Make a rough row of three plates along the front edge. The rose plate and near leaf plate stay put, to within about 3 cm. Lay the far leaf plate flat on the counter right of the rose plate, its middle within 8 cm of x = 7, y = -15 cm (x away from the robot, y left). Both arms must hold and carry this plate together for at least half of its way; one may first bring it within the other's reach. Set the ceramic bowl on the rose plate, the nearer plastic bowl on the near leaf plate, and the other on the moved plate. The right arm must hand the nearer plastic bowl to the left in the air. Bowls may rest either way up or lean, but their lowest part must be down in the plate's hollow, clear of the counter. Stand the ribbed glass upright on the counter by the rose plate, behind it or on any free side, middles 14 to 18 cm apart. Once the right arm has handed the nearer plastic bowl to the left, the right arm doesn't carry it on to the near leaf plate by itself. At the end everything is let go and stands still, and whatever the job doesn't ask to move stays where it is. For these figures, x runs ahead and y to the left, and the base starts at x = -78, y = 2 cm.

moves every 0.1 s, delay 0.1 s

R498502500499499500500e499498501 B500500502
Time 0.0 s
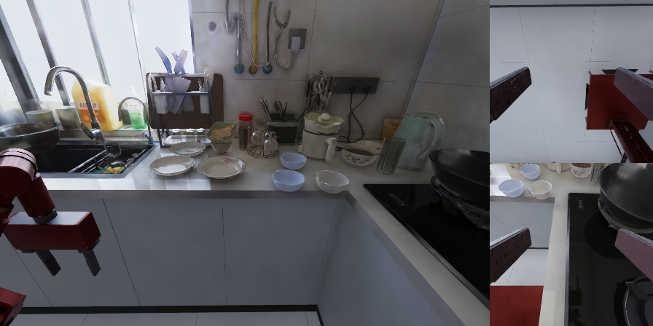C525 R620541306501563578600498501094e664528212 L394620334500600502600500500094e371596301 E500524

R493507502495496498500e498493504
R486515503490491497500e495484509
R479521503486487497500e493479513
R473525504483483497500e490472519
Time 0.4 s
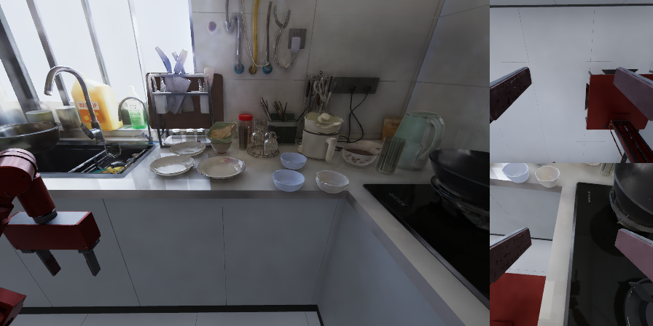C525 R615546306495571570599496512094e662523215 L394620334500600502600500500094e371596301 E500524

R468528505481481498500e488469526
R465529504480480500500e487469533
R462529504481478502500e486471539
R460529506482478504500e486475545
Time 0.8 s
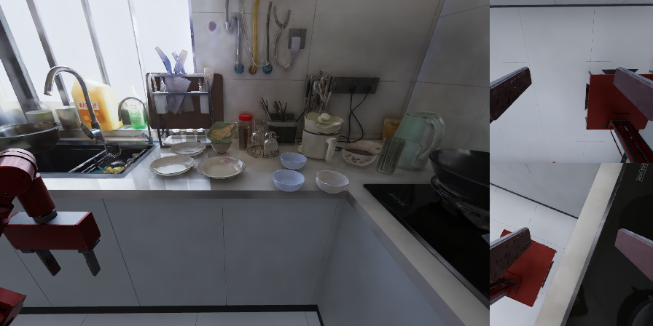C525 R600558308478588543591502542094e657511227 L394620334500600502600500500094e371596301 E500524

R461528507483480506500e484479549
R463527507484482507500e485485549
R467525508487484508500e485490547
R471523509490487508500e487495542
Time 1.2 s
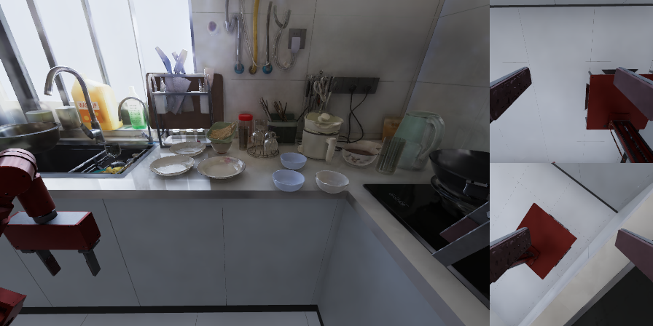C525 R583569311461591512573523565094e651503246 L394620334500600502600500500094e371596301 E500524

R476520509492491506500e489499536
R482514507495493505500e492501527
R491509503497496503500e496502514
R498504501e499501505
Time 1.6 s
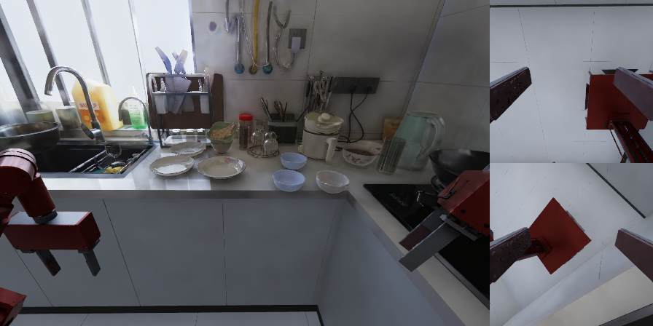C525 R574576313452588496561536571094e646502260 L394620334500600502600500500094e371596301 E500524

hold
hold
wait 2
Re492492495
Re492487496
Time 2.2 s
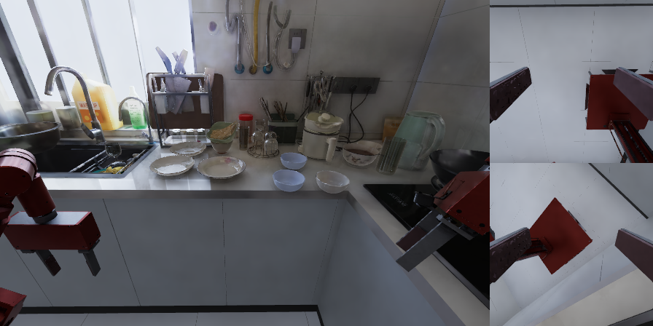C525 R573577314452587496560537571094e646502261 L394620334500600502600500500094e371595301 E500524

Re498488500
Re499487501
Re498486500
Re498484502 L500502500
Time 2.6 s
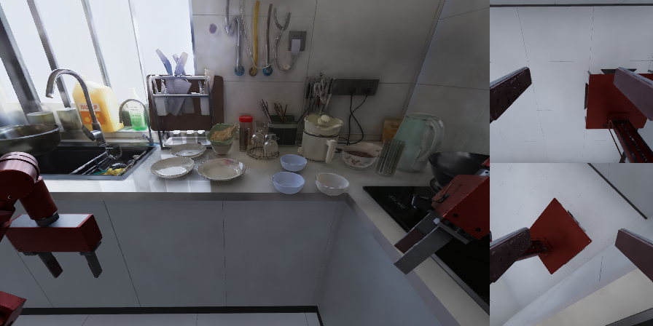C525 R575576317452588495559536572094e647497265 L397619334501600502600499502094e373594299 E500524

Re499485502
R500502500e500488502 L500503500
R500504500e500488503 L500504500
R500505500e500488503 L500504500
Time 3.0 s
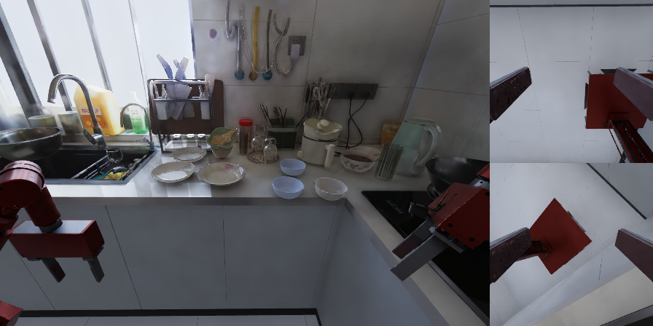C525 R575583317452588496560536571094e646500265 L397625336501600502600499501094e372599299 E500524

R500504500e500489504 L500504500
R500504500e500489504 L500505500
R500504500e500489504 L500505500
R500505499e500490504 L500505500
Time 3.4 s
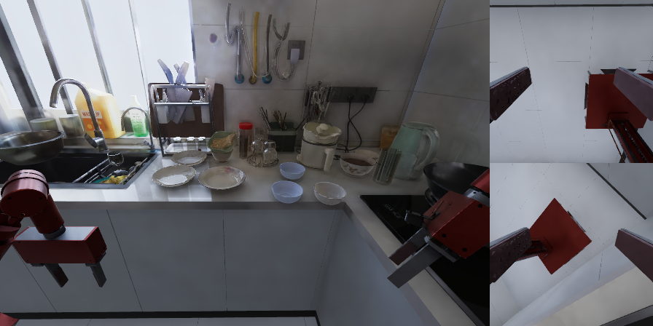C525 R573588312452588496561536571094e644501260 L395631332501600502600499501094e369602293 E500524

R500505499e500490505 L500505500
R500505500e500488506 L500505500
R501503500e500488506 L499503499
R501504500e500490505 L500504500
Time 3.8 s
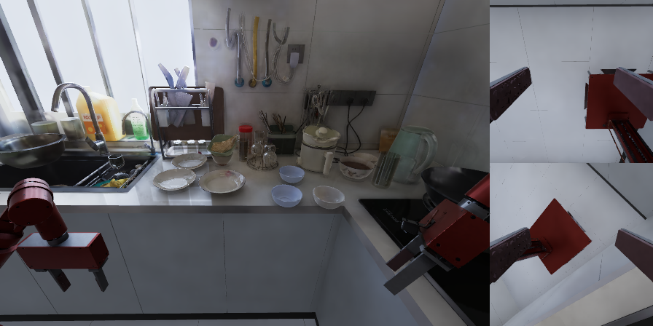C525 R570591313452588497561536570094e641500263 L392634334501600502600499500094e365603293 E500524

R500504500e500490506 L500505500
R500505500e500488507 L500506500
R500503500e500488506 L500503499
R500504500e500491506 L500504500
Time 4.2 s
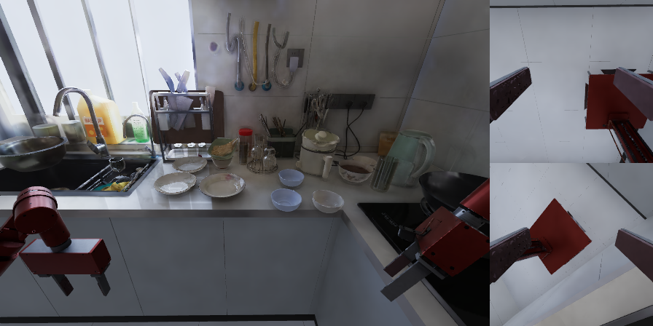C526 R575592313452588496560536571094e646497266 L397635333501600502600499501094e370602289 E500524

R500505499e500491506 L500505500
R500506499e500489508 L500505500
R500503500e500489508 L500503500
R500504500e500491507 L500504500
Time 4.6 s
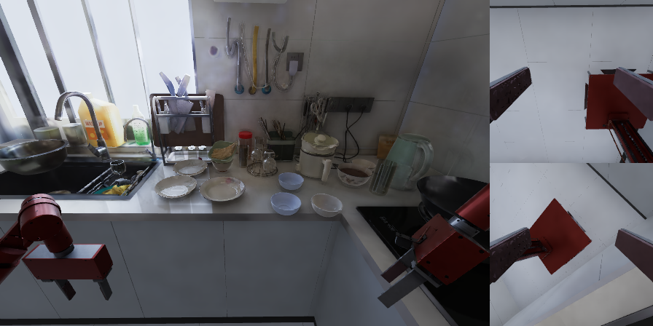C525 R569599314452588496561536571094e640500268 L391642334501600502600499500094e363606289 E500524

R500506500e500490509 L500505500
R500503499e500490508 L499503499
R500504500e500492508 L500505500
R500505500e500491510 L500506500
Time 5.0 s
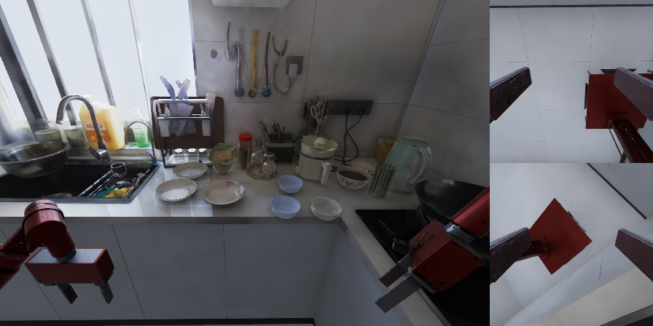C525 R573606316452588497562536570094e643504272 L395649339501600502600499499094e366611292 E500524

R500504499e500491509 L500503500
R500505500e500491510 L500504500
R500503500e500492508 L499503499
R500505500 L500505500
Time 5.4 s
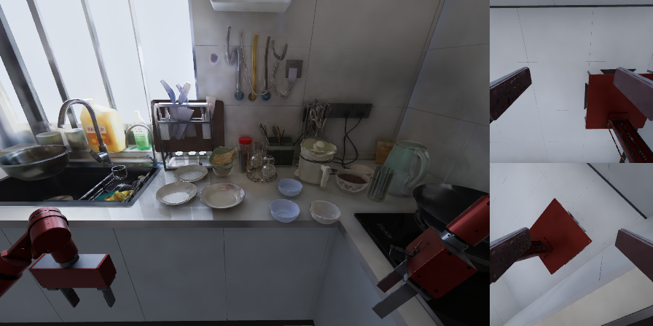C525 R572612313452588497561536570094e642506272 L394654334501600502600499500094e365614285 E500524

R500504499 L500504500
R500505500 L500505500
R501504500 L500504500
R500503500 L500503500
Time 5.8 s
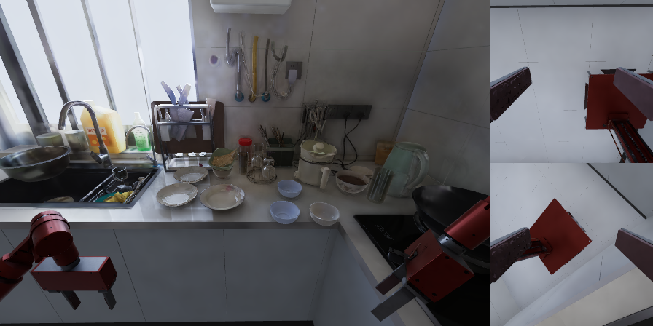C525 R572614313452588497561536570094e642507272 L394656334501600502600499500094e364615284 E500524

L500502500
hold
hold
hold
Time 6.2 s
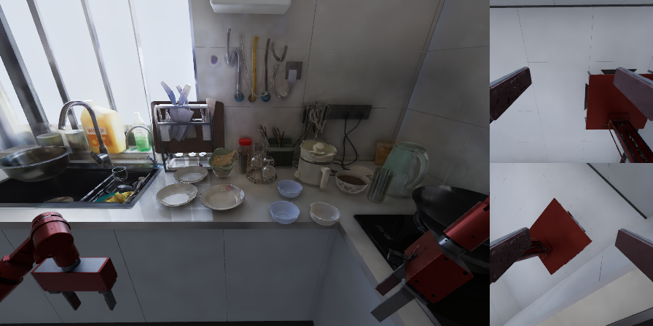C525 R572614313452588497561536570094e642507273 L394657334501600502600499500094e365615285 E500524

hold
L508494504500499498500e504497505
L530478515501498493500e515490520
L556456525501497487500e528479536
L576434527500497484500e540466546
L585417522500499483500e547454549
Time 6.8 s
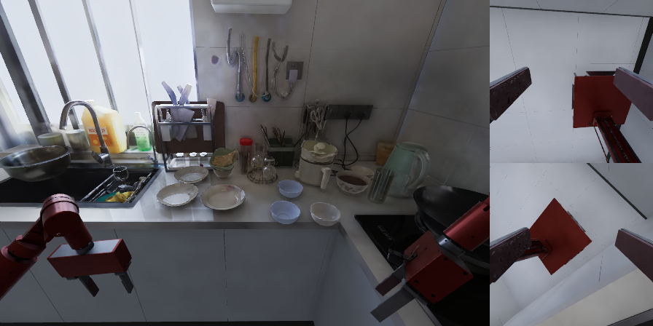C525 R572614313452588497561536570094e642507273 L410645341514599502599486504094e373608294 E500524

L585409511500503485500e548446543
L576411500500505488500e545443535
L558427491499505492500e537451523
L534457491500504496500e523470512
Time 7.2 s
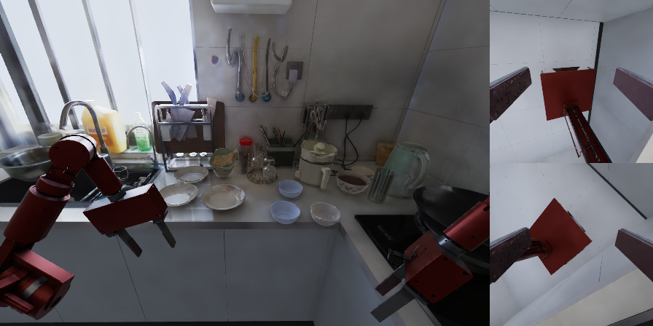C525 R572614313452588497561536570094e642507273 L443609345534594501594466501094e390589311 E500524

L512482497e508488504
L503496499
hold
hold
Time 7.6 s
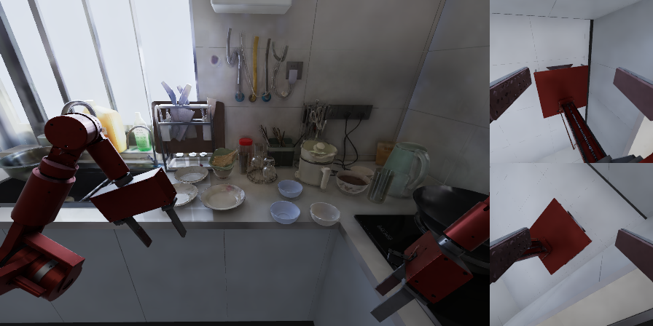C525 R572614313452588497561536570094e642507273 L450601343536593500593464498094e396582314 E499527

hold
E457601
E457601
E484556
E499513
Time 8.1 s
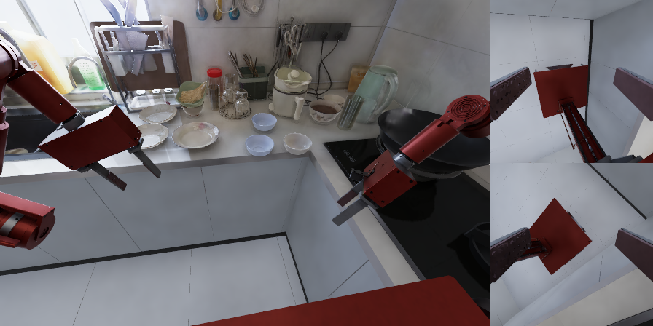C543 R560610318453588490551536578094e635503288 L435596331536593505593464511094e386577295 E492542

hold
hold
B505501501
B510501501
B515502501
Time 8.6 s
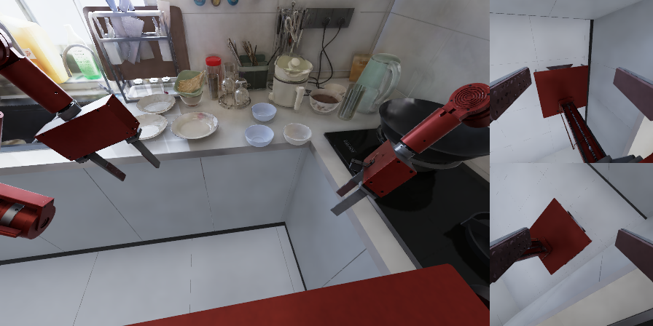C546 R562608323453588490551536578094e637501293 L437595335536593505593464511094e387576299 E491545

B517502500
B518503500
B518503501
B518503501
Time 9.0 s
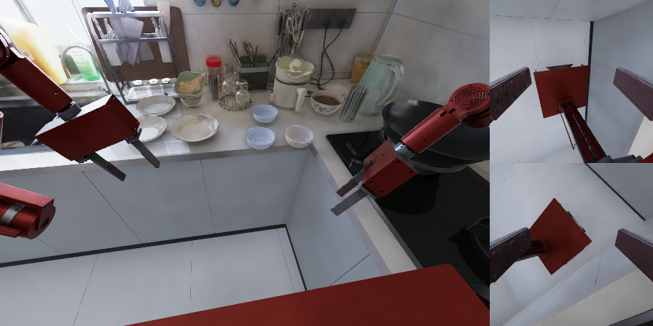C545 R563606328453588489550536579094e638499299 L438592339536593505592464512094e389574302 E491545

B518503500
B518503501
B518503501
B518503501
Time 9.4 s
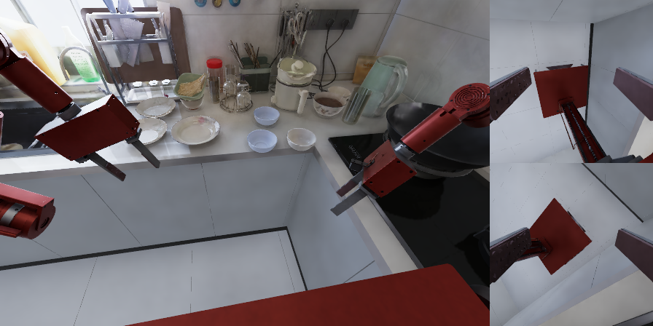C546 R564609320453588489550536579094e639502291 L439595331536593505592464512094e390577294 E491545

B518504501
B518504501
B518504501
B518503501
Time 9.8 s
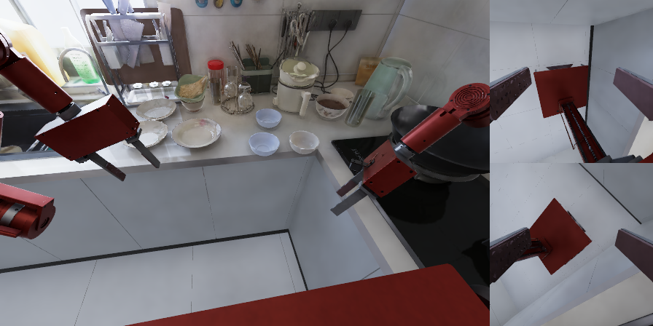C545 R561608322453588489550536578094e636501292 L436595334536593505592464512094e387576297 E491545

B518503501
B518503501
B518503500
B518503500
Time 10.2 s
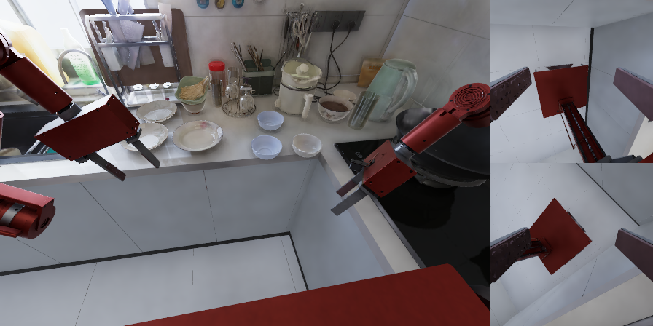C546 R561611319453588490551536578094e636504289 L436597332536593505593464511094e387578295 E491545

B518503501
B519503501
B519503501
B519503501
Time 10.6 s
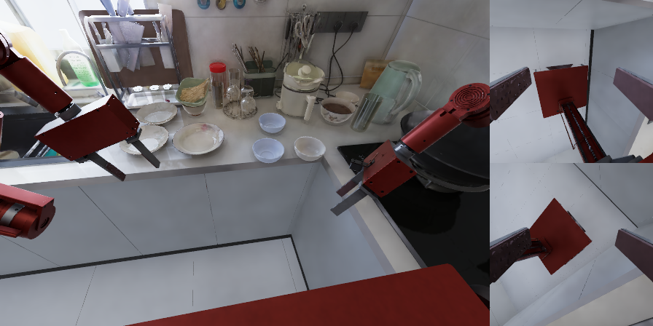C546 R562608323453588489549536579094e638501294 L437594334536593505592464513094e389575296 E491545

B518503501
B518503501
B518503501
B518503501
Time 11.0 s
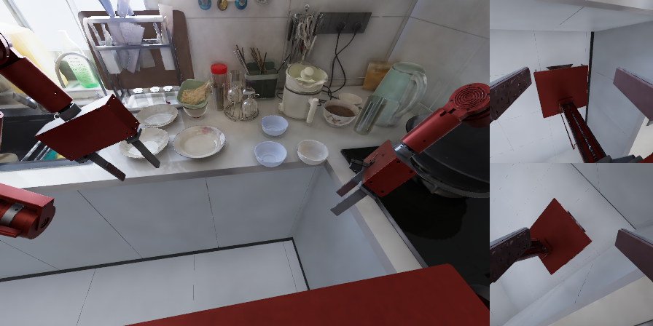C545 R560608324453588490551536578094e635501294 L435594336536593505593464511094e386575299 E491545

B518503501
B518503501
B518503501
B518503500
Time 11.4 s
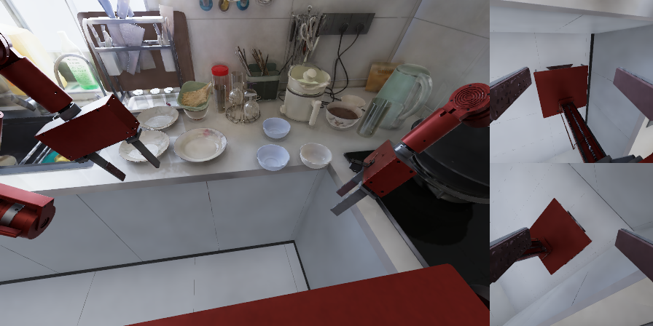C546 R562610323453588489550536579094e637503294 L437596335536593505592464512094e388577298 E491545

B518503501
B518503501
B518503501
B518504501
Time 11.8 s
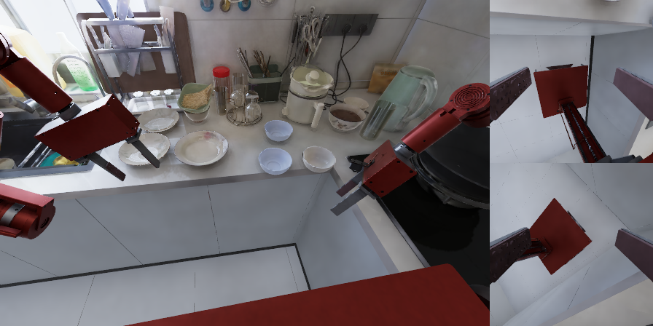C546 R558609318453588490550536578094e633502288 L433595330536593505592464512094e384576293 E491545

B518504501
B518504501
B518503501
B518503501
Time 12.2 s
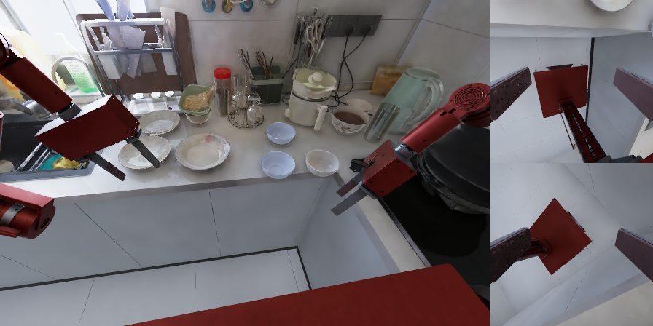C545 R560611323453588489549536579094e636504294 L435597333536593505592464513094e386579296 E491545

B518503501
B518503501
B518503500
B518503501
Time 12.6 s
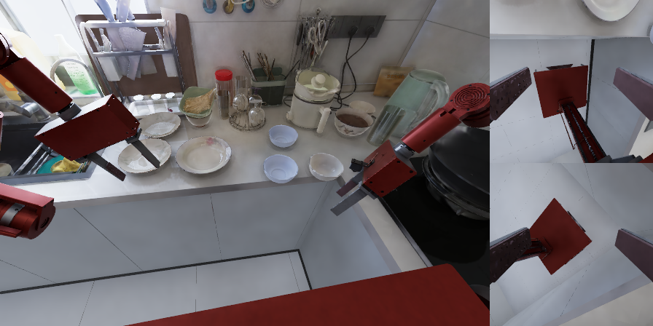C545 R565609322453588489550536579094e640502293 L440595333536593505592464513094e391576295 E491545

B518503501
B518503501
B518503501
B518503501
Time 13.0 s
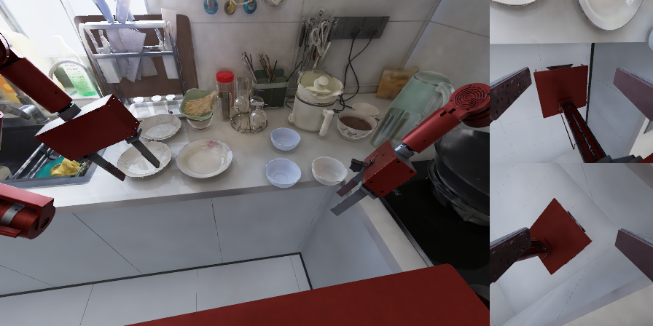C545 R561611322453588489550536579094e636504293 L436597334536593505592464512094e387578296 E491545

B518503500
B518503500
B518503501
B519503501
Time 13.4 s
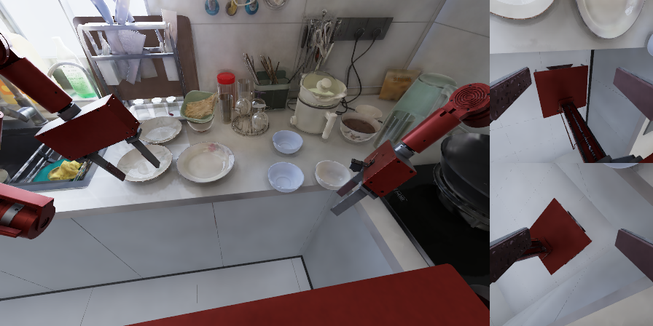C545 R561611326453588489550536579094e636504297 L436597338536593505592464512094e387578301 E491545

B519503501
B519503501
B518503501
B518503501
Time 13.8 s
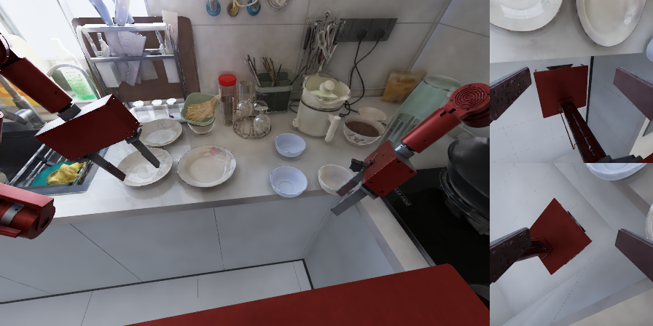C546 R560614323453588489550536579094e635507293 L435600334536593505592464512094e386581297 E491545

B518503501
B518503501
B518504501
B518504501
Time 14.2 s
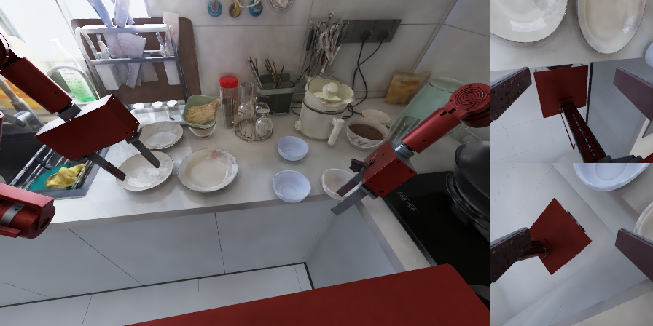C545 R562607322453588489550536579094e637499293 L437593334536593505592464512094e388574297 E491545

B518504501
B518503501
B518503501
B518503500
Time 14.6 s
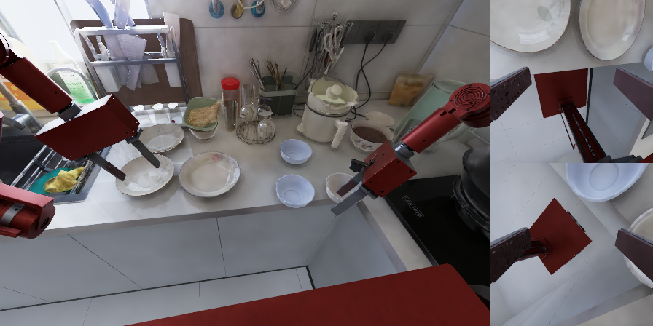C545 R561607324453588489549536579094e637500295 L436593334536593506592464513094e388575296 E491545

B518503500
B518503501
B518503501
B518503501
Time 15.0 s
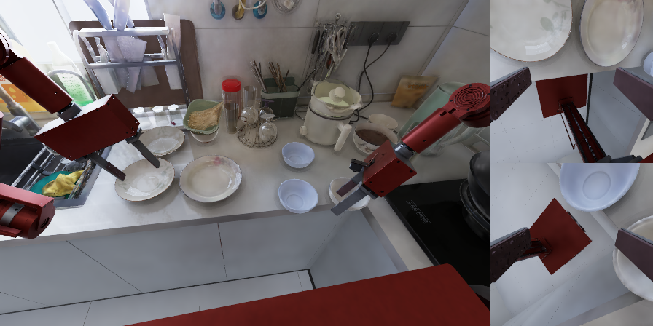C546 R562605318453588490550536578094e637498289 L437591331536593505592464512094e388572294 E491545

B518503501
B518503501
B518503501
B518503501
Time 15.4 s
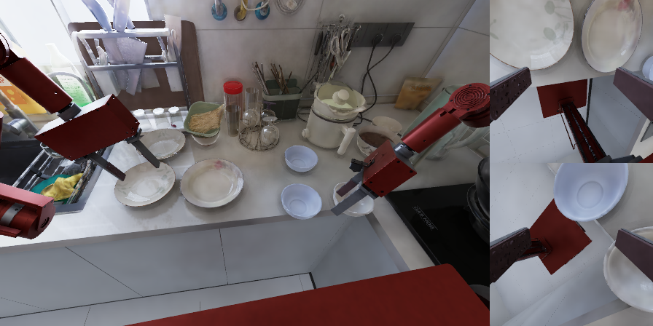C545 R561609323453588490551536578094e636502293 L436595336536593505593464511094e387576299 E491545

B518503501
B519503501
B519503501
B518503501
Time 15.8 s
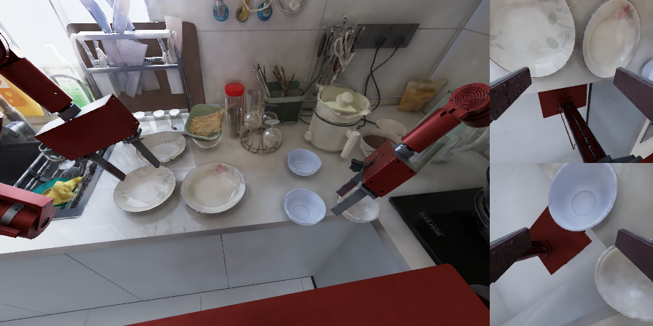C546 R563608322453588489550536578094e638501293 L438594334536593505592464512094e389575297 E491545

B518503500
B518503500
B518503501
B518503501
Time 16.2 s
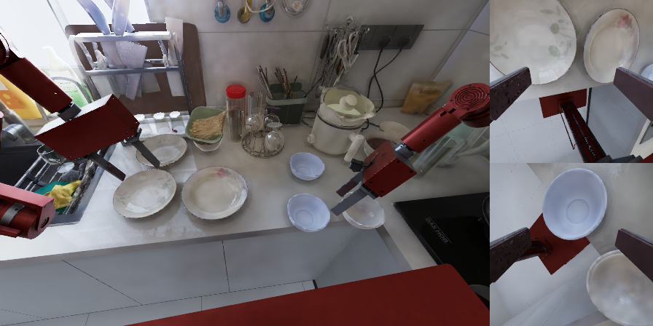C545 R563610322453588490551536578094e638503292 L438596335536593505593464511094e389578298 E491545

B518503501
B518503501
B518503501
B518504501
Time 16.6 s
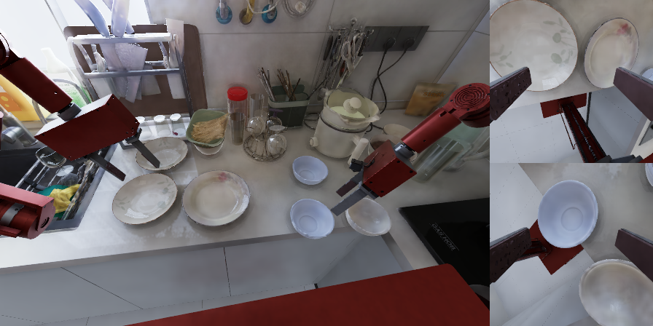C545 R563609326453588489550536578094e638502297 L438595338536593505592464512094e389577301 E491545

B518504501
B513503501
B509502500
hold
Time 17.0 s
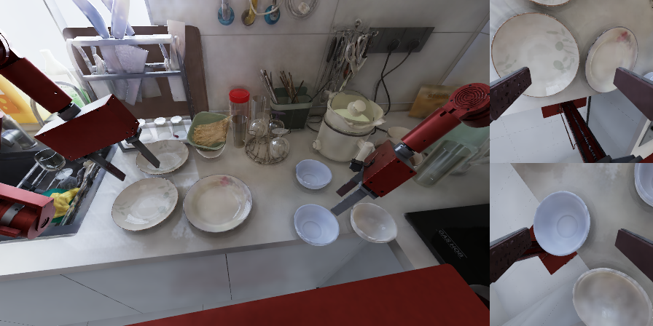C546 R561611325453588490550536578094e636504296 L436597337536593505592464512094e387578300 E491545

hold
hold
hold
hold
R500505502500500500460
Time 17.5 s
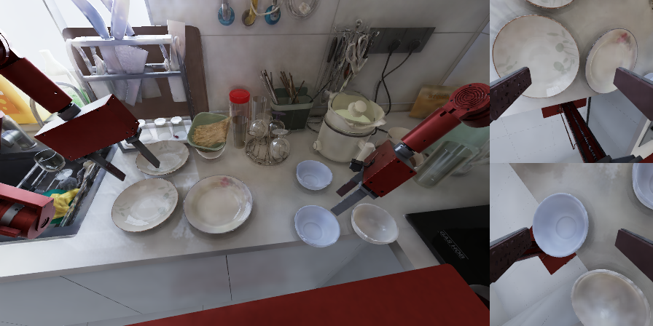C546 R561611325453588490550536578094e636504296 L436597337536593505592464512094e387578300 E491545

R499510503500500500460
R499511503500500500460
R499511504500500500476e510516508
R499511504500500500489e512519509
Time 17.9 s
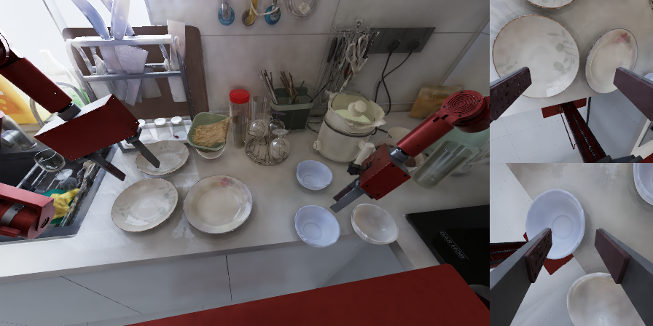C546 R561615326453588489550536578043e636506298 L436597337536593505592464512094e387578300 E491545

R499512503
R498512503
R498511503
R497511502e507516507
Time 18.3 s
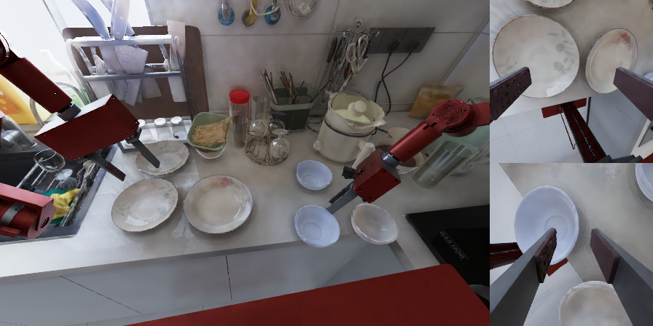C546 R560620327453588489550537578037e638512302 L436597337536593505592464512094e387578300 E491545

R496511500e509519508
R494510500
R494511499
R495510499
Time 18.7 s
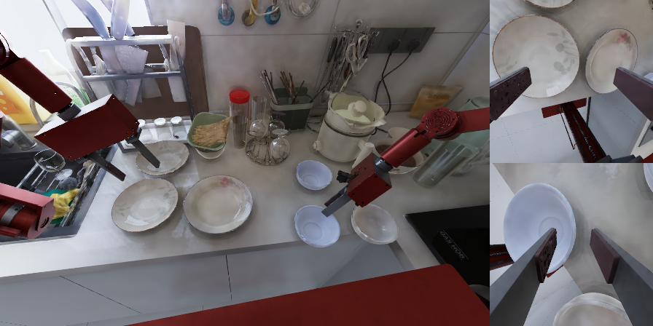C546 R558625328453588489550536578036e639518306 L436597337536593505592464512094e387578300 E491545

R496508499
R496507499e503509504
R497505499e504509503
R498502500501500500463
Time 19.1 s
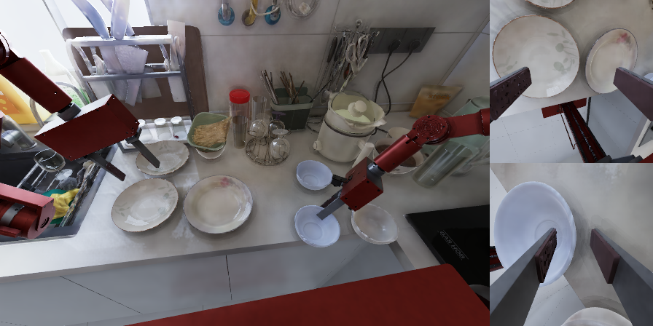C546 R556628327453588490550536579036e638520308 L436597337536593505592464512094e387578300 E491545

R500501500500500500463
R500500500500500500480
hold
hold
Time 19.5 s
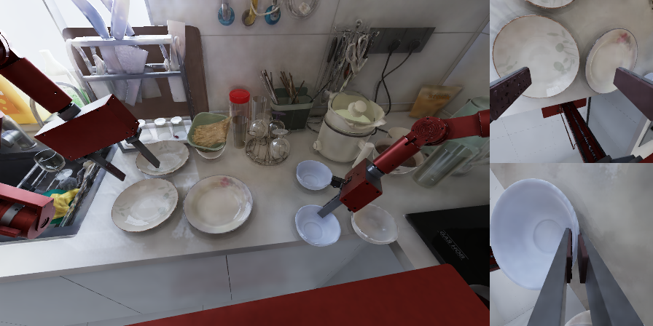C546 R556629327453588490550536579005e639521308 L436597337536593505592464512094e387578300 E491545

hold
R500493500
R500487500
R500486500
R500486500
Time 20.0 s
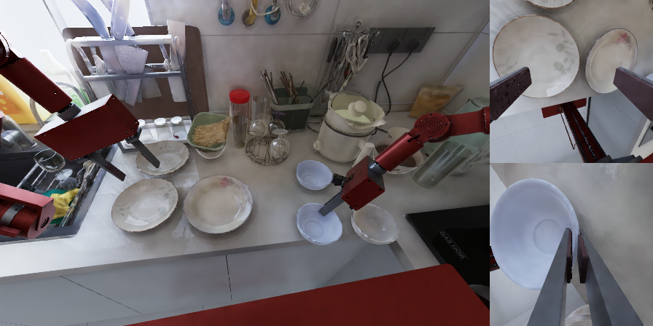C546 R556626327454588490550536579005e639519307 L436597337536593505592464512094e387578300 E491545

R500486501
R500486501
R500486500e506499494
R500486500e506500494
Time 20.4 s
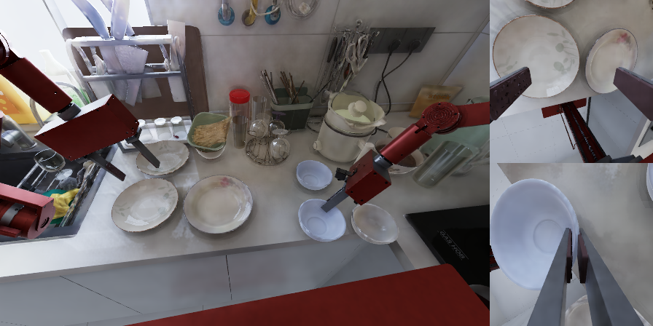C546 R556620327454588489550536579005e640517304 L436597337536593505592464512094e387578300 E491545

R499485501
R499485501
R500492500
R500498500
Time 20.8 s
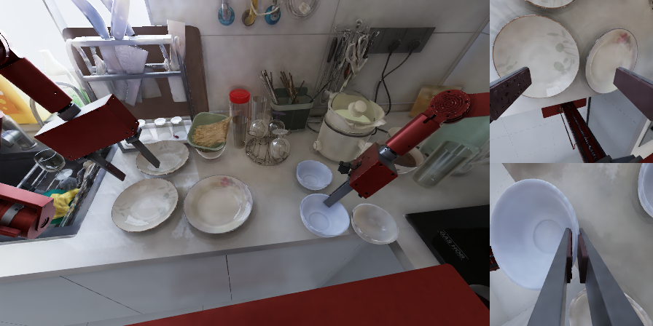C546 R556615327454588490550536579005e641516302 L436597337536593505592464512094e387578300 E491545

hold
hold
R498500504e497499502
R492499516502501497496e487498510
R482498531504502494496e474497520
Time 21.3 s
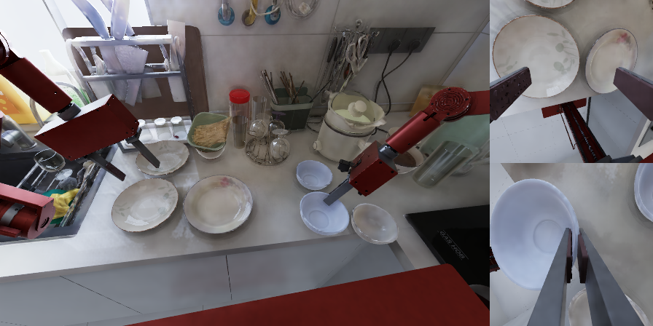C546 R556614329454588490551535578004e639515304 L436597337536593505592464512094e387578300 E491545

R468497542506502493496e460498529
R454497546507503494496e449501533
R437496545506504496496e439506535
R421494540506506498496e431512533
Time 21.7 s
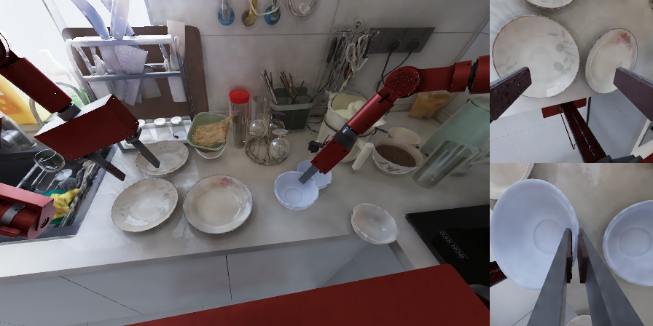C546 R535612350462593502559522578004e617517316 L436597337536593505592464512094e387578300 E491545

R405494527504506500496e425519529
R398496512501507503496e423524522
R401498499498509506496e427526513
R405498488496509507496e431527505
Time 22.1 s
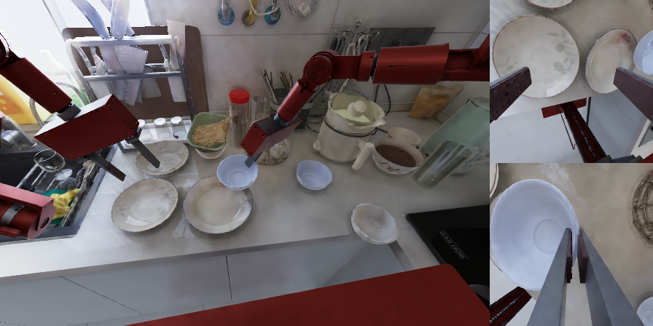C546 R499610358460591509567522571004e591524325 L436597337536593505592464512094e387578300 E491545

R418500480494509506496e440526499
R432502476493508505496e449523495
R452502479495506504496e464517494
R472501486496504502496e479510496
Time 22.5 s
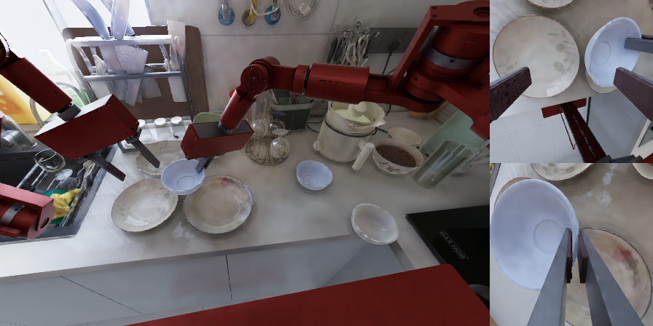C546 R467610350453588507573534559004e567534325 L436597337536593505592464512094e387578300 E491545

R490501495e492504498
R498500499
hold
hold
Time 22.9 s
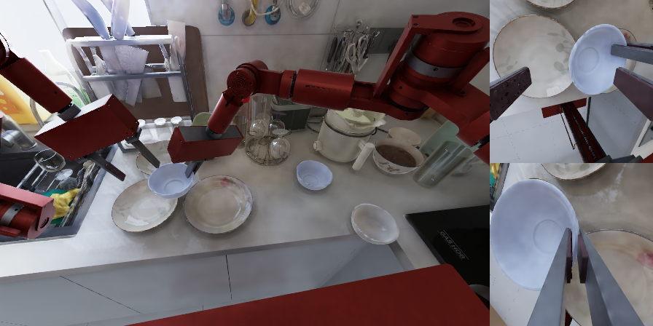C546 R462610347453588506574536557004e562536324 L436597337536593505592464512094e387578300 E491545

hold
L501505500500500500460
L503510500500500500460
L503512500499500500460
L503512500499500500476
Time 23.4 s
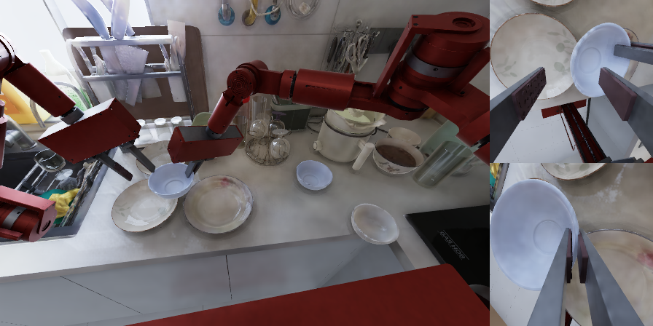C546 R462610347453588506574536557004e562536324 L437600337536593504592464513048e387581299 E491545

L504512500500500500489
L504512501
L504511501e508511498
Re502505503 L505512500e508511498
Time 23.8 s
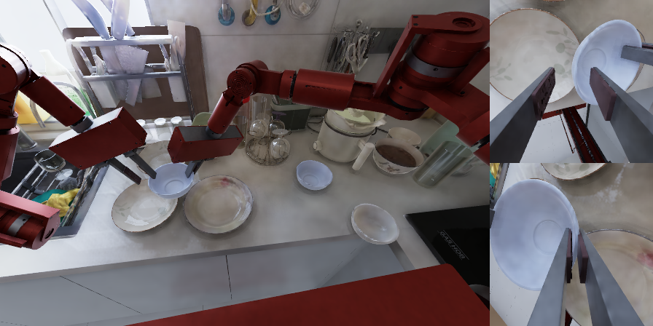C546 R462610347453588506574536557004e562536324 L438605338536593504592464513038e387584298 E491545

Re502506503 L505510499
L503509500
L502507501
L502506500
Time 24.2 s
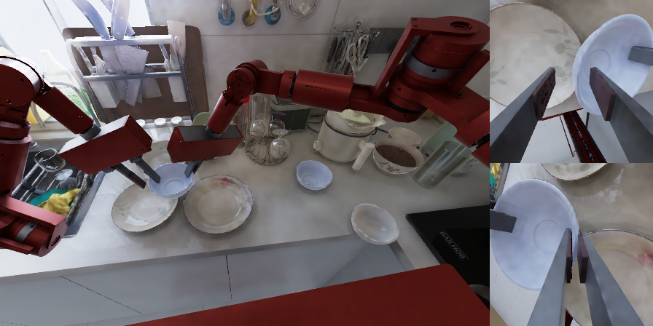C546 R462610347453588506574536557004e562537324 L439609338536593504592464514038e389588298 E491545

L501503500500500500462
L500501500500500500462
L500500500500500500479
hold
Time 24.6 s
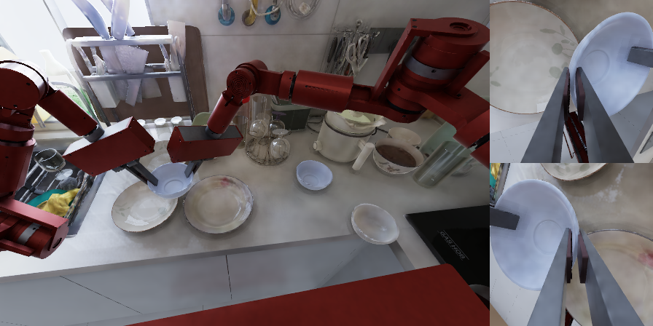C546 R462610347453588506574536556004e562538324 L440610338536593505592463514005e390589297 E491545

hold
hold
R500500500501499500532
R500500500501499500532
R500500500500501500519
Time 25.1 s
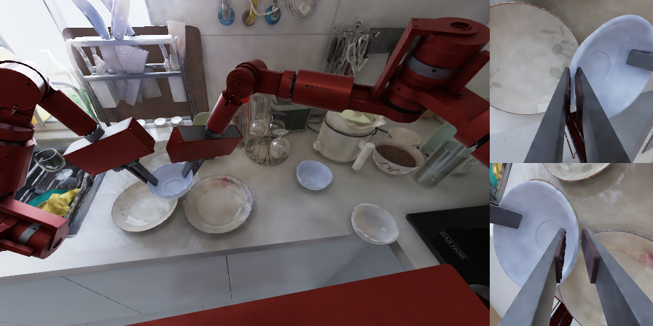C546 R461610347452588506574536557026e562538325 L440610338536593505592463512004e390589297 E491545

hold
hold
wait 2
R503494500
R506489500
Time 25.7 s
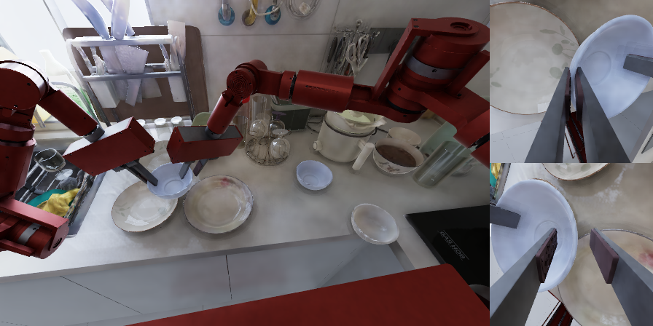C546 R462610347453588506574536557035e563537325 L440610338536593505592463513004e390589297 E491545

R507488500
R506488499
R506487499 L495501500500502500497
R506487499e508497502 L490502499500504500497
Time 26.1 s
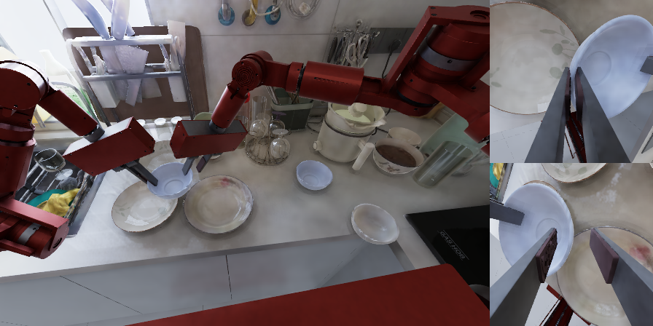C546 R465606347453588507574535557035e566535325 L440610338536593505592463512004e389589297 E491545

R505490500e506499502 L487503498500504500497
R504492501 L486503498
R503493500 L486503498500502500497
R502494499 L488503498500503500498
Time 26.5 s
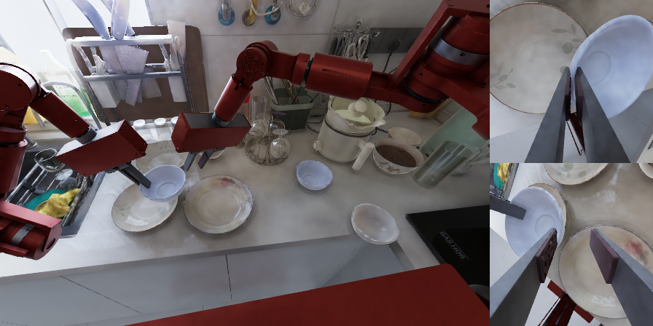C546 R466601346453588507574536557035e568533325 L435612337536593503593464508004e386589296 E491545

R501496499 L488504499
L488505499500502500498
L487505498500503500498
L487505498
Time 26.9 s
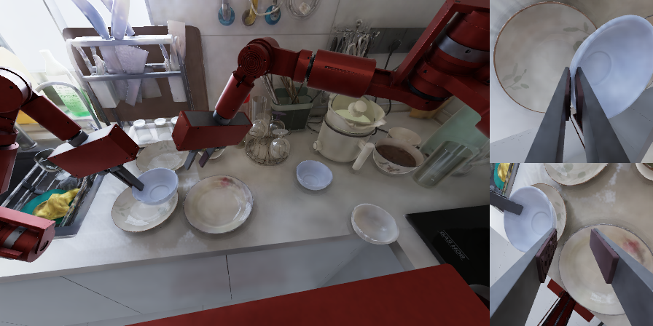C546 R467600346453588507574535557035e568533325 L430614336536593501593464504004e382590294 E491545

L488506498500502500498
L489507498500503500498
L488507499500503500498
L489507499
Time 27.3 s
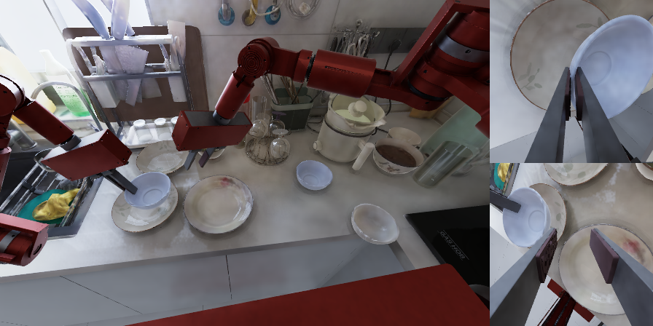C546 R467600346453588507574535557035e568533325 L425616335536593500593464501004e379592293 E491545

Re501505502 L491508499500502500498
Re501505502 L492510499
L492511499500502500498
L493510499500503500498
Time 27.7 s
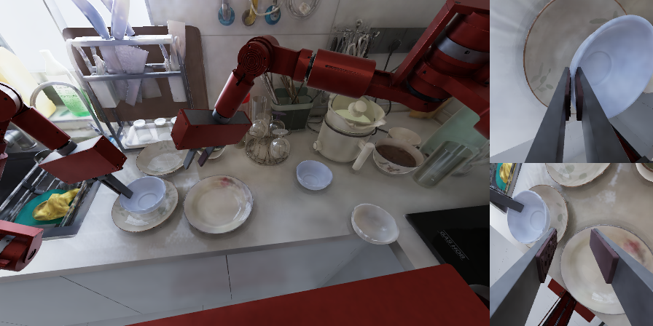C546 R467600346453588507574536557035e568533325 L421620334536593499593464498004e376594290 E491545

L496510500
L497512500
L499511500
L500509500
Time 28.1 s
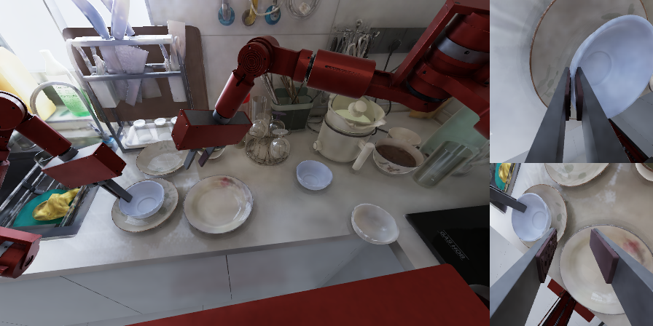C546 R467600346453588507574536557035e568533325 L419625334536593498593464496004e374596288 E491545

L500506500
L500505500
L500503500500500500518
L499501500500500500518
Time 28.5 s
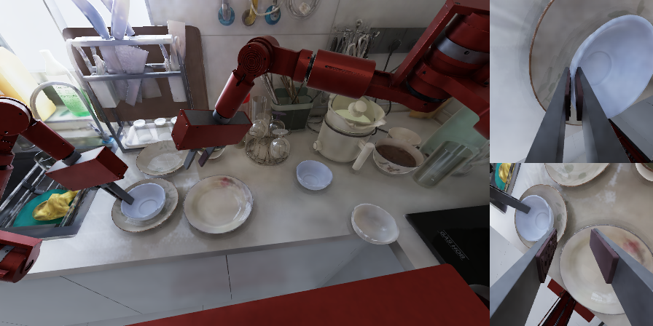C546 R467600346453588507574536557035e568533325 L419628334537593498593463496008e374598287 E491545

L499500500500500500508
hold
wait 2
L498494500
L497489500
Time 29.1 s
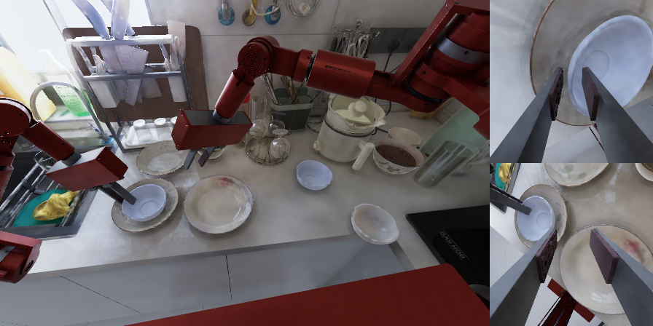C546 R467600346453588507574536557035e568534325 L419628334536593498593464496021e374598287 E491545

L496488501
L496489501
L497493500
L497493500500500500516
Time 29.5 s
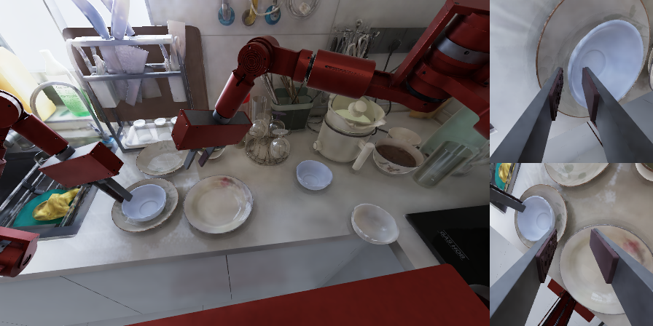C546 R467600346453588507574536557035e568534325 L417624334536593498593464496021e374595289 E491545

Re501505502 L497491500500500500516
Re501505502 L498493500500500500505
R503495500 L498492501
R505489499 L496489501
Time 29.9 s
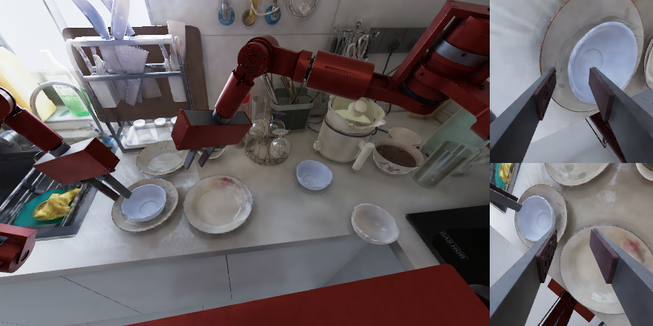C546 R467599346453588506574536557035e569534326 L416620334536593498593464496036e373593290 E491545

R506487500 L496487500
R506488500 L497487500
R505488500 L497488501
R505487500 L496488500
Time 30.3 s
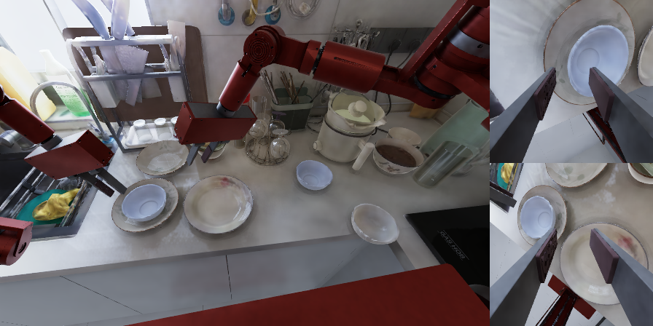C546 R470595346453588506574535557035e571532326 L415616335536593498593464496036e373590291 E491545

R503492500 L497492500
R501497500 L499498500
L500500500
hold
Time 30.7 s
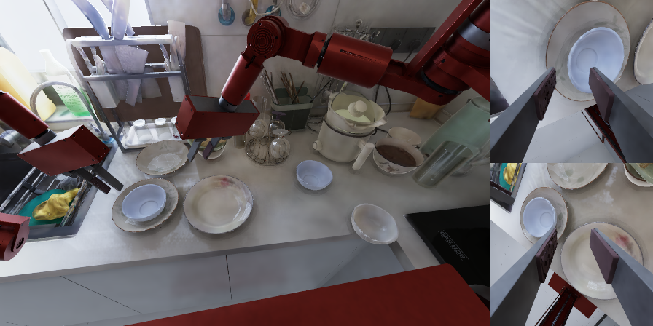C546 R471592346453588507574535557035e572530325 L414613335536593498593464496036e372588291 E491545

hold
L502500508501496497500e500502499
L506501528502489488500e499506497
L505503551503480479500e499510494
L496506566504474476500e499513492
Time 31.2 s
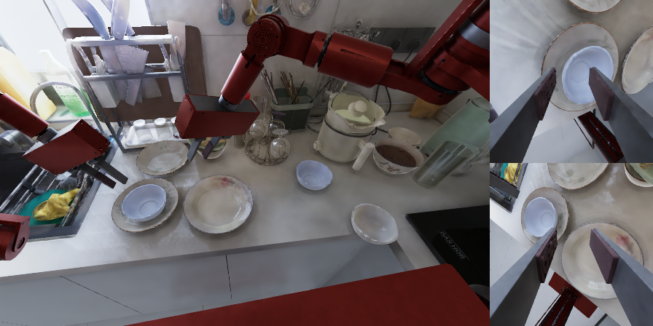C546 R470592346453588507574536557035e572530325 L415613343548588505588452506036e372590291 E491545

L483510568505473478500e499513492
L476511558504476482500e500512493
L481509535502484489500e500507495
L492505512501494496500e500504497
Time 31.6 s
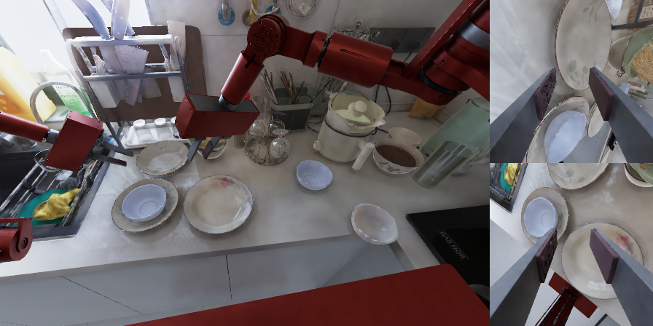C546 R470592346453588507574536557035e572530325 L408617369565570531563428530036e372594288 E491545

L499501502
hold
hold
hold
L501506500500500500492
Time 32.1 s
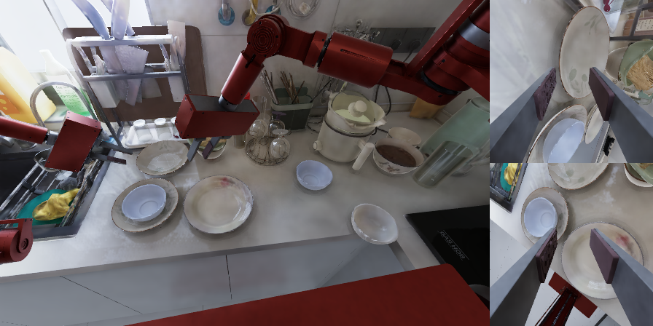C546 R470592346453588507574536557035e572530325 L407618371565568534560427531036e372595287 E491545

L502511501500500500492
L502513501
L503512501
L505512501
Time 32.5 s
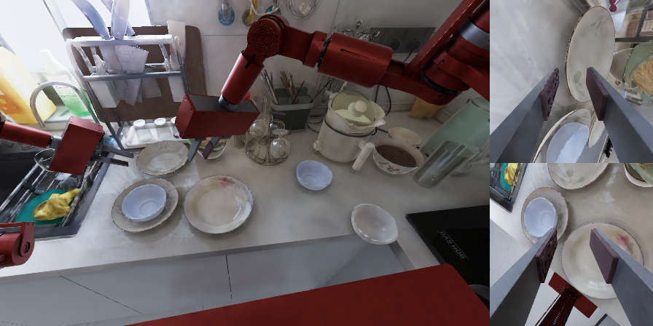C546 R470592346453588507574536557035e572530325 L407622371565568534560427532030e372597286 E491545

L506511503
L508510504
L509509504
L508507503
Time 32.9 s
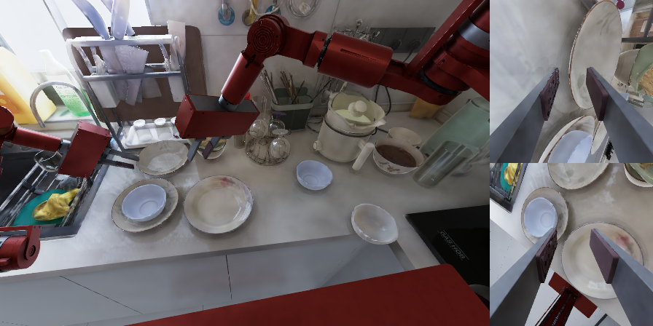C546 R470592346453588507574536557035e572530325 L410626373565568534560426532030e374599286 E491545

L507506503
L505506502
L504504502
L502502501500500501470
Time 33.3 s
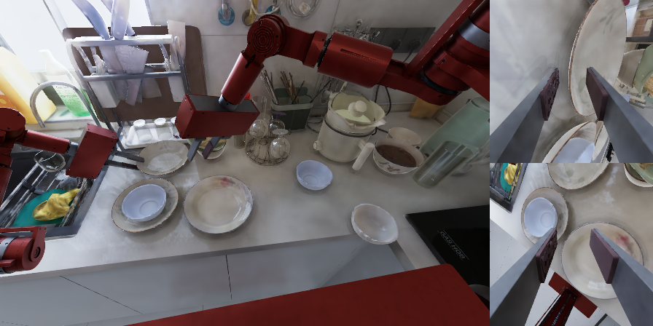C546 R470592346453588507574536557035e572530325 L412629374565568534560426532030e376600286 E491545

L501501500500500501470
L500500500500500500486
hold
hold
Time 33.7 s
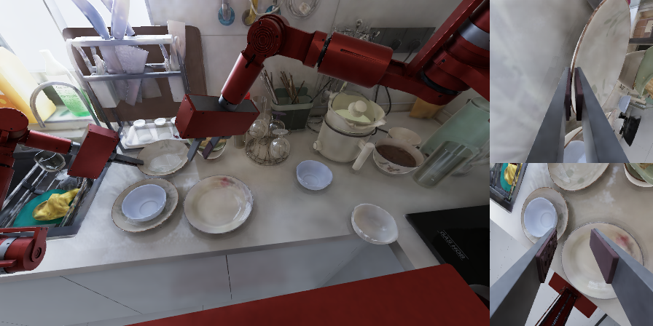C546 R470592346453588507574536557035e572530325 L412629375565568535560427532003e376600286 E491545

hold
L500497499
L499494498
L498491497
L498488497
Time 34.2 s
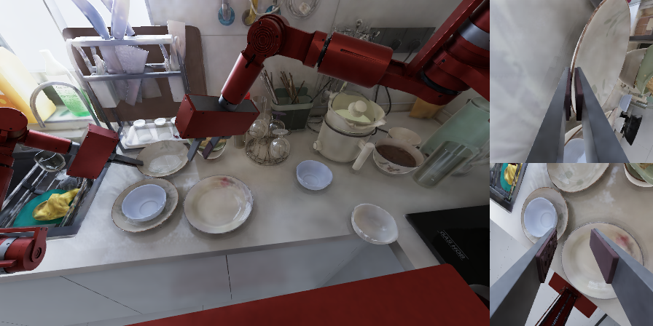C546 R470592346453588507574536557035e572530325 L413629373565569534561427532003e376600286 E491545

L498487496
L498486495
L498487494
L499488494
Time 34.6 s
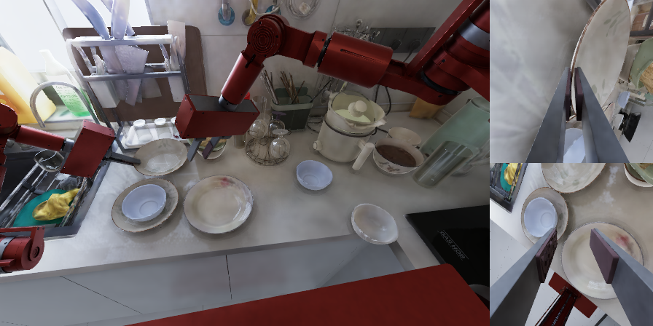C546 R470592346453588507574536557035e572530325 L412624371565569533561427532003e375600286 E491545

L499488493
L499489492
L500490492
L500489492
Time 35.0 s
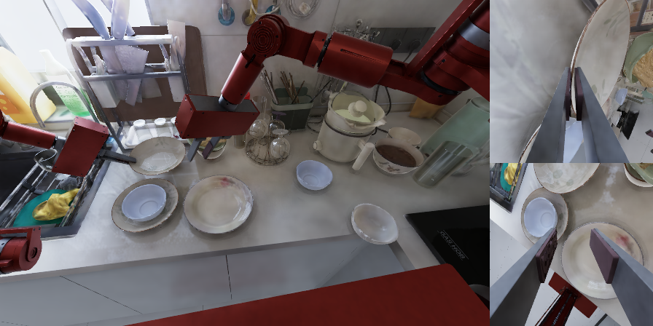C546 R470592346453588507574536557035e572530325 L412619368565569533561427532003e374600286 E491545

L500489492
L500490492
L500490491
L500489491
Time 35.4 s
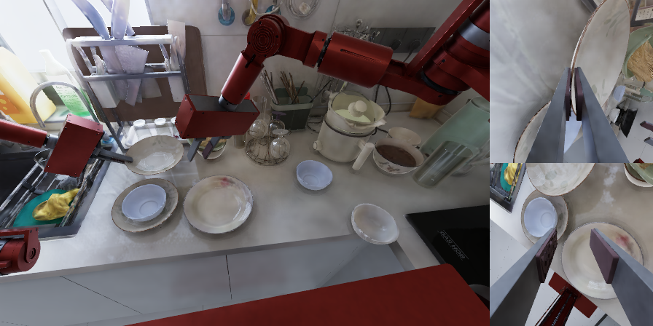C546 R470592346453588507574536557035e572530325 L412615364565569533561427532003e374600285 E491545

L500494495
hold
hold
hold
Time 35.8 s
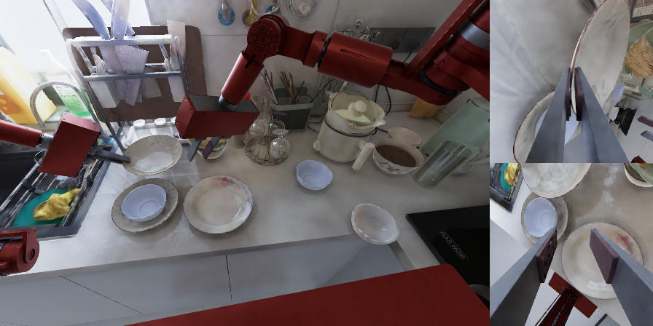C546 R470592346453588507574536557035e572530325 L412614362565569533561427532003e373600285 E491545

hold
L521500493498509500498e505494507
L561501472497530500498e515482519
L581499453497544500498e523474525
L562495458497536500498e521476521
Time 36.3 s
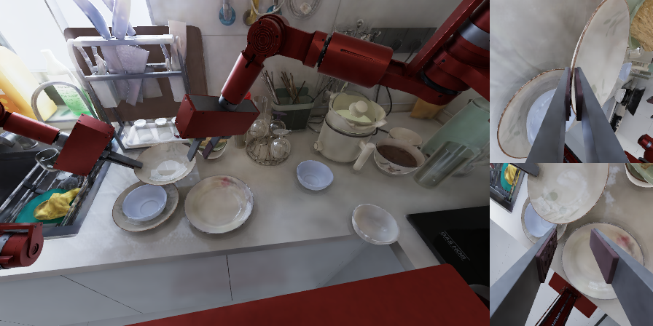C546 R470592346453588507574536557035e572530325 L432614351572569504569428509003e377596289 E491545

L525496481499515500498e510488510
L505498497
hold
hold
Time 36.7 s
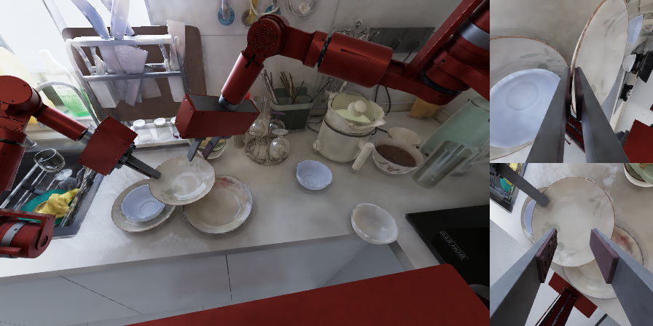C546 R470592346453588507574536557035e572530325 L439613347572569494569428500003e381592293 E491545

hold
hold
hold
hold
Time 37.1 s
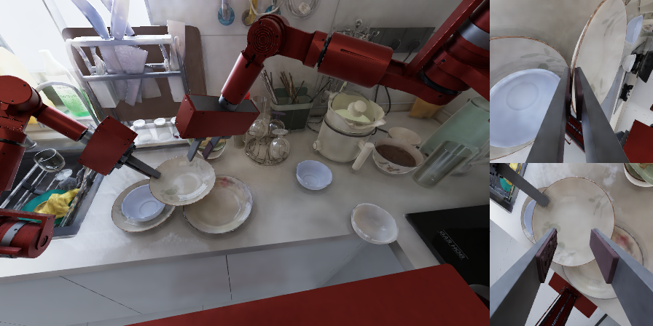C546 R470592346453588507574536557035e572530325 L439613347572569494569428500003e381592293 E491545

hold
hold
hold
hold
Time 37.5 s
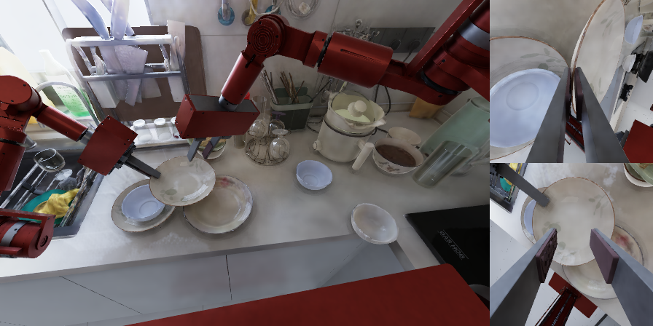C546 R470592346453588507574536557035e572530325 L439613347572569494569428500003e381592293 E491545

hold
hold
R507502505e505500501
R527507516498503498500e518497503
R552513529496508495500e532494504
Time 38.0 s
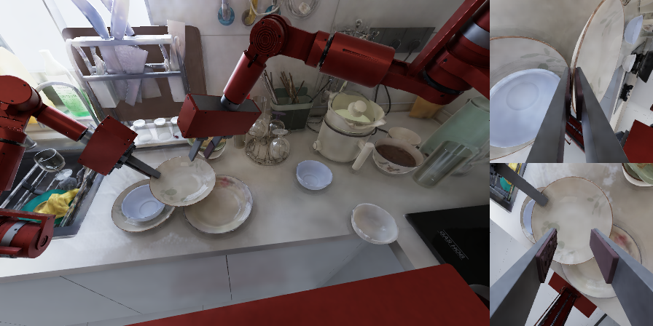C546 R473593347453588506575536556035e575530326 L439613347572569494569428500003e381592293 E491545

R576519537494512493500e546491504
R595521537492515493500e558490500
R609523532490518494500e567490495
R618524522487521496500e572491488
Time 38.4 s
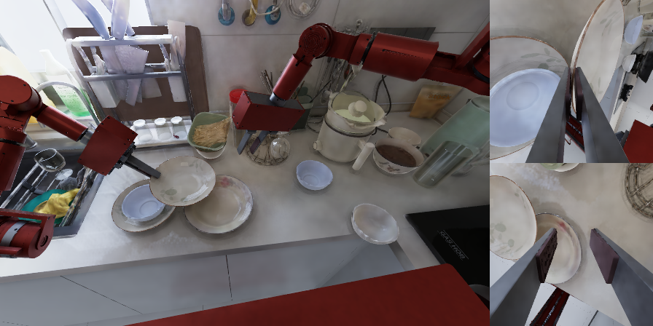C546 R514603364465593504589532533035e598527326 L439613347572569494569428500003e381592293 E491545

R614523509485522498500e569493482
R607522497485522500500e564496478
R591518487486520502500e557499475
R575516484487519503500e547501476
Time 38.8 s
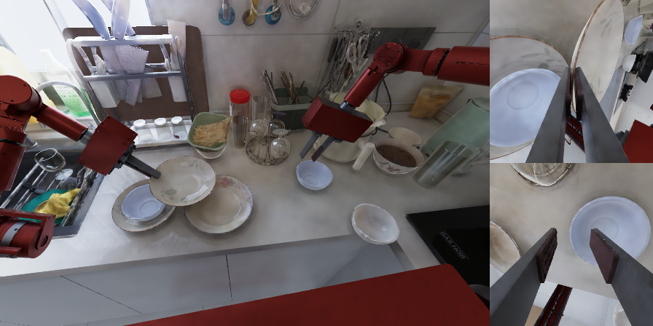C546 R556612365466594495594534500035e623524320 L439613347572569494569428500003e381592293 E491545

R553512484490514503500e535501480
R530507489494508502500e521501487
R512502495498503501500e508500494
hold
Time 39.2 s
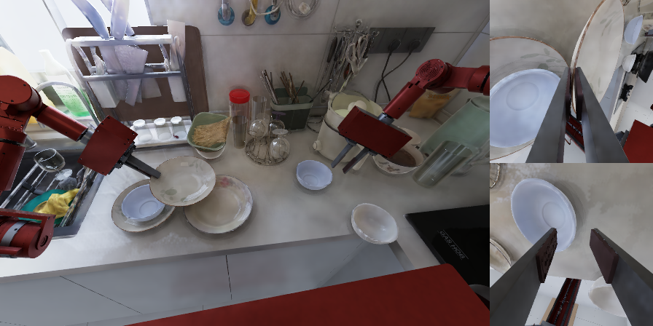C546 R576616360463592490591535480035e636525313 L439613347572569494569428500003e381592293 E491545

hold
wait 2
R497505501
R495510502
R494511502
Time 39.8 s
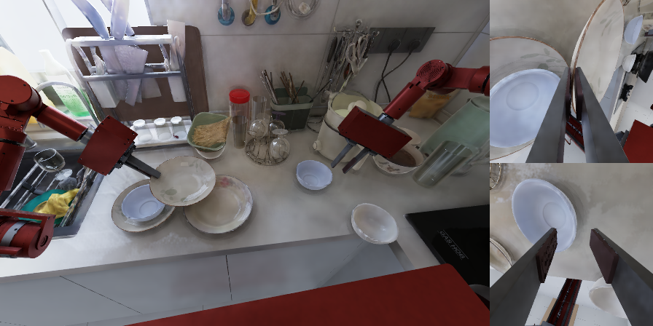C546 R575617360462592490591536480035e636525313 L439613347572569494569428500003e381592293 E491545

R494511501
R495511500
R495511500
R495511500
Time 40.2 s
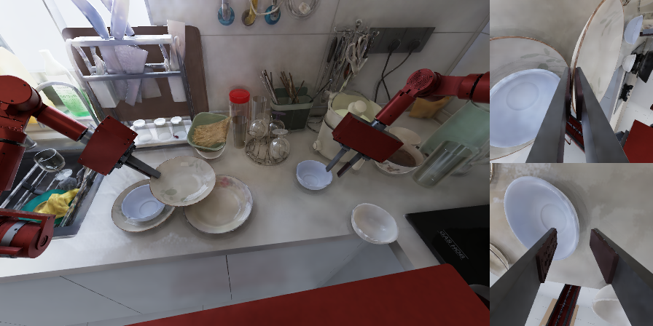C546 R573622360462592490591536480035e635527315 L439613347572569494569428500003e381592293 E491545

R495512499
R496510498
R496508499e502507502
R497507500e502507502
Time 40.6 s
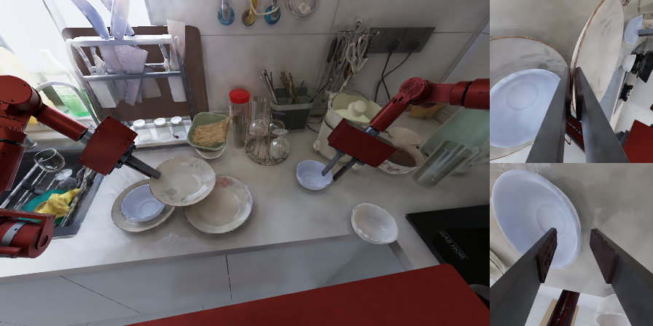C546 R570627360462592490591536480035e634529316 L439613347572569494569428500003e381592293 E491545

R498506499
R499503499500501500464
R500501500500501500464
R500500500500500500480
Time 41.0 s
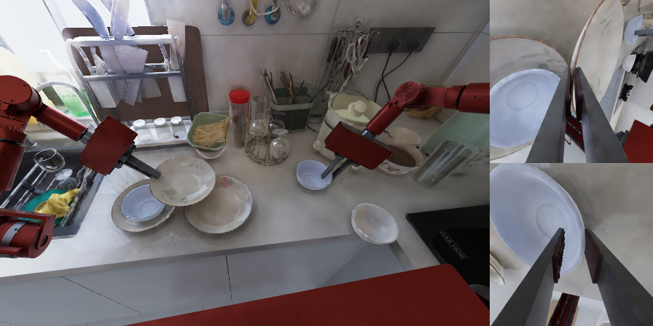C546 R569629360462592490591536480011e634531317 L439613347572569494569428500003e381592293 E491545

hold
hold
hold
R500495498
R501490495
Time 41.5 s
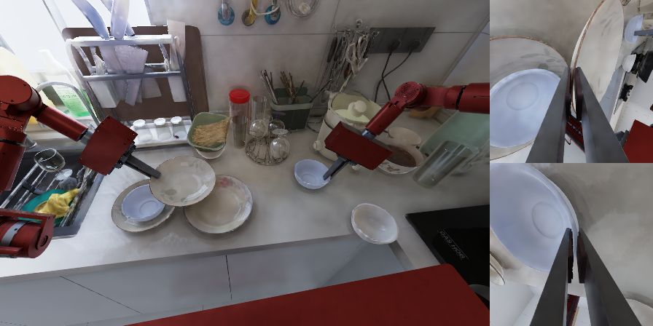C546 R569628359462592490591536480003e634531317 L439613347572569494569428500003e381592293 E491545

R501490493
R501491491
R502493490
R502495489
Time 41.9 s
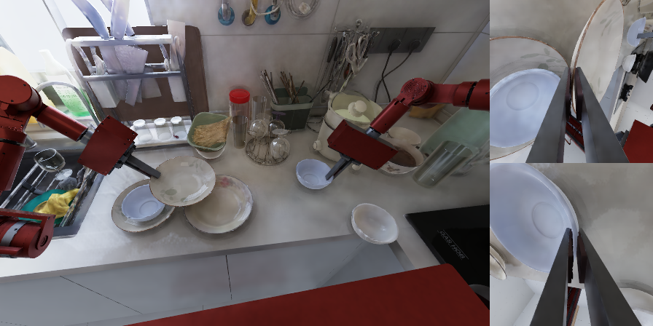C546 R569625356462592490591536480003e636528314 L439613347572569494569428500003e381592293 E491545

R501497489
R501497489
R502497488
R502498489
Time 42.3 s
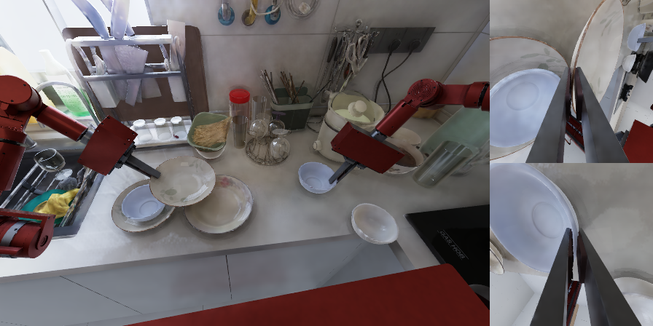C546 R570623350462592490591536480003e639526311 L439613347572569494569428500003e381592293 E491545

R501498493
R500497494
R501496493
R501496494
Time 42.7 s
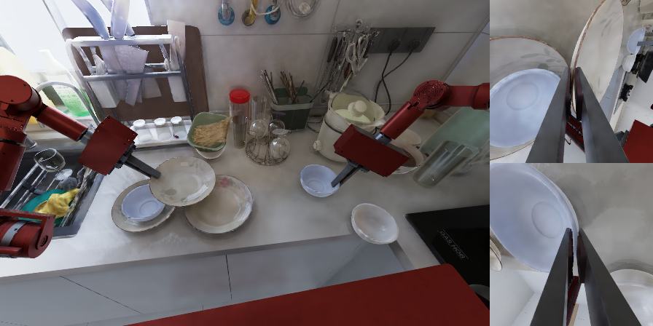C546 R570622347462592490591536480003e641525309 L439613347572569494569428500003e381592293 E491545

R501493494
R501490494
R500489497
R500488499
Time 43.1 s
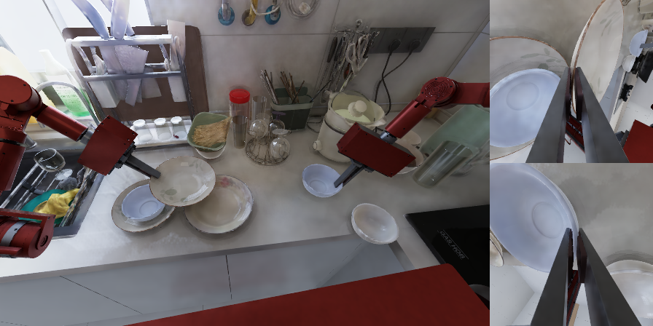C546 R571619345462592490591536480003e642523307 L439613347572569494569428500003e381592293 E491545

R500487500
R500487500
R500492500
hold
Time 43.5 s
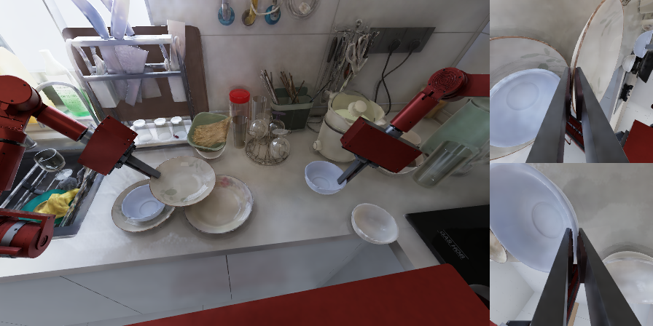C546 R571615345462592490591535480003e642521305 L439613347572569494569428500003e381592293 E491545

hold
hold
R497499503e497500502
R488496512502500498497e488498510
R473491523504500495497e474496519
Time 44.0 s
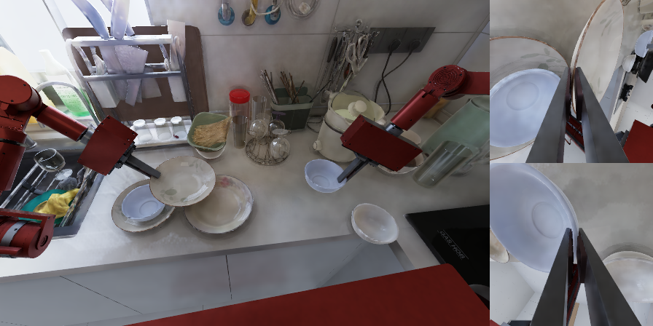C546 R570614346463592491591535479003e640521307 L439613347572569494569428500003e381592293 E491545

R458488529505500494497e461496527
R442486529505501495497e450497530
R425485525506501497497e440500530
R408485517505501498497e430505529
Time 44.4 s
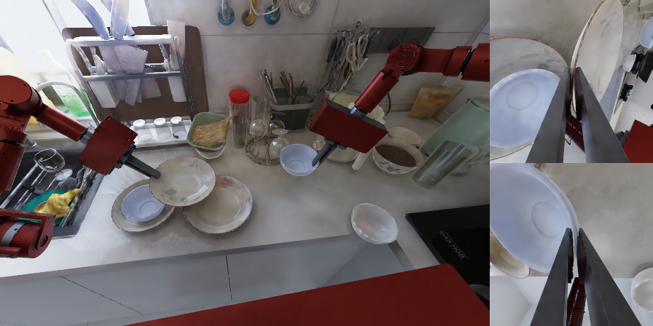C546 R549608358469595499593530480003e622520317 L439613347572569494569428500003e381592293 E491545

R400487505503503500497e425510524
R396488492501504503497e425513516
R396491477498504504497e425516509
R403494466496504505497e429518502
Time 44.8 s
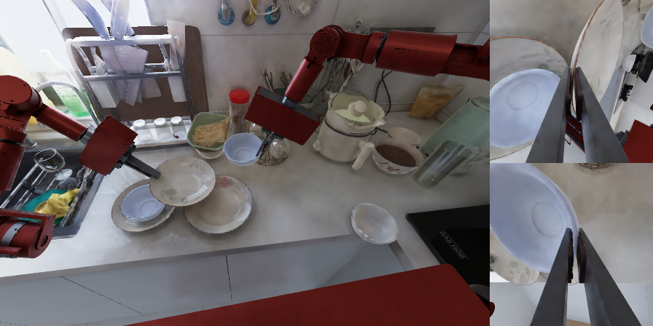C546 R506602358467594504591533475003e592524325 L439613347572569494569428500003e381592293 E491545

R415495461495504505497e439517496
R434497463494504504497e450515493
R452499468495503502497e463512492
R473500479497501501497e478507495
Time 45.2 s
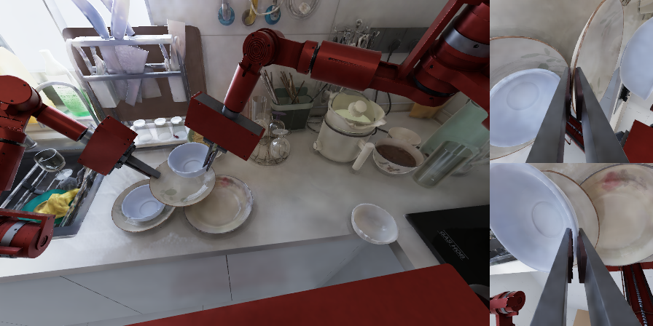C546 R471600341461592498587536465003e567531324 L439613347572569494569428500003e381592293 E491545

R490500491e492502498
R498500499
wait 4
R500505500 L500499500499500498498
R500510500499501500497 L500500500499500497498
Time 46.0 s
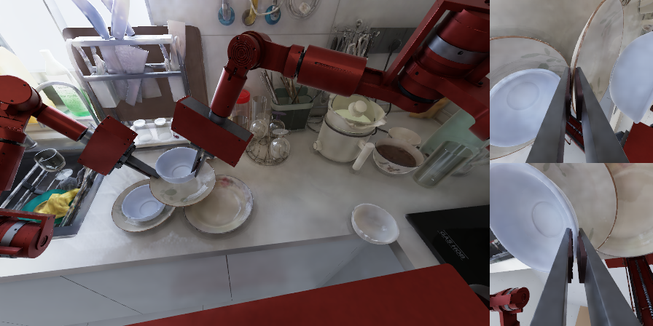C546 R469601339461592497586536465003e563533323 L439613347572569494569428501003e381592293 E491545

R500512500 L501499500499500497498
R500512500 L501499500499500496498
R500512500 L500500500499500496498
R500512500 L500500500499500497498
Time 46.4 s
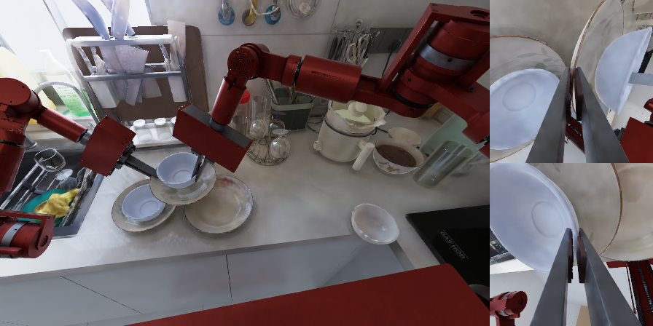C546 R469606339461592496586536464003e563535324 L440613347575566493566425502003e381592293 E491545

R500510500
R500508500
R500507500
R501506500
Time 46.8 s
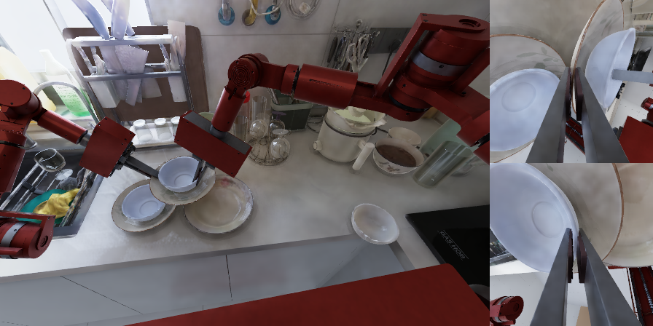C546 R469610339461592496586536464003e564537325 L440613347576564492565424502003e381593293 E491545

R501502500500500500523
R500500500500500500523e500505502
R500500500500500500512e500505501
hold
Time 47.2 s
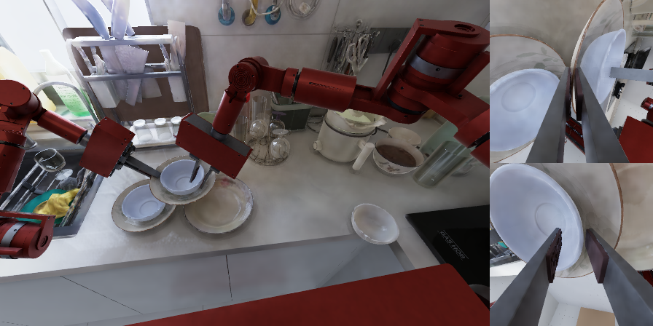C546 R469611339461592497586536464025e564539325 L440613347576564492564423502003e381593293 E491545

hold
hold
R502494500
R504489501
R506488501
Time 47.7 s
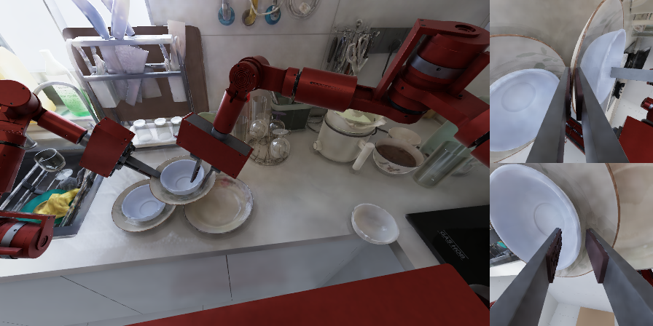C546 R470610339461592497586535464025e565539326 L440613347576564492564423502003e381593293 E491545

R507488501
R508490502502497501500
R510491503504495502500
R511495504504495503500
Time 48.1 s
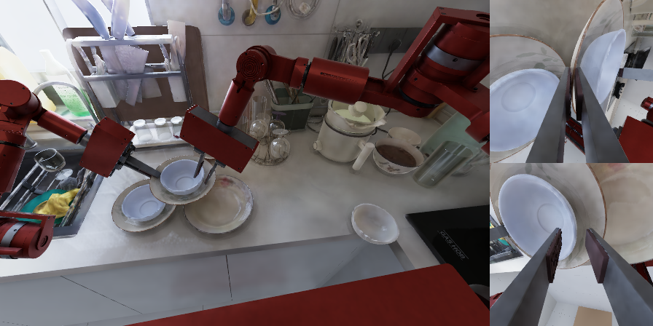C546 R474605340460592497587537468025e570536327 L440613347576564492564423502003e381593293 E491545

R513498505504494503500
R513501505504494502500
R513503505504494502500
R511505505504494503500
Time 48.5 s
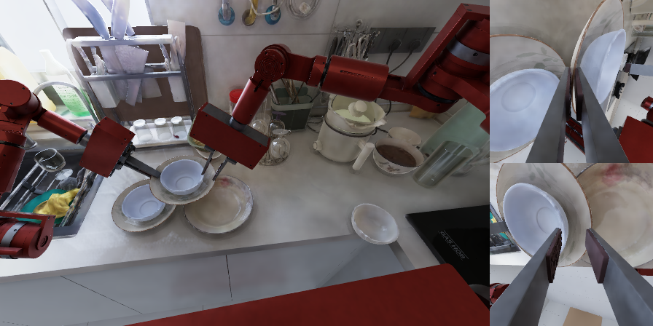C546 R478605341457590499588542478025e577536328 L440613347576564492564423502003e381593293 E491545

R510507506504495503500
R504509504504495503500
R497511502504494502500
R497507500503496501500
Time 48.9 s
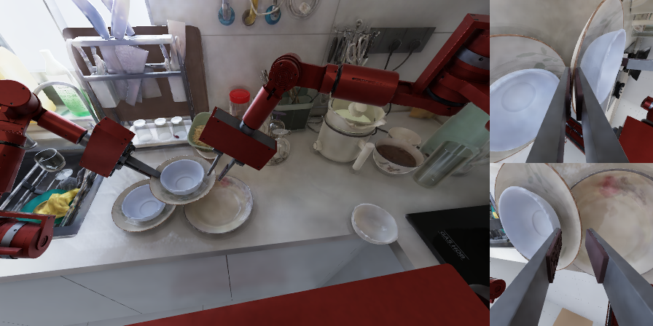C546 R480608343452588500587547488025e583538330 L440613347576564492564423502003e381593293 E491545

R497506500502497501500
R496508501503496502500
R496507500503497502500
R496506500
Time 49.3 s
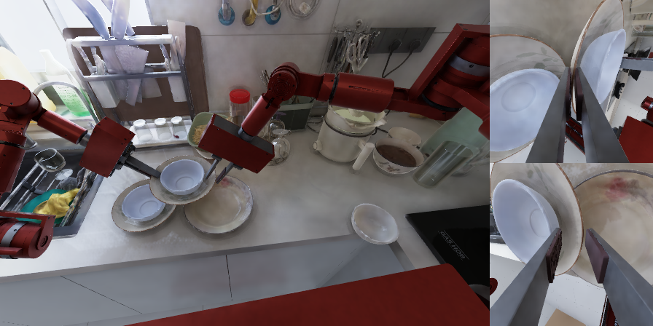C546 R479611343450587501587550495025e583541331 L440613347576564492564423502003e381593293 E491545

R496507500
R498505500
R498504500
R497504500
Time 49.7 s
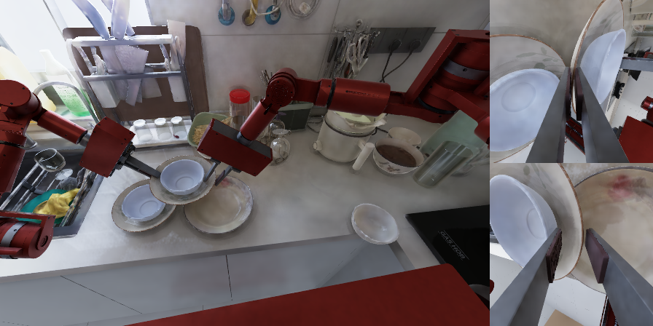C546 R478613343450587502586550495025e582542331 L440613347576564492564423502003e381593293 E491545

R498502500500500500474
R499500500500500500474
R500500500500500500490
R500500500499501500492
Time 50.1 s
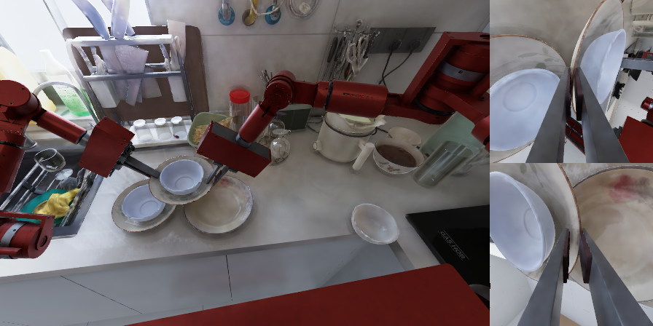C546 R477615343450587502587550497009e581543331 L439613347576564493564424503003e380593293 E491545

R500500500499501500492
R500500500500501500492
R500494501 L500494500
R500488501 L500488500
R500486500 L500485500
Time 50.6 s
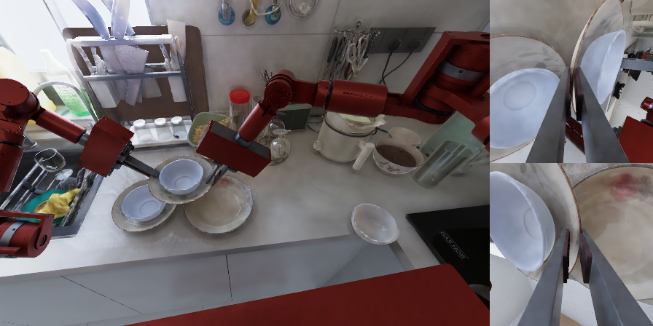C546 R477613343450587502586550496009e581542331 L439612347576564493565424503003e380592293 E491545

R500486500 L500485500
R500492500 L500492500
R500497500 L500497500
hold
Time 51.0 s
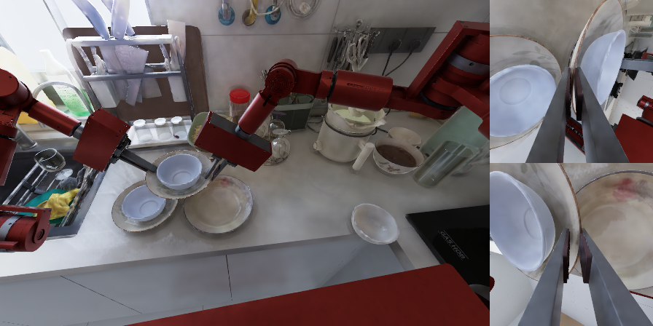C546 R477609343450587502586550496008e582540330 L439607347576564493564424503003e380590294 E491545

hold
R505501500 L505501499
R511503499500499500492 L511502498
R513503499 L513503497
R514503499 L514503497500499499498
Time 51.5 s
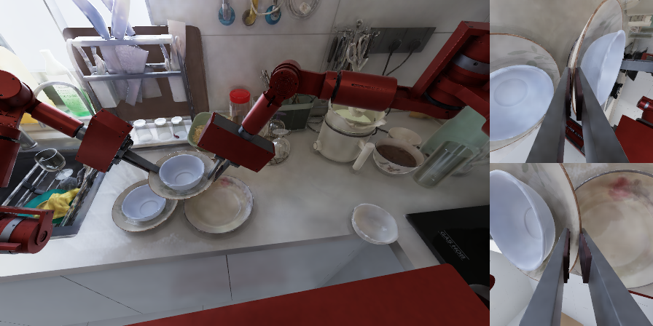C546 R479609343450586501586550497008e584540331 L441608346577564493564423503003e381591294 E491545

R514503499500499500493 L514503497
R512502499 L512503498
R512502499 L512502498
R513503499500499500493 L513502497500499500498
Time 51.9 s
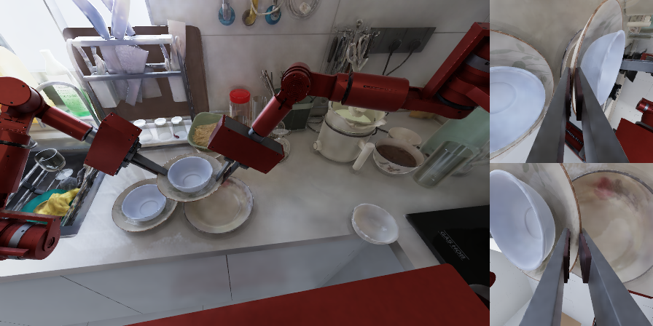C546 R485610342450586501586550498008e590540331 L447609346577563494564423504003e384594293 E491545

R514503500 L514503497
R512502500 L512503498
R512502499500499500493 L512502498500499500498
R513503499 L513502498
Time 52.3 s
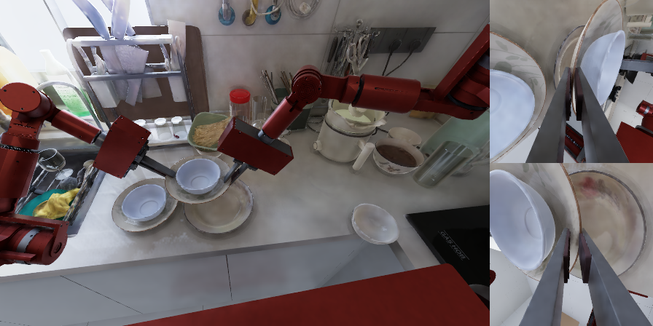C546 R490611342450586500586550499008e595540331 L452610345577563495564423505003e387596293 E491545

R514503500 L514502498
R512502500 L512502498
R512502500500499500493 L512502498500499500498
R513502500 L513502498
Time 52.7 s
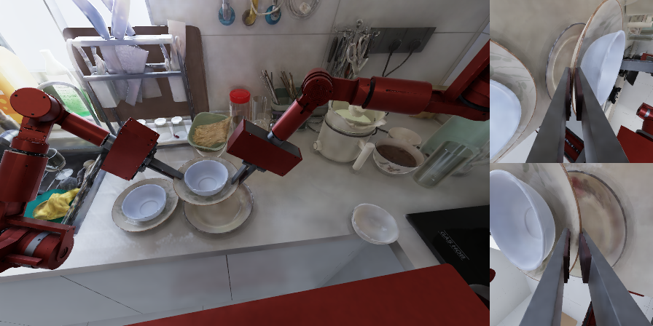C546 R495612341450586500586550500008e600541331 L457611344577564496564423505003e390598292 E491545

R514502500 L514502498
R512502500 L512501498500499500498
R512502500500499500493 L512501499
R514502500 L514502499
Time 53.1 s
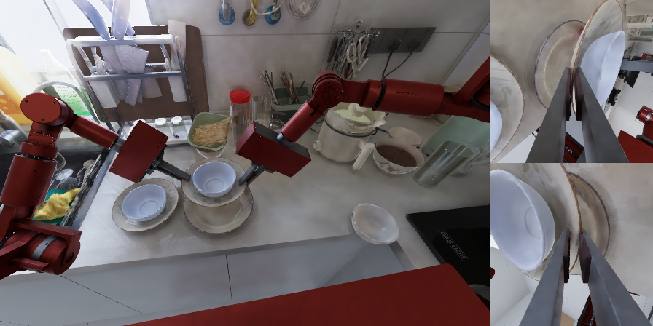C546 R501613341450586499586550501008e605541331 L463612343577564497564423506003e393600292 E491545

R514501501 L514502498500499500498
R512501501500499500493 L512501498e499502499
R512502500 L512501499e497500500
R514502500 L513502499
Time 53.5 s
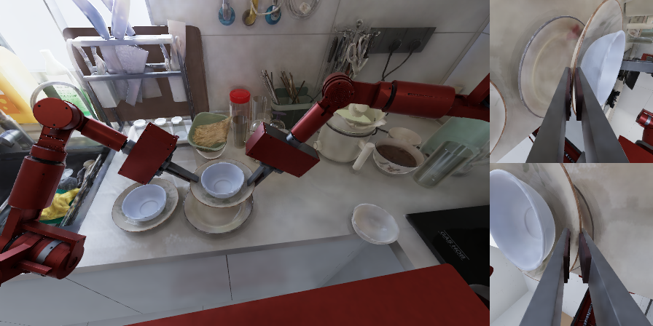C546 R506614341450586498586550502008e611542330 L468613343577564498564423507003e395601291 E491545

R515502501500499500493 L514501499501499500498
R512501501 L513501499
R512501501 L513501498
R514501501500499500493 L514501499500499500498e499499501
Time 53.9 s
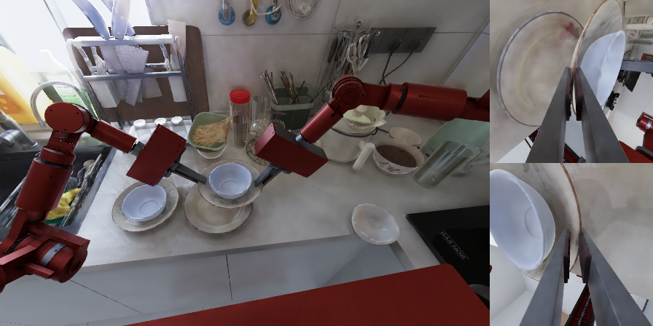C546 R512614341450586498586551503008e616543329 L474614343577564499564423508003e396602291 E491545

R514502501 L514501499e497498501
R512502500 L511501499
R512501500 L512501499
R513501501500499500493 L514501499
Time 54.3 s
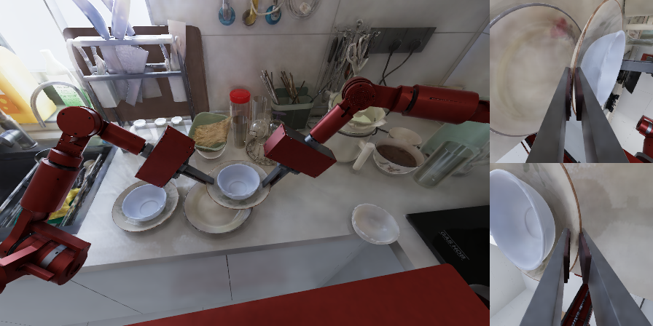C546 R517615341450586497586551504008e621544327 L479614343577564500564423508003e397602292 E491545

R514501501 L515501499500499500498
R512501501 L512501499e497497502
R512501501 L512501499e494496502
R514501501500499500493 L513500499500499500498
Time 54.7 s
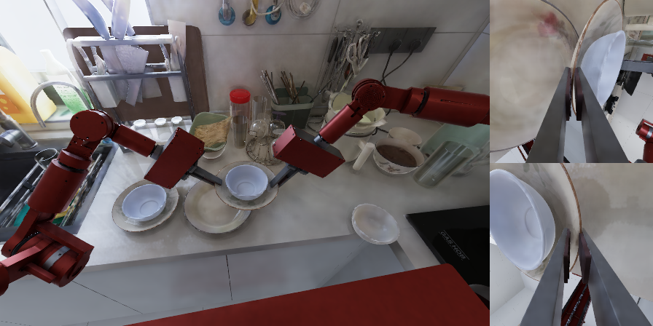C546 R523616342450586497586550505008e625544325 L485615342577564500564423509003e399601292 E491545

R514501501 L514500499
R512502501 L513501499
R512502501500499500493 L512501499e498496502
R514502501 L514501499500499500498e497495503
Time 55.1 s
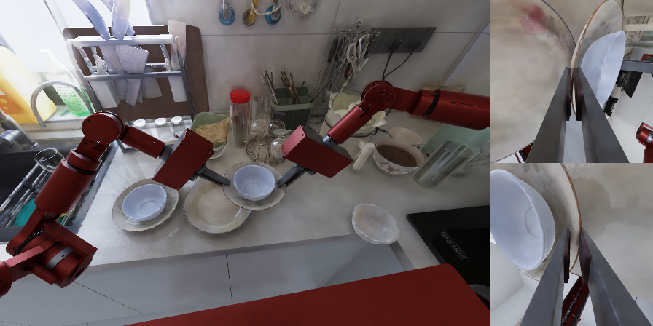C546 R528616342450586496586550506008e630545323 L490616342577564501564423510003e401601293 E491545

R514501501 L514501499
R512501501 L512501499
R512501501500499500493 L512500500
R513502501 L513501499501499500498e499495503
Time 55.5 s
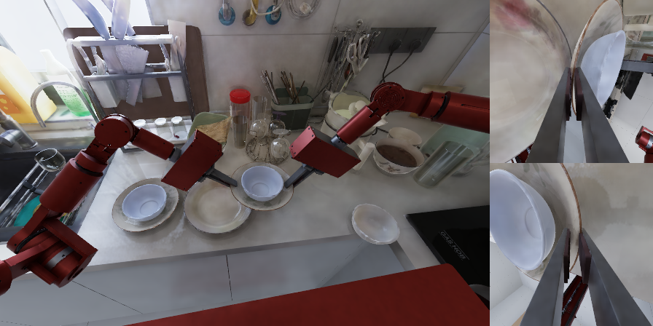C546 R534617342450586495586550507008e634546321 L495616342577564502563423511003e401600294 E491545

R514502501 L515501499e498494503
R512501500 L512501500
R512501501500499500493 L512500499500499500498
R513502501 L513501499
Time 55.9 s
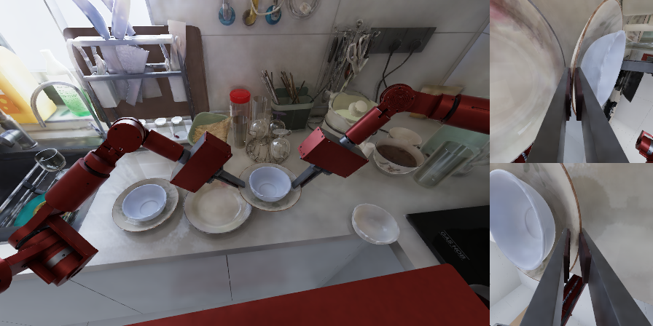C546 R539618343450586495586551508008e638547318 L501617342577564503563424511003e402598295 E491545

R514502501 L514501499e501493504
R512502501 L513501499e498491505
R512502501500499500493 L512501500500499500498
R514502501 L514501500
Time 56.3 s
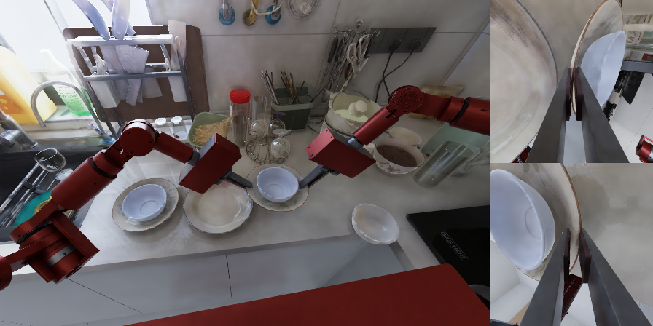C546 R544619343450586494586551509008e642547316 L506618342577564504563424512003e404596296 E491545

R514502501 L514502499
R512502501 L512501499
R512503501500499500493 L513502500500499499498e503495502
R513504502 L514503500e503495502
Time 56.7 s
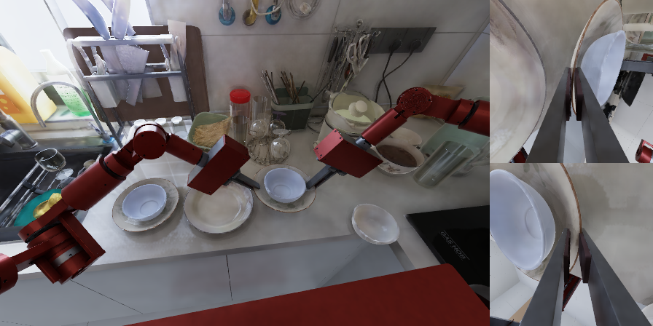C546 R550620343450586494586551510008e645548313 L512619342577564505563424513003e407596296 E491545

R513504502 L513503500
R511503501500499500493 L512502500501499500498
R511505501 L511505500
R510508502 L511508500
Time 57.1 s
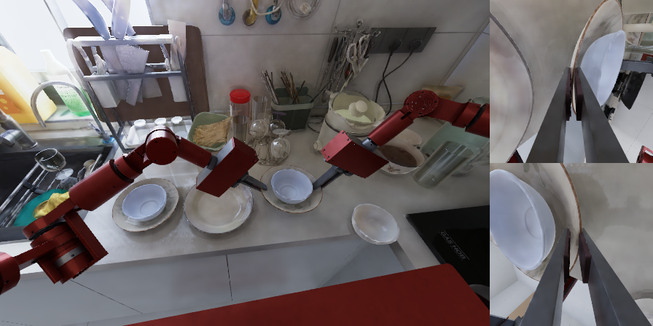C546 R556622344450586493586551511008e648550311 L517621342577564506563423514003e410595296 E491545

R510509502 L511508501
R509508501500499500493 L509506500
R505509501 L506508499
R503511501 L503511500
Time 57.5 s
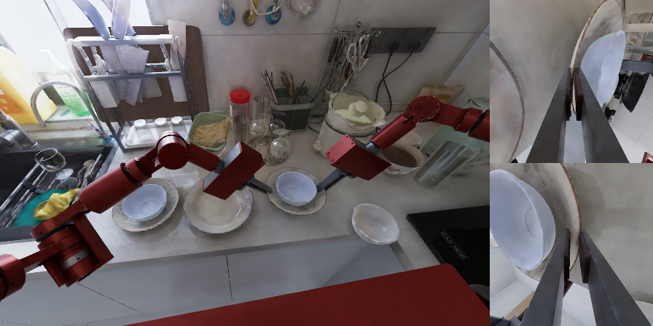C546 R559625345450586493585551511008e650551309 L521624343577564506563423514003e413596296 E491545

R501510500 L502510500
R500509500 L501508500
R500507500 L501506500
R500505500 L501504499
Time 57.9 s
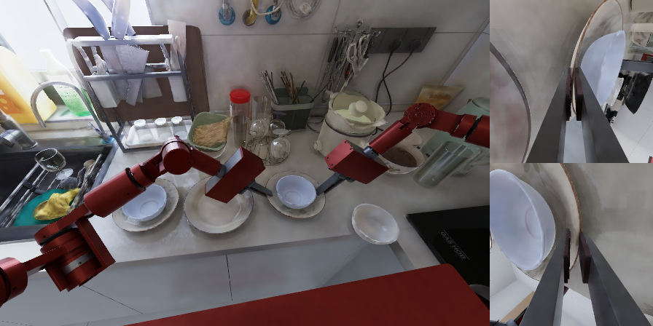C546 R559629345450586493585551511008e650553309 L521628343577564506563423514003e413597295 E491545

R500502500500500500519 L500501499500500500514
R500500500500500500519 L500500500500500500514
R500500500500499500509 L501500500500500500506
hold
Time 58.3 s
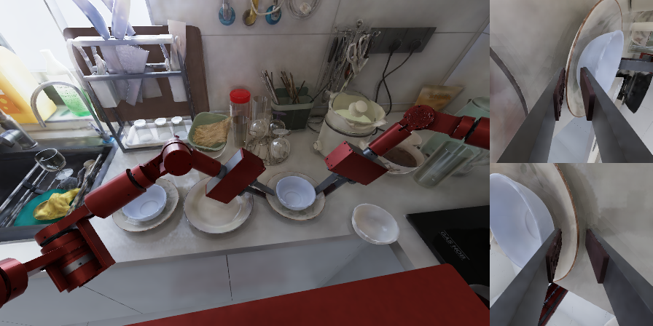C546 R560630345450586493586551510026e650553309 L522628342577563506562423513016e413598295 E491545

hold
hold
R503495501 L496496500
R506491501 L492492500
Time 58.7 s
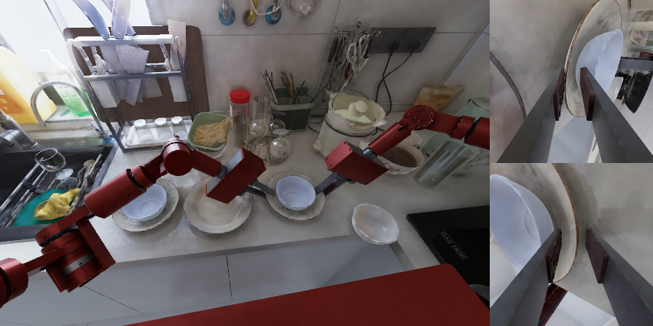C546 R560630345450586493586550511026e650553309 L522628342577563506562423513016e413598295 E491545

R506489501 L491490499
R506489501 L490490500
R505488501 L491489500
R505488501 L493489500
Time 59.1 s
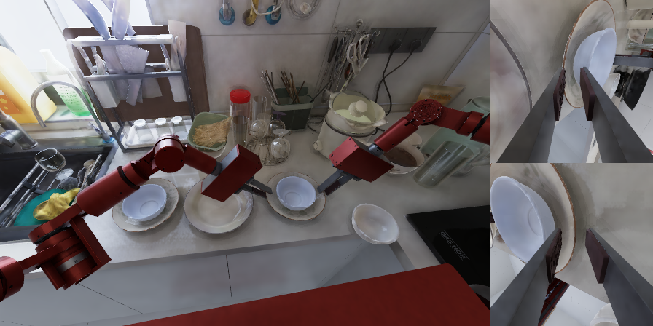C546 R562626345450586492586550511026e651551308 L519624341577563506562423512016e411597295 E491545

R505488501 L494488500
R504488501 L495487500
R504488501 L496487500
R504488501 L497487500
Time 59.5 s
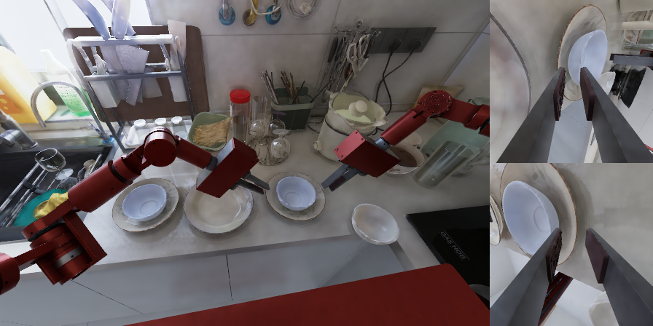C546 R564621345450586492586550511026e652550307 L517619341577563506562423512016e409595296 E491545

R504488501 L498487500500500500520
R504487501 L498486500500500500520
R503487500 L498486500500499500507
R503488500 L498487500
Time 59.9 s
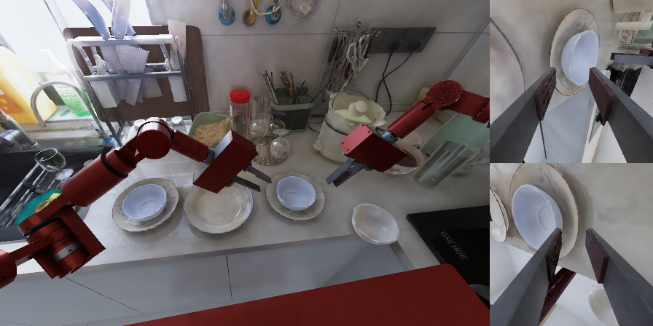C546 R566616346450586492586550511026e653548306 L516613341577563506562423513036e408592298 E491545

R502493501 L499493501
R501498501 L500498501
hold
hold
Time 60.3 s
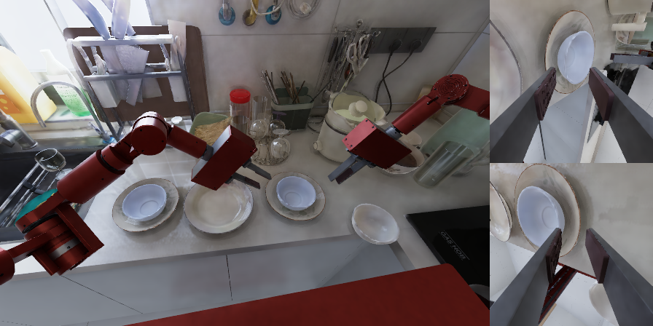C546 R567614346450586492586550511026e653547305 L515610341577563506562422513036e406591298 E491545

L486501507499499500500e492501500
L450503523498495500500e470504498
L409502538498491500500e447507493
L383498541499489500500e434506487
L374493533500489500500e431502481
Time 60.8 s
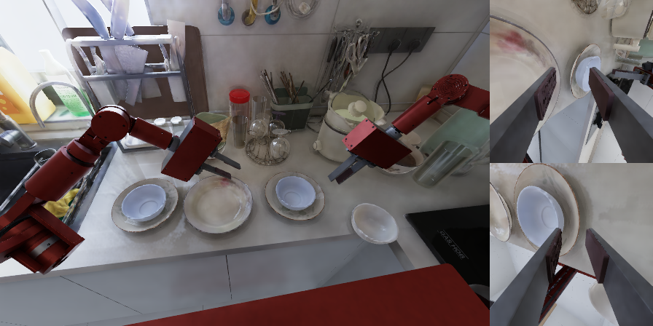C546 R567614346450586492586550511026e653547306 L487610352577563512560423520036e392592296 E491545

L393489520502491500500e443499480
L431491509502494501500e465498486
L473497503e486498494
L496500500
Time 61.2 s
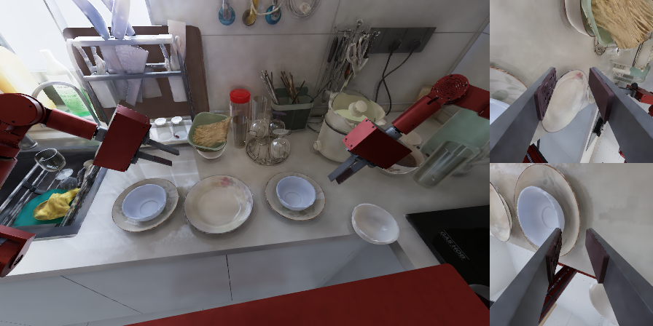C546 R567614346450586492586550511026e653547305 L449607360574564522559423526036e371593289 E491545

hold
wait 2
R511502494500498497500e503496496
R538505479499492490500e509488486
R566505462496487485500e515481476
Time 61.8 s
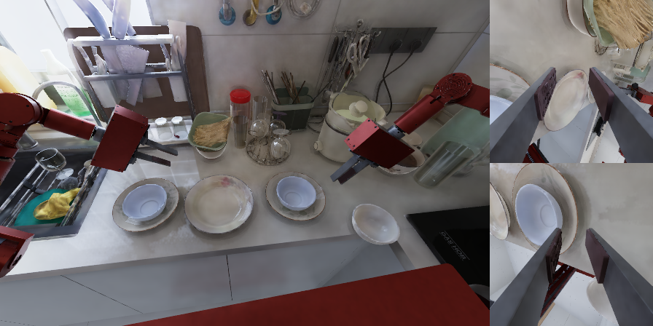C546 R571614344454588491587547514026e654546304 L448607359574564522559423526036e371593289 E491545

R579502451493486484500e518481468
R570498452492488487500e516485469
R544497468495492493500e510492479
R518498487498497497500e505497491
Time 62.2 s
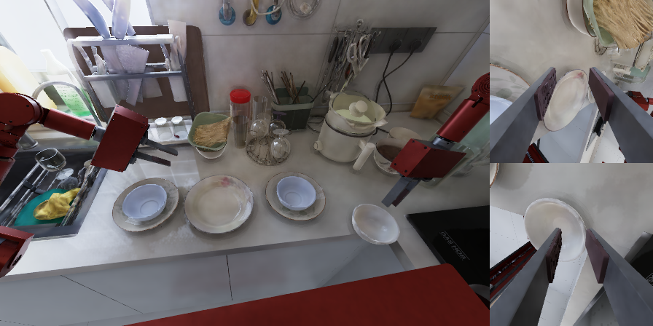C546 R600615325476594475591531528026e660539293 L449607359574564522559423526036e371593289 E491545

R503499498
hold
hold
hold
R499505501500500500510
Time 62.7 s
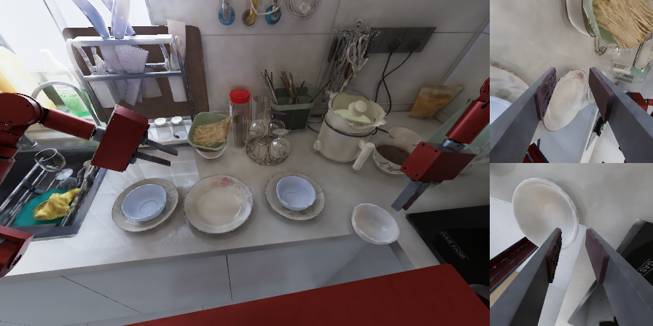C546 R603615323477594474591530528026e661539291 L448607359574564522559423526036e371593289 E491545

R499510501500500500510
R499512500
R499512499
R499512498
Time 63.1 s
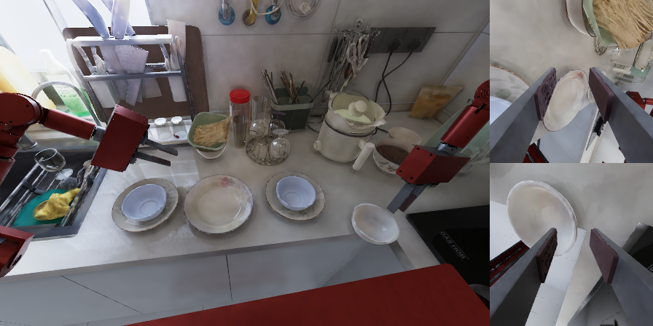C546 R602618324477594474591530528035e661539292 L448607359574564522559423526036e371593289 E491545

R498512498
R497511497
R498511497
R498510497
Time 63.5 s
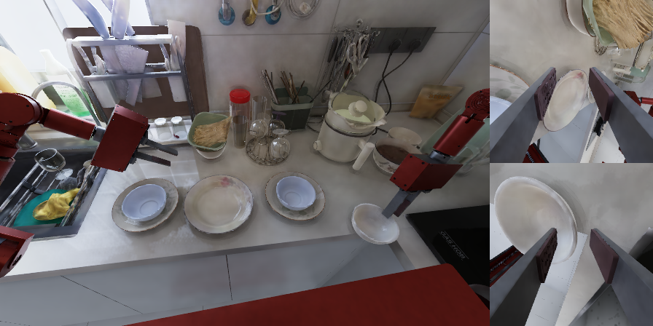C546 R601623323478594474591530529035e661541292 L448607359574564522559423526036e371593289 E491545

R498509497
R498507498
R499506499
R500503499500500500464
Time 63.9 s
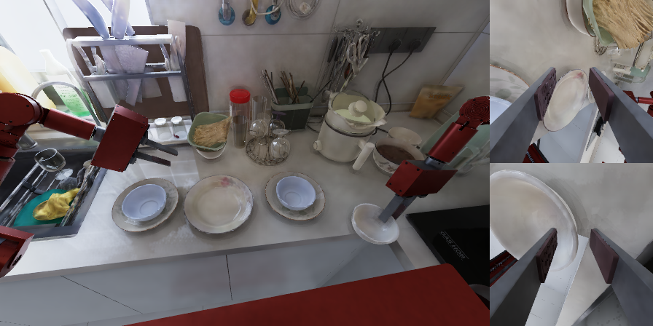C546 R600627322477594474591530529035e661541293 L448607359574564522559423526036e371593289 E491545

R500501499500500500464
R500500500500500500481
hold
hold
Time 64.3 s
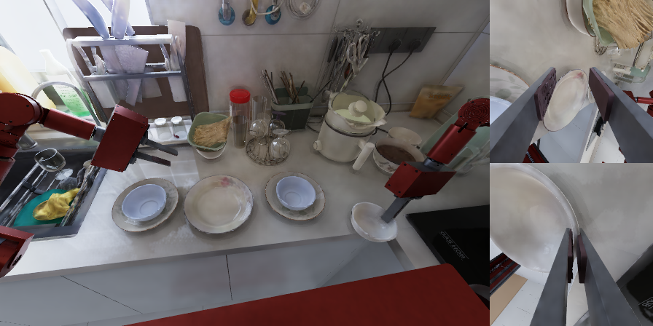C546 R600628322478594474591530529003e661542293 L448607359574564522559423526036e371593289 E491545

hold
R500494500
R500489500
R500488500
R499488500
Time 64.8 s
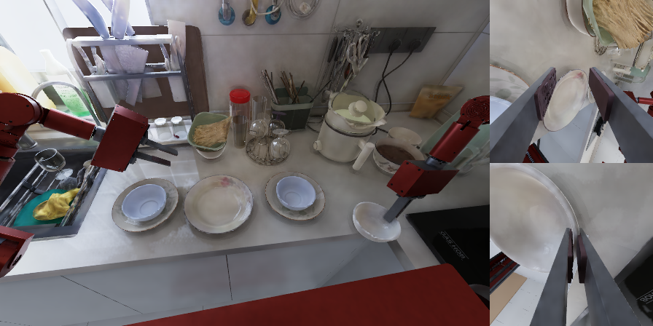C546 R601625321478594474591529529003e661541292 L448607359574564522559423526036e371593289 E491545

R500488500
R500487500
R500487501
R500488501
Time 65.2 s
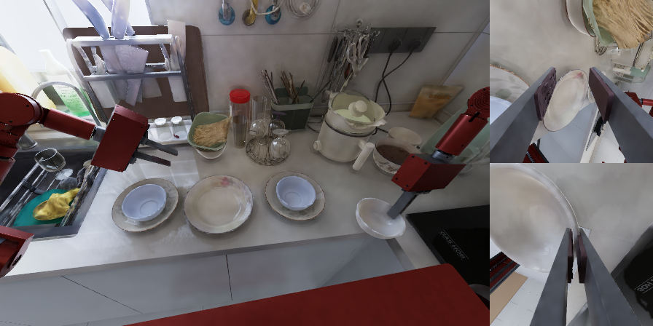C546 R601620321478594474591529529003e661539292 L448607359574564522559423526036e371593289 E491545

R499488500
R499487500
R500492500
R500498500
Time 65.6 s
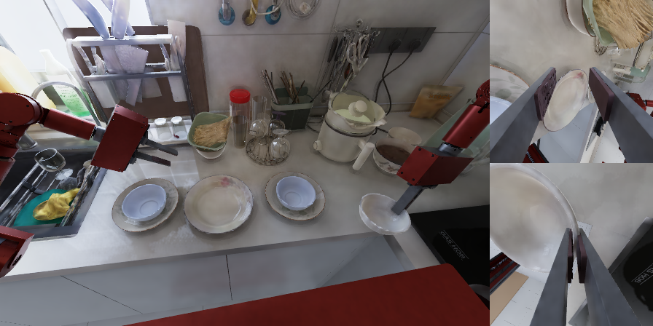C546 R601615321478594474591529529003e661539291 L448607359574564522559423526036e371593289 E491545

hold
hold
R498499504501501499497e498499503
R491496514502502498497e491496513
R481493526503503496497e482493526
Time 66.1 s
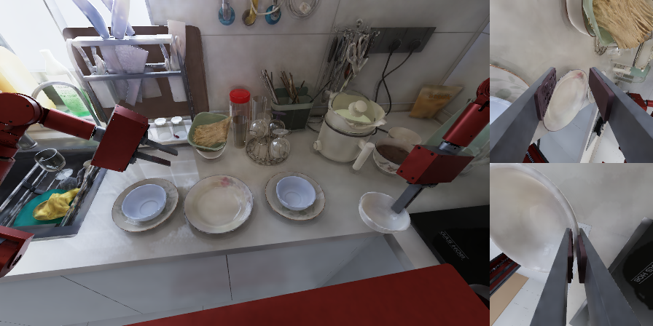C546 R600615323479594475592528528003e659538293 L449607359574564522559423526036e371593289 E491545

R469491536504504494497e471492537
R453490542505505495497e460492545
R438490541505506496497e451493547
R423489538505507497497e441496549
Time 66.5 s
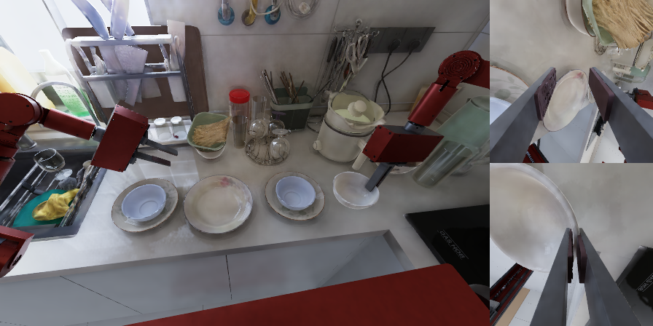C546 R584611339484597483596519522003e646535308 L448607359574564522559423526036e371593289 E491545

R410490528504506500497e434500545
R399491516503506502497e428505539
R395492502500507504497e425509532
R395493489498507506497e426511523
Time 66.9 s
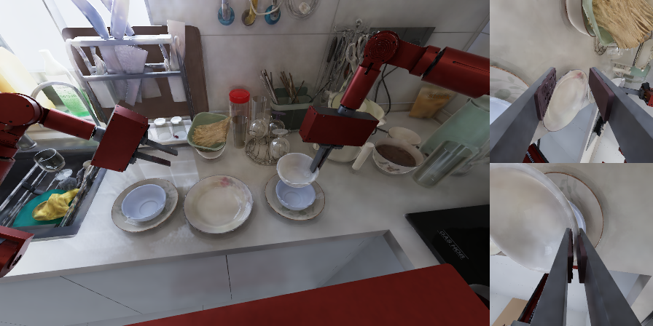C546 R545607349482598490598519511003e618536325 L448607359574564522559423526036e371593289 E491545

R402495479496506506497e430512515
R414495472495505505497e436513508
R432496471495505504497e449511502
R448496474495503503497e462509500
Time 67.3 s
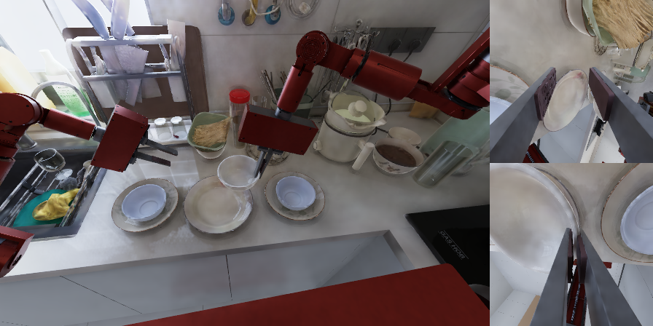C546 R506604340474596486596527500003e591541331 L448607359574564522559423526036e371593289 E491545

R471498483497501502497e477505499
R490500493e493502499
hold
hold
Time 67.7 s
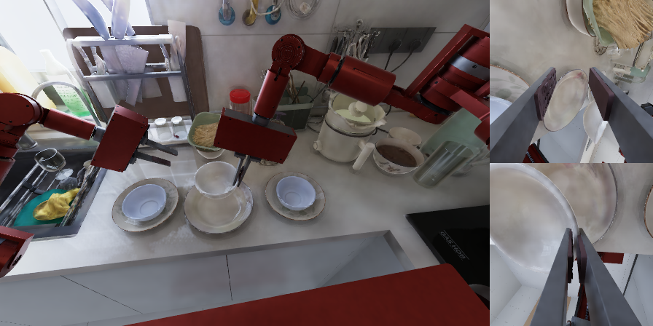C546 R496604334471594484596529497003e582543331 L448607359574564522559423526036e371593289 E491545

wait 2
R500505500
R500511500
R500514500
R500514500
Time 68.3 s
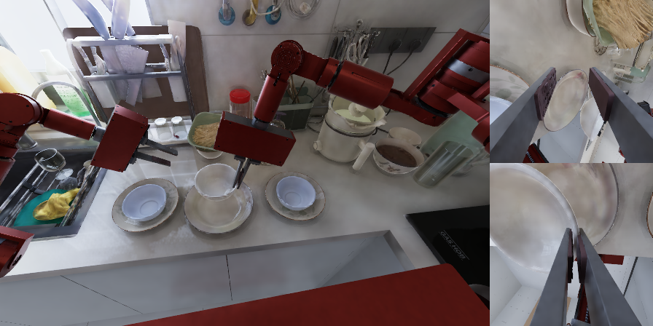C546 R495607334471594484596529497003e582545331 L448607359574564522559423526036e371593289 E491545

R500513500
R500513501
R500513500
R500514500
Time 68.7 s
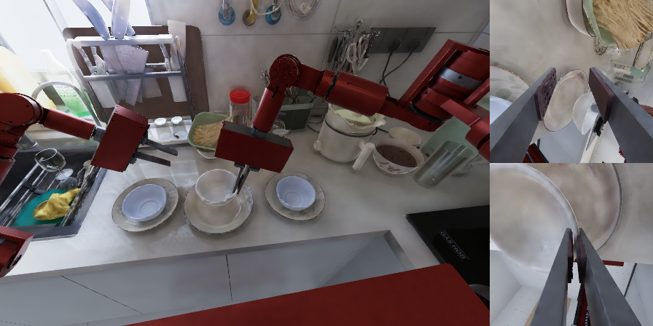C546 R495613334471594484596529496003e582548332 L448607359574564522559423526036e371593289 E491545

R500514500
R500513500
R501513500
R501514500
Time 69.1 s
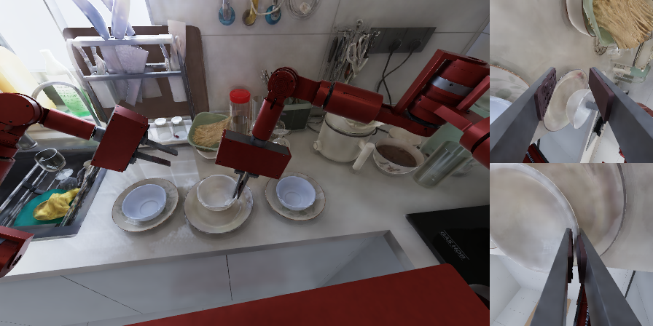C546 R495619334471594484596529496003e583551332 L448607359574564522559423526036e371593289 E491545

R500514500
R500514500
R500511500
R500509500
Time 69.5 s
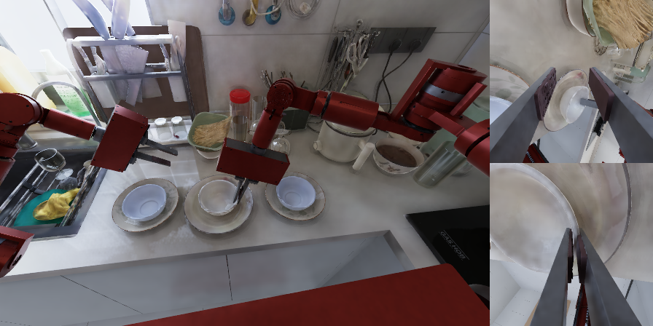C546 R495624334471594484596529496003e583554333 L448607359574564522559423526036e371593289 E491545

R500506500
R500505500
R500503500500500500517
R500500500500500500517
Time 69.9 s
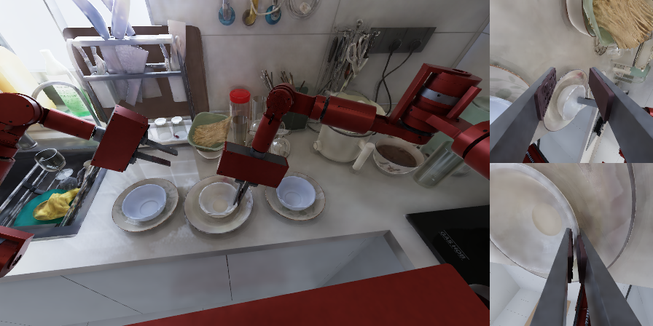C546 R495627334471594484596529496007e583556333 L448607359574564522559423526036e371593289 E491545

R500500500500500499508
hold
hold
hold
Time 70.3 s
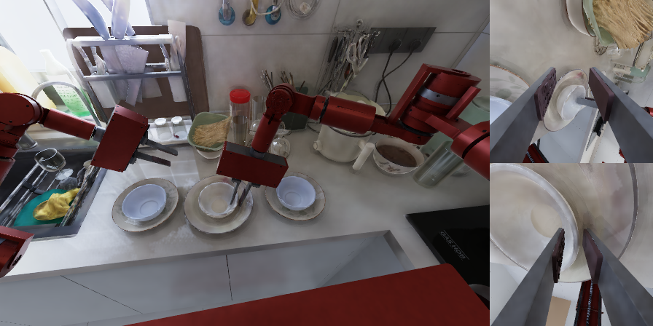C546 R495627334471594483596529496019e583556333 L448607359574564522559423526036e371593289 E491545

R502495501
R503490501
R504488502
R504488502
R503488502500500500516
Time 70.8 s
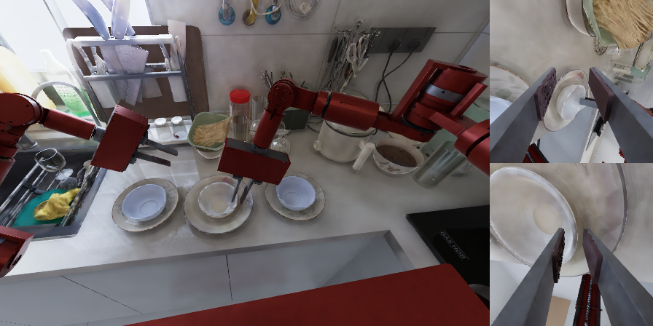C546 R496623335471594483596529496019e583554333 L448607359574564522559423526036e371593289 E491545

R503488502500500500516
R503487502500500500505
R503488502
R503488502
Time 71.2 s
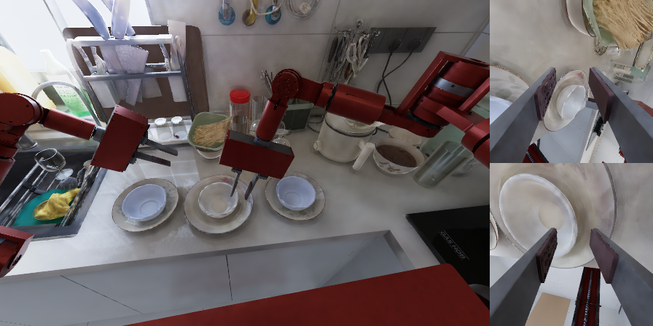C546 R498618335471594483596529496035e584551333 L448607359574564522559423526036e371593289 E491545

R503488502
R503488501
R503488501
R502493501
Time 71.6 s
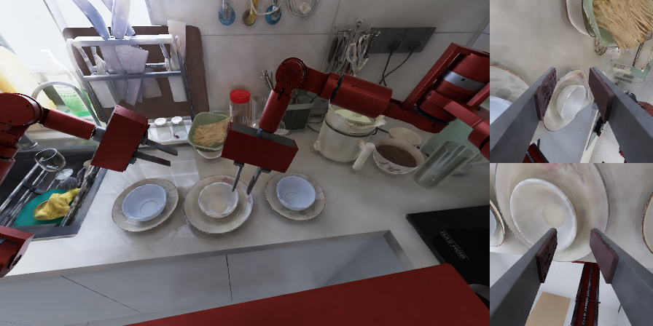C546 R499613336471594483596529496035e585549332 L448607359574564522559423526036e371593289 E491545

R500498501
hold
hold
hold
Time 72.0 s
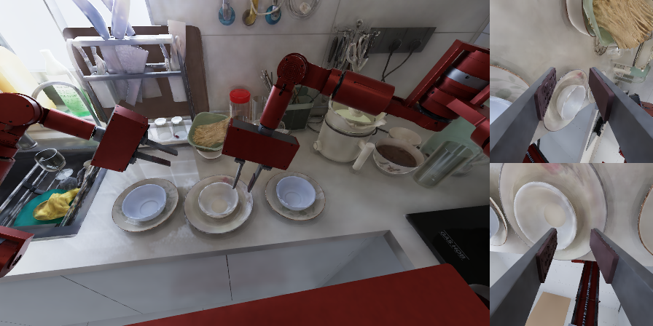C546 R499612336471594483596529496035e585547332 L448607359574564522559423526036e371593289 E491545

hold
R500503507503501499500e499498500
R501510528511503497500e497494499
R504514556521505495500e493488497
R507510578530505493500e490482496
R510498592536503492500e487479494
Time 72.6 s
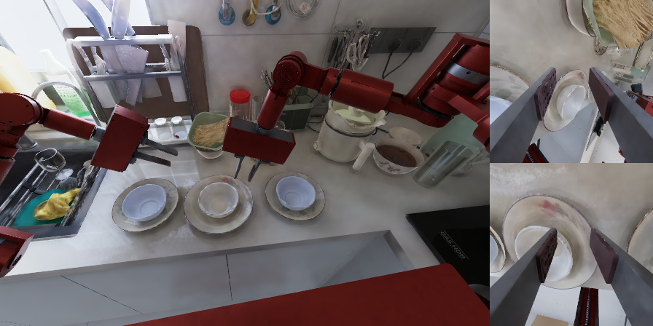C546 R501617358477596513597523498035e583543331 L448607359574564522559423526036e371593289 E491545

R512482598539500491500e486478493
R511467593539498491500e487478492
R508458577534496491500e489481493
R505459556526496492500e491485494
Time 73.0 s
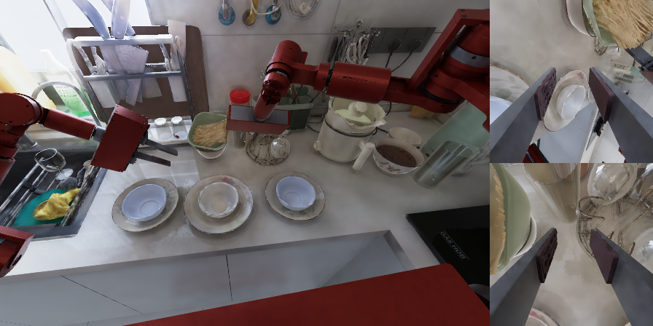C546 R505605397487577563599509509035e578535329 L448607359574564522559423526036e371593289 E491545

R502472532516497495500e495490496
R500489512507498498500e499496498
R500498502
hold
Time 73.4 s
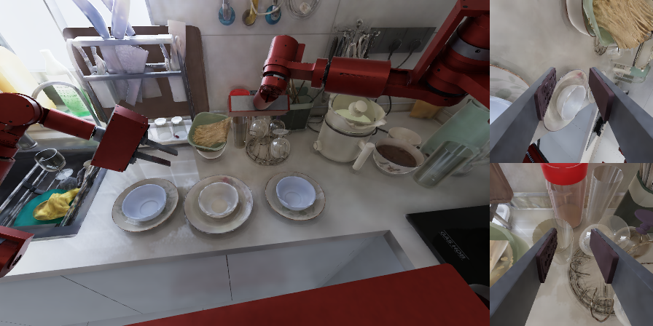C546 R505598405488568573599503514035e576532327 L448607359574564522559423526036e371593289 E491545

hold
hold
R499504501500501501488
R498509502499501501488
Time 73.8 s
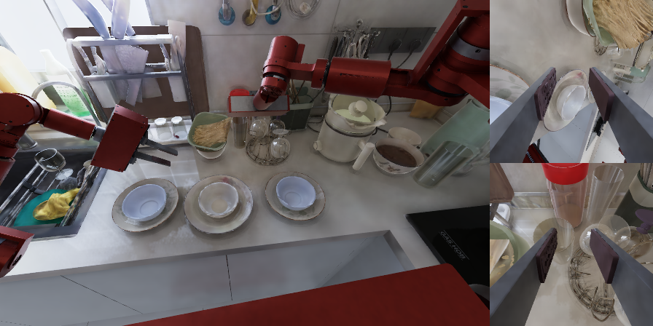C546 R505598405488567573599503513032e576532327 L448607359574564522559423526036e371593289 E491545

R498512503499500500495
R498512503
R498510505
R499509507
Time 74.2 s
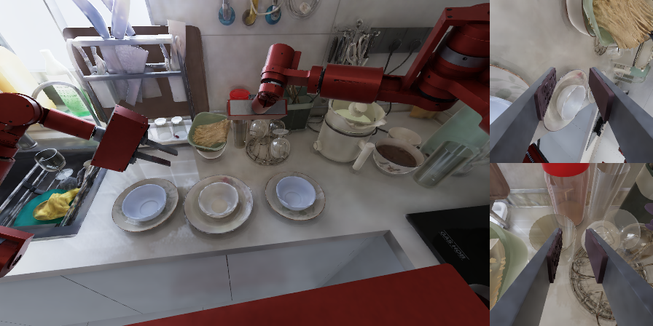C546 R504603407488568573599504513024e575535328 L448607359574564522559423526036e371593289 E491545

R499508507
R498508508
R498507507
R499507506
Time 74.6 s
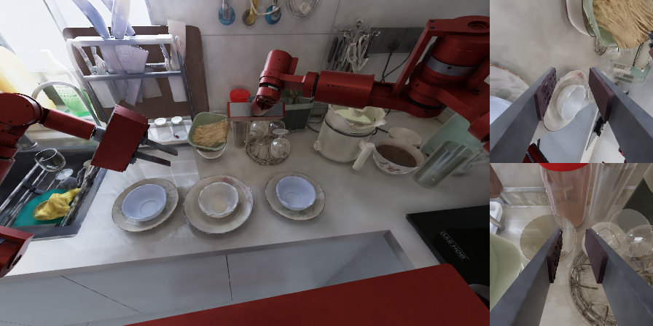C546 R504606410488568573599504513024e573538328 L448607359574564522559423526036e371593289 E491545

R499506505
R499504505
R500502502500500500475
R500501500500500500475e502505502
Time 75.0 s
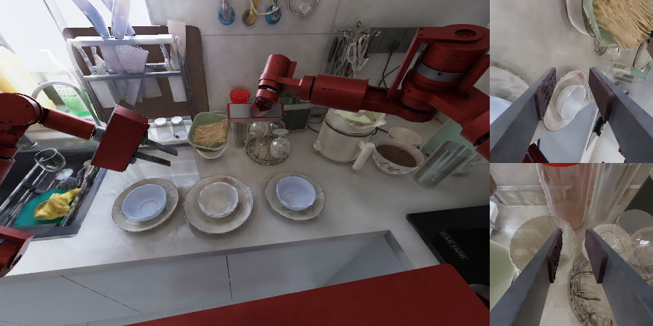C546 R504608413488568573599503513016e572540329 L448607359574564522559423526036e371593289 E491545

R500500500500500500491e502505502
R500501500500500500492
R500500500500500500492
R500500500500500500492
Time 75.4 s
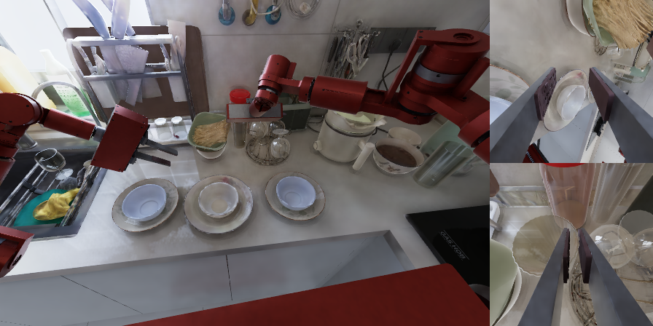C546 R503608413488567573599504513008e572541329 L448607359574564522559423526036e371593289 E491545

R500497500
R500494500
R500490500
R500486500
R501485501
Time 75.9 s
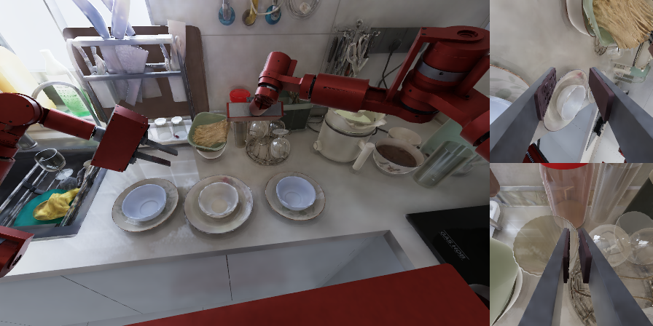C546 R503606412488568572599503513008e572540329 L448607359574564522559423526036e371593289 E491545

R501486501
R501486501
R501485501
R502485501
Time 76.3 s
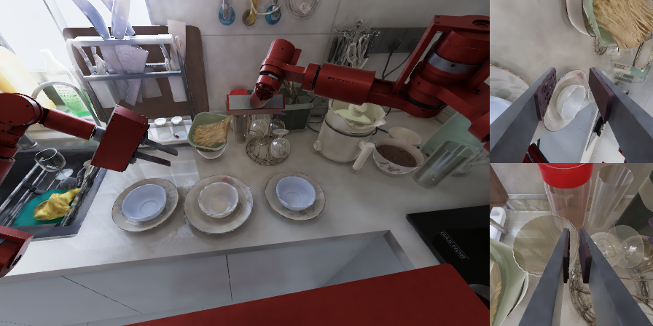C546 R504601412488568572599503513008e573537328 L448607359574564522559423526036e371593289 E491545

R501486500
R501486500
R501486501
R501485501
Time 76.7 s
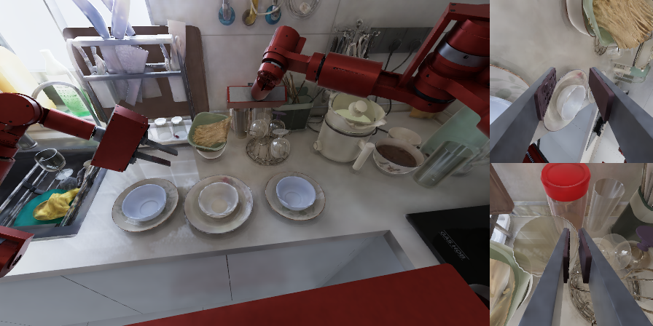C546 R504595412488568572599503513008e573534327 L448607359574564522559423526036e371593289 E491545

R501485500
R502486501
R502486501
R501486500
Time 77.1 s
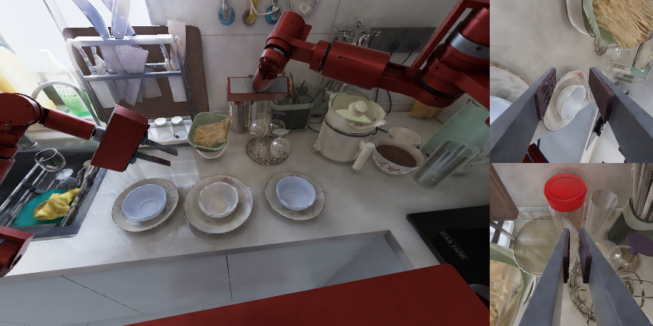C546 R505589412488568572599503513008e574532326 L448607359574564522559423526036e371593289 E491545

R501485500
R502485501e502499500
R502485501e502499500
R503486501
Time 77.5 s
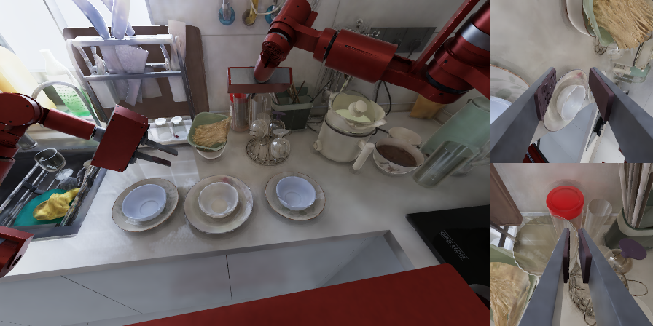C546 R505583412488568572599503513008e574530326 L448607359574564522559423526036e371593289 E491545

R502486501
R502486501
R502486501
R503486501
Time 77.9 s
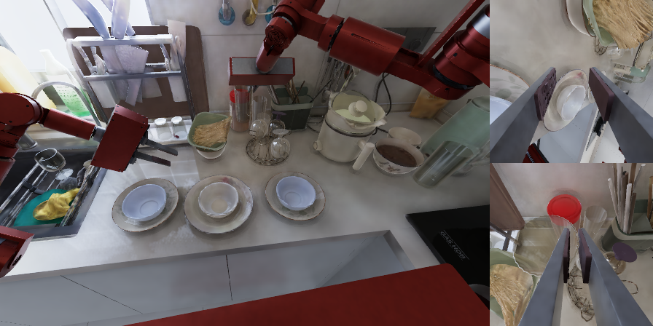C546 R506577413488568572599503513008e575528325 L448607359574564522559423526036e371593289 E491545

R503486500
R501492500
R500498500
hold
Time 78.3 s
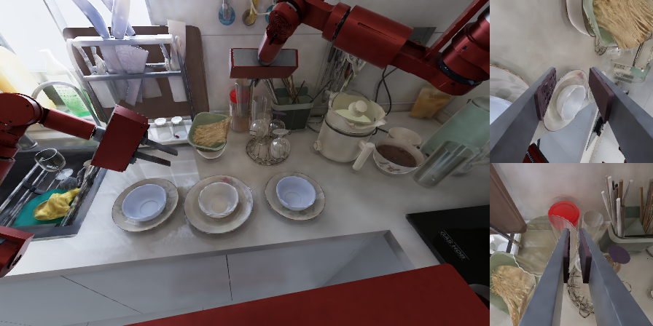C546 R507573413488568572599503513008e575526324 L448607359574564522559423526036e371593289 E491545

hold
R503499495
R505499490
R505499488
R505499489
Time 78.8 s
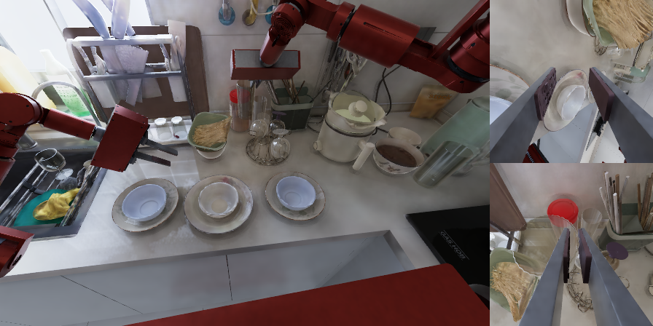C546 R508573410488568572599503513008e578525325 L448607359574564522559423526036e371593289 E491545

R505499489
R505499488
R505499487
R504499489
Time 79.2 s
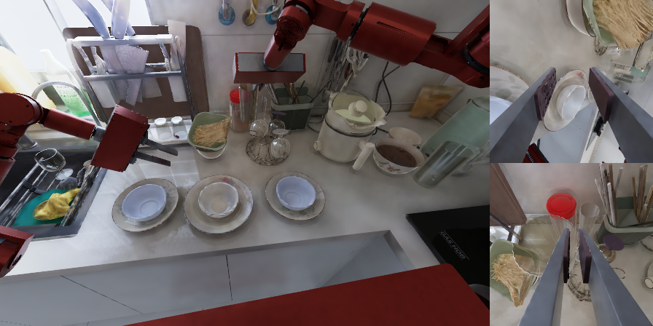C546 R511573404488568572599503513008e582523324 L448607359574564522559423526036e371593289 E491545

R503499489
R501500487
R500500486
R501499489
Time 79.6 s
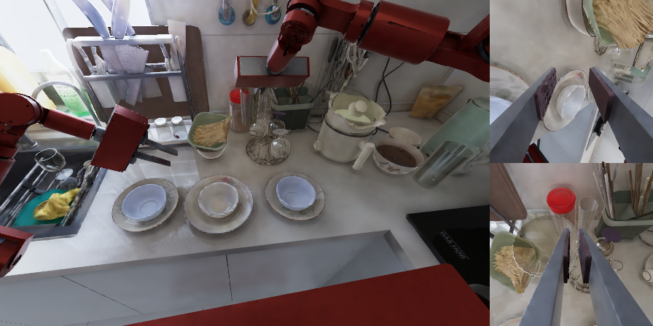C546 R511573399488568572599503513008e584521324 L448607359574564522559423526036e371593289 E491545

R500500489
R499502487
R499502487
R500501489
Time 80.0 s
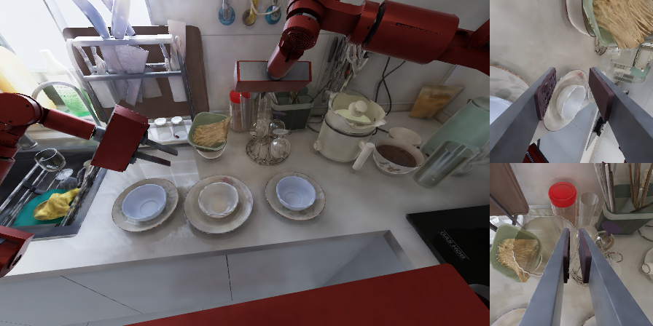C546 R511574393488568572599503513008e585519323 L448607359574564522559423526036e371593289 E491545

R499502489
R499503488
R498503487
R498502488
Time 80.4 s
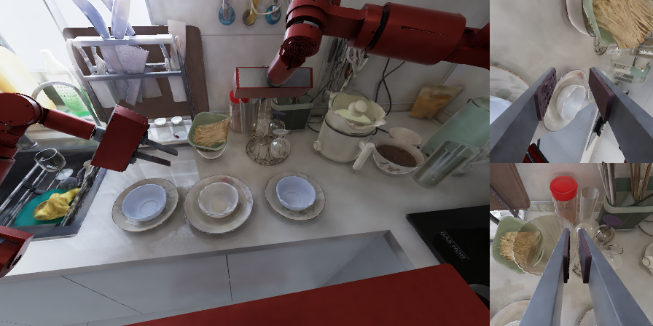C546 R511575388489568572599503513008e586518322 L448607359574564522559423526036e371593289 E491545

R499504489
R499505488
R498505488
R498504489
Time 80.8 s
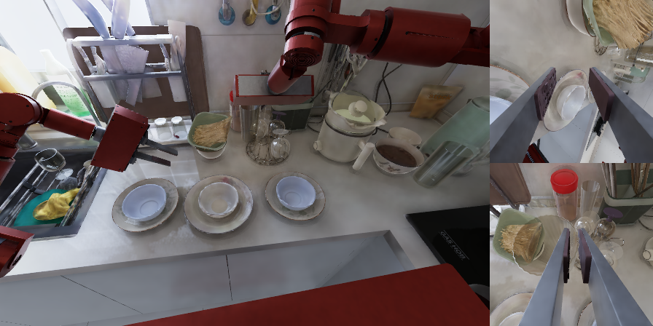C546 R511577383489568572599503513008e586517322 L448607359574564522559423526036e371593289 E491545

R499506491
R499508491
R499509491
R499508492
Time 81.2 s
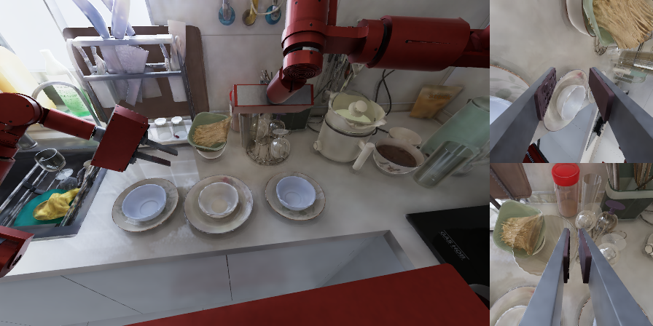C546 R510580379489568572599503513008e585517322 L448607359574564522559423526036e371593289 E491545

R500509493
R500511494
R500512495
R499511495
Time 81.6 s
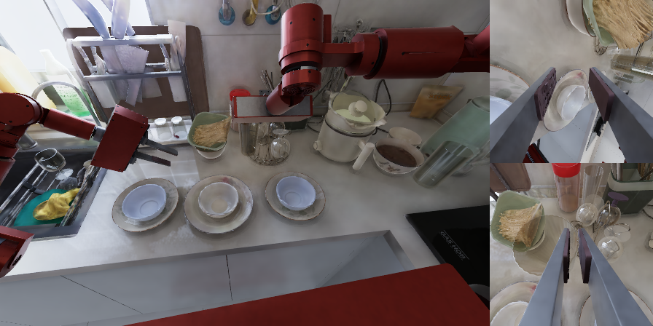C546 R510585376489568572599503513008e584518322 L448607359574564522559423526036e371593289 E491545

R499511497
R500513498
R500513498
R500511498
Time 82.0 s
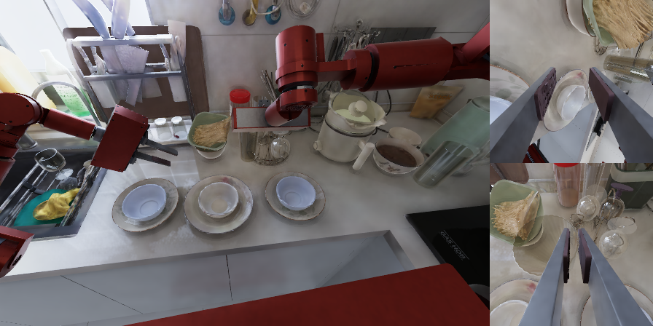C546 R510590374489568572599503512008e583520323 L448607359574564522559423526036e371593289 E491545

R500511499
R500513499
R500514498
R500512498
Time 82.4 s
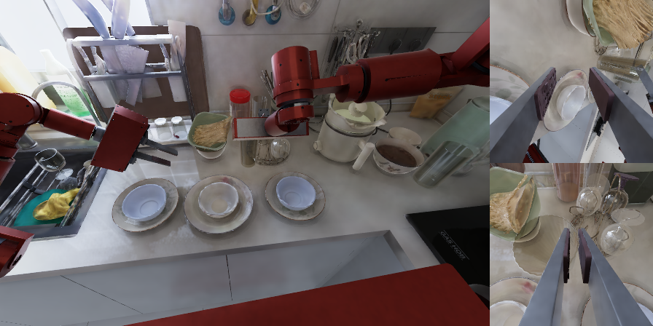C546 R510596374489568572599503512008e582523325 L448607359574564522559423526036e371593289 E491545

R500512499
R500513499
R500513499
R500512499
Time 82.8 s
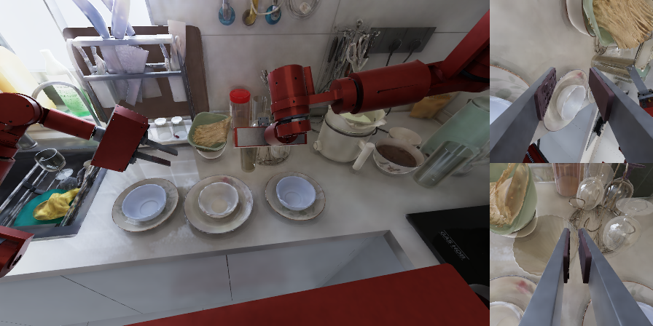C546 R511601373489568573599503512008e581526326 L448607359574564522559423526036e371593289 E491545

R500512499
R500512500
R500510500
R500508500
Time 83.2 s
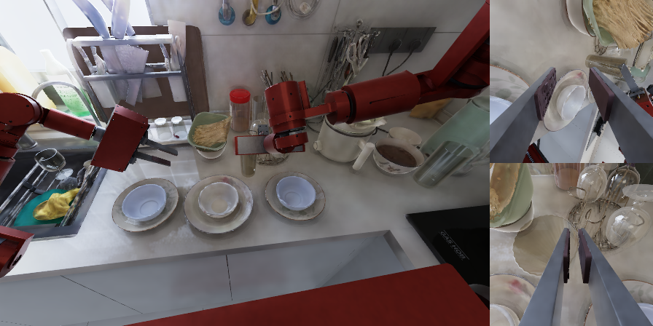C546 R511606373489568573599503512008e580528327 L448607359574564522559423526036e371593289 E491545

R499506500
R499505500
R500503500500500500516
R500500500500500500516
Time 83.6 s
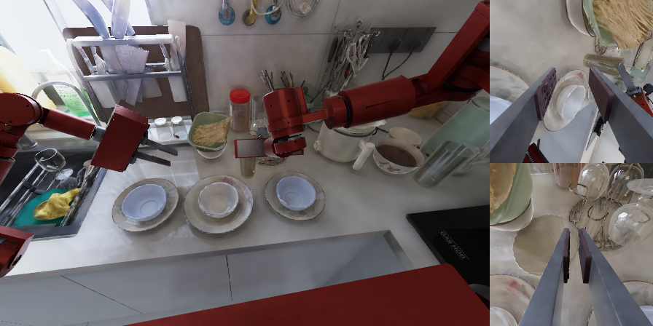C546 R510608373488567573599503513012e580530327 L448607359574564522559423526036e371593289 E491545

R500500500500500500508
hold
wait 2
R500496496
R501492492
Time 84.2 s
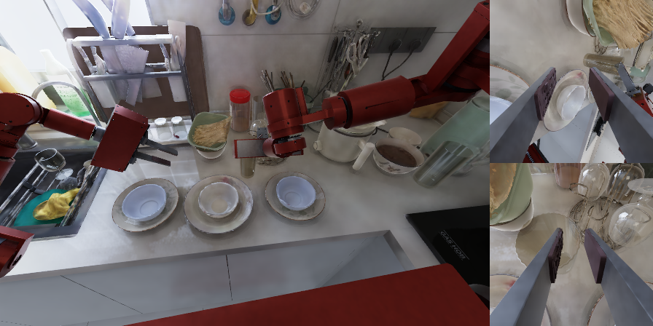C546 R510608372488568573599503513023e580530327 L448607359574564522559423526036e371593289 E491545

R501491491
R501491491
R502490492
R501489493
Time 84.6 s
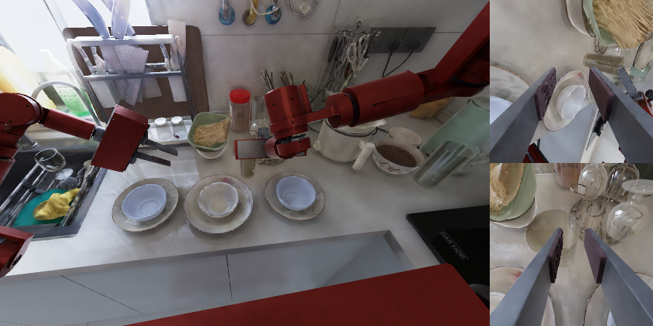C546 R510605368488568573599503513023e580527326 L448607359574564522559423526036e371593289 E491545

R501488494
R501488495
R501488496500500500512
R500488496500500500512
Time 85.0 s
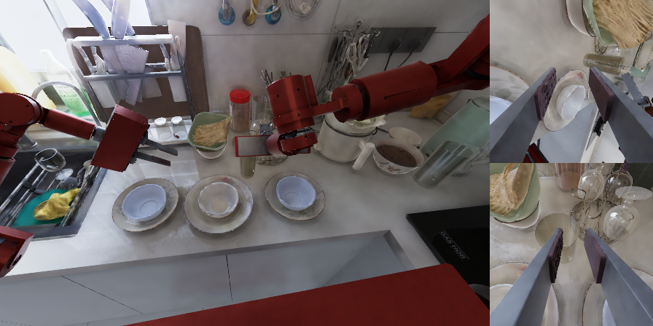C546 R511600366488568573599503513027e580524325 L448607359574564522559423526036e371593289 E491545

R500487496
R501487496
R501493498
hold
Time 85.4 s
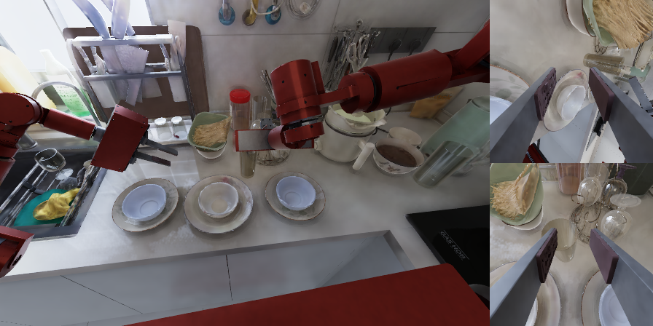C546 R511595364488568573599503513035e581521323 L448607359574564522559423526036e371593289 E491545

hold
hold
hold
hold
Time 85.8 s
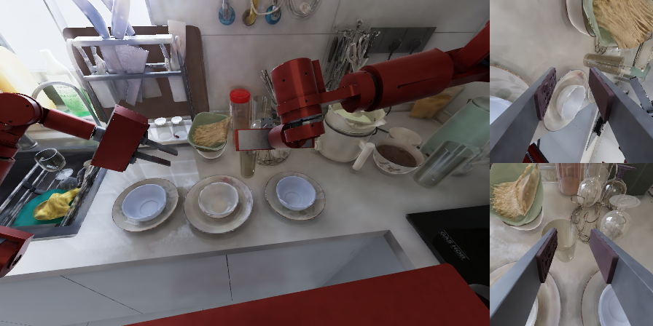C546 R511595364488568573599503513035e581521323 L448607359574564522559423526036e371593289 E491545

hold
hold
hold
hold
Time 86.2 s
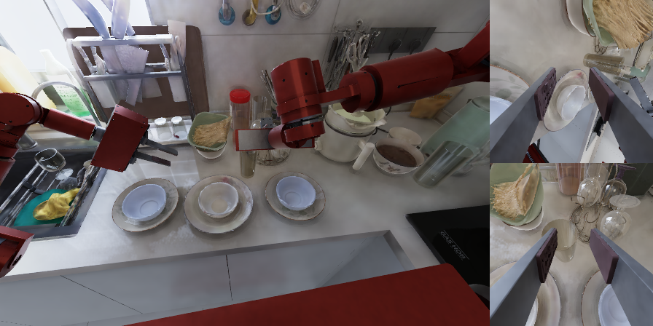C546 R511595364488568573599503513035e581521323 L448607359574564522559423526036e371593289 E491545

hold
hold
hold
hold
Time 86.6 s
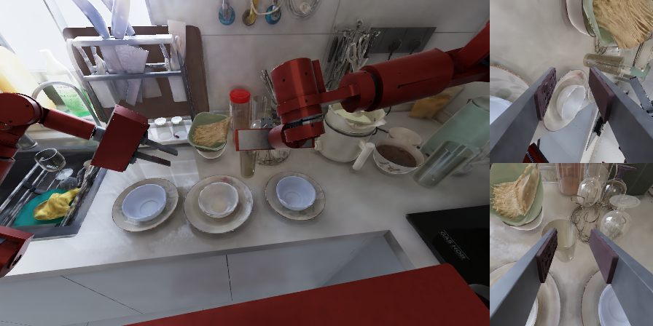C546 R511595364488568573599503513035e581521323 L448607359574564522559423526036e371593289 E491545

done
